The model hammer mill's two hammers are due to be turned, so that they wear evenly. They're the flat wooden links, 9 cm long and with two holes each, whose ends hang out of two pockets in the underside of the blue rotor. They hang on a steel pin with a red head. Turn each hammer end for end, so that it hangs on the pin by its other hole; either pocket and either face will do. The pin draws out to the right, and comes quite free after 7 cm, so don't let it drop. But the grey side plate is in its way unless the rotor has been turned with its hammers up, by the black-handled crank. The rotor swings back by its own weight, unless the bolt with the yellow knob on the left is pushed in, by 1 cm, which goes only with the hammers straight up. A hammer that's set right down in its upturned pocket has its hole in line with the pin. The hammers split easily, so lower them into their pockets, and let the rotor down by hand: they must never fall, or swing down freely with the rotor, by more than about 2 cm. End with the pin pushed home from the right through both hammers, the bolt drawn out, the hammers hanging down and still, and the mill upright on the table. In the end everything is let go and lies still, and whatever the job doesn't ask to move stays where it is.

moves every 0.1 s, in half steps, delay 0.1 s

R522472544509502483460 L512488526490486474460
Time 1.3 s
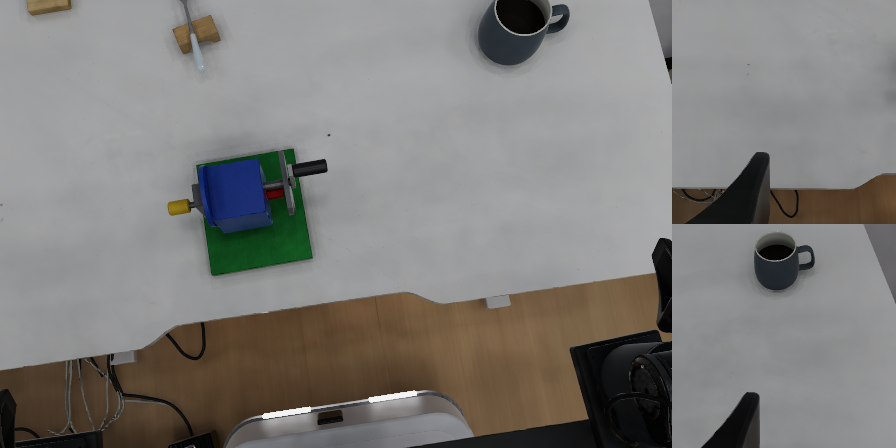C578 R580624271501562578600503497100 L421629242489569571599501515100

R544444587519506464460 L525476550479474450460
R541420630528498450460 L533472578472460433460
R527410646533488442474 L539474591470454429475
R487418652531472440487 L540490601466450430488
R455430651529458440500 L539502607463446434500
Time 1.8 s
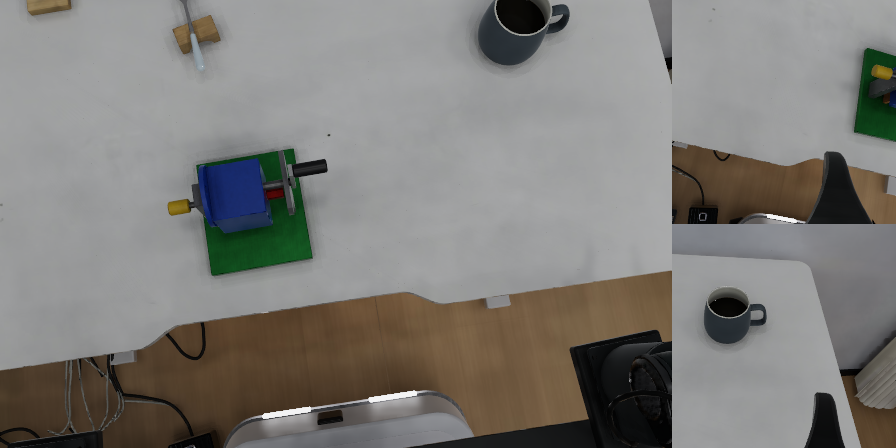C578 R585614291514550586597478498042 L425626254501583556588473538042

R417456639524444445500 L540520611460442440500
R390478627518438450500 L542534613460440443500
R367508604510430457500 L542554613457438447500
R354528583506428462500 L544568612457436451500
R350552557498426469500 L543586605456436457500
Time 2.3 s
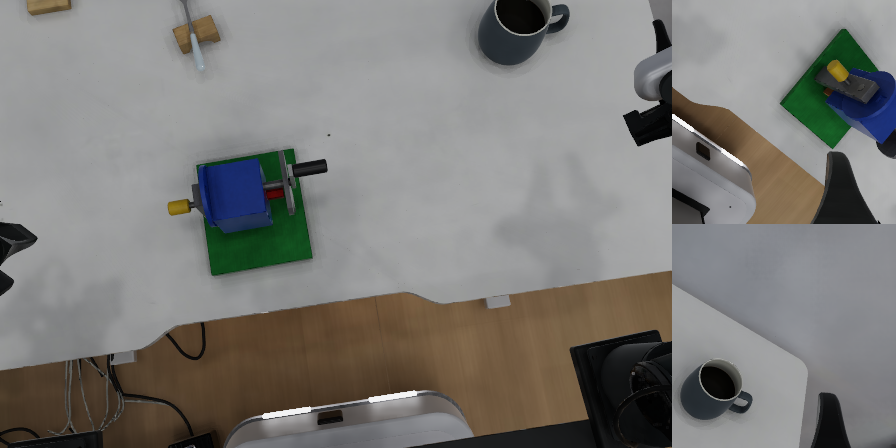C578 R567609317493537592577444529041 L432633276519593532550463578040

R349566538494426473500 L544600598455436461500
R352582514489426478500 L544612583456438467500
R355590497485426482500 L544620573457442473500
R362602475482426485500 L540630555462448480500
R368604460477428489500 L538636542466452487500
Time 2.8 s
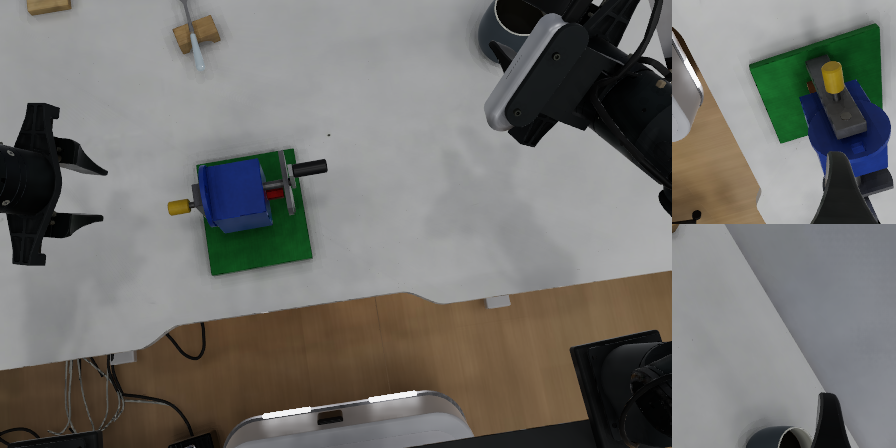C578 R537627322456549575542437566041 L440657293531594511505487599040

R379608444475432492500 L531620525477464493500
R388608435475434494500 L526602514484474496500
R398612426474438496500 L517560507492486499500
R403614421474442498500 L512530498496492499500
R422606438482456497500 L509510491
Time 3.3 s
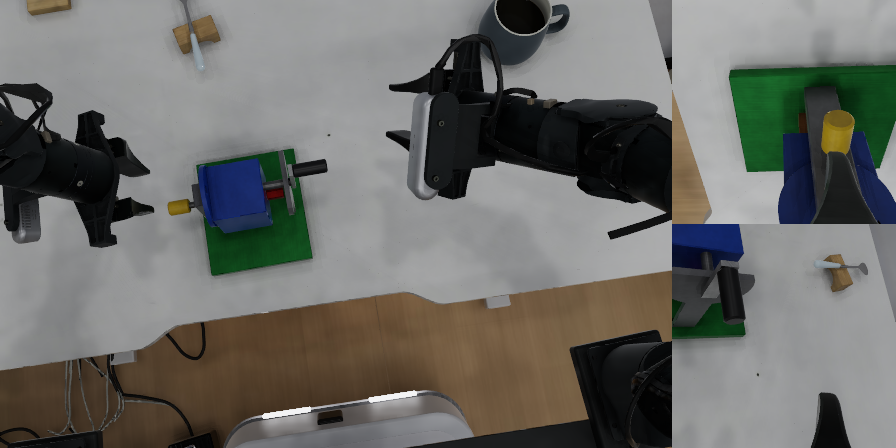C578 R514650310432563537503452588041 L444678299532594507485498599040

R439594459488472498500 L507506491
R464556483496486499500 L507506491494498497500
R481524495 L507504491494498497500
R492504501 L505504491
R494500499 L505502493
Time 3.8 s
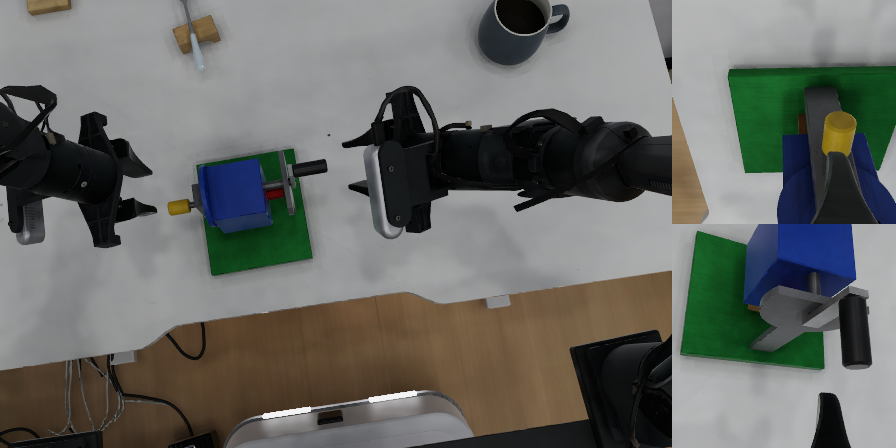C578 R505664303429567521487458590041 L444679299532594507483499599040

R496502499 L503502492
R496502499 L503502494
hold
hold
hold
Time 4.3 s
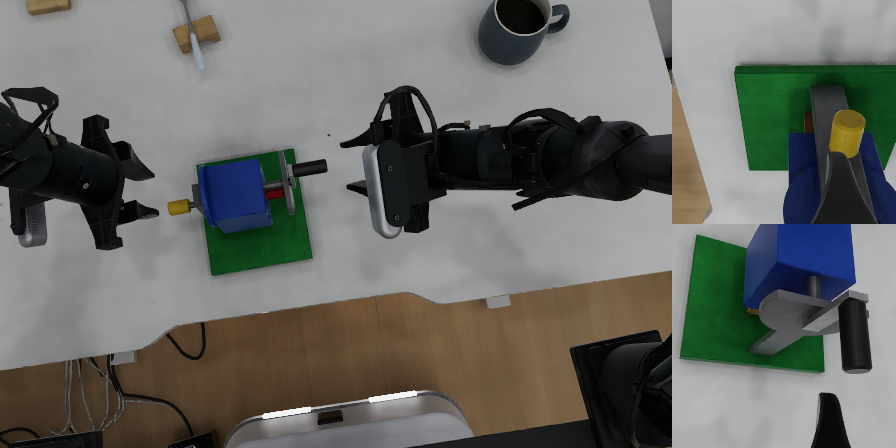C578 R504665303428567520487458590041 L445679298533594505483500599040

hold
R473516502498498502500 L514528498
R448534506497498506500 L529554494
R442538508497498506500 L531564498504502501500
R448536508 L523560506506502501500
R462528509 L515546510508500501500
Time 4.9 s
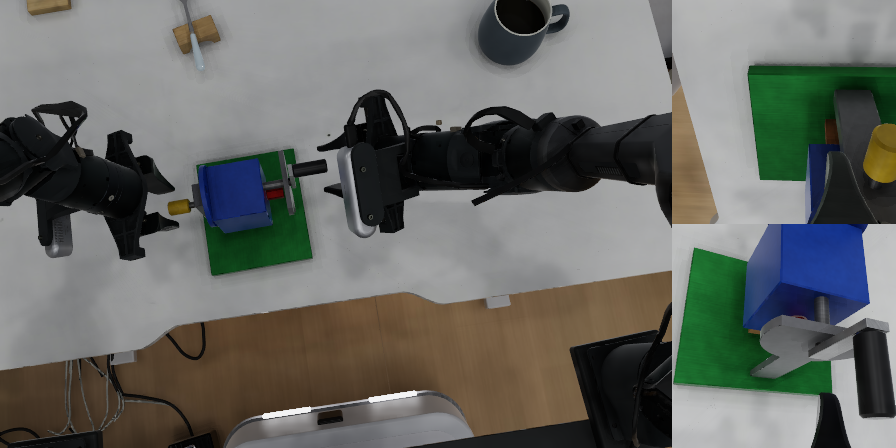C578 R497670303427565518486460590041 L450687295534594503483503599040

R471522508 L511536510
R487510504 L503518509
R498500500 L497504508
R502496498500500500468 L495498507504502503480
R502498498500498500468 L495498507504502503480
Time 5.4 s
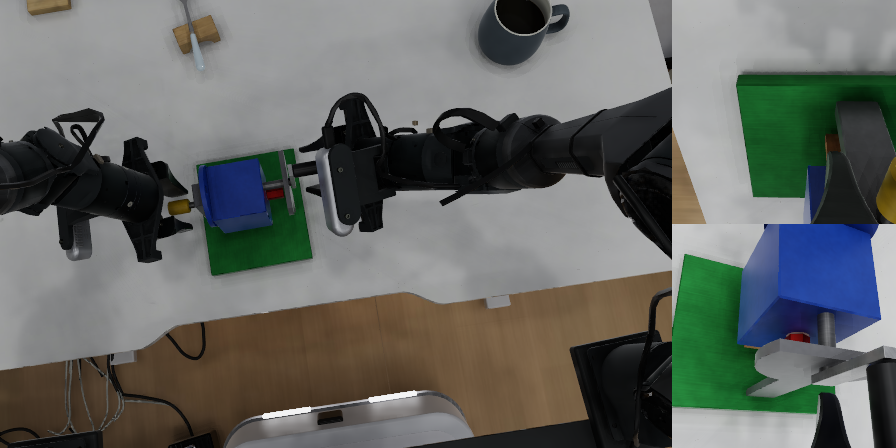C578 R493673305426565518487460591033 L452693296534594505483502598035

R502498498500498500483 L495498507504502503491
R502498498500498500493 L495498505
R503498490500498500493 L495498505
R505498482500498500493 L495498505
R508502473 L497498504
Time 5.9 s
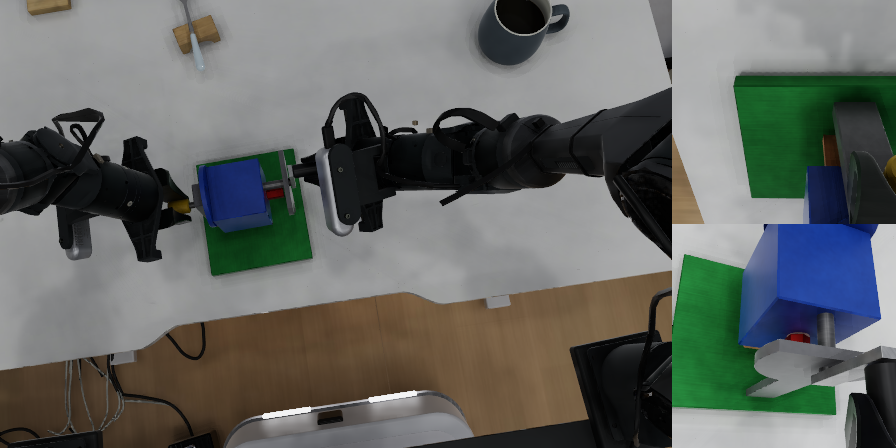C578 R493673304426565518487460591016 L452693296534594505483501598021

R514506464 L497496504
R514514460 L497496504
R514520460 L499498504
R512528463 L499498504
R512538461 L499498504
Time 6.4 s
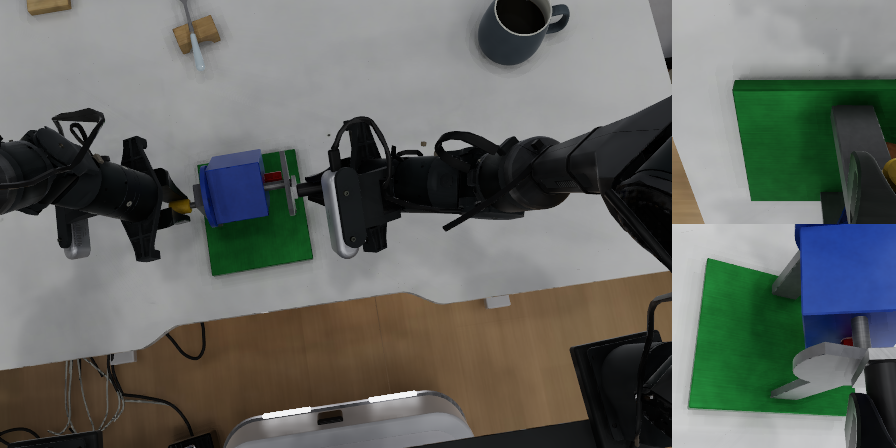C578 R494675299426564519488459590016 L451693296533594505484500599021

R509550467
R508558473
R504560486
R500558500
R496554514
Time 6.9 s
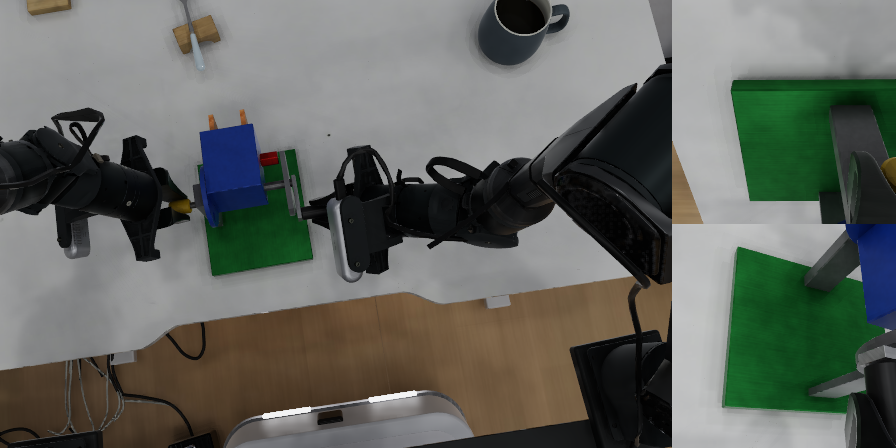C578 R494684294425564518488460591016 L451692297533594505484500599021

R494550523
R491540531
R488530537
R488520537
R488514537
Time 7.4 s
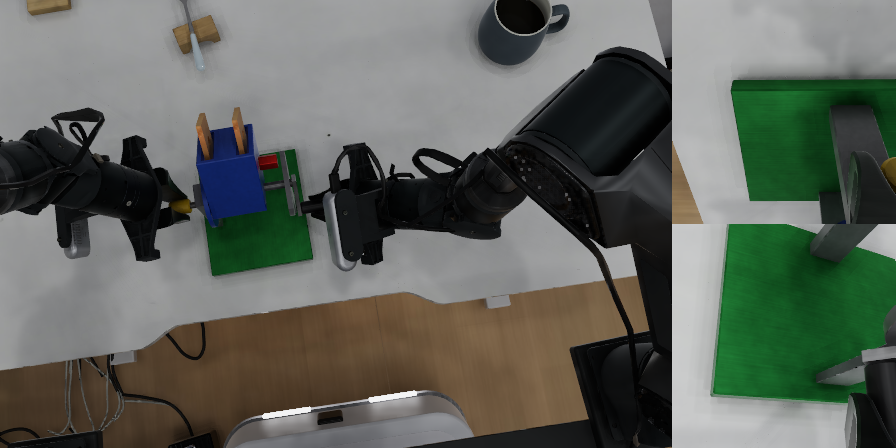C578 R494693299427565518487461591016 L451692297533594505484500599021

R489506531 L500500500500500500488
R490502525 L500500500500500500488
R492498513 L500500500500500500492
R493498505 L500500500500500500492
R494498501 L500500500500500500492
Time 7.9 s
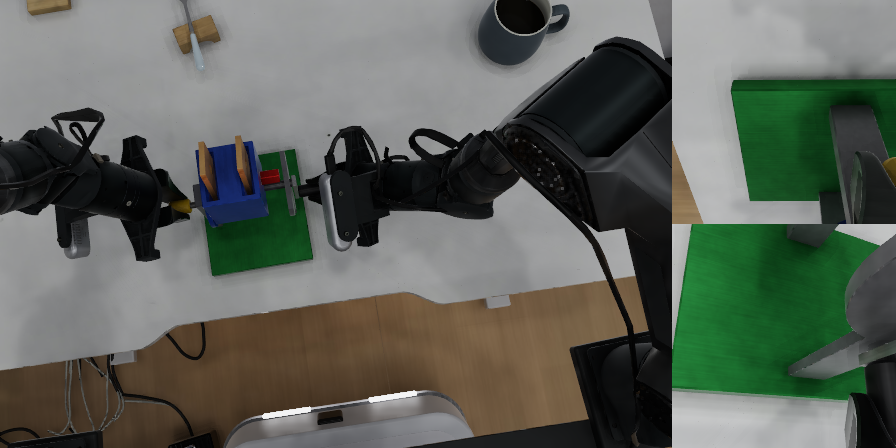C578 R493694304427566519488460591016 L451692297533594505484500599018

R494498499
R494498499
R494498499
R494498499
R496498497
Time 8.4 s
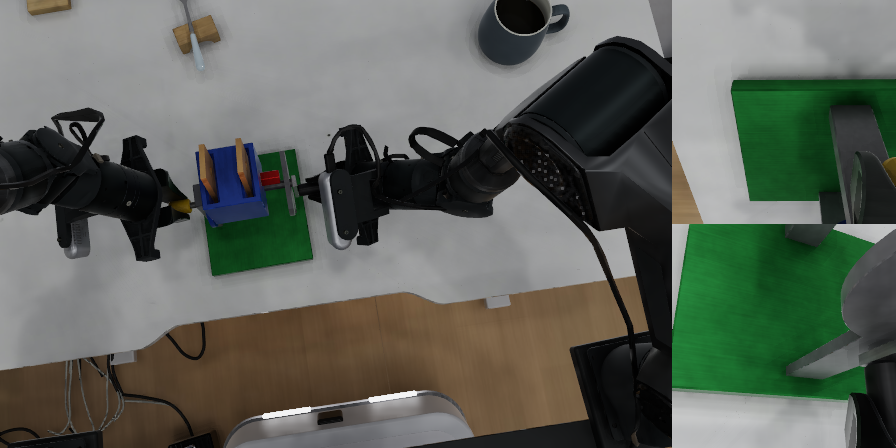C578 R493694305427566519488460591016 L451692297533594505484500599018

R496498497
R496498497
R496498497
R497498495
R496498497
R497498495 L506500501
R497498495 L512500502
R497498495 L518500503
R497498495 L523500506
R499498496 L521500505
R499498496 L518500505
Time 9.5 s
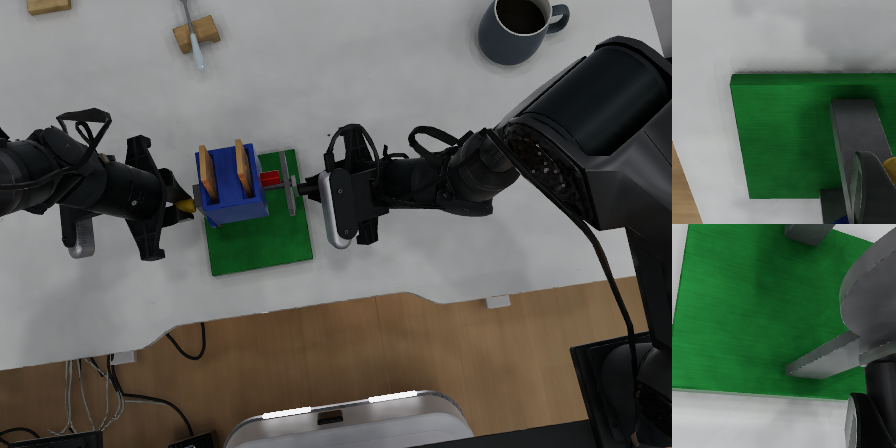C578 R493694305427566518487460591016 L453692297533594505483500599018

R498498498 L512500504
L508500503
R499498496 L508500503
L508500503
L506500503
L504500503
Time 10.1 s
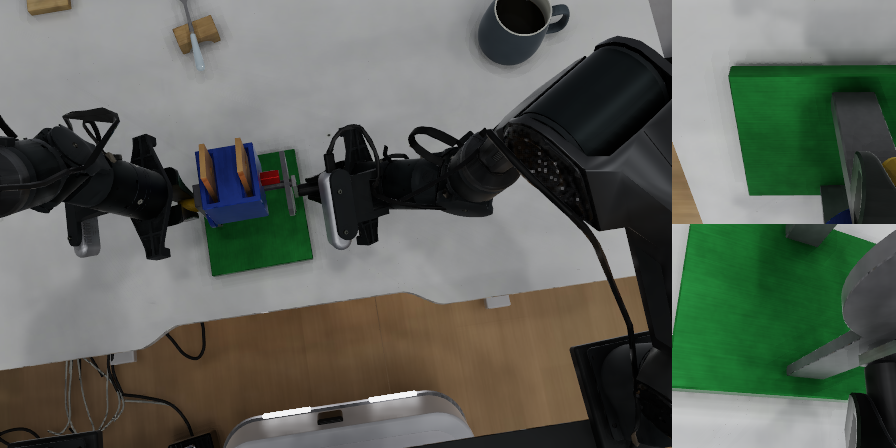C578 R493694305427566518487461591016 L454692297533594505483500599018

hold
hold
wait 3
R498498500502500500519
R498498500502500500519
R524482500500504500512 L502500500500500500514
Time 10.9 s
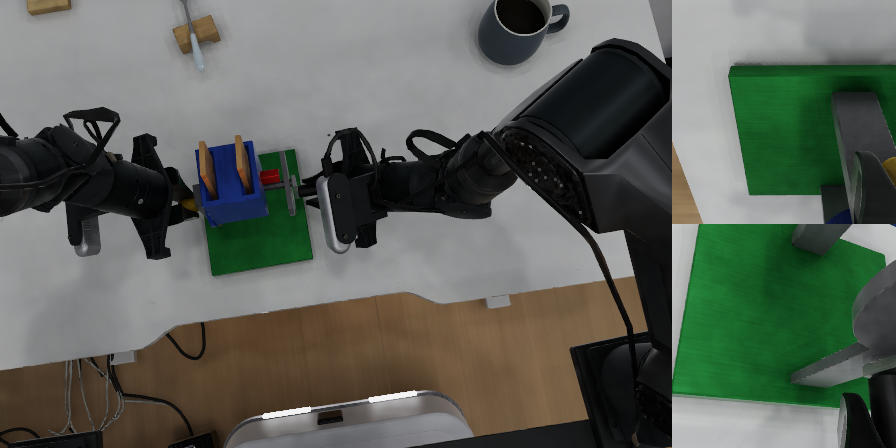C578 R491694303426565517484459590028 L454692297533594505484500599018

R560466505496510497500 L502500498500498500514
R561438501496508499500 L487478494498498500509
R551422499494508501500 L468456485
R520414499494508501500 L452426481508522515500
R502416500492510501500 L441410475520548531500
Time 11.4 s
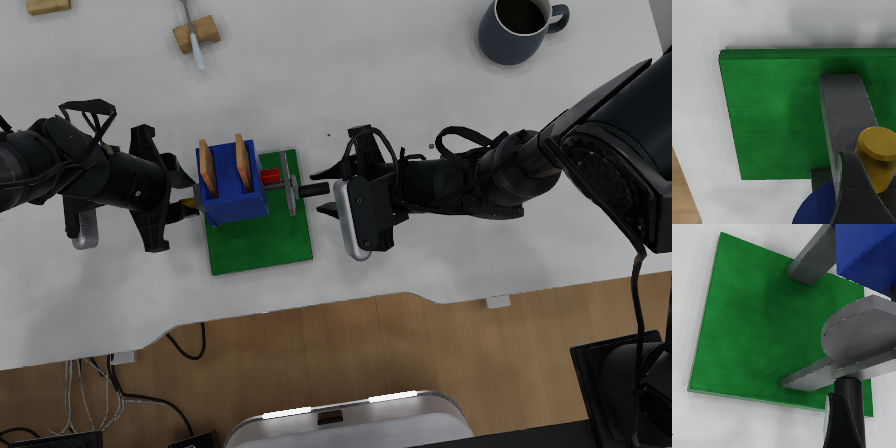C578 R495681300422561516483456588034 L454687299533594507485498599031

R475440506490510499500 L446406470528566543500
R452460507490510497500 L457410463529572547500
R447494518493510495500 L475416464529572549500
R452518525493512495500 L485418467531572549500
R470534528493514495500 L502426474531572549492
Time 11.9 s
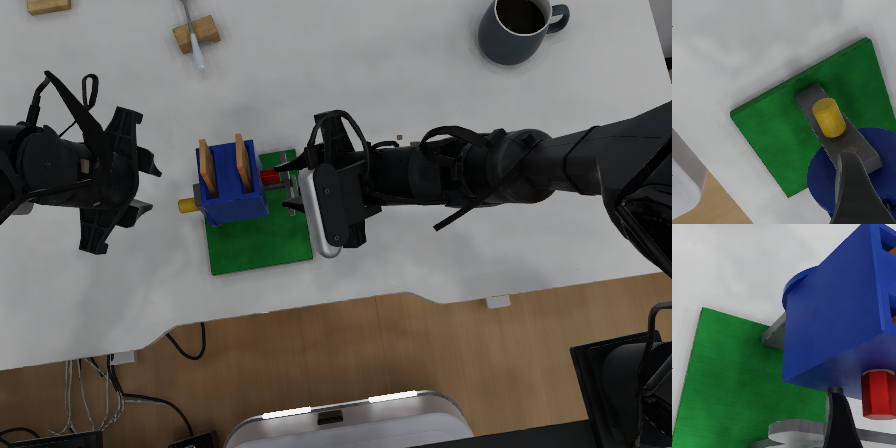C578 R484668298420559513482456588034 L448666297513597520533477591031

R484544528493516493500 L511434477533572549492
R498534526493514493500 L529450482531572549500
R499520518495510495500 L540460488529572549500
R500512514496508497500 L550480493527572551500
R500510512496508499500 L555492500526572554500
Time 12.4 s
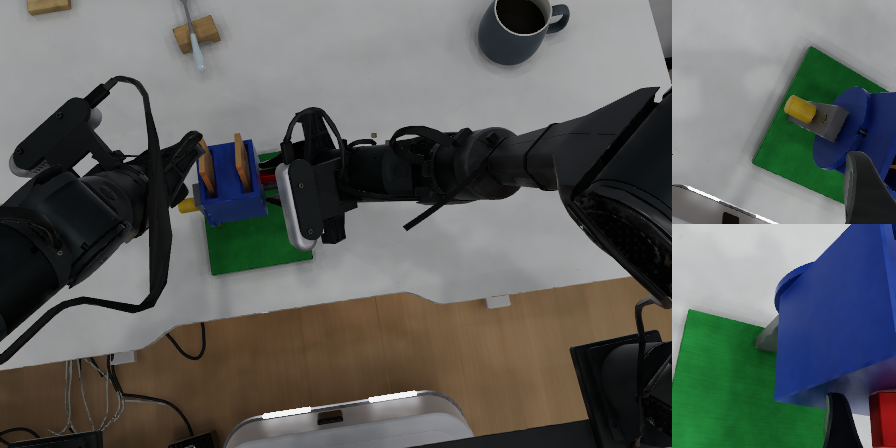C578 R481673301422561515484458589034 L457653294499592540582478553024

R500510512496508499500 L548504505523562550500
R500508512496508499500 L539512508518550545500
R501506510496506499500 L517510509512528528500
R501504508496506499500 L499506508506512517500
R501504508 L489504504503502509500
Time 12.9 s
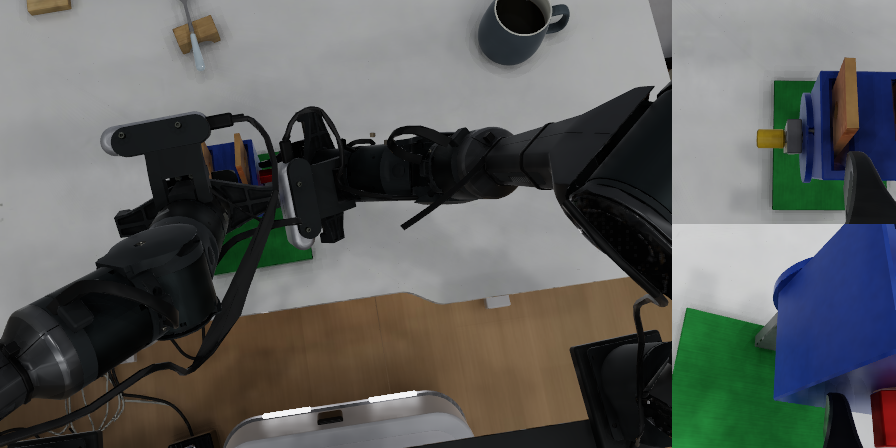C578 R481674301423562515485459590034 L469653295494585553599497517024

R501502506 L488504502501500506500
R501500504 L488504502
L486506502
L488506502
L488506500
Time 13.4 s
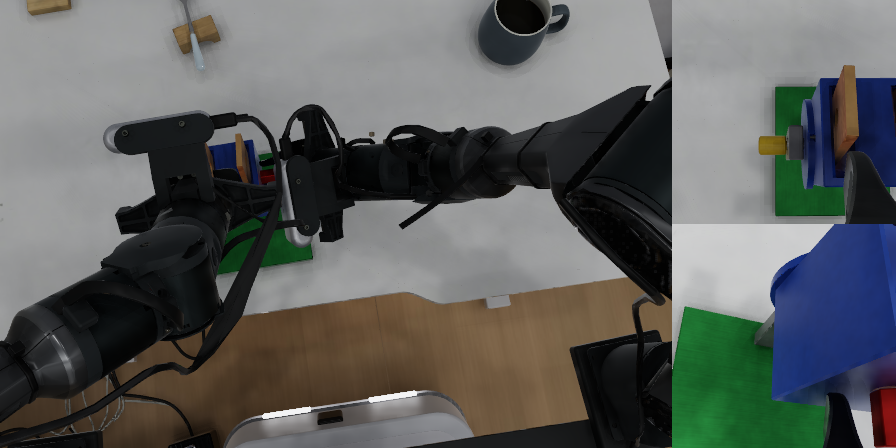C578 R481674302423562516486460591034 L469652295493584554599498516024

L490506499
L492504497
L494502497
L498502500
hold
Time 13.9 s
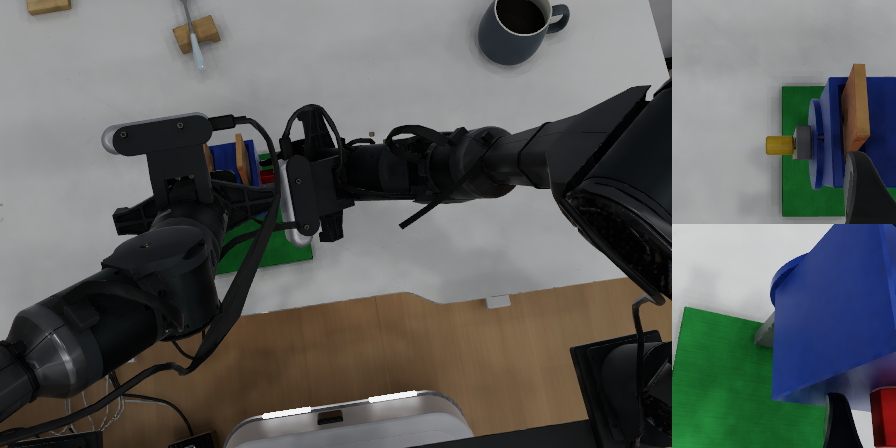C578 R481674302423562516486460591034 L468653295492584554599500516024

hold
hold
R500498502502500500476
R500498502502500500476
R502500498500498500487
R503502496500498500494
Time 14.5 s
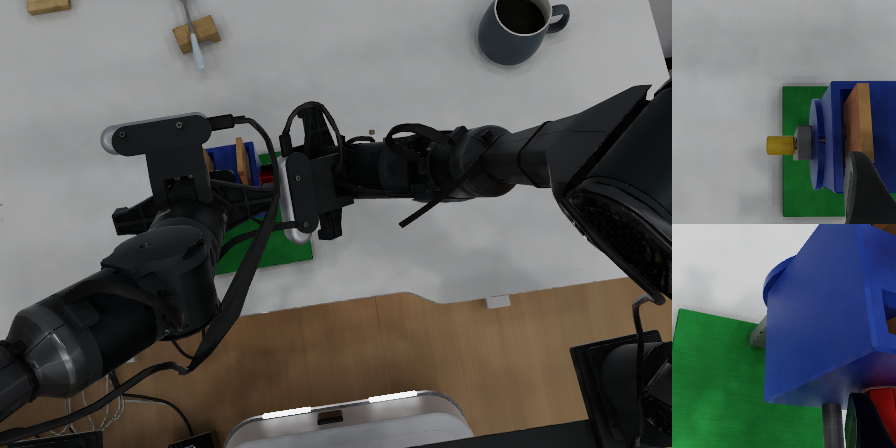C578 R481674302423562517488460591016 L467653295492584554599500516024

R516502498500498500494
R530502502500498500494
R564504507500498500504
R593504516500500498490
R610504518
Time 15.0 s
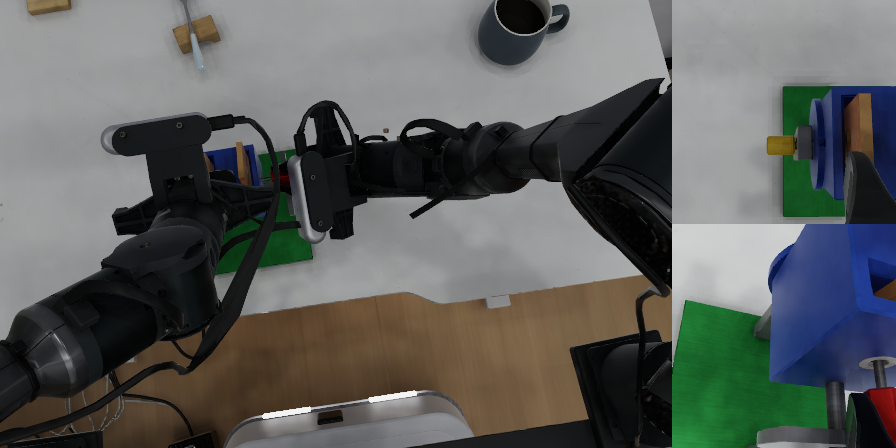C578 R486674303422561516487460591016 L467653295492584554599500516024

R615504517503500496504
R580504508
R542502500
R515500496500498498490
R509500495
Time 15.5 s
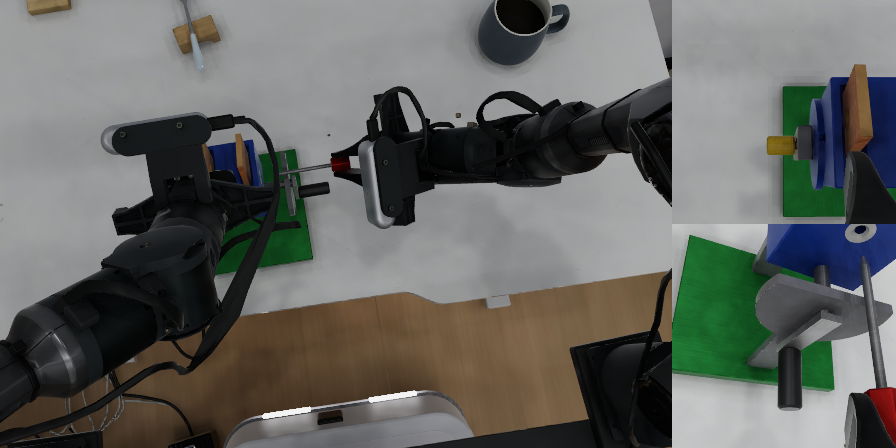C578 R501674306423561517488460591016 L467653295492584554599500516024

R509500495500498498504
R509500495
R507502497
R506502499498502500490
R504502501
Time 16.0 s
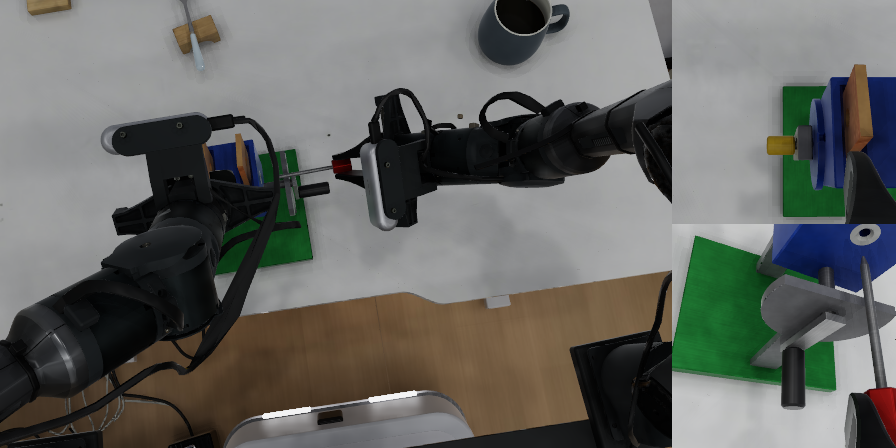C578 R502674305423561516487460590016 L467653295492584554599500516024

R502502500500500500504
hold
hold
R539506508490518501490 L495518519488502498500
R579512516482534501490 L490538537476502498500
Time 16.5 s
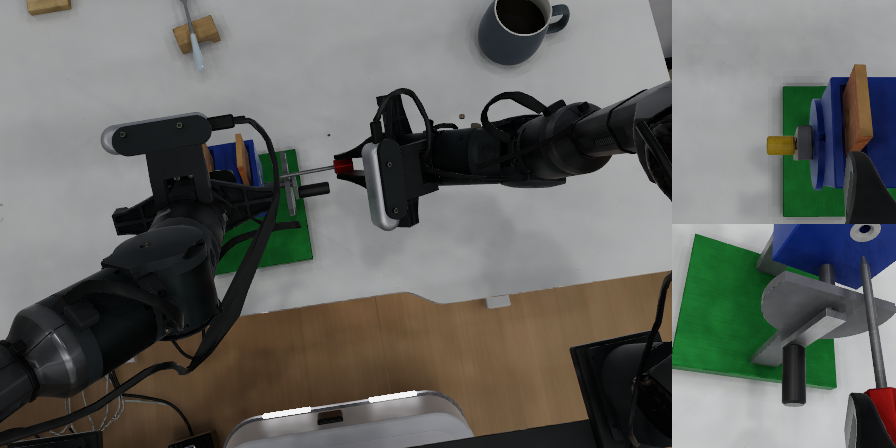C578 R503674306423561516487460591016 L467654296491584553599500516024

R598532521469550503504 L494544542476502496500
R597546525463560507500 L501538536482502495500
R570576520456556508500 L504526527491502495500
R547602513454550507490 L507518519
R521616505458540508490 L510512514
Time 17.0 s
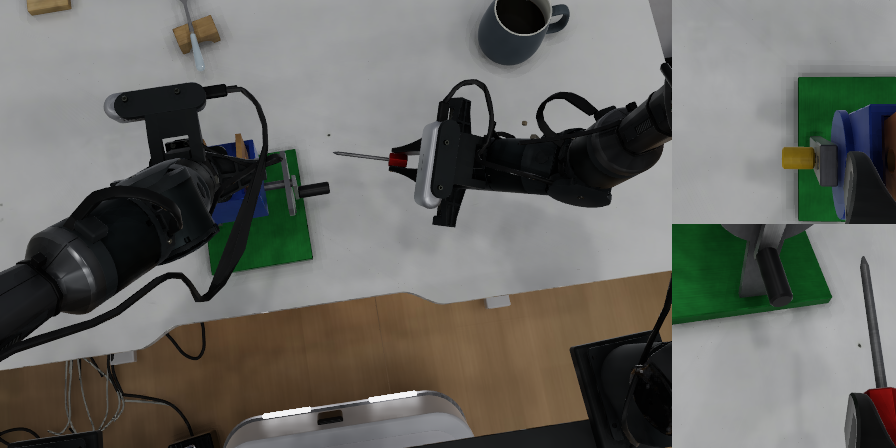C578 R520683309428564527519481596016 L464662302490591541599503516024

R507618507465534507504 L510508514
R499602508475522504500 L509500509
R497588508482512499500 L509492507
R497566504490506499490 L509490505502500498476
R498554502494504499504 L507490505502500498476
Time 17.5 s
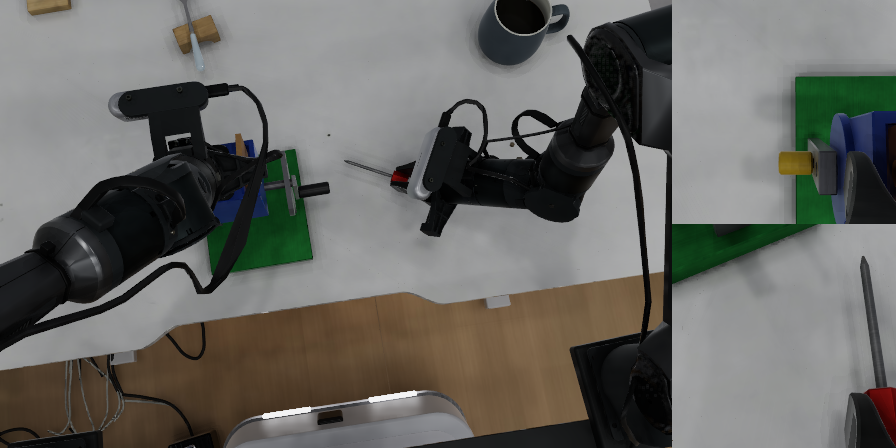C578 R522704310432568526536501593016 L464665303492591541599502516017

R498538500 L503492505502500498491
R498526498 L497494504502498500494
R496516499500500500490 L500480502504500501494
R496510499 L500466502506500501494
R498508500500498498518 L500440502512500502494
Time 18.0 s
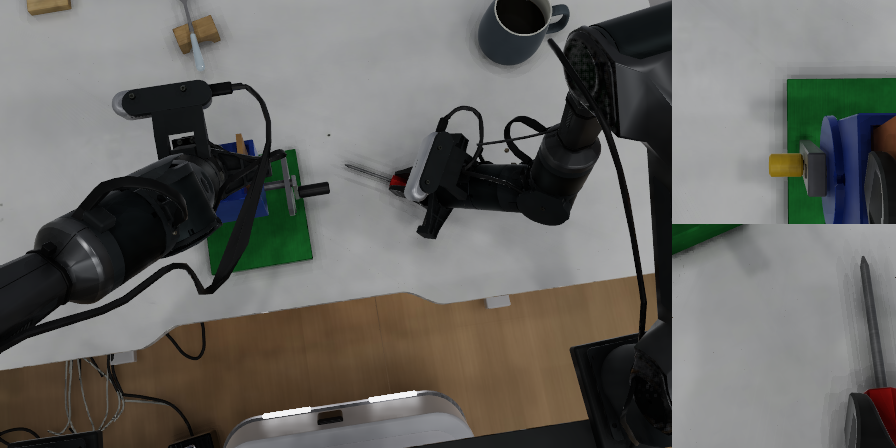C578 R522710310432569526538503592016 L465664303493591542599501515006

R498508498500498498518 L500420502516500502494
R498510498500498498512 L500408500518500503494
R499508496 L502406500520500503494
R526478488 L504402501515486484494
R552448479 L506396503509472465494
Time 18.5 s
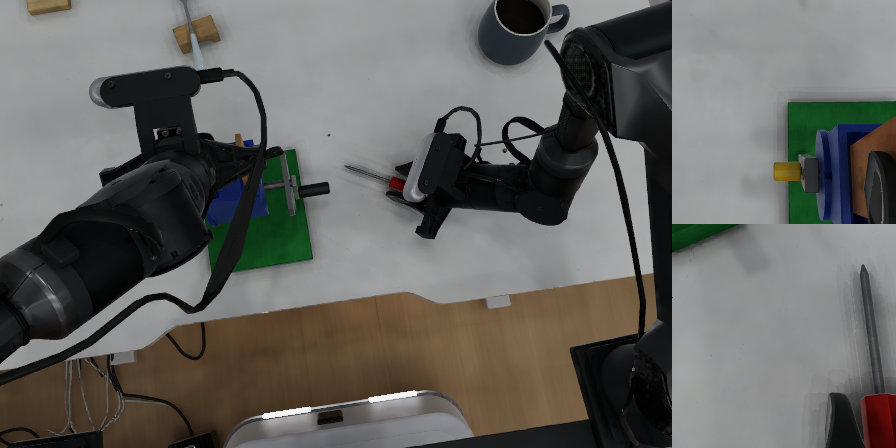C578 R522710310432569525537502593033 L465649303492586550599500516006

R544404486507508477531 L508418501491446440494
R525378494515514452531 L509444497473426421494
R500360500513530451518 L511464496459418411494
R494354501508548463500 L515468492453416408494
R490354501487568490500 L521466495453418406494
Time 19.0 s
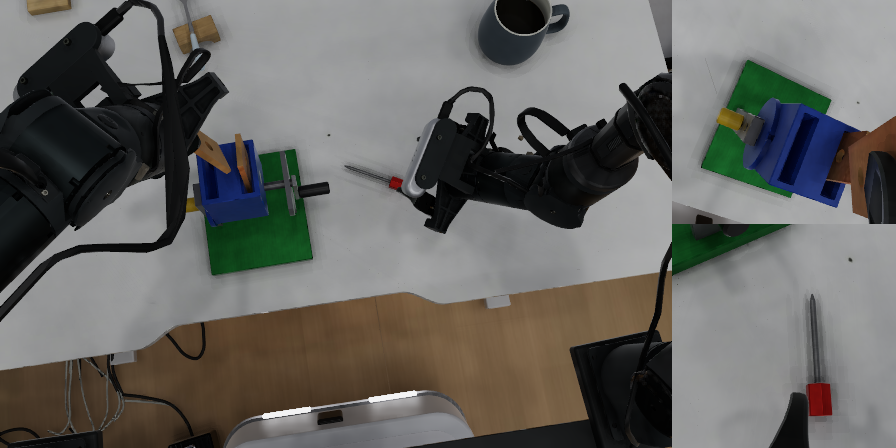C578 R525687310450578538543484589064 L464638303509592539574468559006

R484356500470580512500 L523464497452420404494
R475362502451584533500 L524462500450422402494
R467368501440584548500 L528460504450424402494
R460380496430572560500 L528462504448426401494
R454384495427562568500 L528466504446428401494
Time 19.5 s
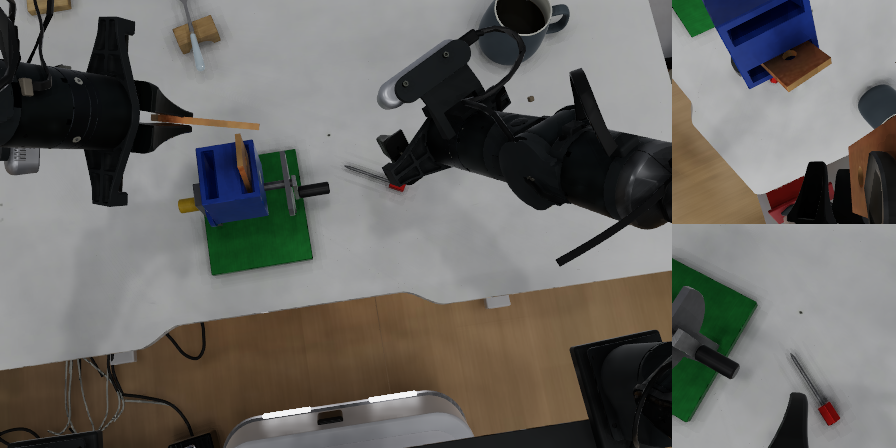C578 R519657312462582542584511554064 L466632304550583525503469595006

R450386497424550574500 L527470506444432399494
R448386498424542576500 L527470510443432396494
R443388500421532581500 L525472512451442410494
R439388499421524583500 L522472515459450421494
R433394500425510584500 L514478512475470450494
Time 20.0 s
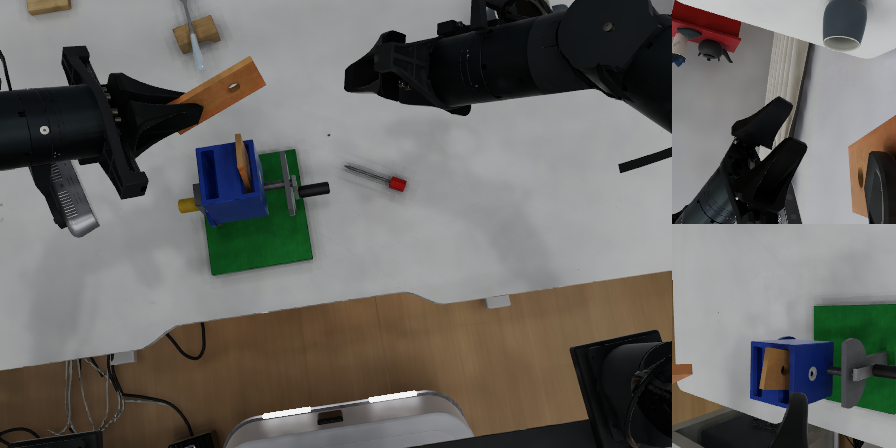C578 R509635314432571519573569503064 L470629305580550533452521585006

R427394499431500583500 L509482507488486472494
R423410501461488559500 L505486505498494488494
R421428500489480535500 L504490501499498492494
R447456500500486516500 L504490501499498494494
R471476492499490508500 L504490501499500494494
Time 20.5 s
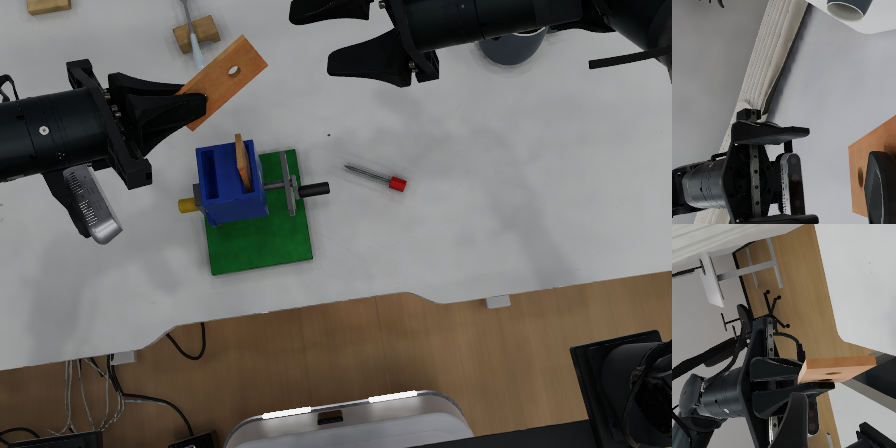C578 R495619317409542501541589479064 L472628306583540538448535578006

R491488491495494505500 L504492501
R497492491495496505500 L502494500
R497490491497496504500
R497490491497496504500
R499492494
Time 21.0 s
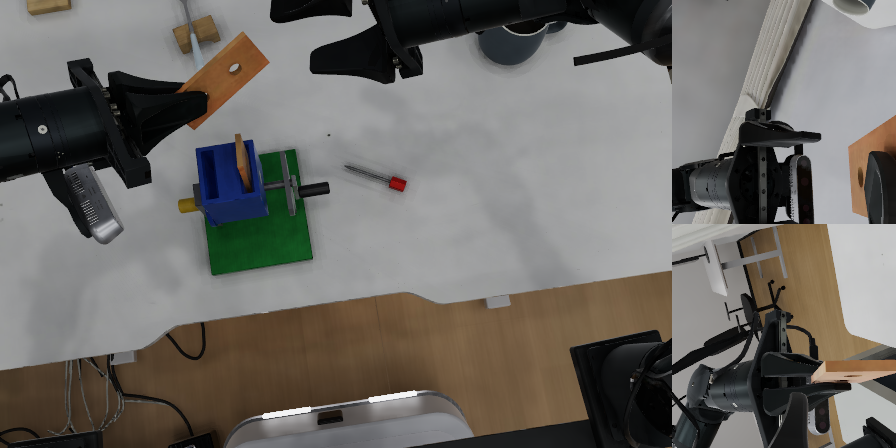C578 R492618316408540498540590480064 L472627306584538537449536578006

R501496496
hold
hold
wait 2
R473516502502502498500
R447530502504504499500
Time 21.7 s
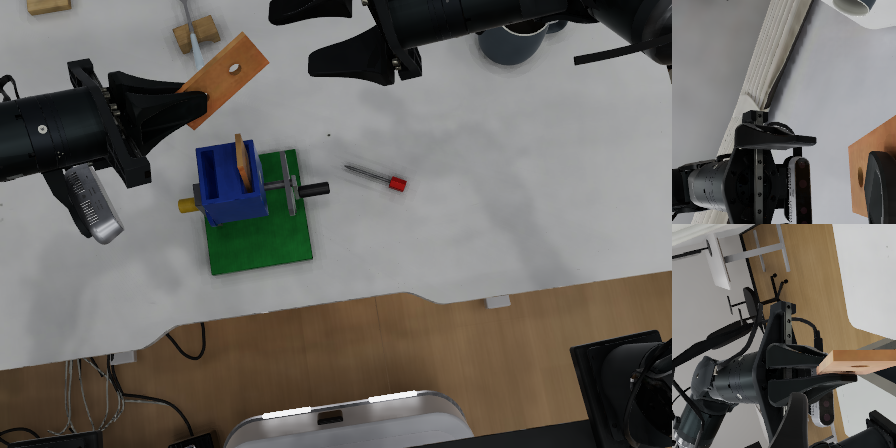C578 R492617315408539496539590479064 L472627306584538537449537578006

R437536503507506497500
R441532503509504497500
R455522505507504497500
R463518507506502499500
R481510505
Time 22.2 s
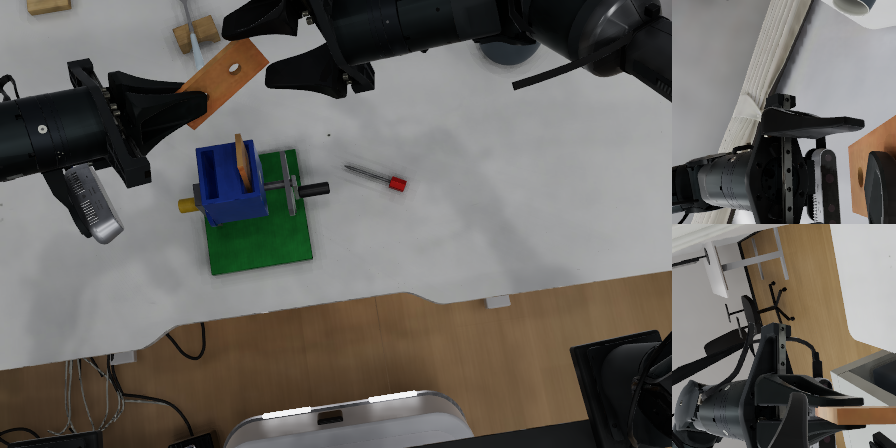C578 R481623315408540499539590480064 L472627306584538537449536578006

R493504503
R500500502504500499468
R500500502504500499468
R500500502504500499482
R498500500504500499491
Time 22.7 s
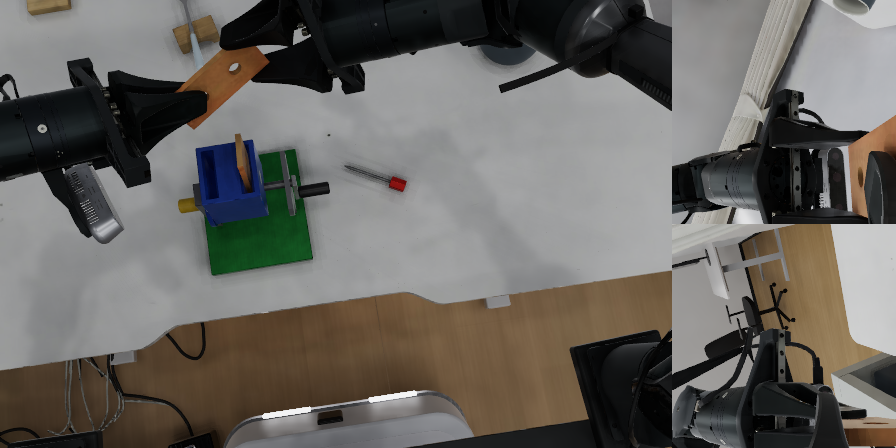C578 R480624315408540499539590480042 L472627306584538537449536578006

R498500500504500499491
R500500502504500499491
L500500500500500500524
L500500500500500500524
L502500500500500500517
hold
R501498496 L466486485
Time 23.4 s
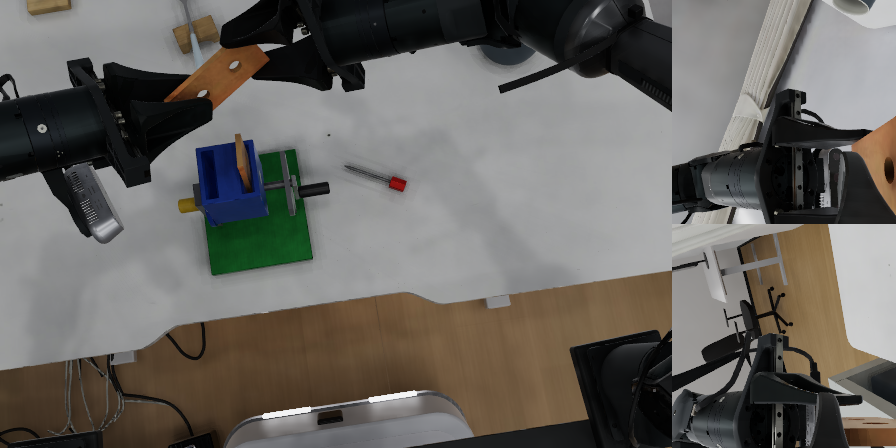C578 R480624316408540500539590481042 L472627306584538537449536578029

L432470470
L400472481502488502500
L385482497500478502500
R488496486529480494490 L394494504500474502500
R476494474558462488490 L408498505498476502500
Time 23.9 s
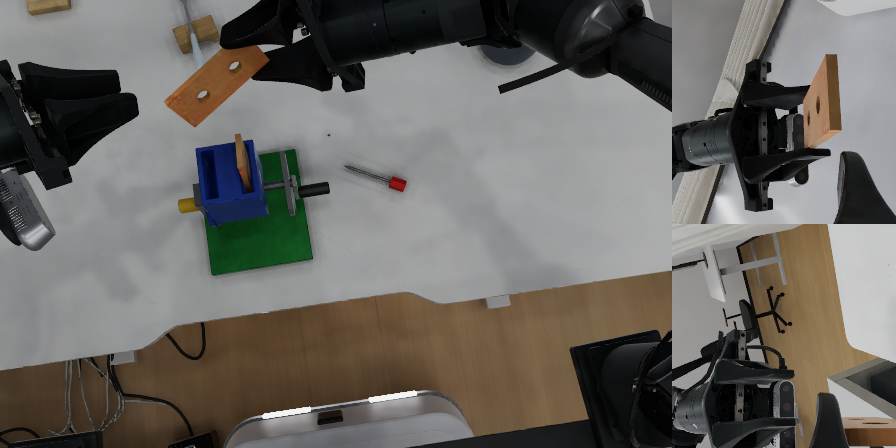C578 R480624316409541500540590483042 L455622306581537546442537573029

R467494465581446484490 L448498496500486502500
R467502463588442483490 L481500491
R469512467588440483490 L499502490
R468522469588440483490 L503502490
R470532473586438482490 L503504490
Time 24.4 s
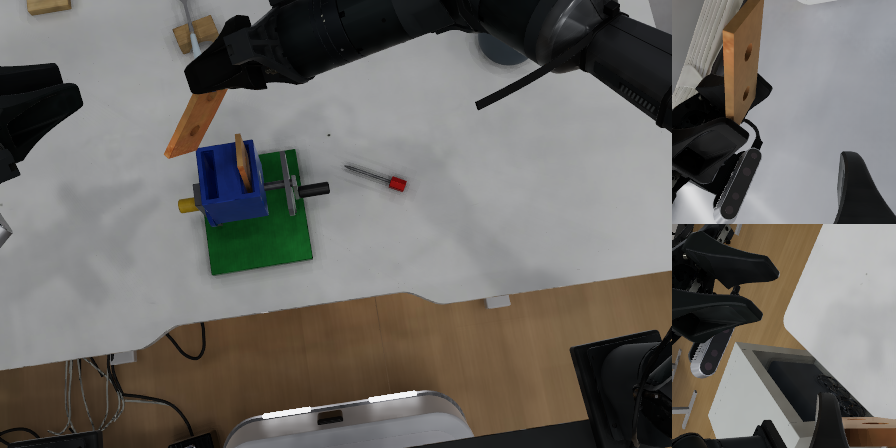C578 R473622308415552491542577549041 L445621307576537553435537567029

R471542476586436482490 L503504490
R476550482584434480490 L503502492
R480556485582434480490 L503502494
R485562492580432480490
R488566496580430480490
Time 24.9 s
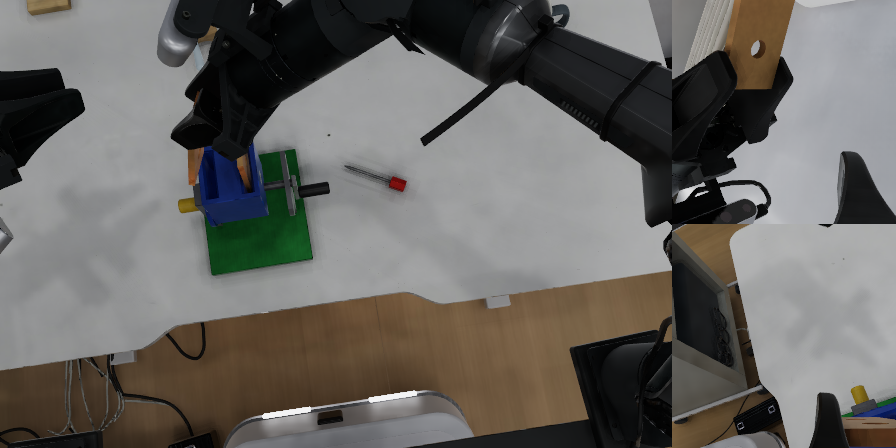C578 R468629302427568488510528595041 L446622306576538552436537567029

R492574499549452481490
R494580501521476483490
R495558505502494488490
R497534508
R497512508
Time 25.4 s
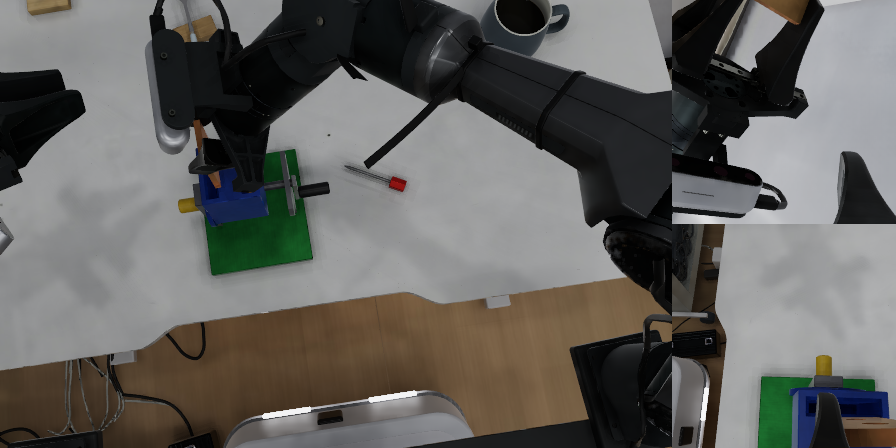C578 R467641300439578487484504599041 L446622306576538552436537567029

R497506504
R499508504
R499508504
R499508504
R499506504
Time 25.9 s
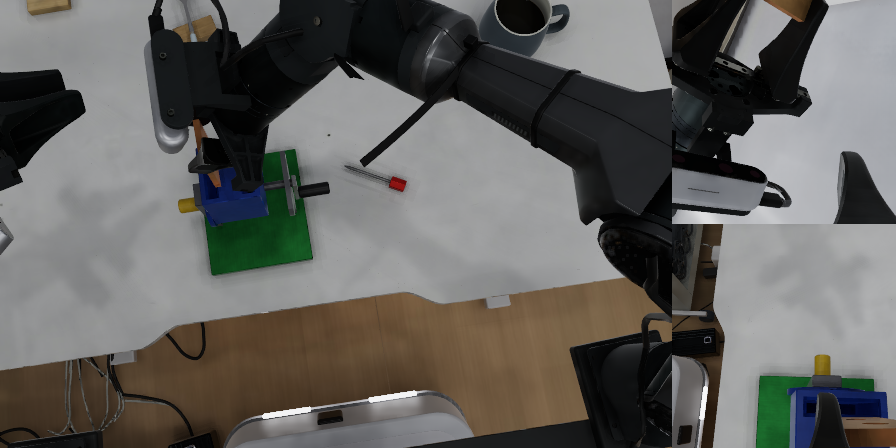C578 R466642301439579487484504599041 L446622306576538552436536567029

R499502504
hold
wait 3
R494506499500506500490
R488512498498510500490
R492512497498510500490
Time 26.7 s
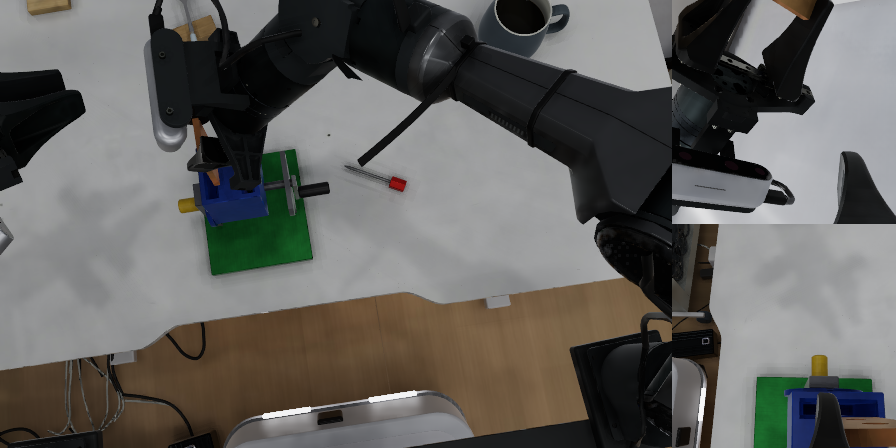C578 R466642301439578489486503599041 L446622306576538552436536567029

R497512493
R501508494
R503506494
R503506494
R503506494
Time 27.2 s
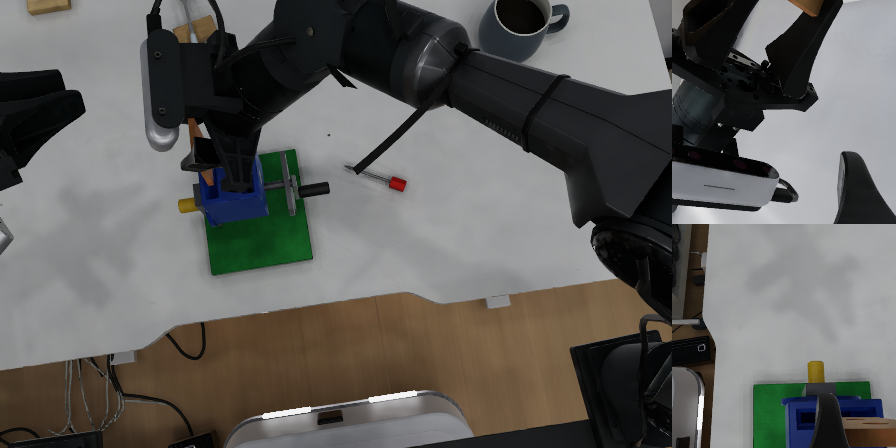C578 R465643302438578491490503599041 L446622306576538552436536567029

R503504494
R503504496
hold
hold
hold
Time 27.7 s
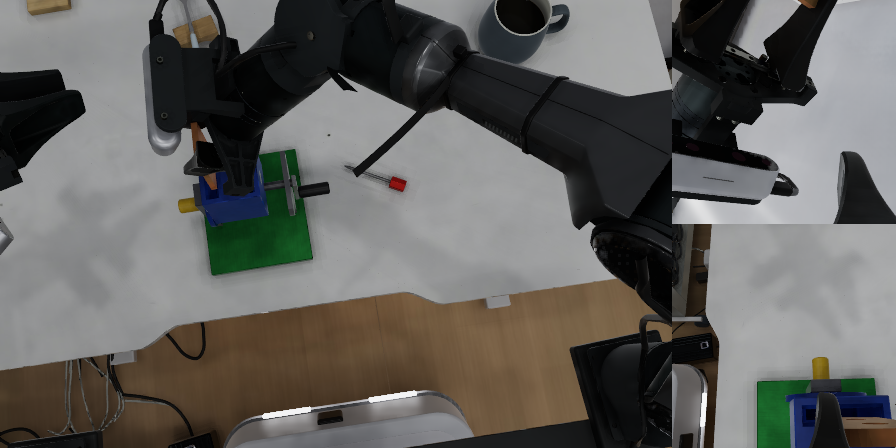C578 R465644301439579490490504599041 L446622306576538552436536567029

hold
R498500500
R496504499
R496504499
hold
R498510500498498498490
R498514500
R496518501496498497490
R496516501
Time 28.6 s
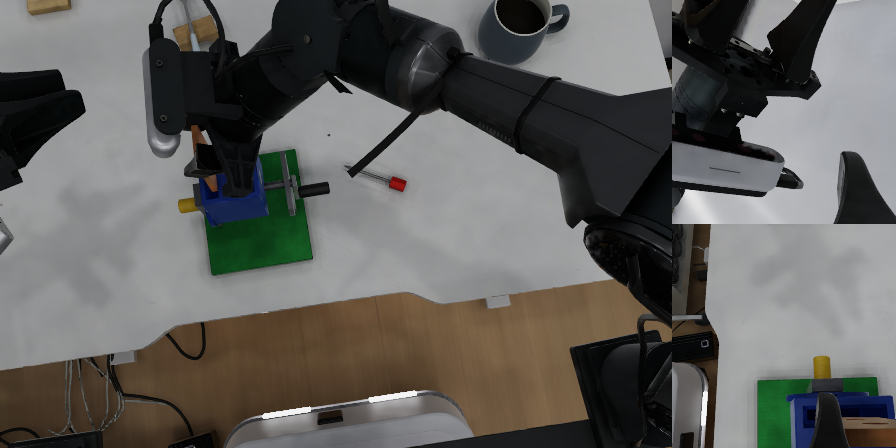C578 R465646301440579490490505599041 L446622306576538552436536567029

R494518499496498497490
R496522499
R496530497
R494530497
R494534497
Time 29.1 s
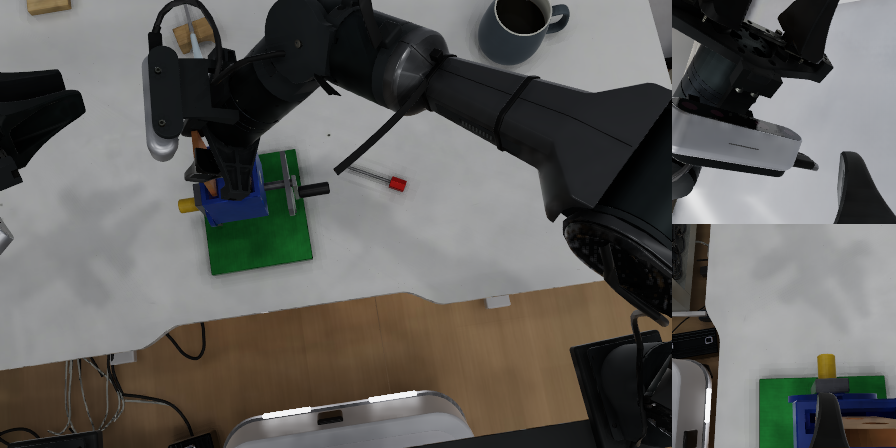C578 R464650301441580489490507599041 L446622306576538552436536567029

R496536497
R496538497
R496536497
R497530495
R499526496
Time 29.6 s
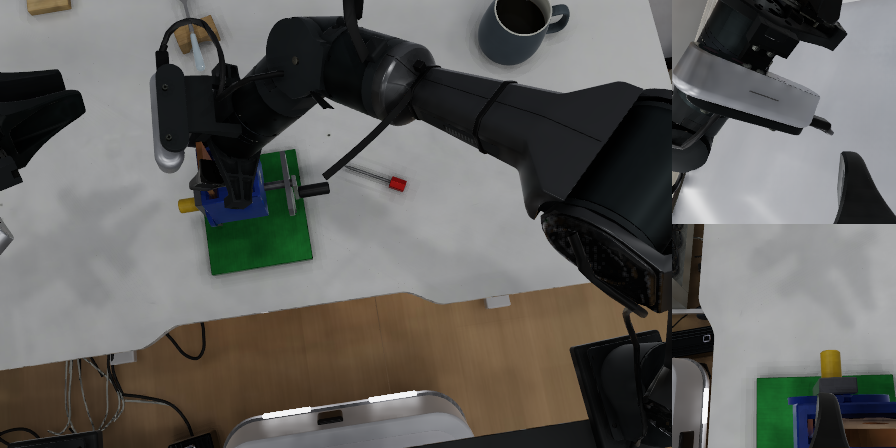C578 R463657300441580488490507599041 L446622306576538552436536567029

R498518498
R498514498
R498506498
hold
hold
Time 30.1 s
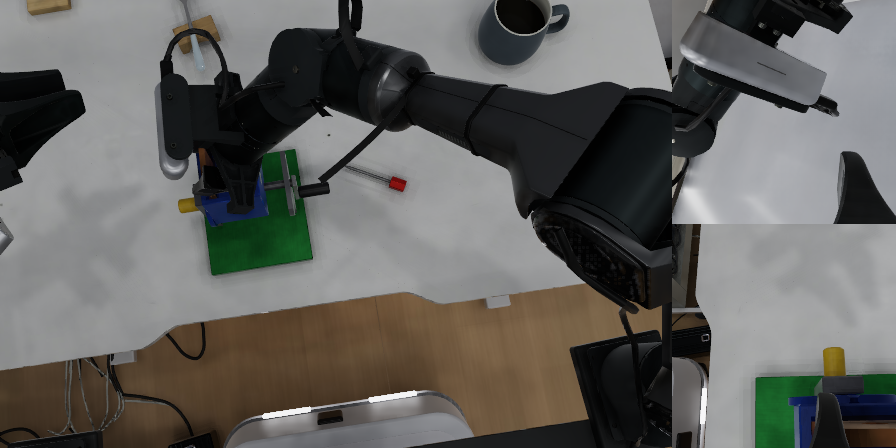C578 R463661300441580489489506599041 L446622306576538552436536567029

hold
R498502498498498500540
R498500498498498500540
R498500498498500500539
R498498502500500500520
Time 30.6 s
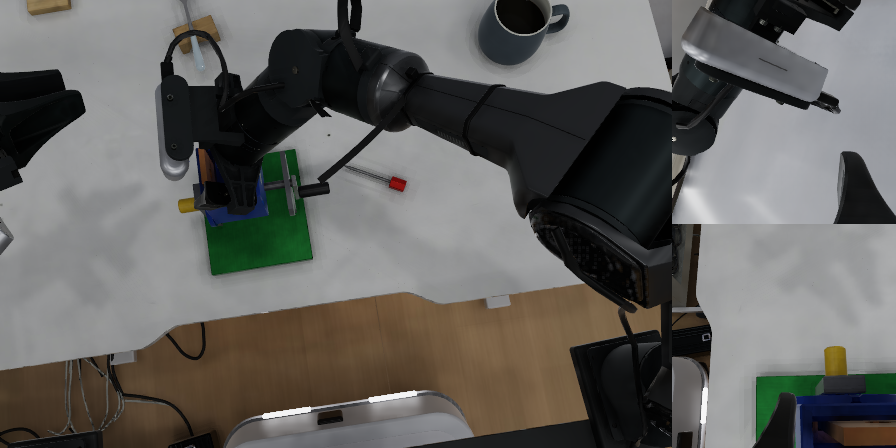C578 R463661300441580488489507599079 L446622306576538552436536567029

R498494502500500500506
R498492500
R518494503
R538498504500498500500
R552502506
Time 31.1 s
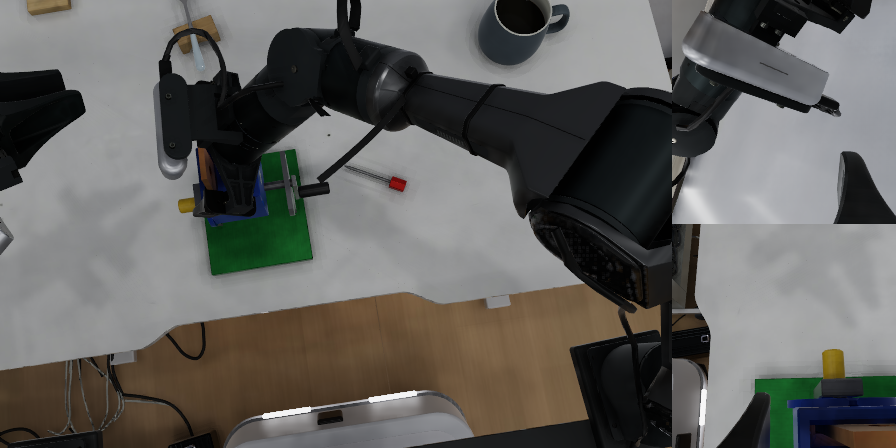C578 R464661300441580488489507599092 L446622306576538552436536567029

R557502511500496502500
R545500513
R535500509
R522496503
R514494500
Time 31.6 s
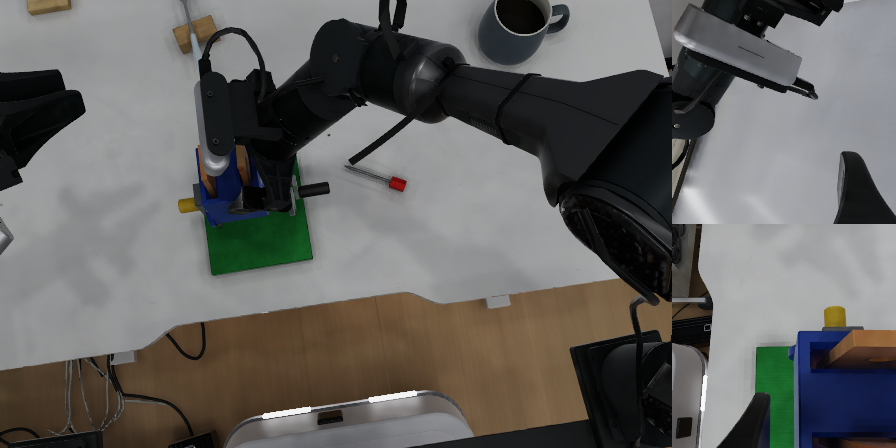C578 R472663301441580487487507599092 L446622306576538552436536567029

R508492499500500502460
R506492501500500500460
R506492503500500500460
R508492503500500500474
R506492501500500500487
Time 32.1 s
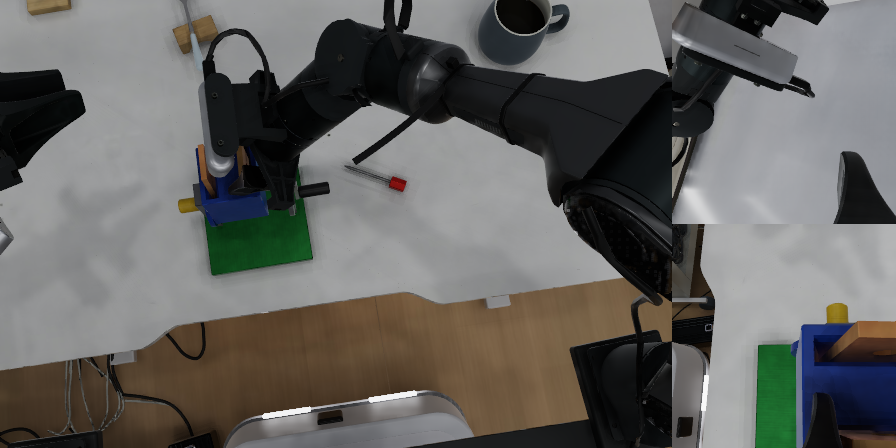C578 R472663301441579487487507599043 L446622306576538552436536567029

R506496501500500500492
R504500501500500500492
R504502501498500500492
R504502501
hold
hold
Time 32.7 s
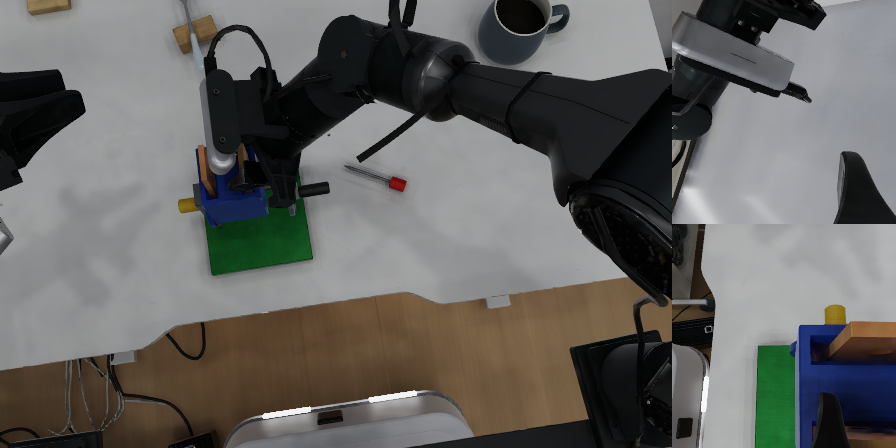C578 R473662301440579487487507599041 L446622306576538552436536567029

hold
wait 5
R502488502
R502476502
R503450507
R503426509
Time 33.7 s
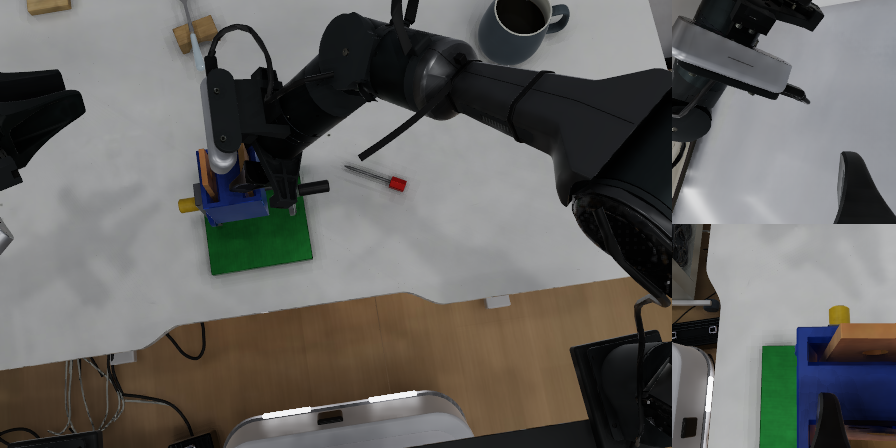C578 R473660301440579485486508599041 L446622306576538552436536567029

R502412512
R502410512
R502400514507506507490
R500388514510510514490
R496402514483534520490
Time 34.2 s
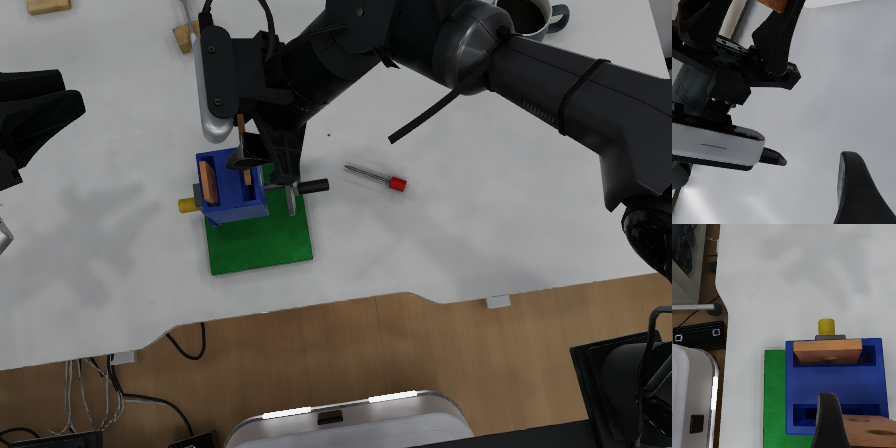C578 R475644303439578487488508599041 L446622306576538552436536567029

R490424511452556521490
R490444511428570522490
R493454507418574522490
R495454509414572522490
R494454511414570522490
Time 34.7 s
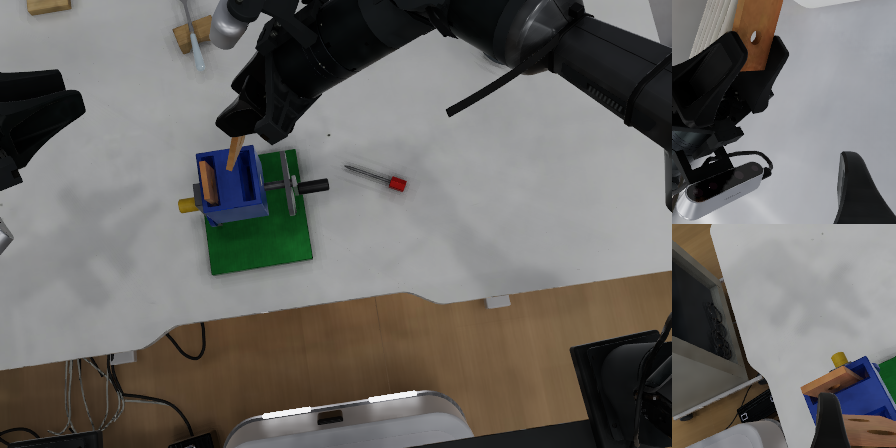C578 R477633307426567489526544586041 L446622306576538552436536567029

R496456516412568523490 L527494480502508502500
R497458518410566523490 L556486462506514503500
R499460520408564523490 L584496468502526500500
R499462522407562525490 L595510486496532499500
R499468520420552522490 L563512501496522499500
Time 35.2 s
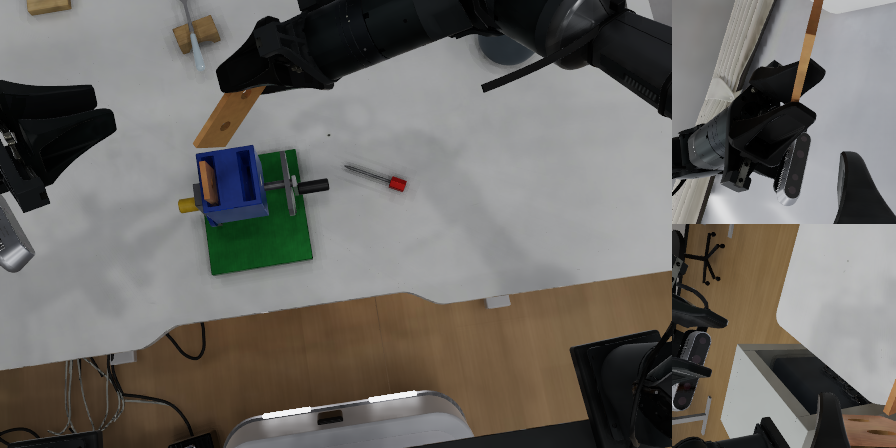C578 R479628312414550492548585522041 L455621301581538545443535574029

R497472518430542520490 L529508508498510500500
R493476509459524514490 L507502509
R490480501480510509490 L501500510
R489484494495502505490 L501500510
R489486494 L501500510
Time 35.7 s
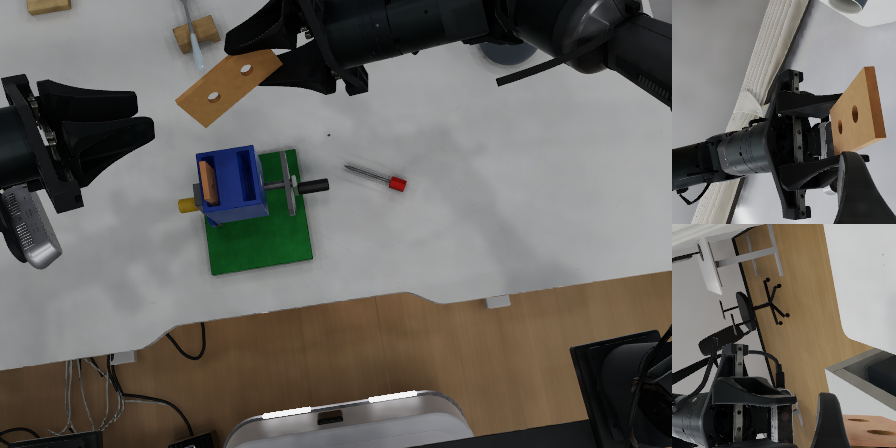C578 R481626315409541497541589479041 L461622300584538538448536578029

R489486494 L501500506
R489484494 L501498504
R489486494
R492490497
R494492497
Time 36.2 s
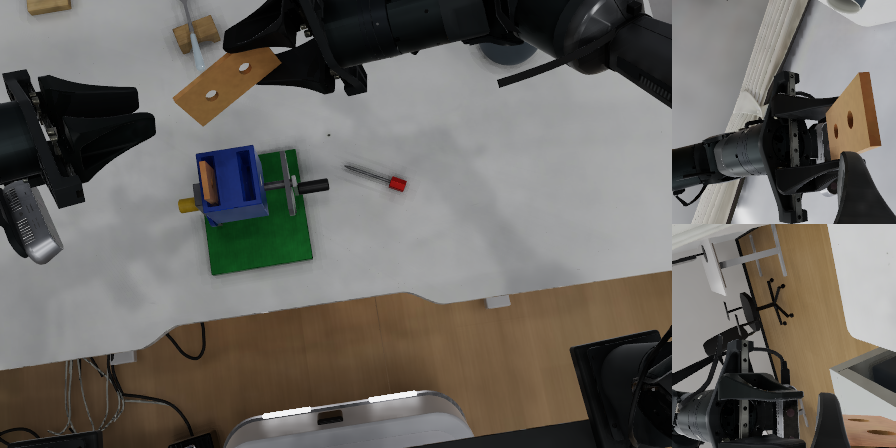C578 R480625315408540497540589478041 L461622301584539538448536578029

R496494499
R496496499
hold
hold
hold
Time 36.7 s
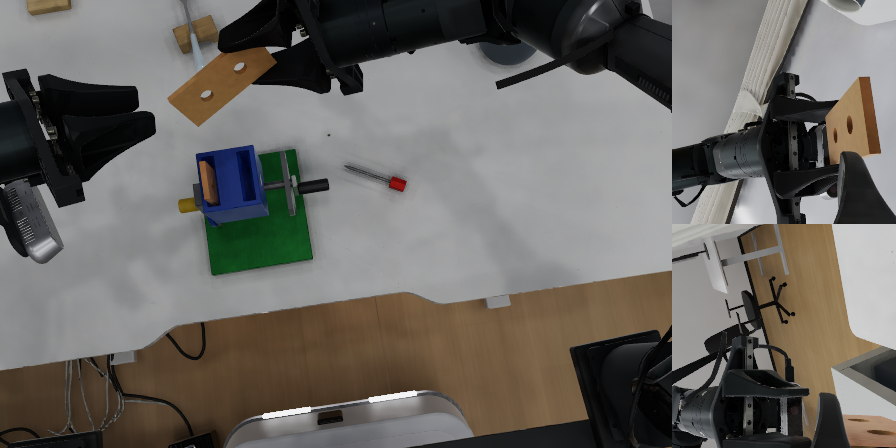C578 R479624315408540497539590479041 L461622301584538538448536578029

hold
L525514510501506492500
L551528522500512486500
L559530525502512486500
L553524522503508490500
L542514516505504497500
L534510513
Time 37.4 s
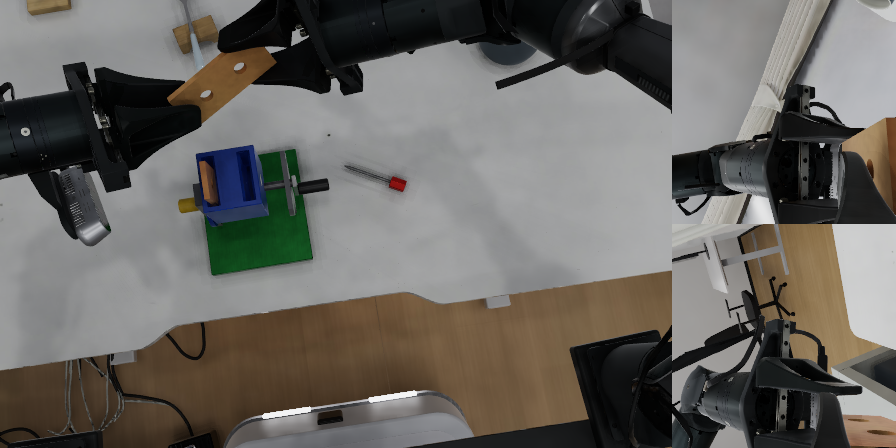C578 R479624315408539497539590479041 L471627305589532532456540580029

L517504509
L502500502
L496498499502500500470
L496498499502500500470
L498498498502500500485
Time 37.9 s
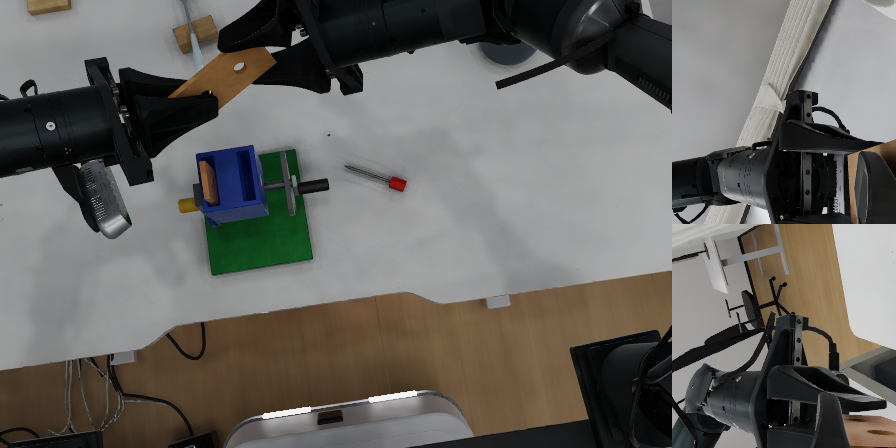C578 R479624315408540497539590479041 L474628306589532532457540581010

L498498500502500500494
L496498499502500500494
L496498499502500500494
R500500498500500502524
R500500498500500500524
R502502498500500500515
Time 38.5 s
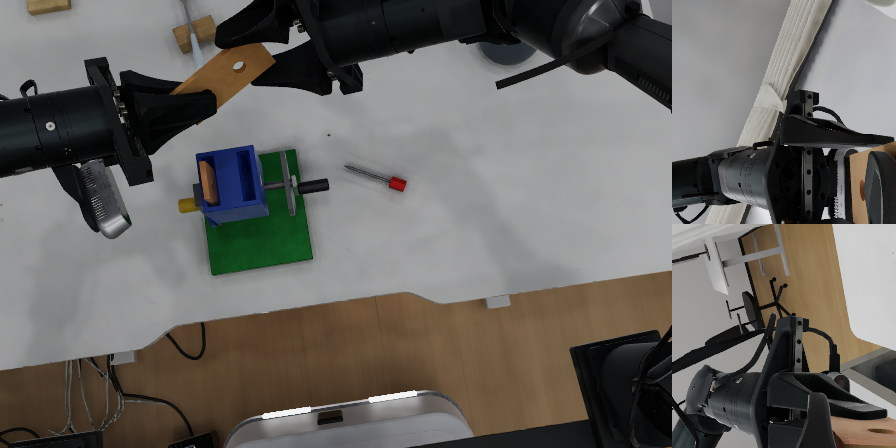C578 R479623315408539497539590479055 L474628306589532533456539581006

hold
R538488500
R577474501
R603478503532504476470
R611490502562512453470
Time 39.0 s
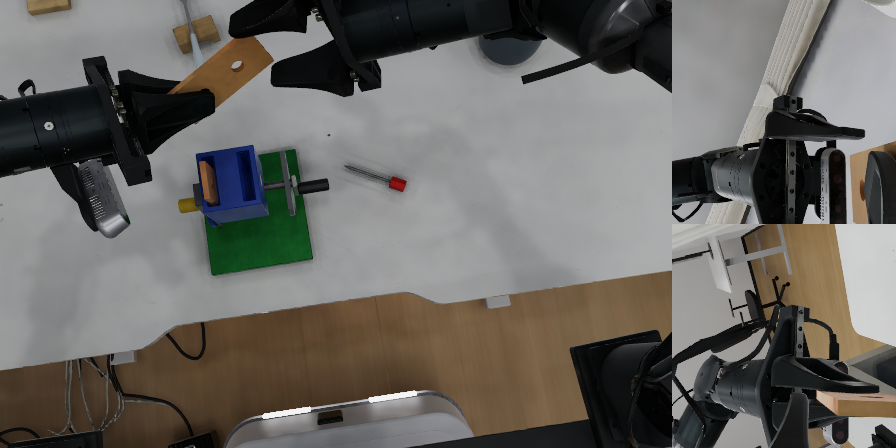C578 R486620315408540498539590481057 L474628306589532533456539581006

R611524500580512435483 L505498491516520527494
R613552503588510426500 L507496483532540555494
R605582499588500422500 L507502479543554577494
R597596500589490420500 L505510479548556586494
R585606501588474422500 L502522484549556590494
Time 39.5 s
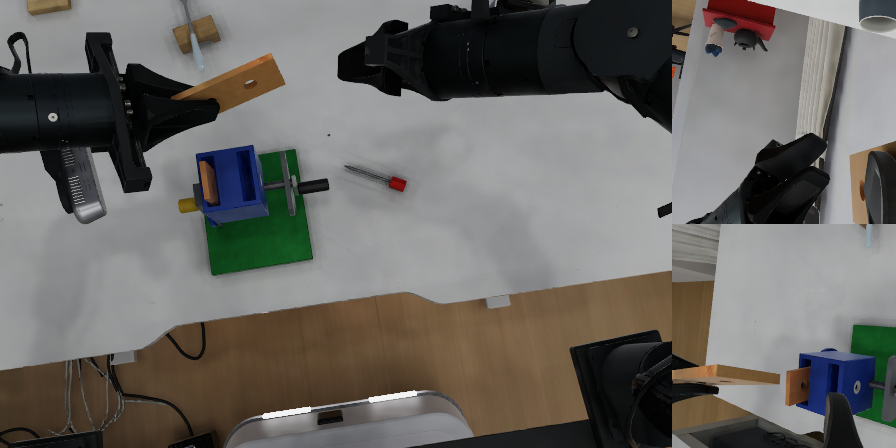C578 R507627312433568530574563523034 L475627303583552521469512594006

R575608501588462424500 L498526490549554590494
R567616500584448428500 L494528497553552591494
R557620498579436433500 L491528503555552589494
R547634497563428447500 L493526509558554585494
R534648489545422458500 L492522515561556582494
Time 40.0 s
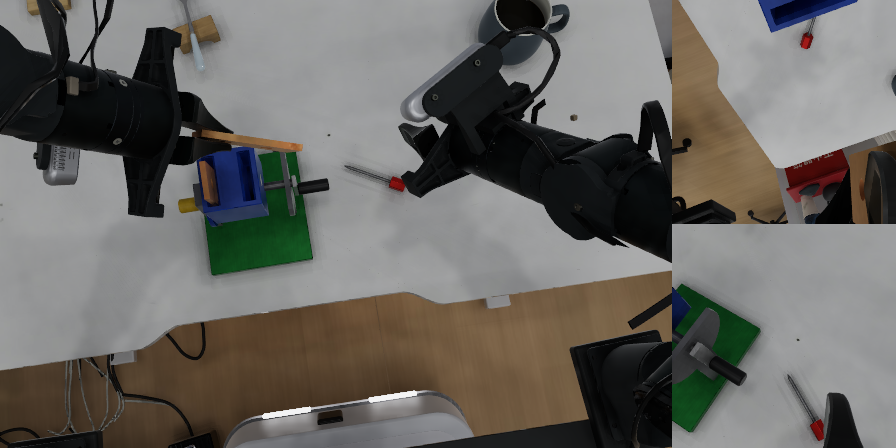C578 R523652310458573554575495566034 L475633298545588515518475595006

R517656480518426487500 L493518519563560580494
R507654481499434510500 L495516521563562578494
R494648483483454530500 L495518519561566576494
R487644482474468539500 L499518518560570574494
R481622493477482529500 L502516516558574569494
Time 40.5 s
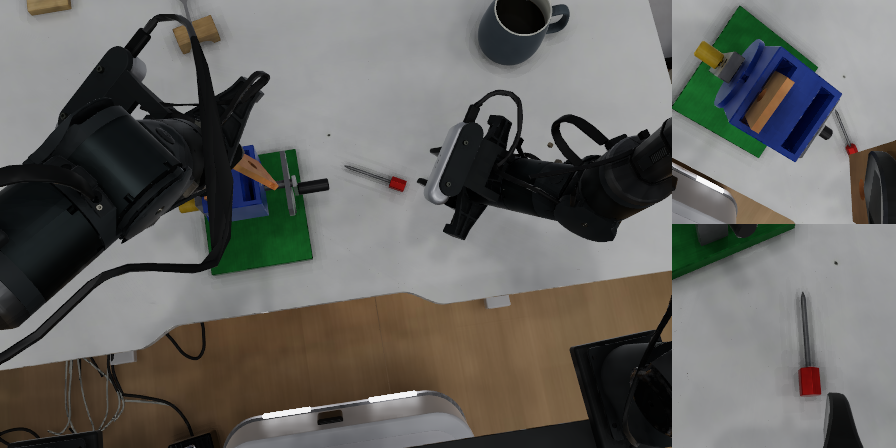C578 R529687307442573536541488590034 L473639299504591540572469562006

R478606499482488515500 L508514517557578567494
R484564498491494509500 L510526514539562552494
R488528496495496505500 L515536510523546538494
R491506495497498506500 L515530508509526522494
R493500495 L516520504502514510494
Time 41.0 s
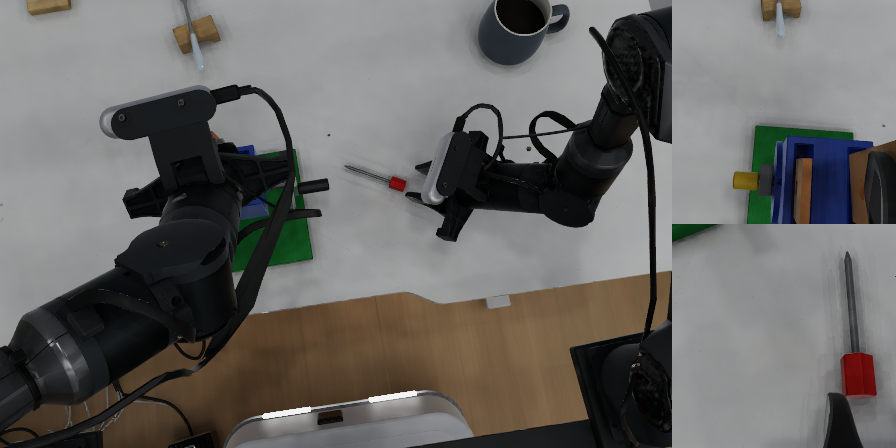C578 R528704308435572526536499593034 L472644301492577564598493520006

R493500493 L514508504502508502494
R495500491 L512504502502506500494
R495500493 L512504502502506500494
R496500497 L512504502502506500494
L510506501
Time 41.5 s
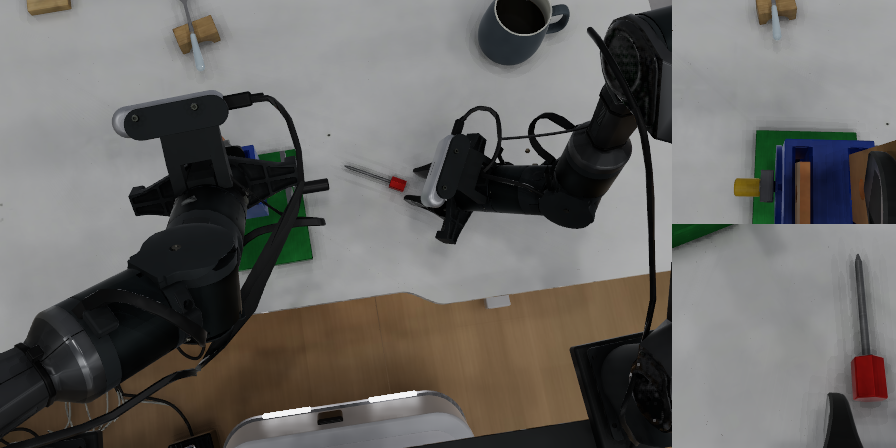C578 R527704307434571525535500594034 L473645301493576565598495517006

L506504501
L504502501
hold
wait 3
R484512510500504500500 L502506502500500502494
R469522520500506500500 L504510503
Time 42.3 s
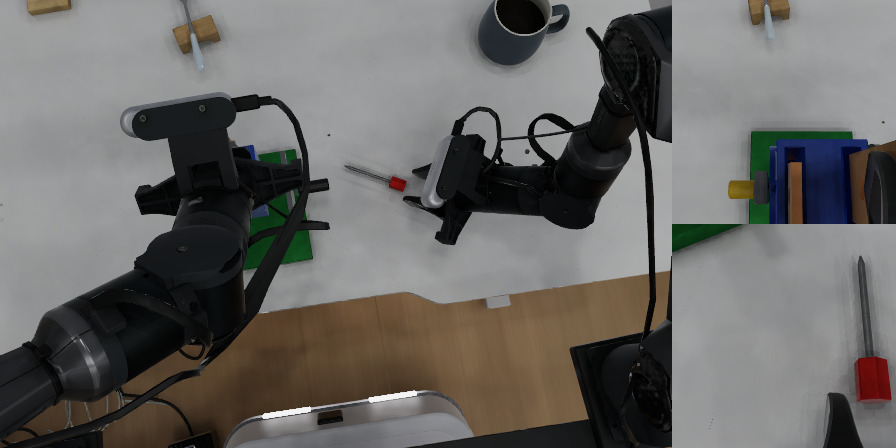C578 R527704307434571524535501594034 L474646301494576565599495515006

R471530520500506500500 L504514503497500504494
R482534515500506500500 L504514503
R493528507 L503516505497500504494
R499520506 L505514507497500504494
R501510504 L505516507495498505494
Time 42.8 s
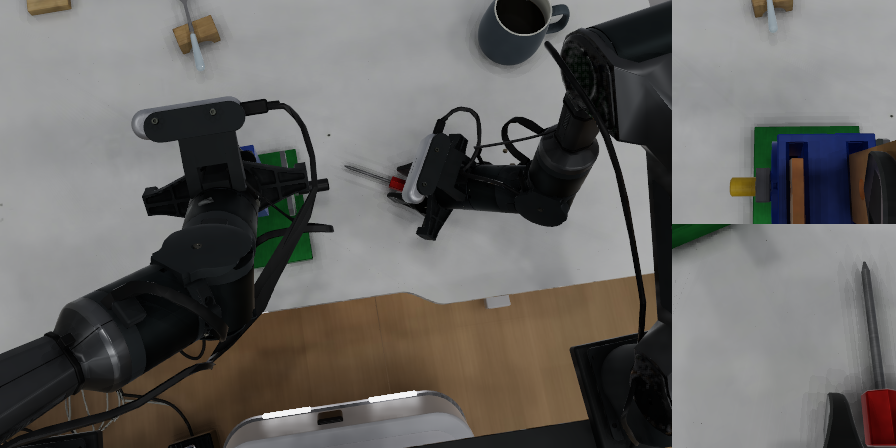C578 R522710309434570526537501593034 L475650301492577564599498515006

R501504504 L503518507495498505494
R501500504 L501520506
R501500504 L497526506
R501500504 L497530506500500498494
L497532506
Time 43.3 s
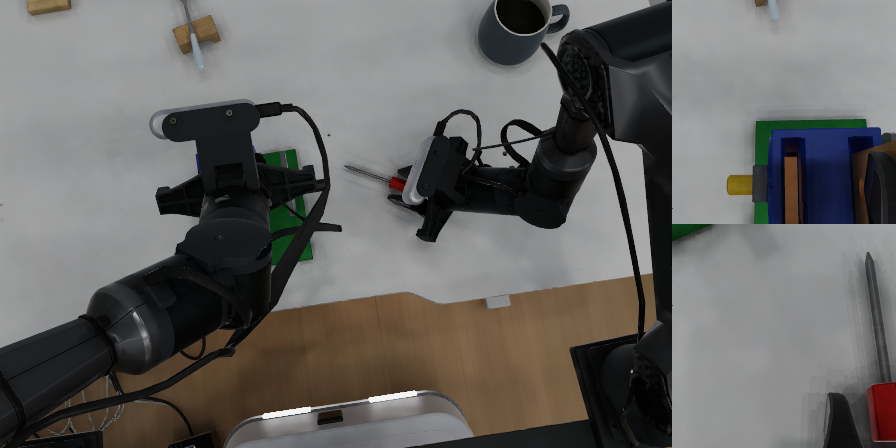C578 R522711309434571526538502592034 L476655302490578562599501514006

L495536503
L497536504
L497532506
L495526503
R500500500502500500476 L495518503
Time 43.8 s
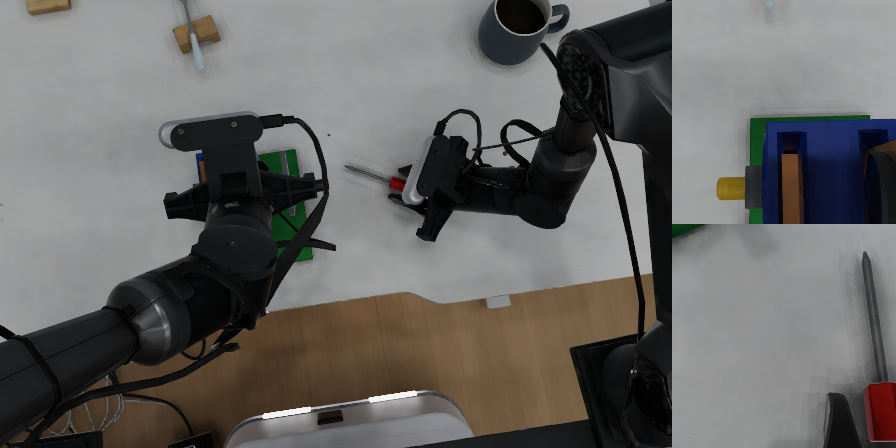C578 R522711309434571526538501592034 L476662302491578562599501513006

R500500502502500500476 L495512503
R500500500500500500488 L495506503
R500500500500500500494 L496504501
R500500498498500500494 L496502501
R500500498498500500494
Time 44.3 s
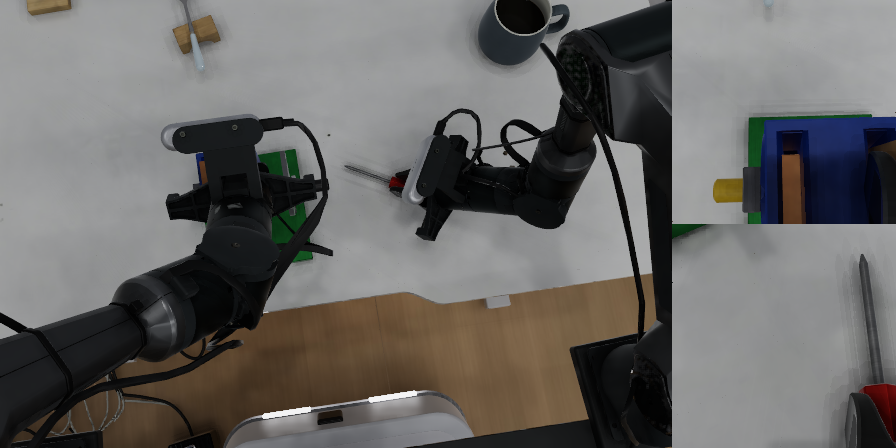C578 R522711310434570527538500592016 L476664303491578562599500513006

R500500498500500500504
R500466498504494499500 L498502500500498500518
R498430500510490499500 L498500500500498500518
R498402500518482499500 L498500500500500500513
R499394496521478497500
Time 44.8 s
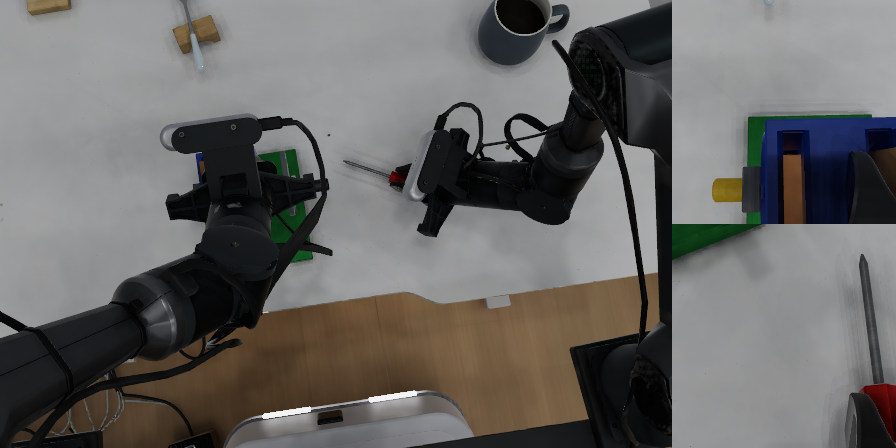C578 R522704311433569528536497593016 L476664303492578562599500514023

R499396494525474496500 L499478492
R499396494527474494500 L500454484
R495398491533472493500 L499434480
R491400491536470491500 L502426476
R470412485535464493500 L465436479494480487500
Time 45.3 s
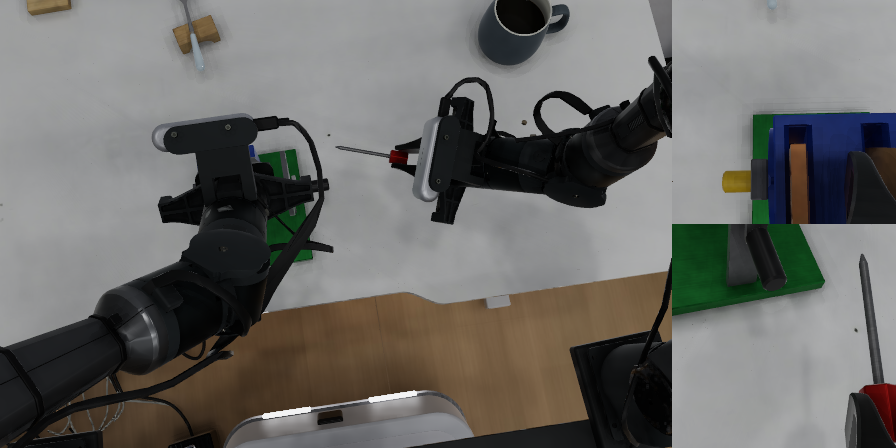C578 R520682311430565529519477596016 L475658300491578562599500514023

R450422480533460495500 L428450481486460474500
R426456479525462498500 L409474484474438458500
R412482481516464500500 L403496484465426450500
R419504484508472501500 L416516483462422444516
R435518486504478501500 L427524485464420440516
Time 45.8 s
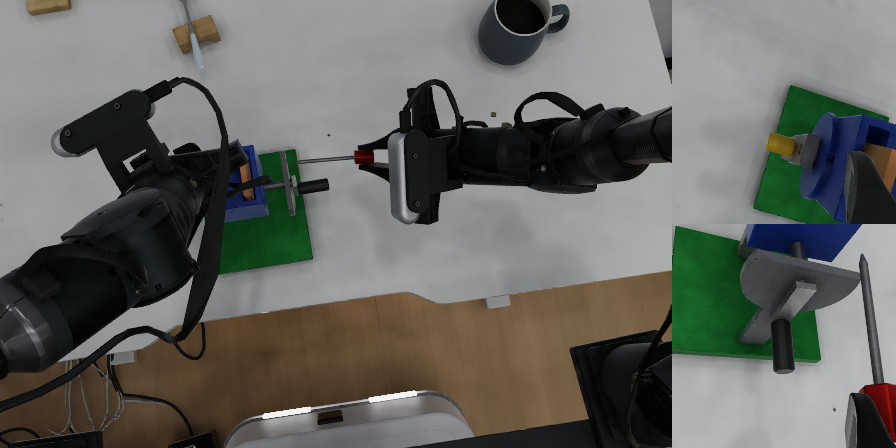C578 R507671307424561521494460591016 L460652298490588547585483549028

R465518491500488498500 L441534489464418440508
R484510498 L450542495466418440500
R496504501 L466558497464418440500
L480572501464420440500
L502584502462420440500
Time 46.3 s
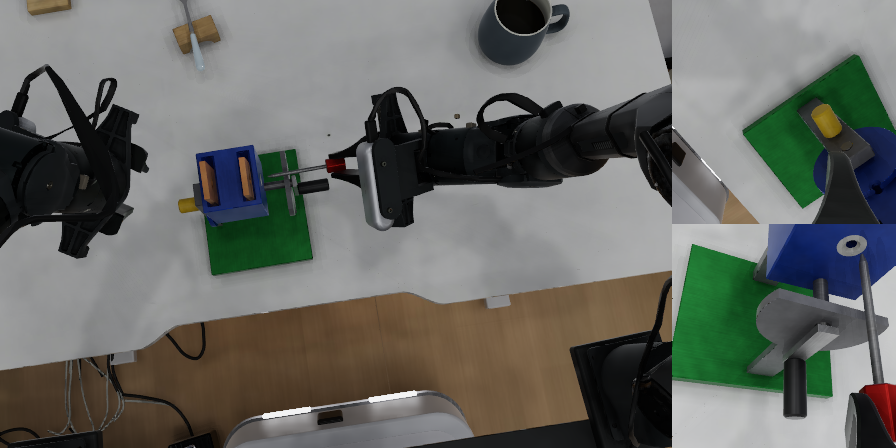C578 R500673305422561516487459590016 L446661296507598520531479593039

L519588507465420438500
L535584509470444455500
L543576510476470472500
L533544511488490486500
L520516515497496493500
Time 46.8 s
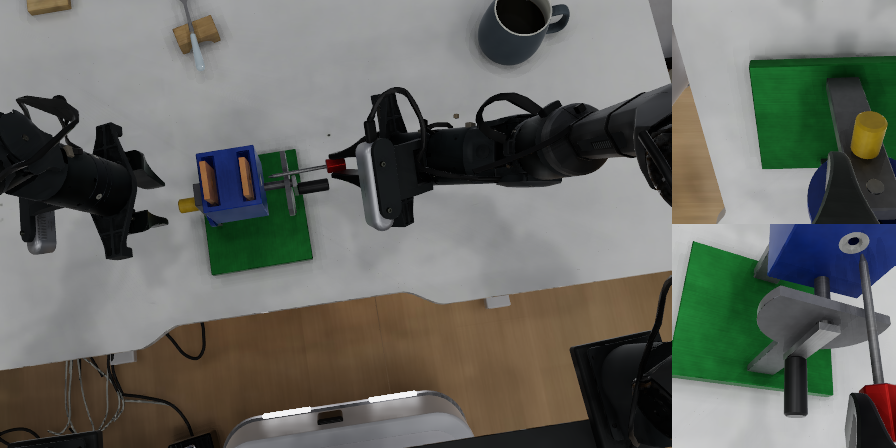C578 R500673305423561516487459590016 L448680295532595504486500599039

L512498514
L510496512
L509496509
L509496509
L507496509
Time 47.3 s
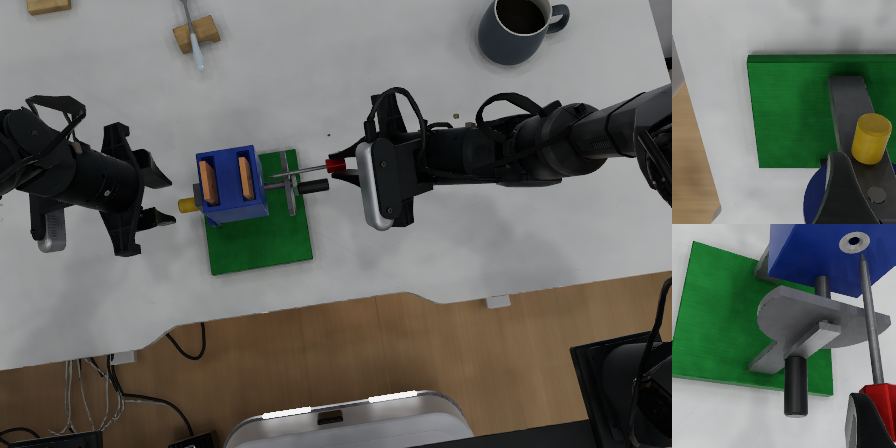C578 R500673305423561516487459590016 L450681296533594504485501599039

L503498507
hold
hold
hold
R494504497500498500500 L512534502
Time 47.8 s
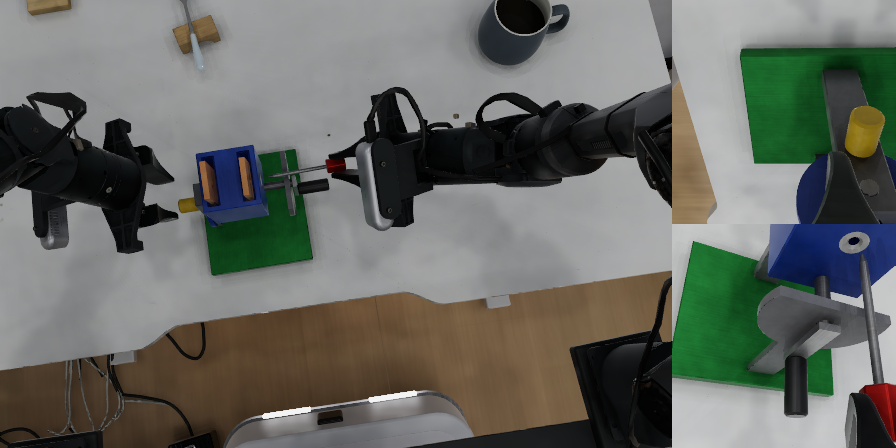C578 R500673305423561516487459590016 L450681297533594505485501599039

R487506494500496500500 L524568504
R488506496 L526574504
R492502499 L522564503
L510532501
R498500502 L504510501
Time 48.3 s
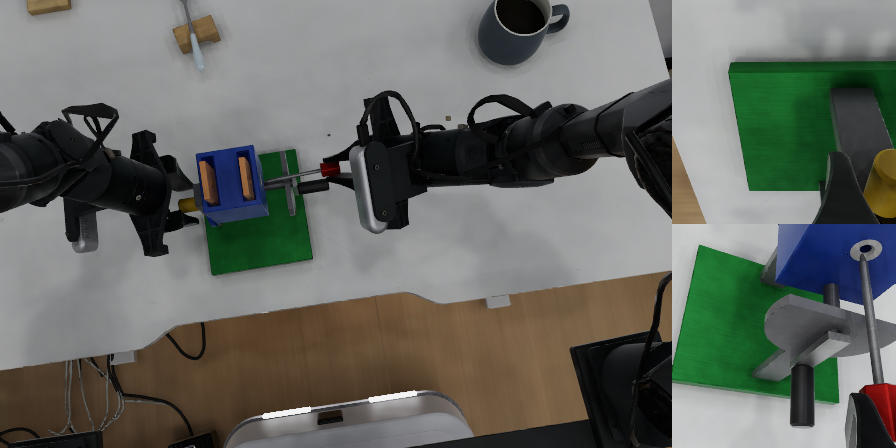C578 R499674305422561514485460590016 L454692297533594504485501599039

R496500501502498500500 L500498500500502500469
R494500501 L498498500500502500469
R492500499 L498498500500500500483
R490500499502498502500 L498498500500500500492
R494500499 L498498500500500500492
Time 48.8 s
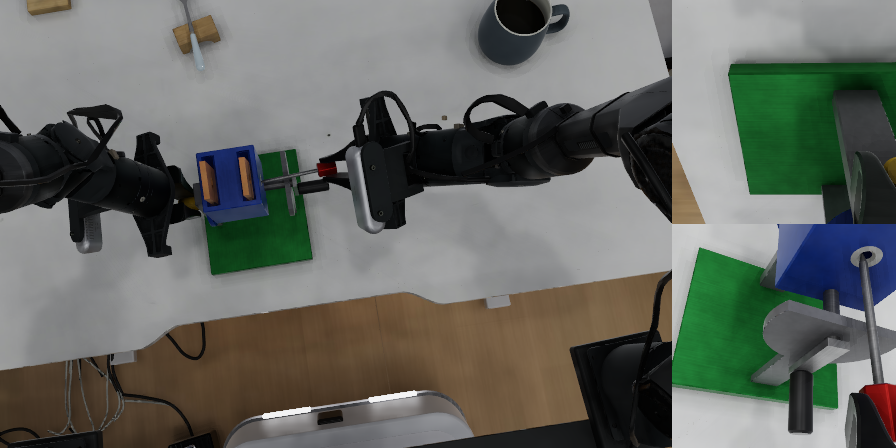C578 R498674305422561514484459590016 L455693297534594504485501599018

R496500499 L498498500500500500492
R496500497
hold
hold
hold
hold
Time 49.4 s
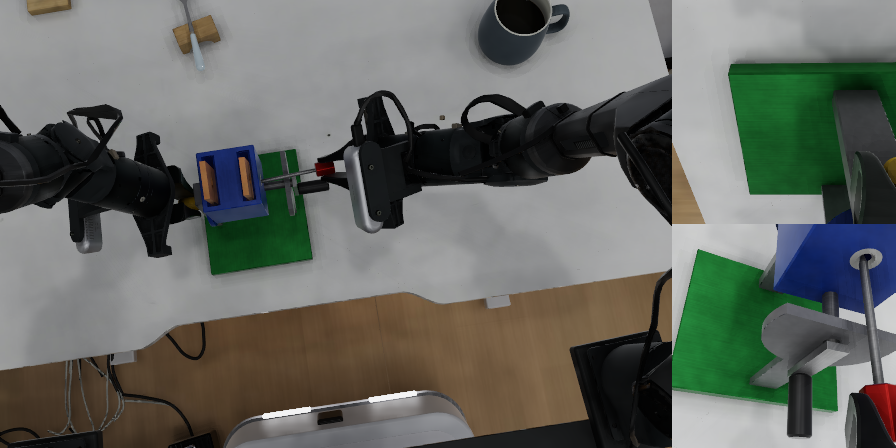C578 R497674305422561514484459590016 L455693297534594504485501599018

hold
hold
hold
R499498494501504496500
R499496490501508492500
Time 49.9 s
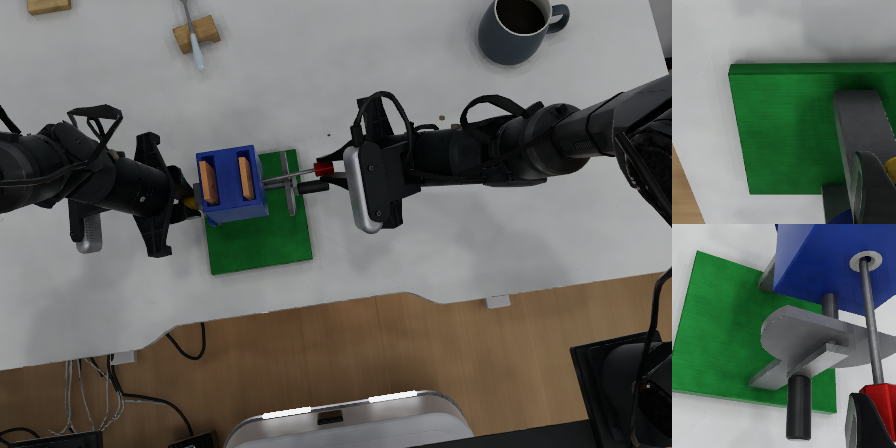C578 R497674305422560514485459590016 L455693297534594504485501599018

R501498490501506492500
R505500493501504492500
R501500496
R495500495
R489500492
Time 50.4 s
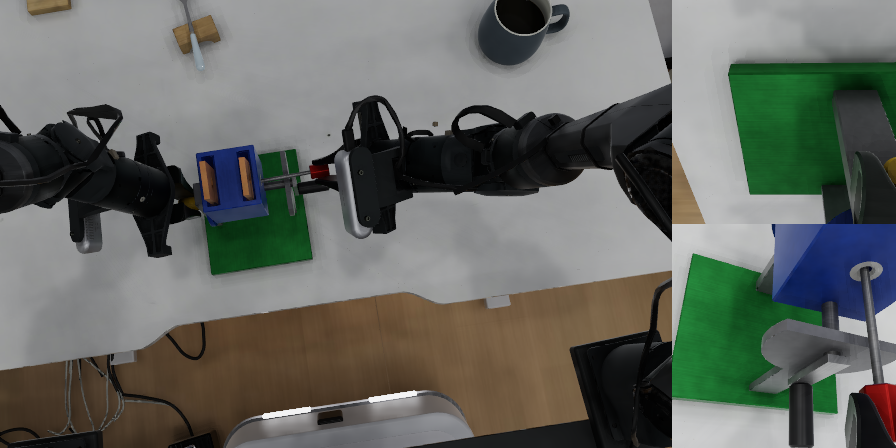C578 R495674304423562517487459590016 L455693297534594504485501599018

R487500494
R481500491
R475498490
R471498490500498498506
R468498487
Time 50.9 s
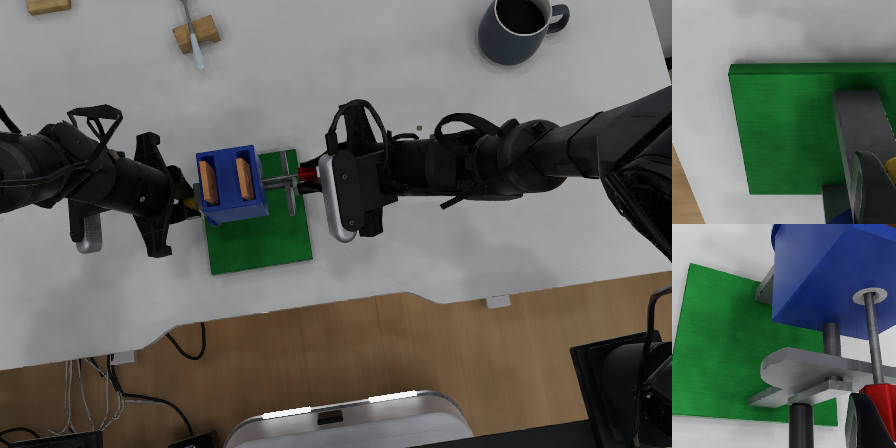C578 R492673303424563518487458590016 L455693297534594504485501599018

R466500487
R466500487
R467500489
R469500489
R471500492
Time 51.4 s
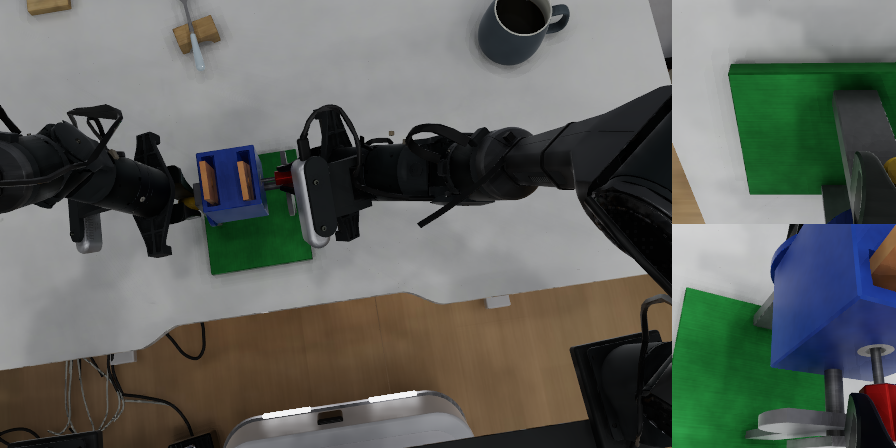C578 R485673302424563518486458590016 L455693297533594504485501599018

R473502494
R482502495
R490502497
R494500497
R494500497
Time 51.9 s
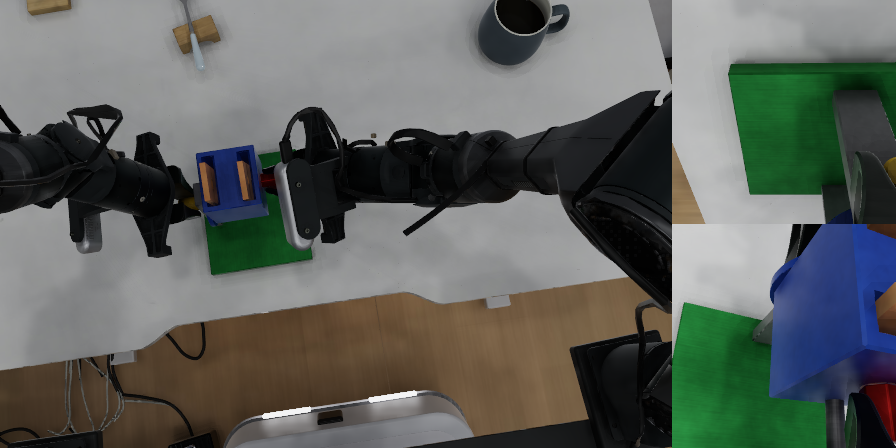C578 R481673301424563517486458590016 L455693297533594504485501599018

R494500497
R496500497
R496500497
R497500495
R497500495
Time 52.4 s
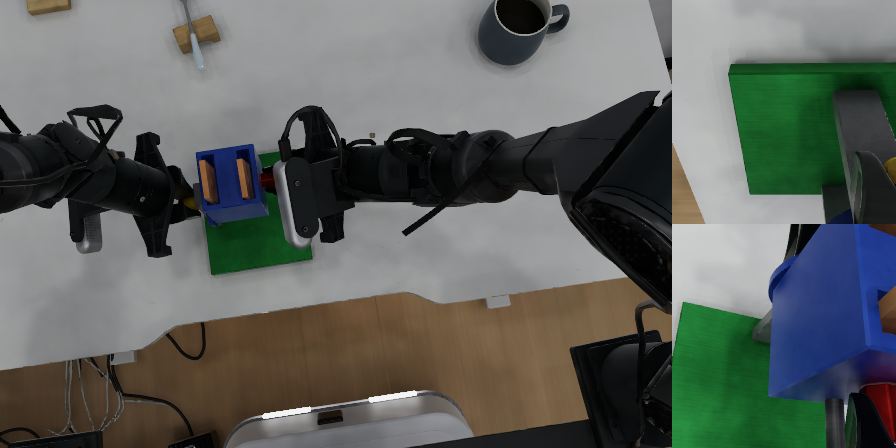C578 R481673302425563518487459590016 L455693297533594504485501599018

R497500495
R497500495
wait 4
R500500500
hold
R502500500500500500525
R500500500500500500525
R503498507500502500514
R502492510
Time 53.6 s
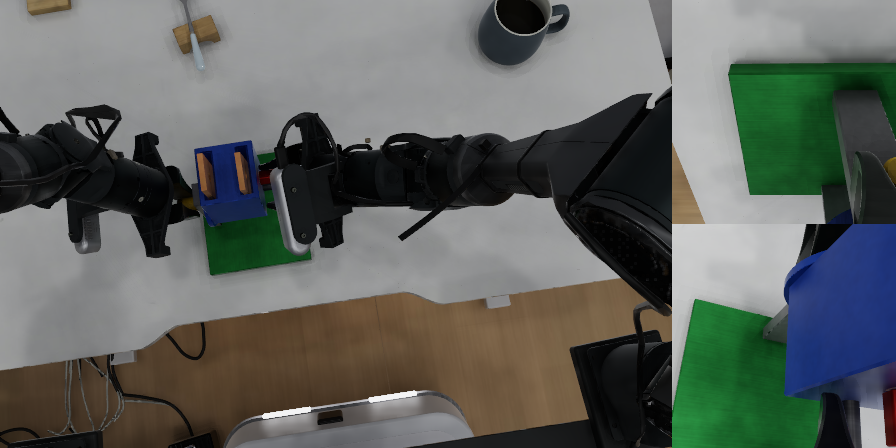C578 R481674300425564516484459590039 L454693297533594504485501599018

R523482509
R544470506500506500500
R576480507500508498500
R603500515501512496500
R596544520501512494500
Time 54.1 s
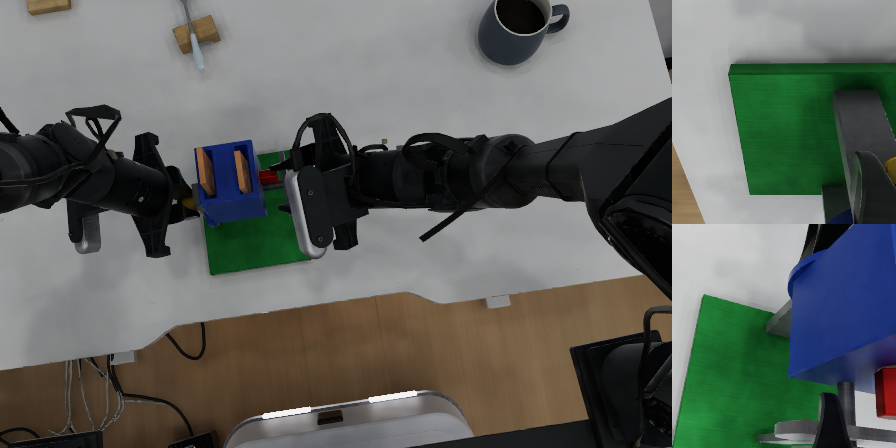C578 R487672299425564516484459590040 L454693297533594504485501599018

R576576521501510492500
R533596525501510494500
R504606527499510494500
R486584528501510496500
R476560527502508498500
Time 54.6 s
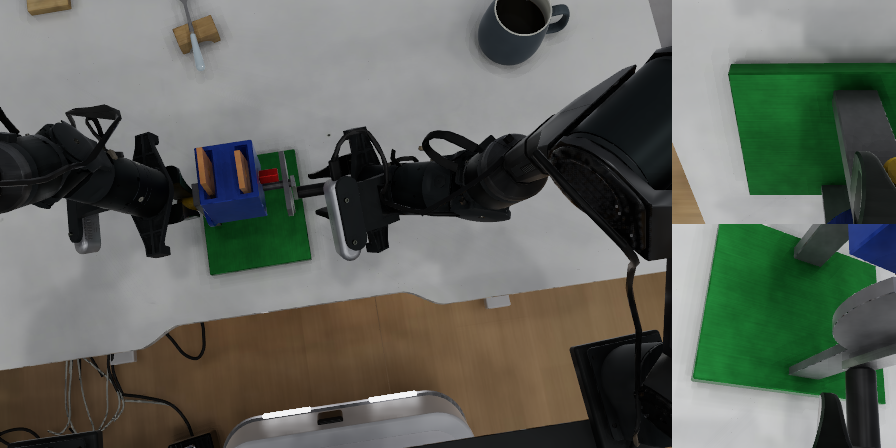C578 R494688301428567517484459590040 L454693297533594504485501599018

R487532520500508500500
R500514516500508500500
R510506514498508500500
R512504512498508498500
R514504512498508498500
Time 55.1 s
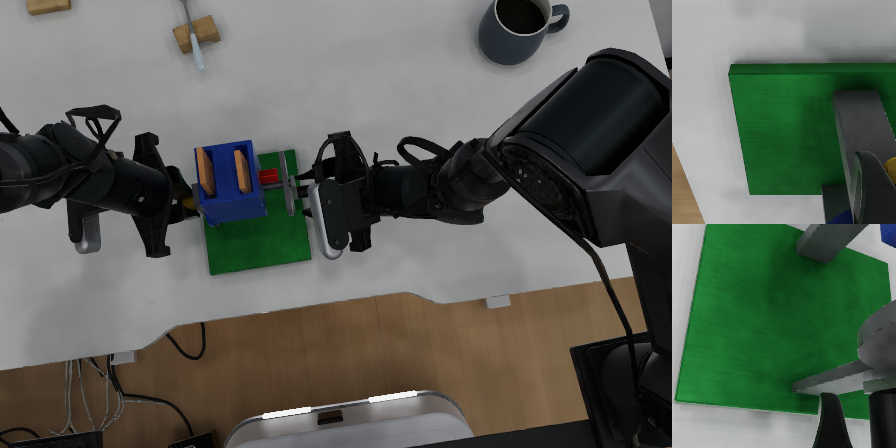C578 R490693302427566518484458589040 L454693297533594504485501599018

R514504512498506498500
R513504510498506498500
R511504508
R509504505
R508504503
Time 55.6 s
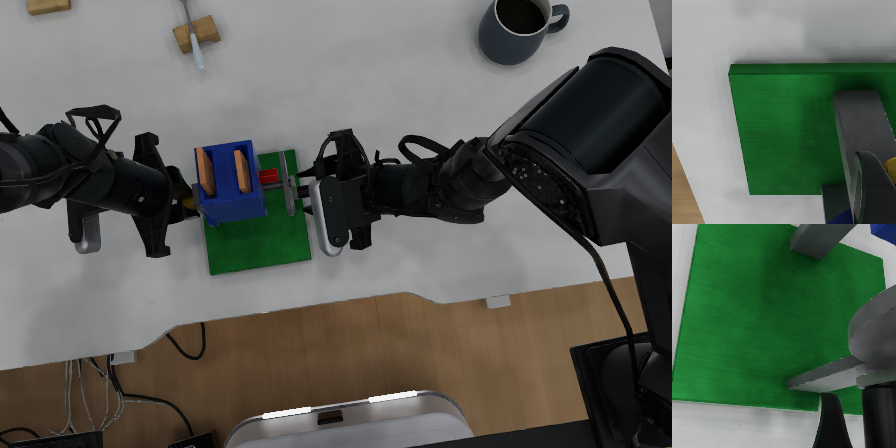C578 R491693303428566520486458590040 L454693297533594504485501599018

R506504501
R504504499
R502502498
R503502496
hold
hold
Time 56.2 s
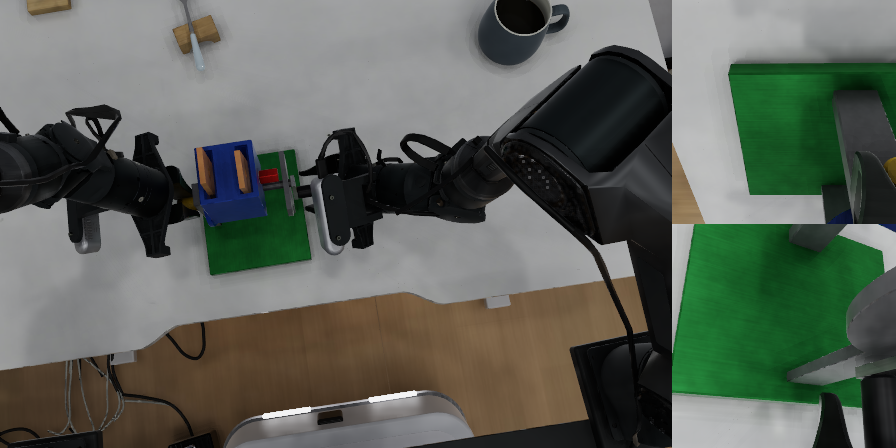C578 R491694304428567520486459590040 L454693297533594504485501599018

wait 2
L492500499
L484500498
R498500500500500500469 L476500496
R498500500500500500469 L470500496
R498500500500500500483 L474500496
R498500500502498500493 L482500497
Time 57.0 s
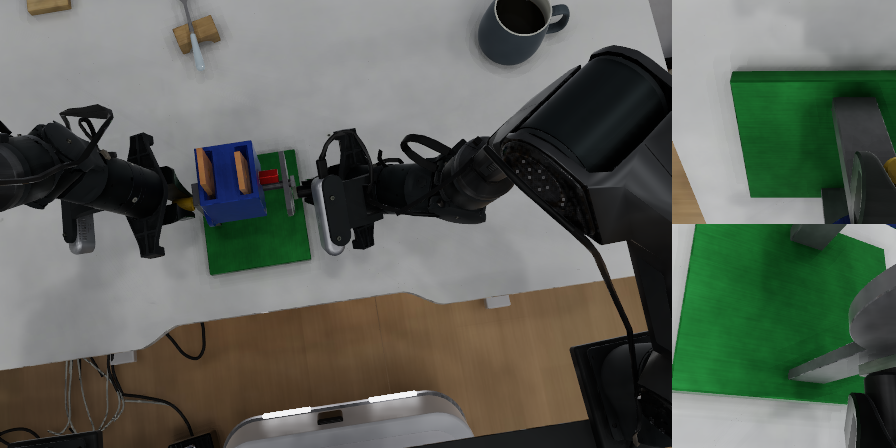C578 R492694303429567520487459590016 L452693297534594504486501599018

R498500500502498500493 L488500498
R498500500500500500493 L490500499
L492500497
L494500499
L494500499
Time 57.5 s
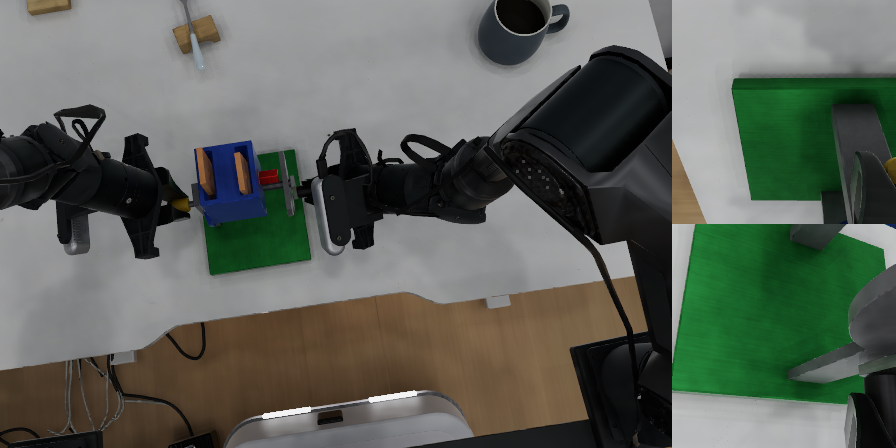C578 R492694303429567520487459590016 L451693297534594504486501599018

L494500499
L496500499
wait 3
R501500496
R503500490
R505496481
R507492469
R507482465
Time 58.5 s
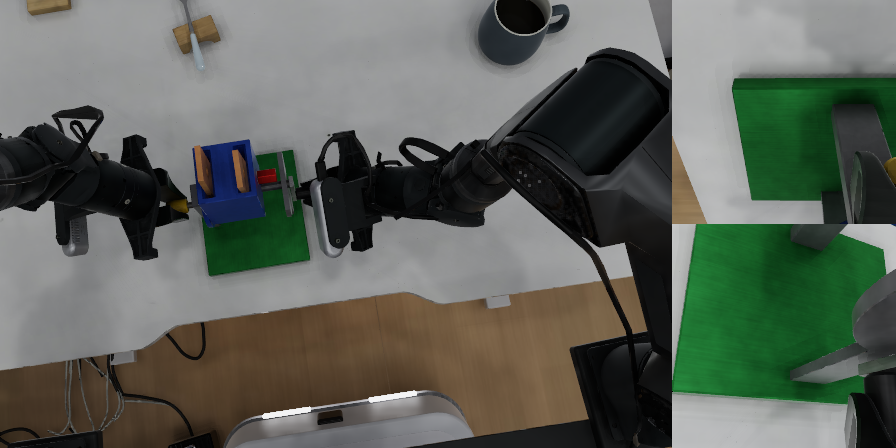C578 R491694302428567520487459590016 L451693297534594504485501599018

R510474461
R509464467
R508458471
R509454481
R508450489
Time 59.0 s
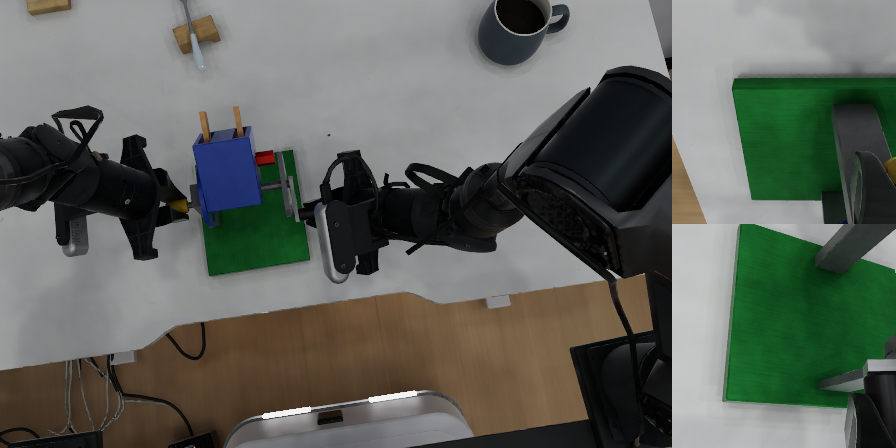C578 R493688295428567520487459590016 L451693297534594504485501599018

R506450501
R506450511
R505454521
R504460527
R503472531
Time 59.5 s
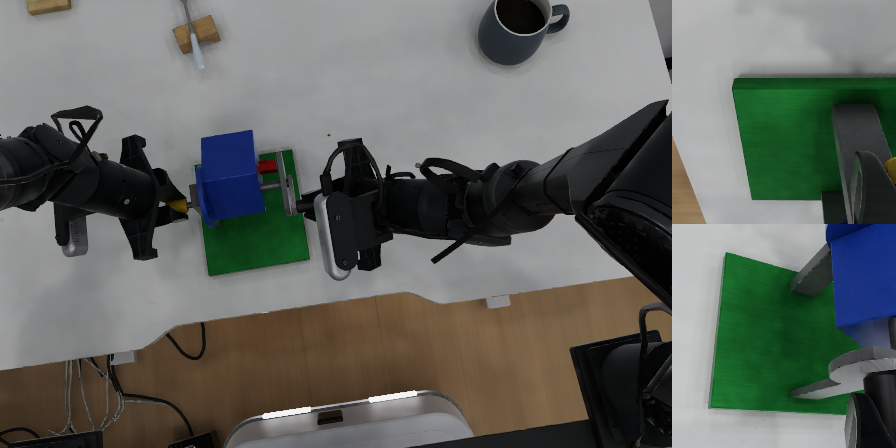C578 R492677296427566520487458590016 L451693297534594504485501599018

R503478533
R503488531
R504492529
R504496525 L500500500502502500522
R505500523 L500500500502502500522
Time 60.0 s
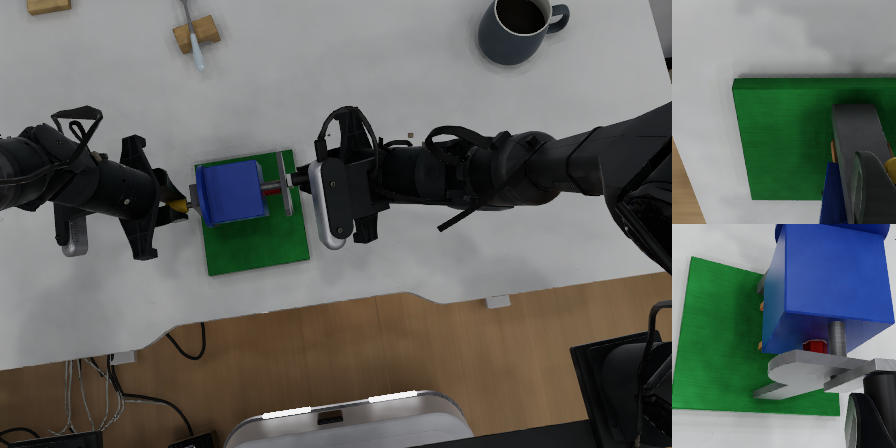C578 R491673302428566520488459590016 L451693297534594504485501599022

R505500519 L500502498500500500513
R506500515 L501508494
R507502509502500498525 L480472487
R507502507502500498525 L461434480
R505500507502500498516 L436414466
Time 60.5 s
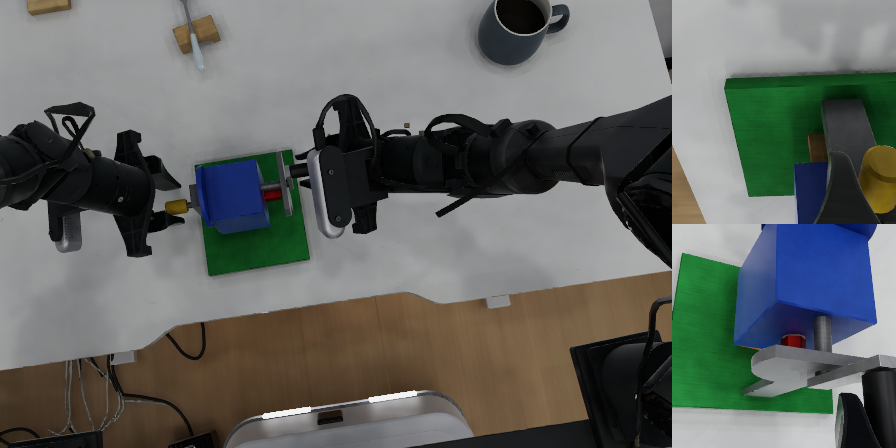C578 R491673304428566520487459590031 L449689298534594506486498599039

R504500503 L424412454
R538470491 L431436449492500499500
R572440480 L442456453492500499500
R597422470 L469480467494500499500
R606418465 L489494478
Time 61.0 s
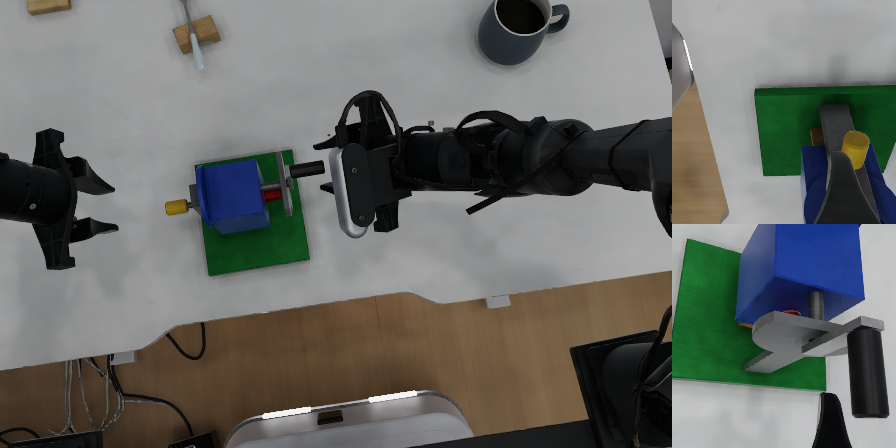C578 R499667304429567521487458590040 L434674292533594507485498599039

R592436469 L502500486
R571450470 L504500488
R537470479 L503500490
R514484486 L503502490
R501492490 L503502492
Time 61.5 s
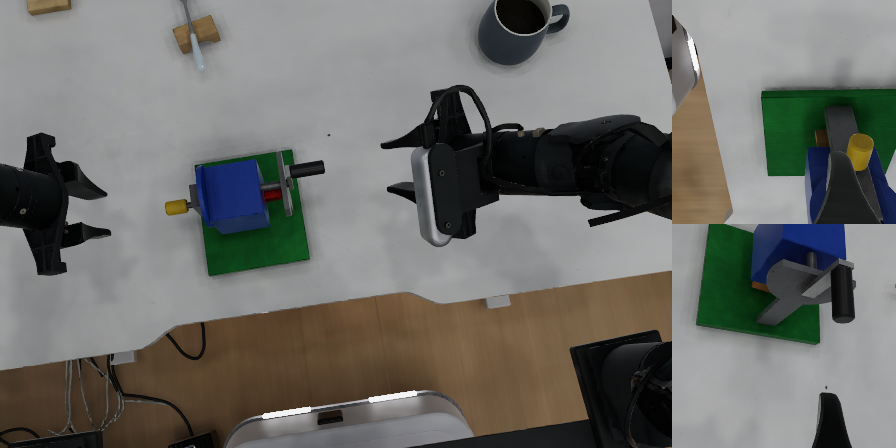C578 R515657300429568522486457589040 L433673291533594506484499599039

R497492491 L503500494
R497492491
R497492491
R497494493
R499496496
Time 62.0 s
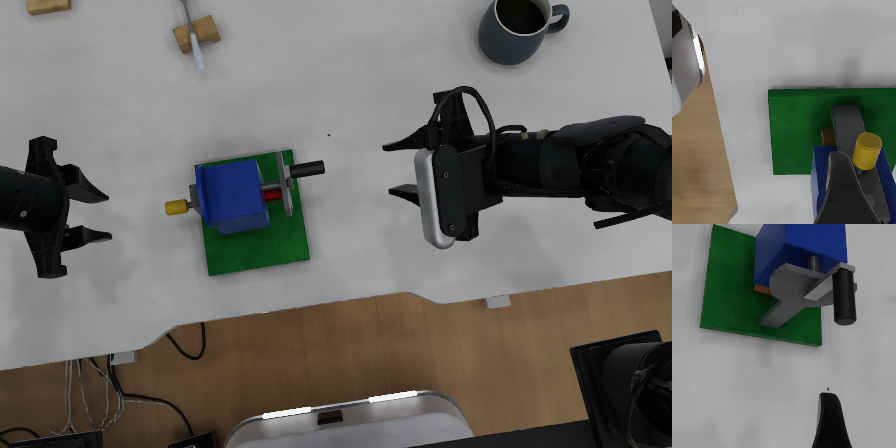C578 R515656299429567521487458590040 L434673290534594505485500599039

hold
hold
hold
hold
hold
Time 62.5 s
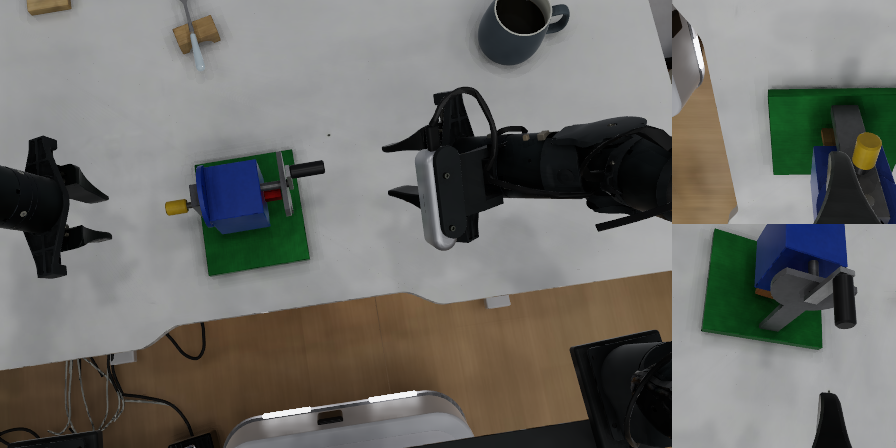C578 R515656298428567521487458590040 L434673290534594505485500599039

hold
hold
hold
hold
hold
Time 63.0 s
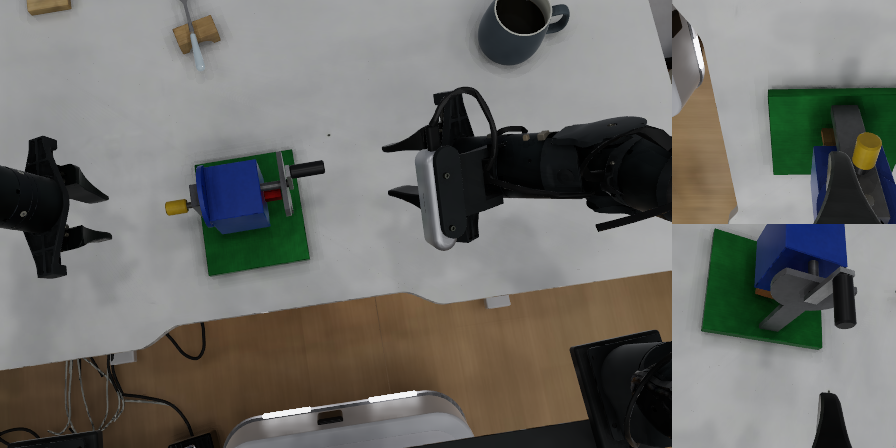C578 R515656298428567521487458590040 L434673290534594505485500599039

hold
hold
hold
hold
hold
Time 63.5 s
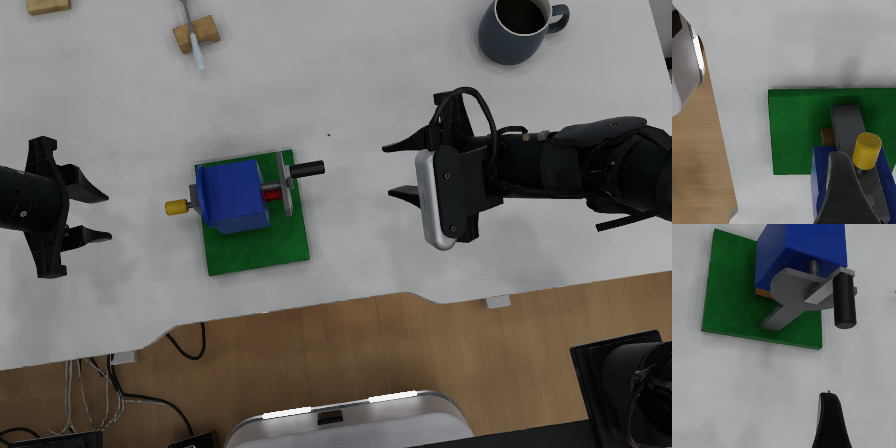C578 R515656298428567521487458590040 L434673290534594505485500599039

done
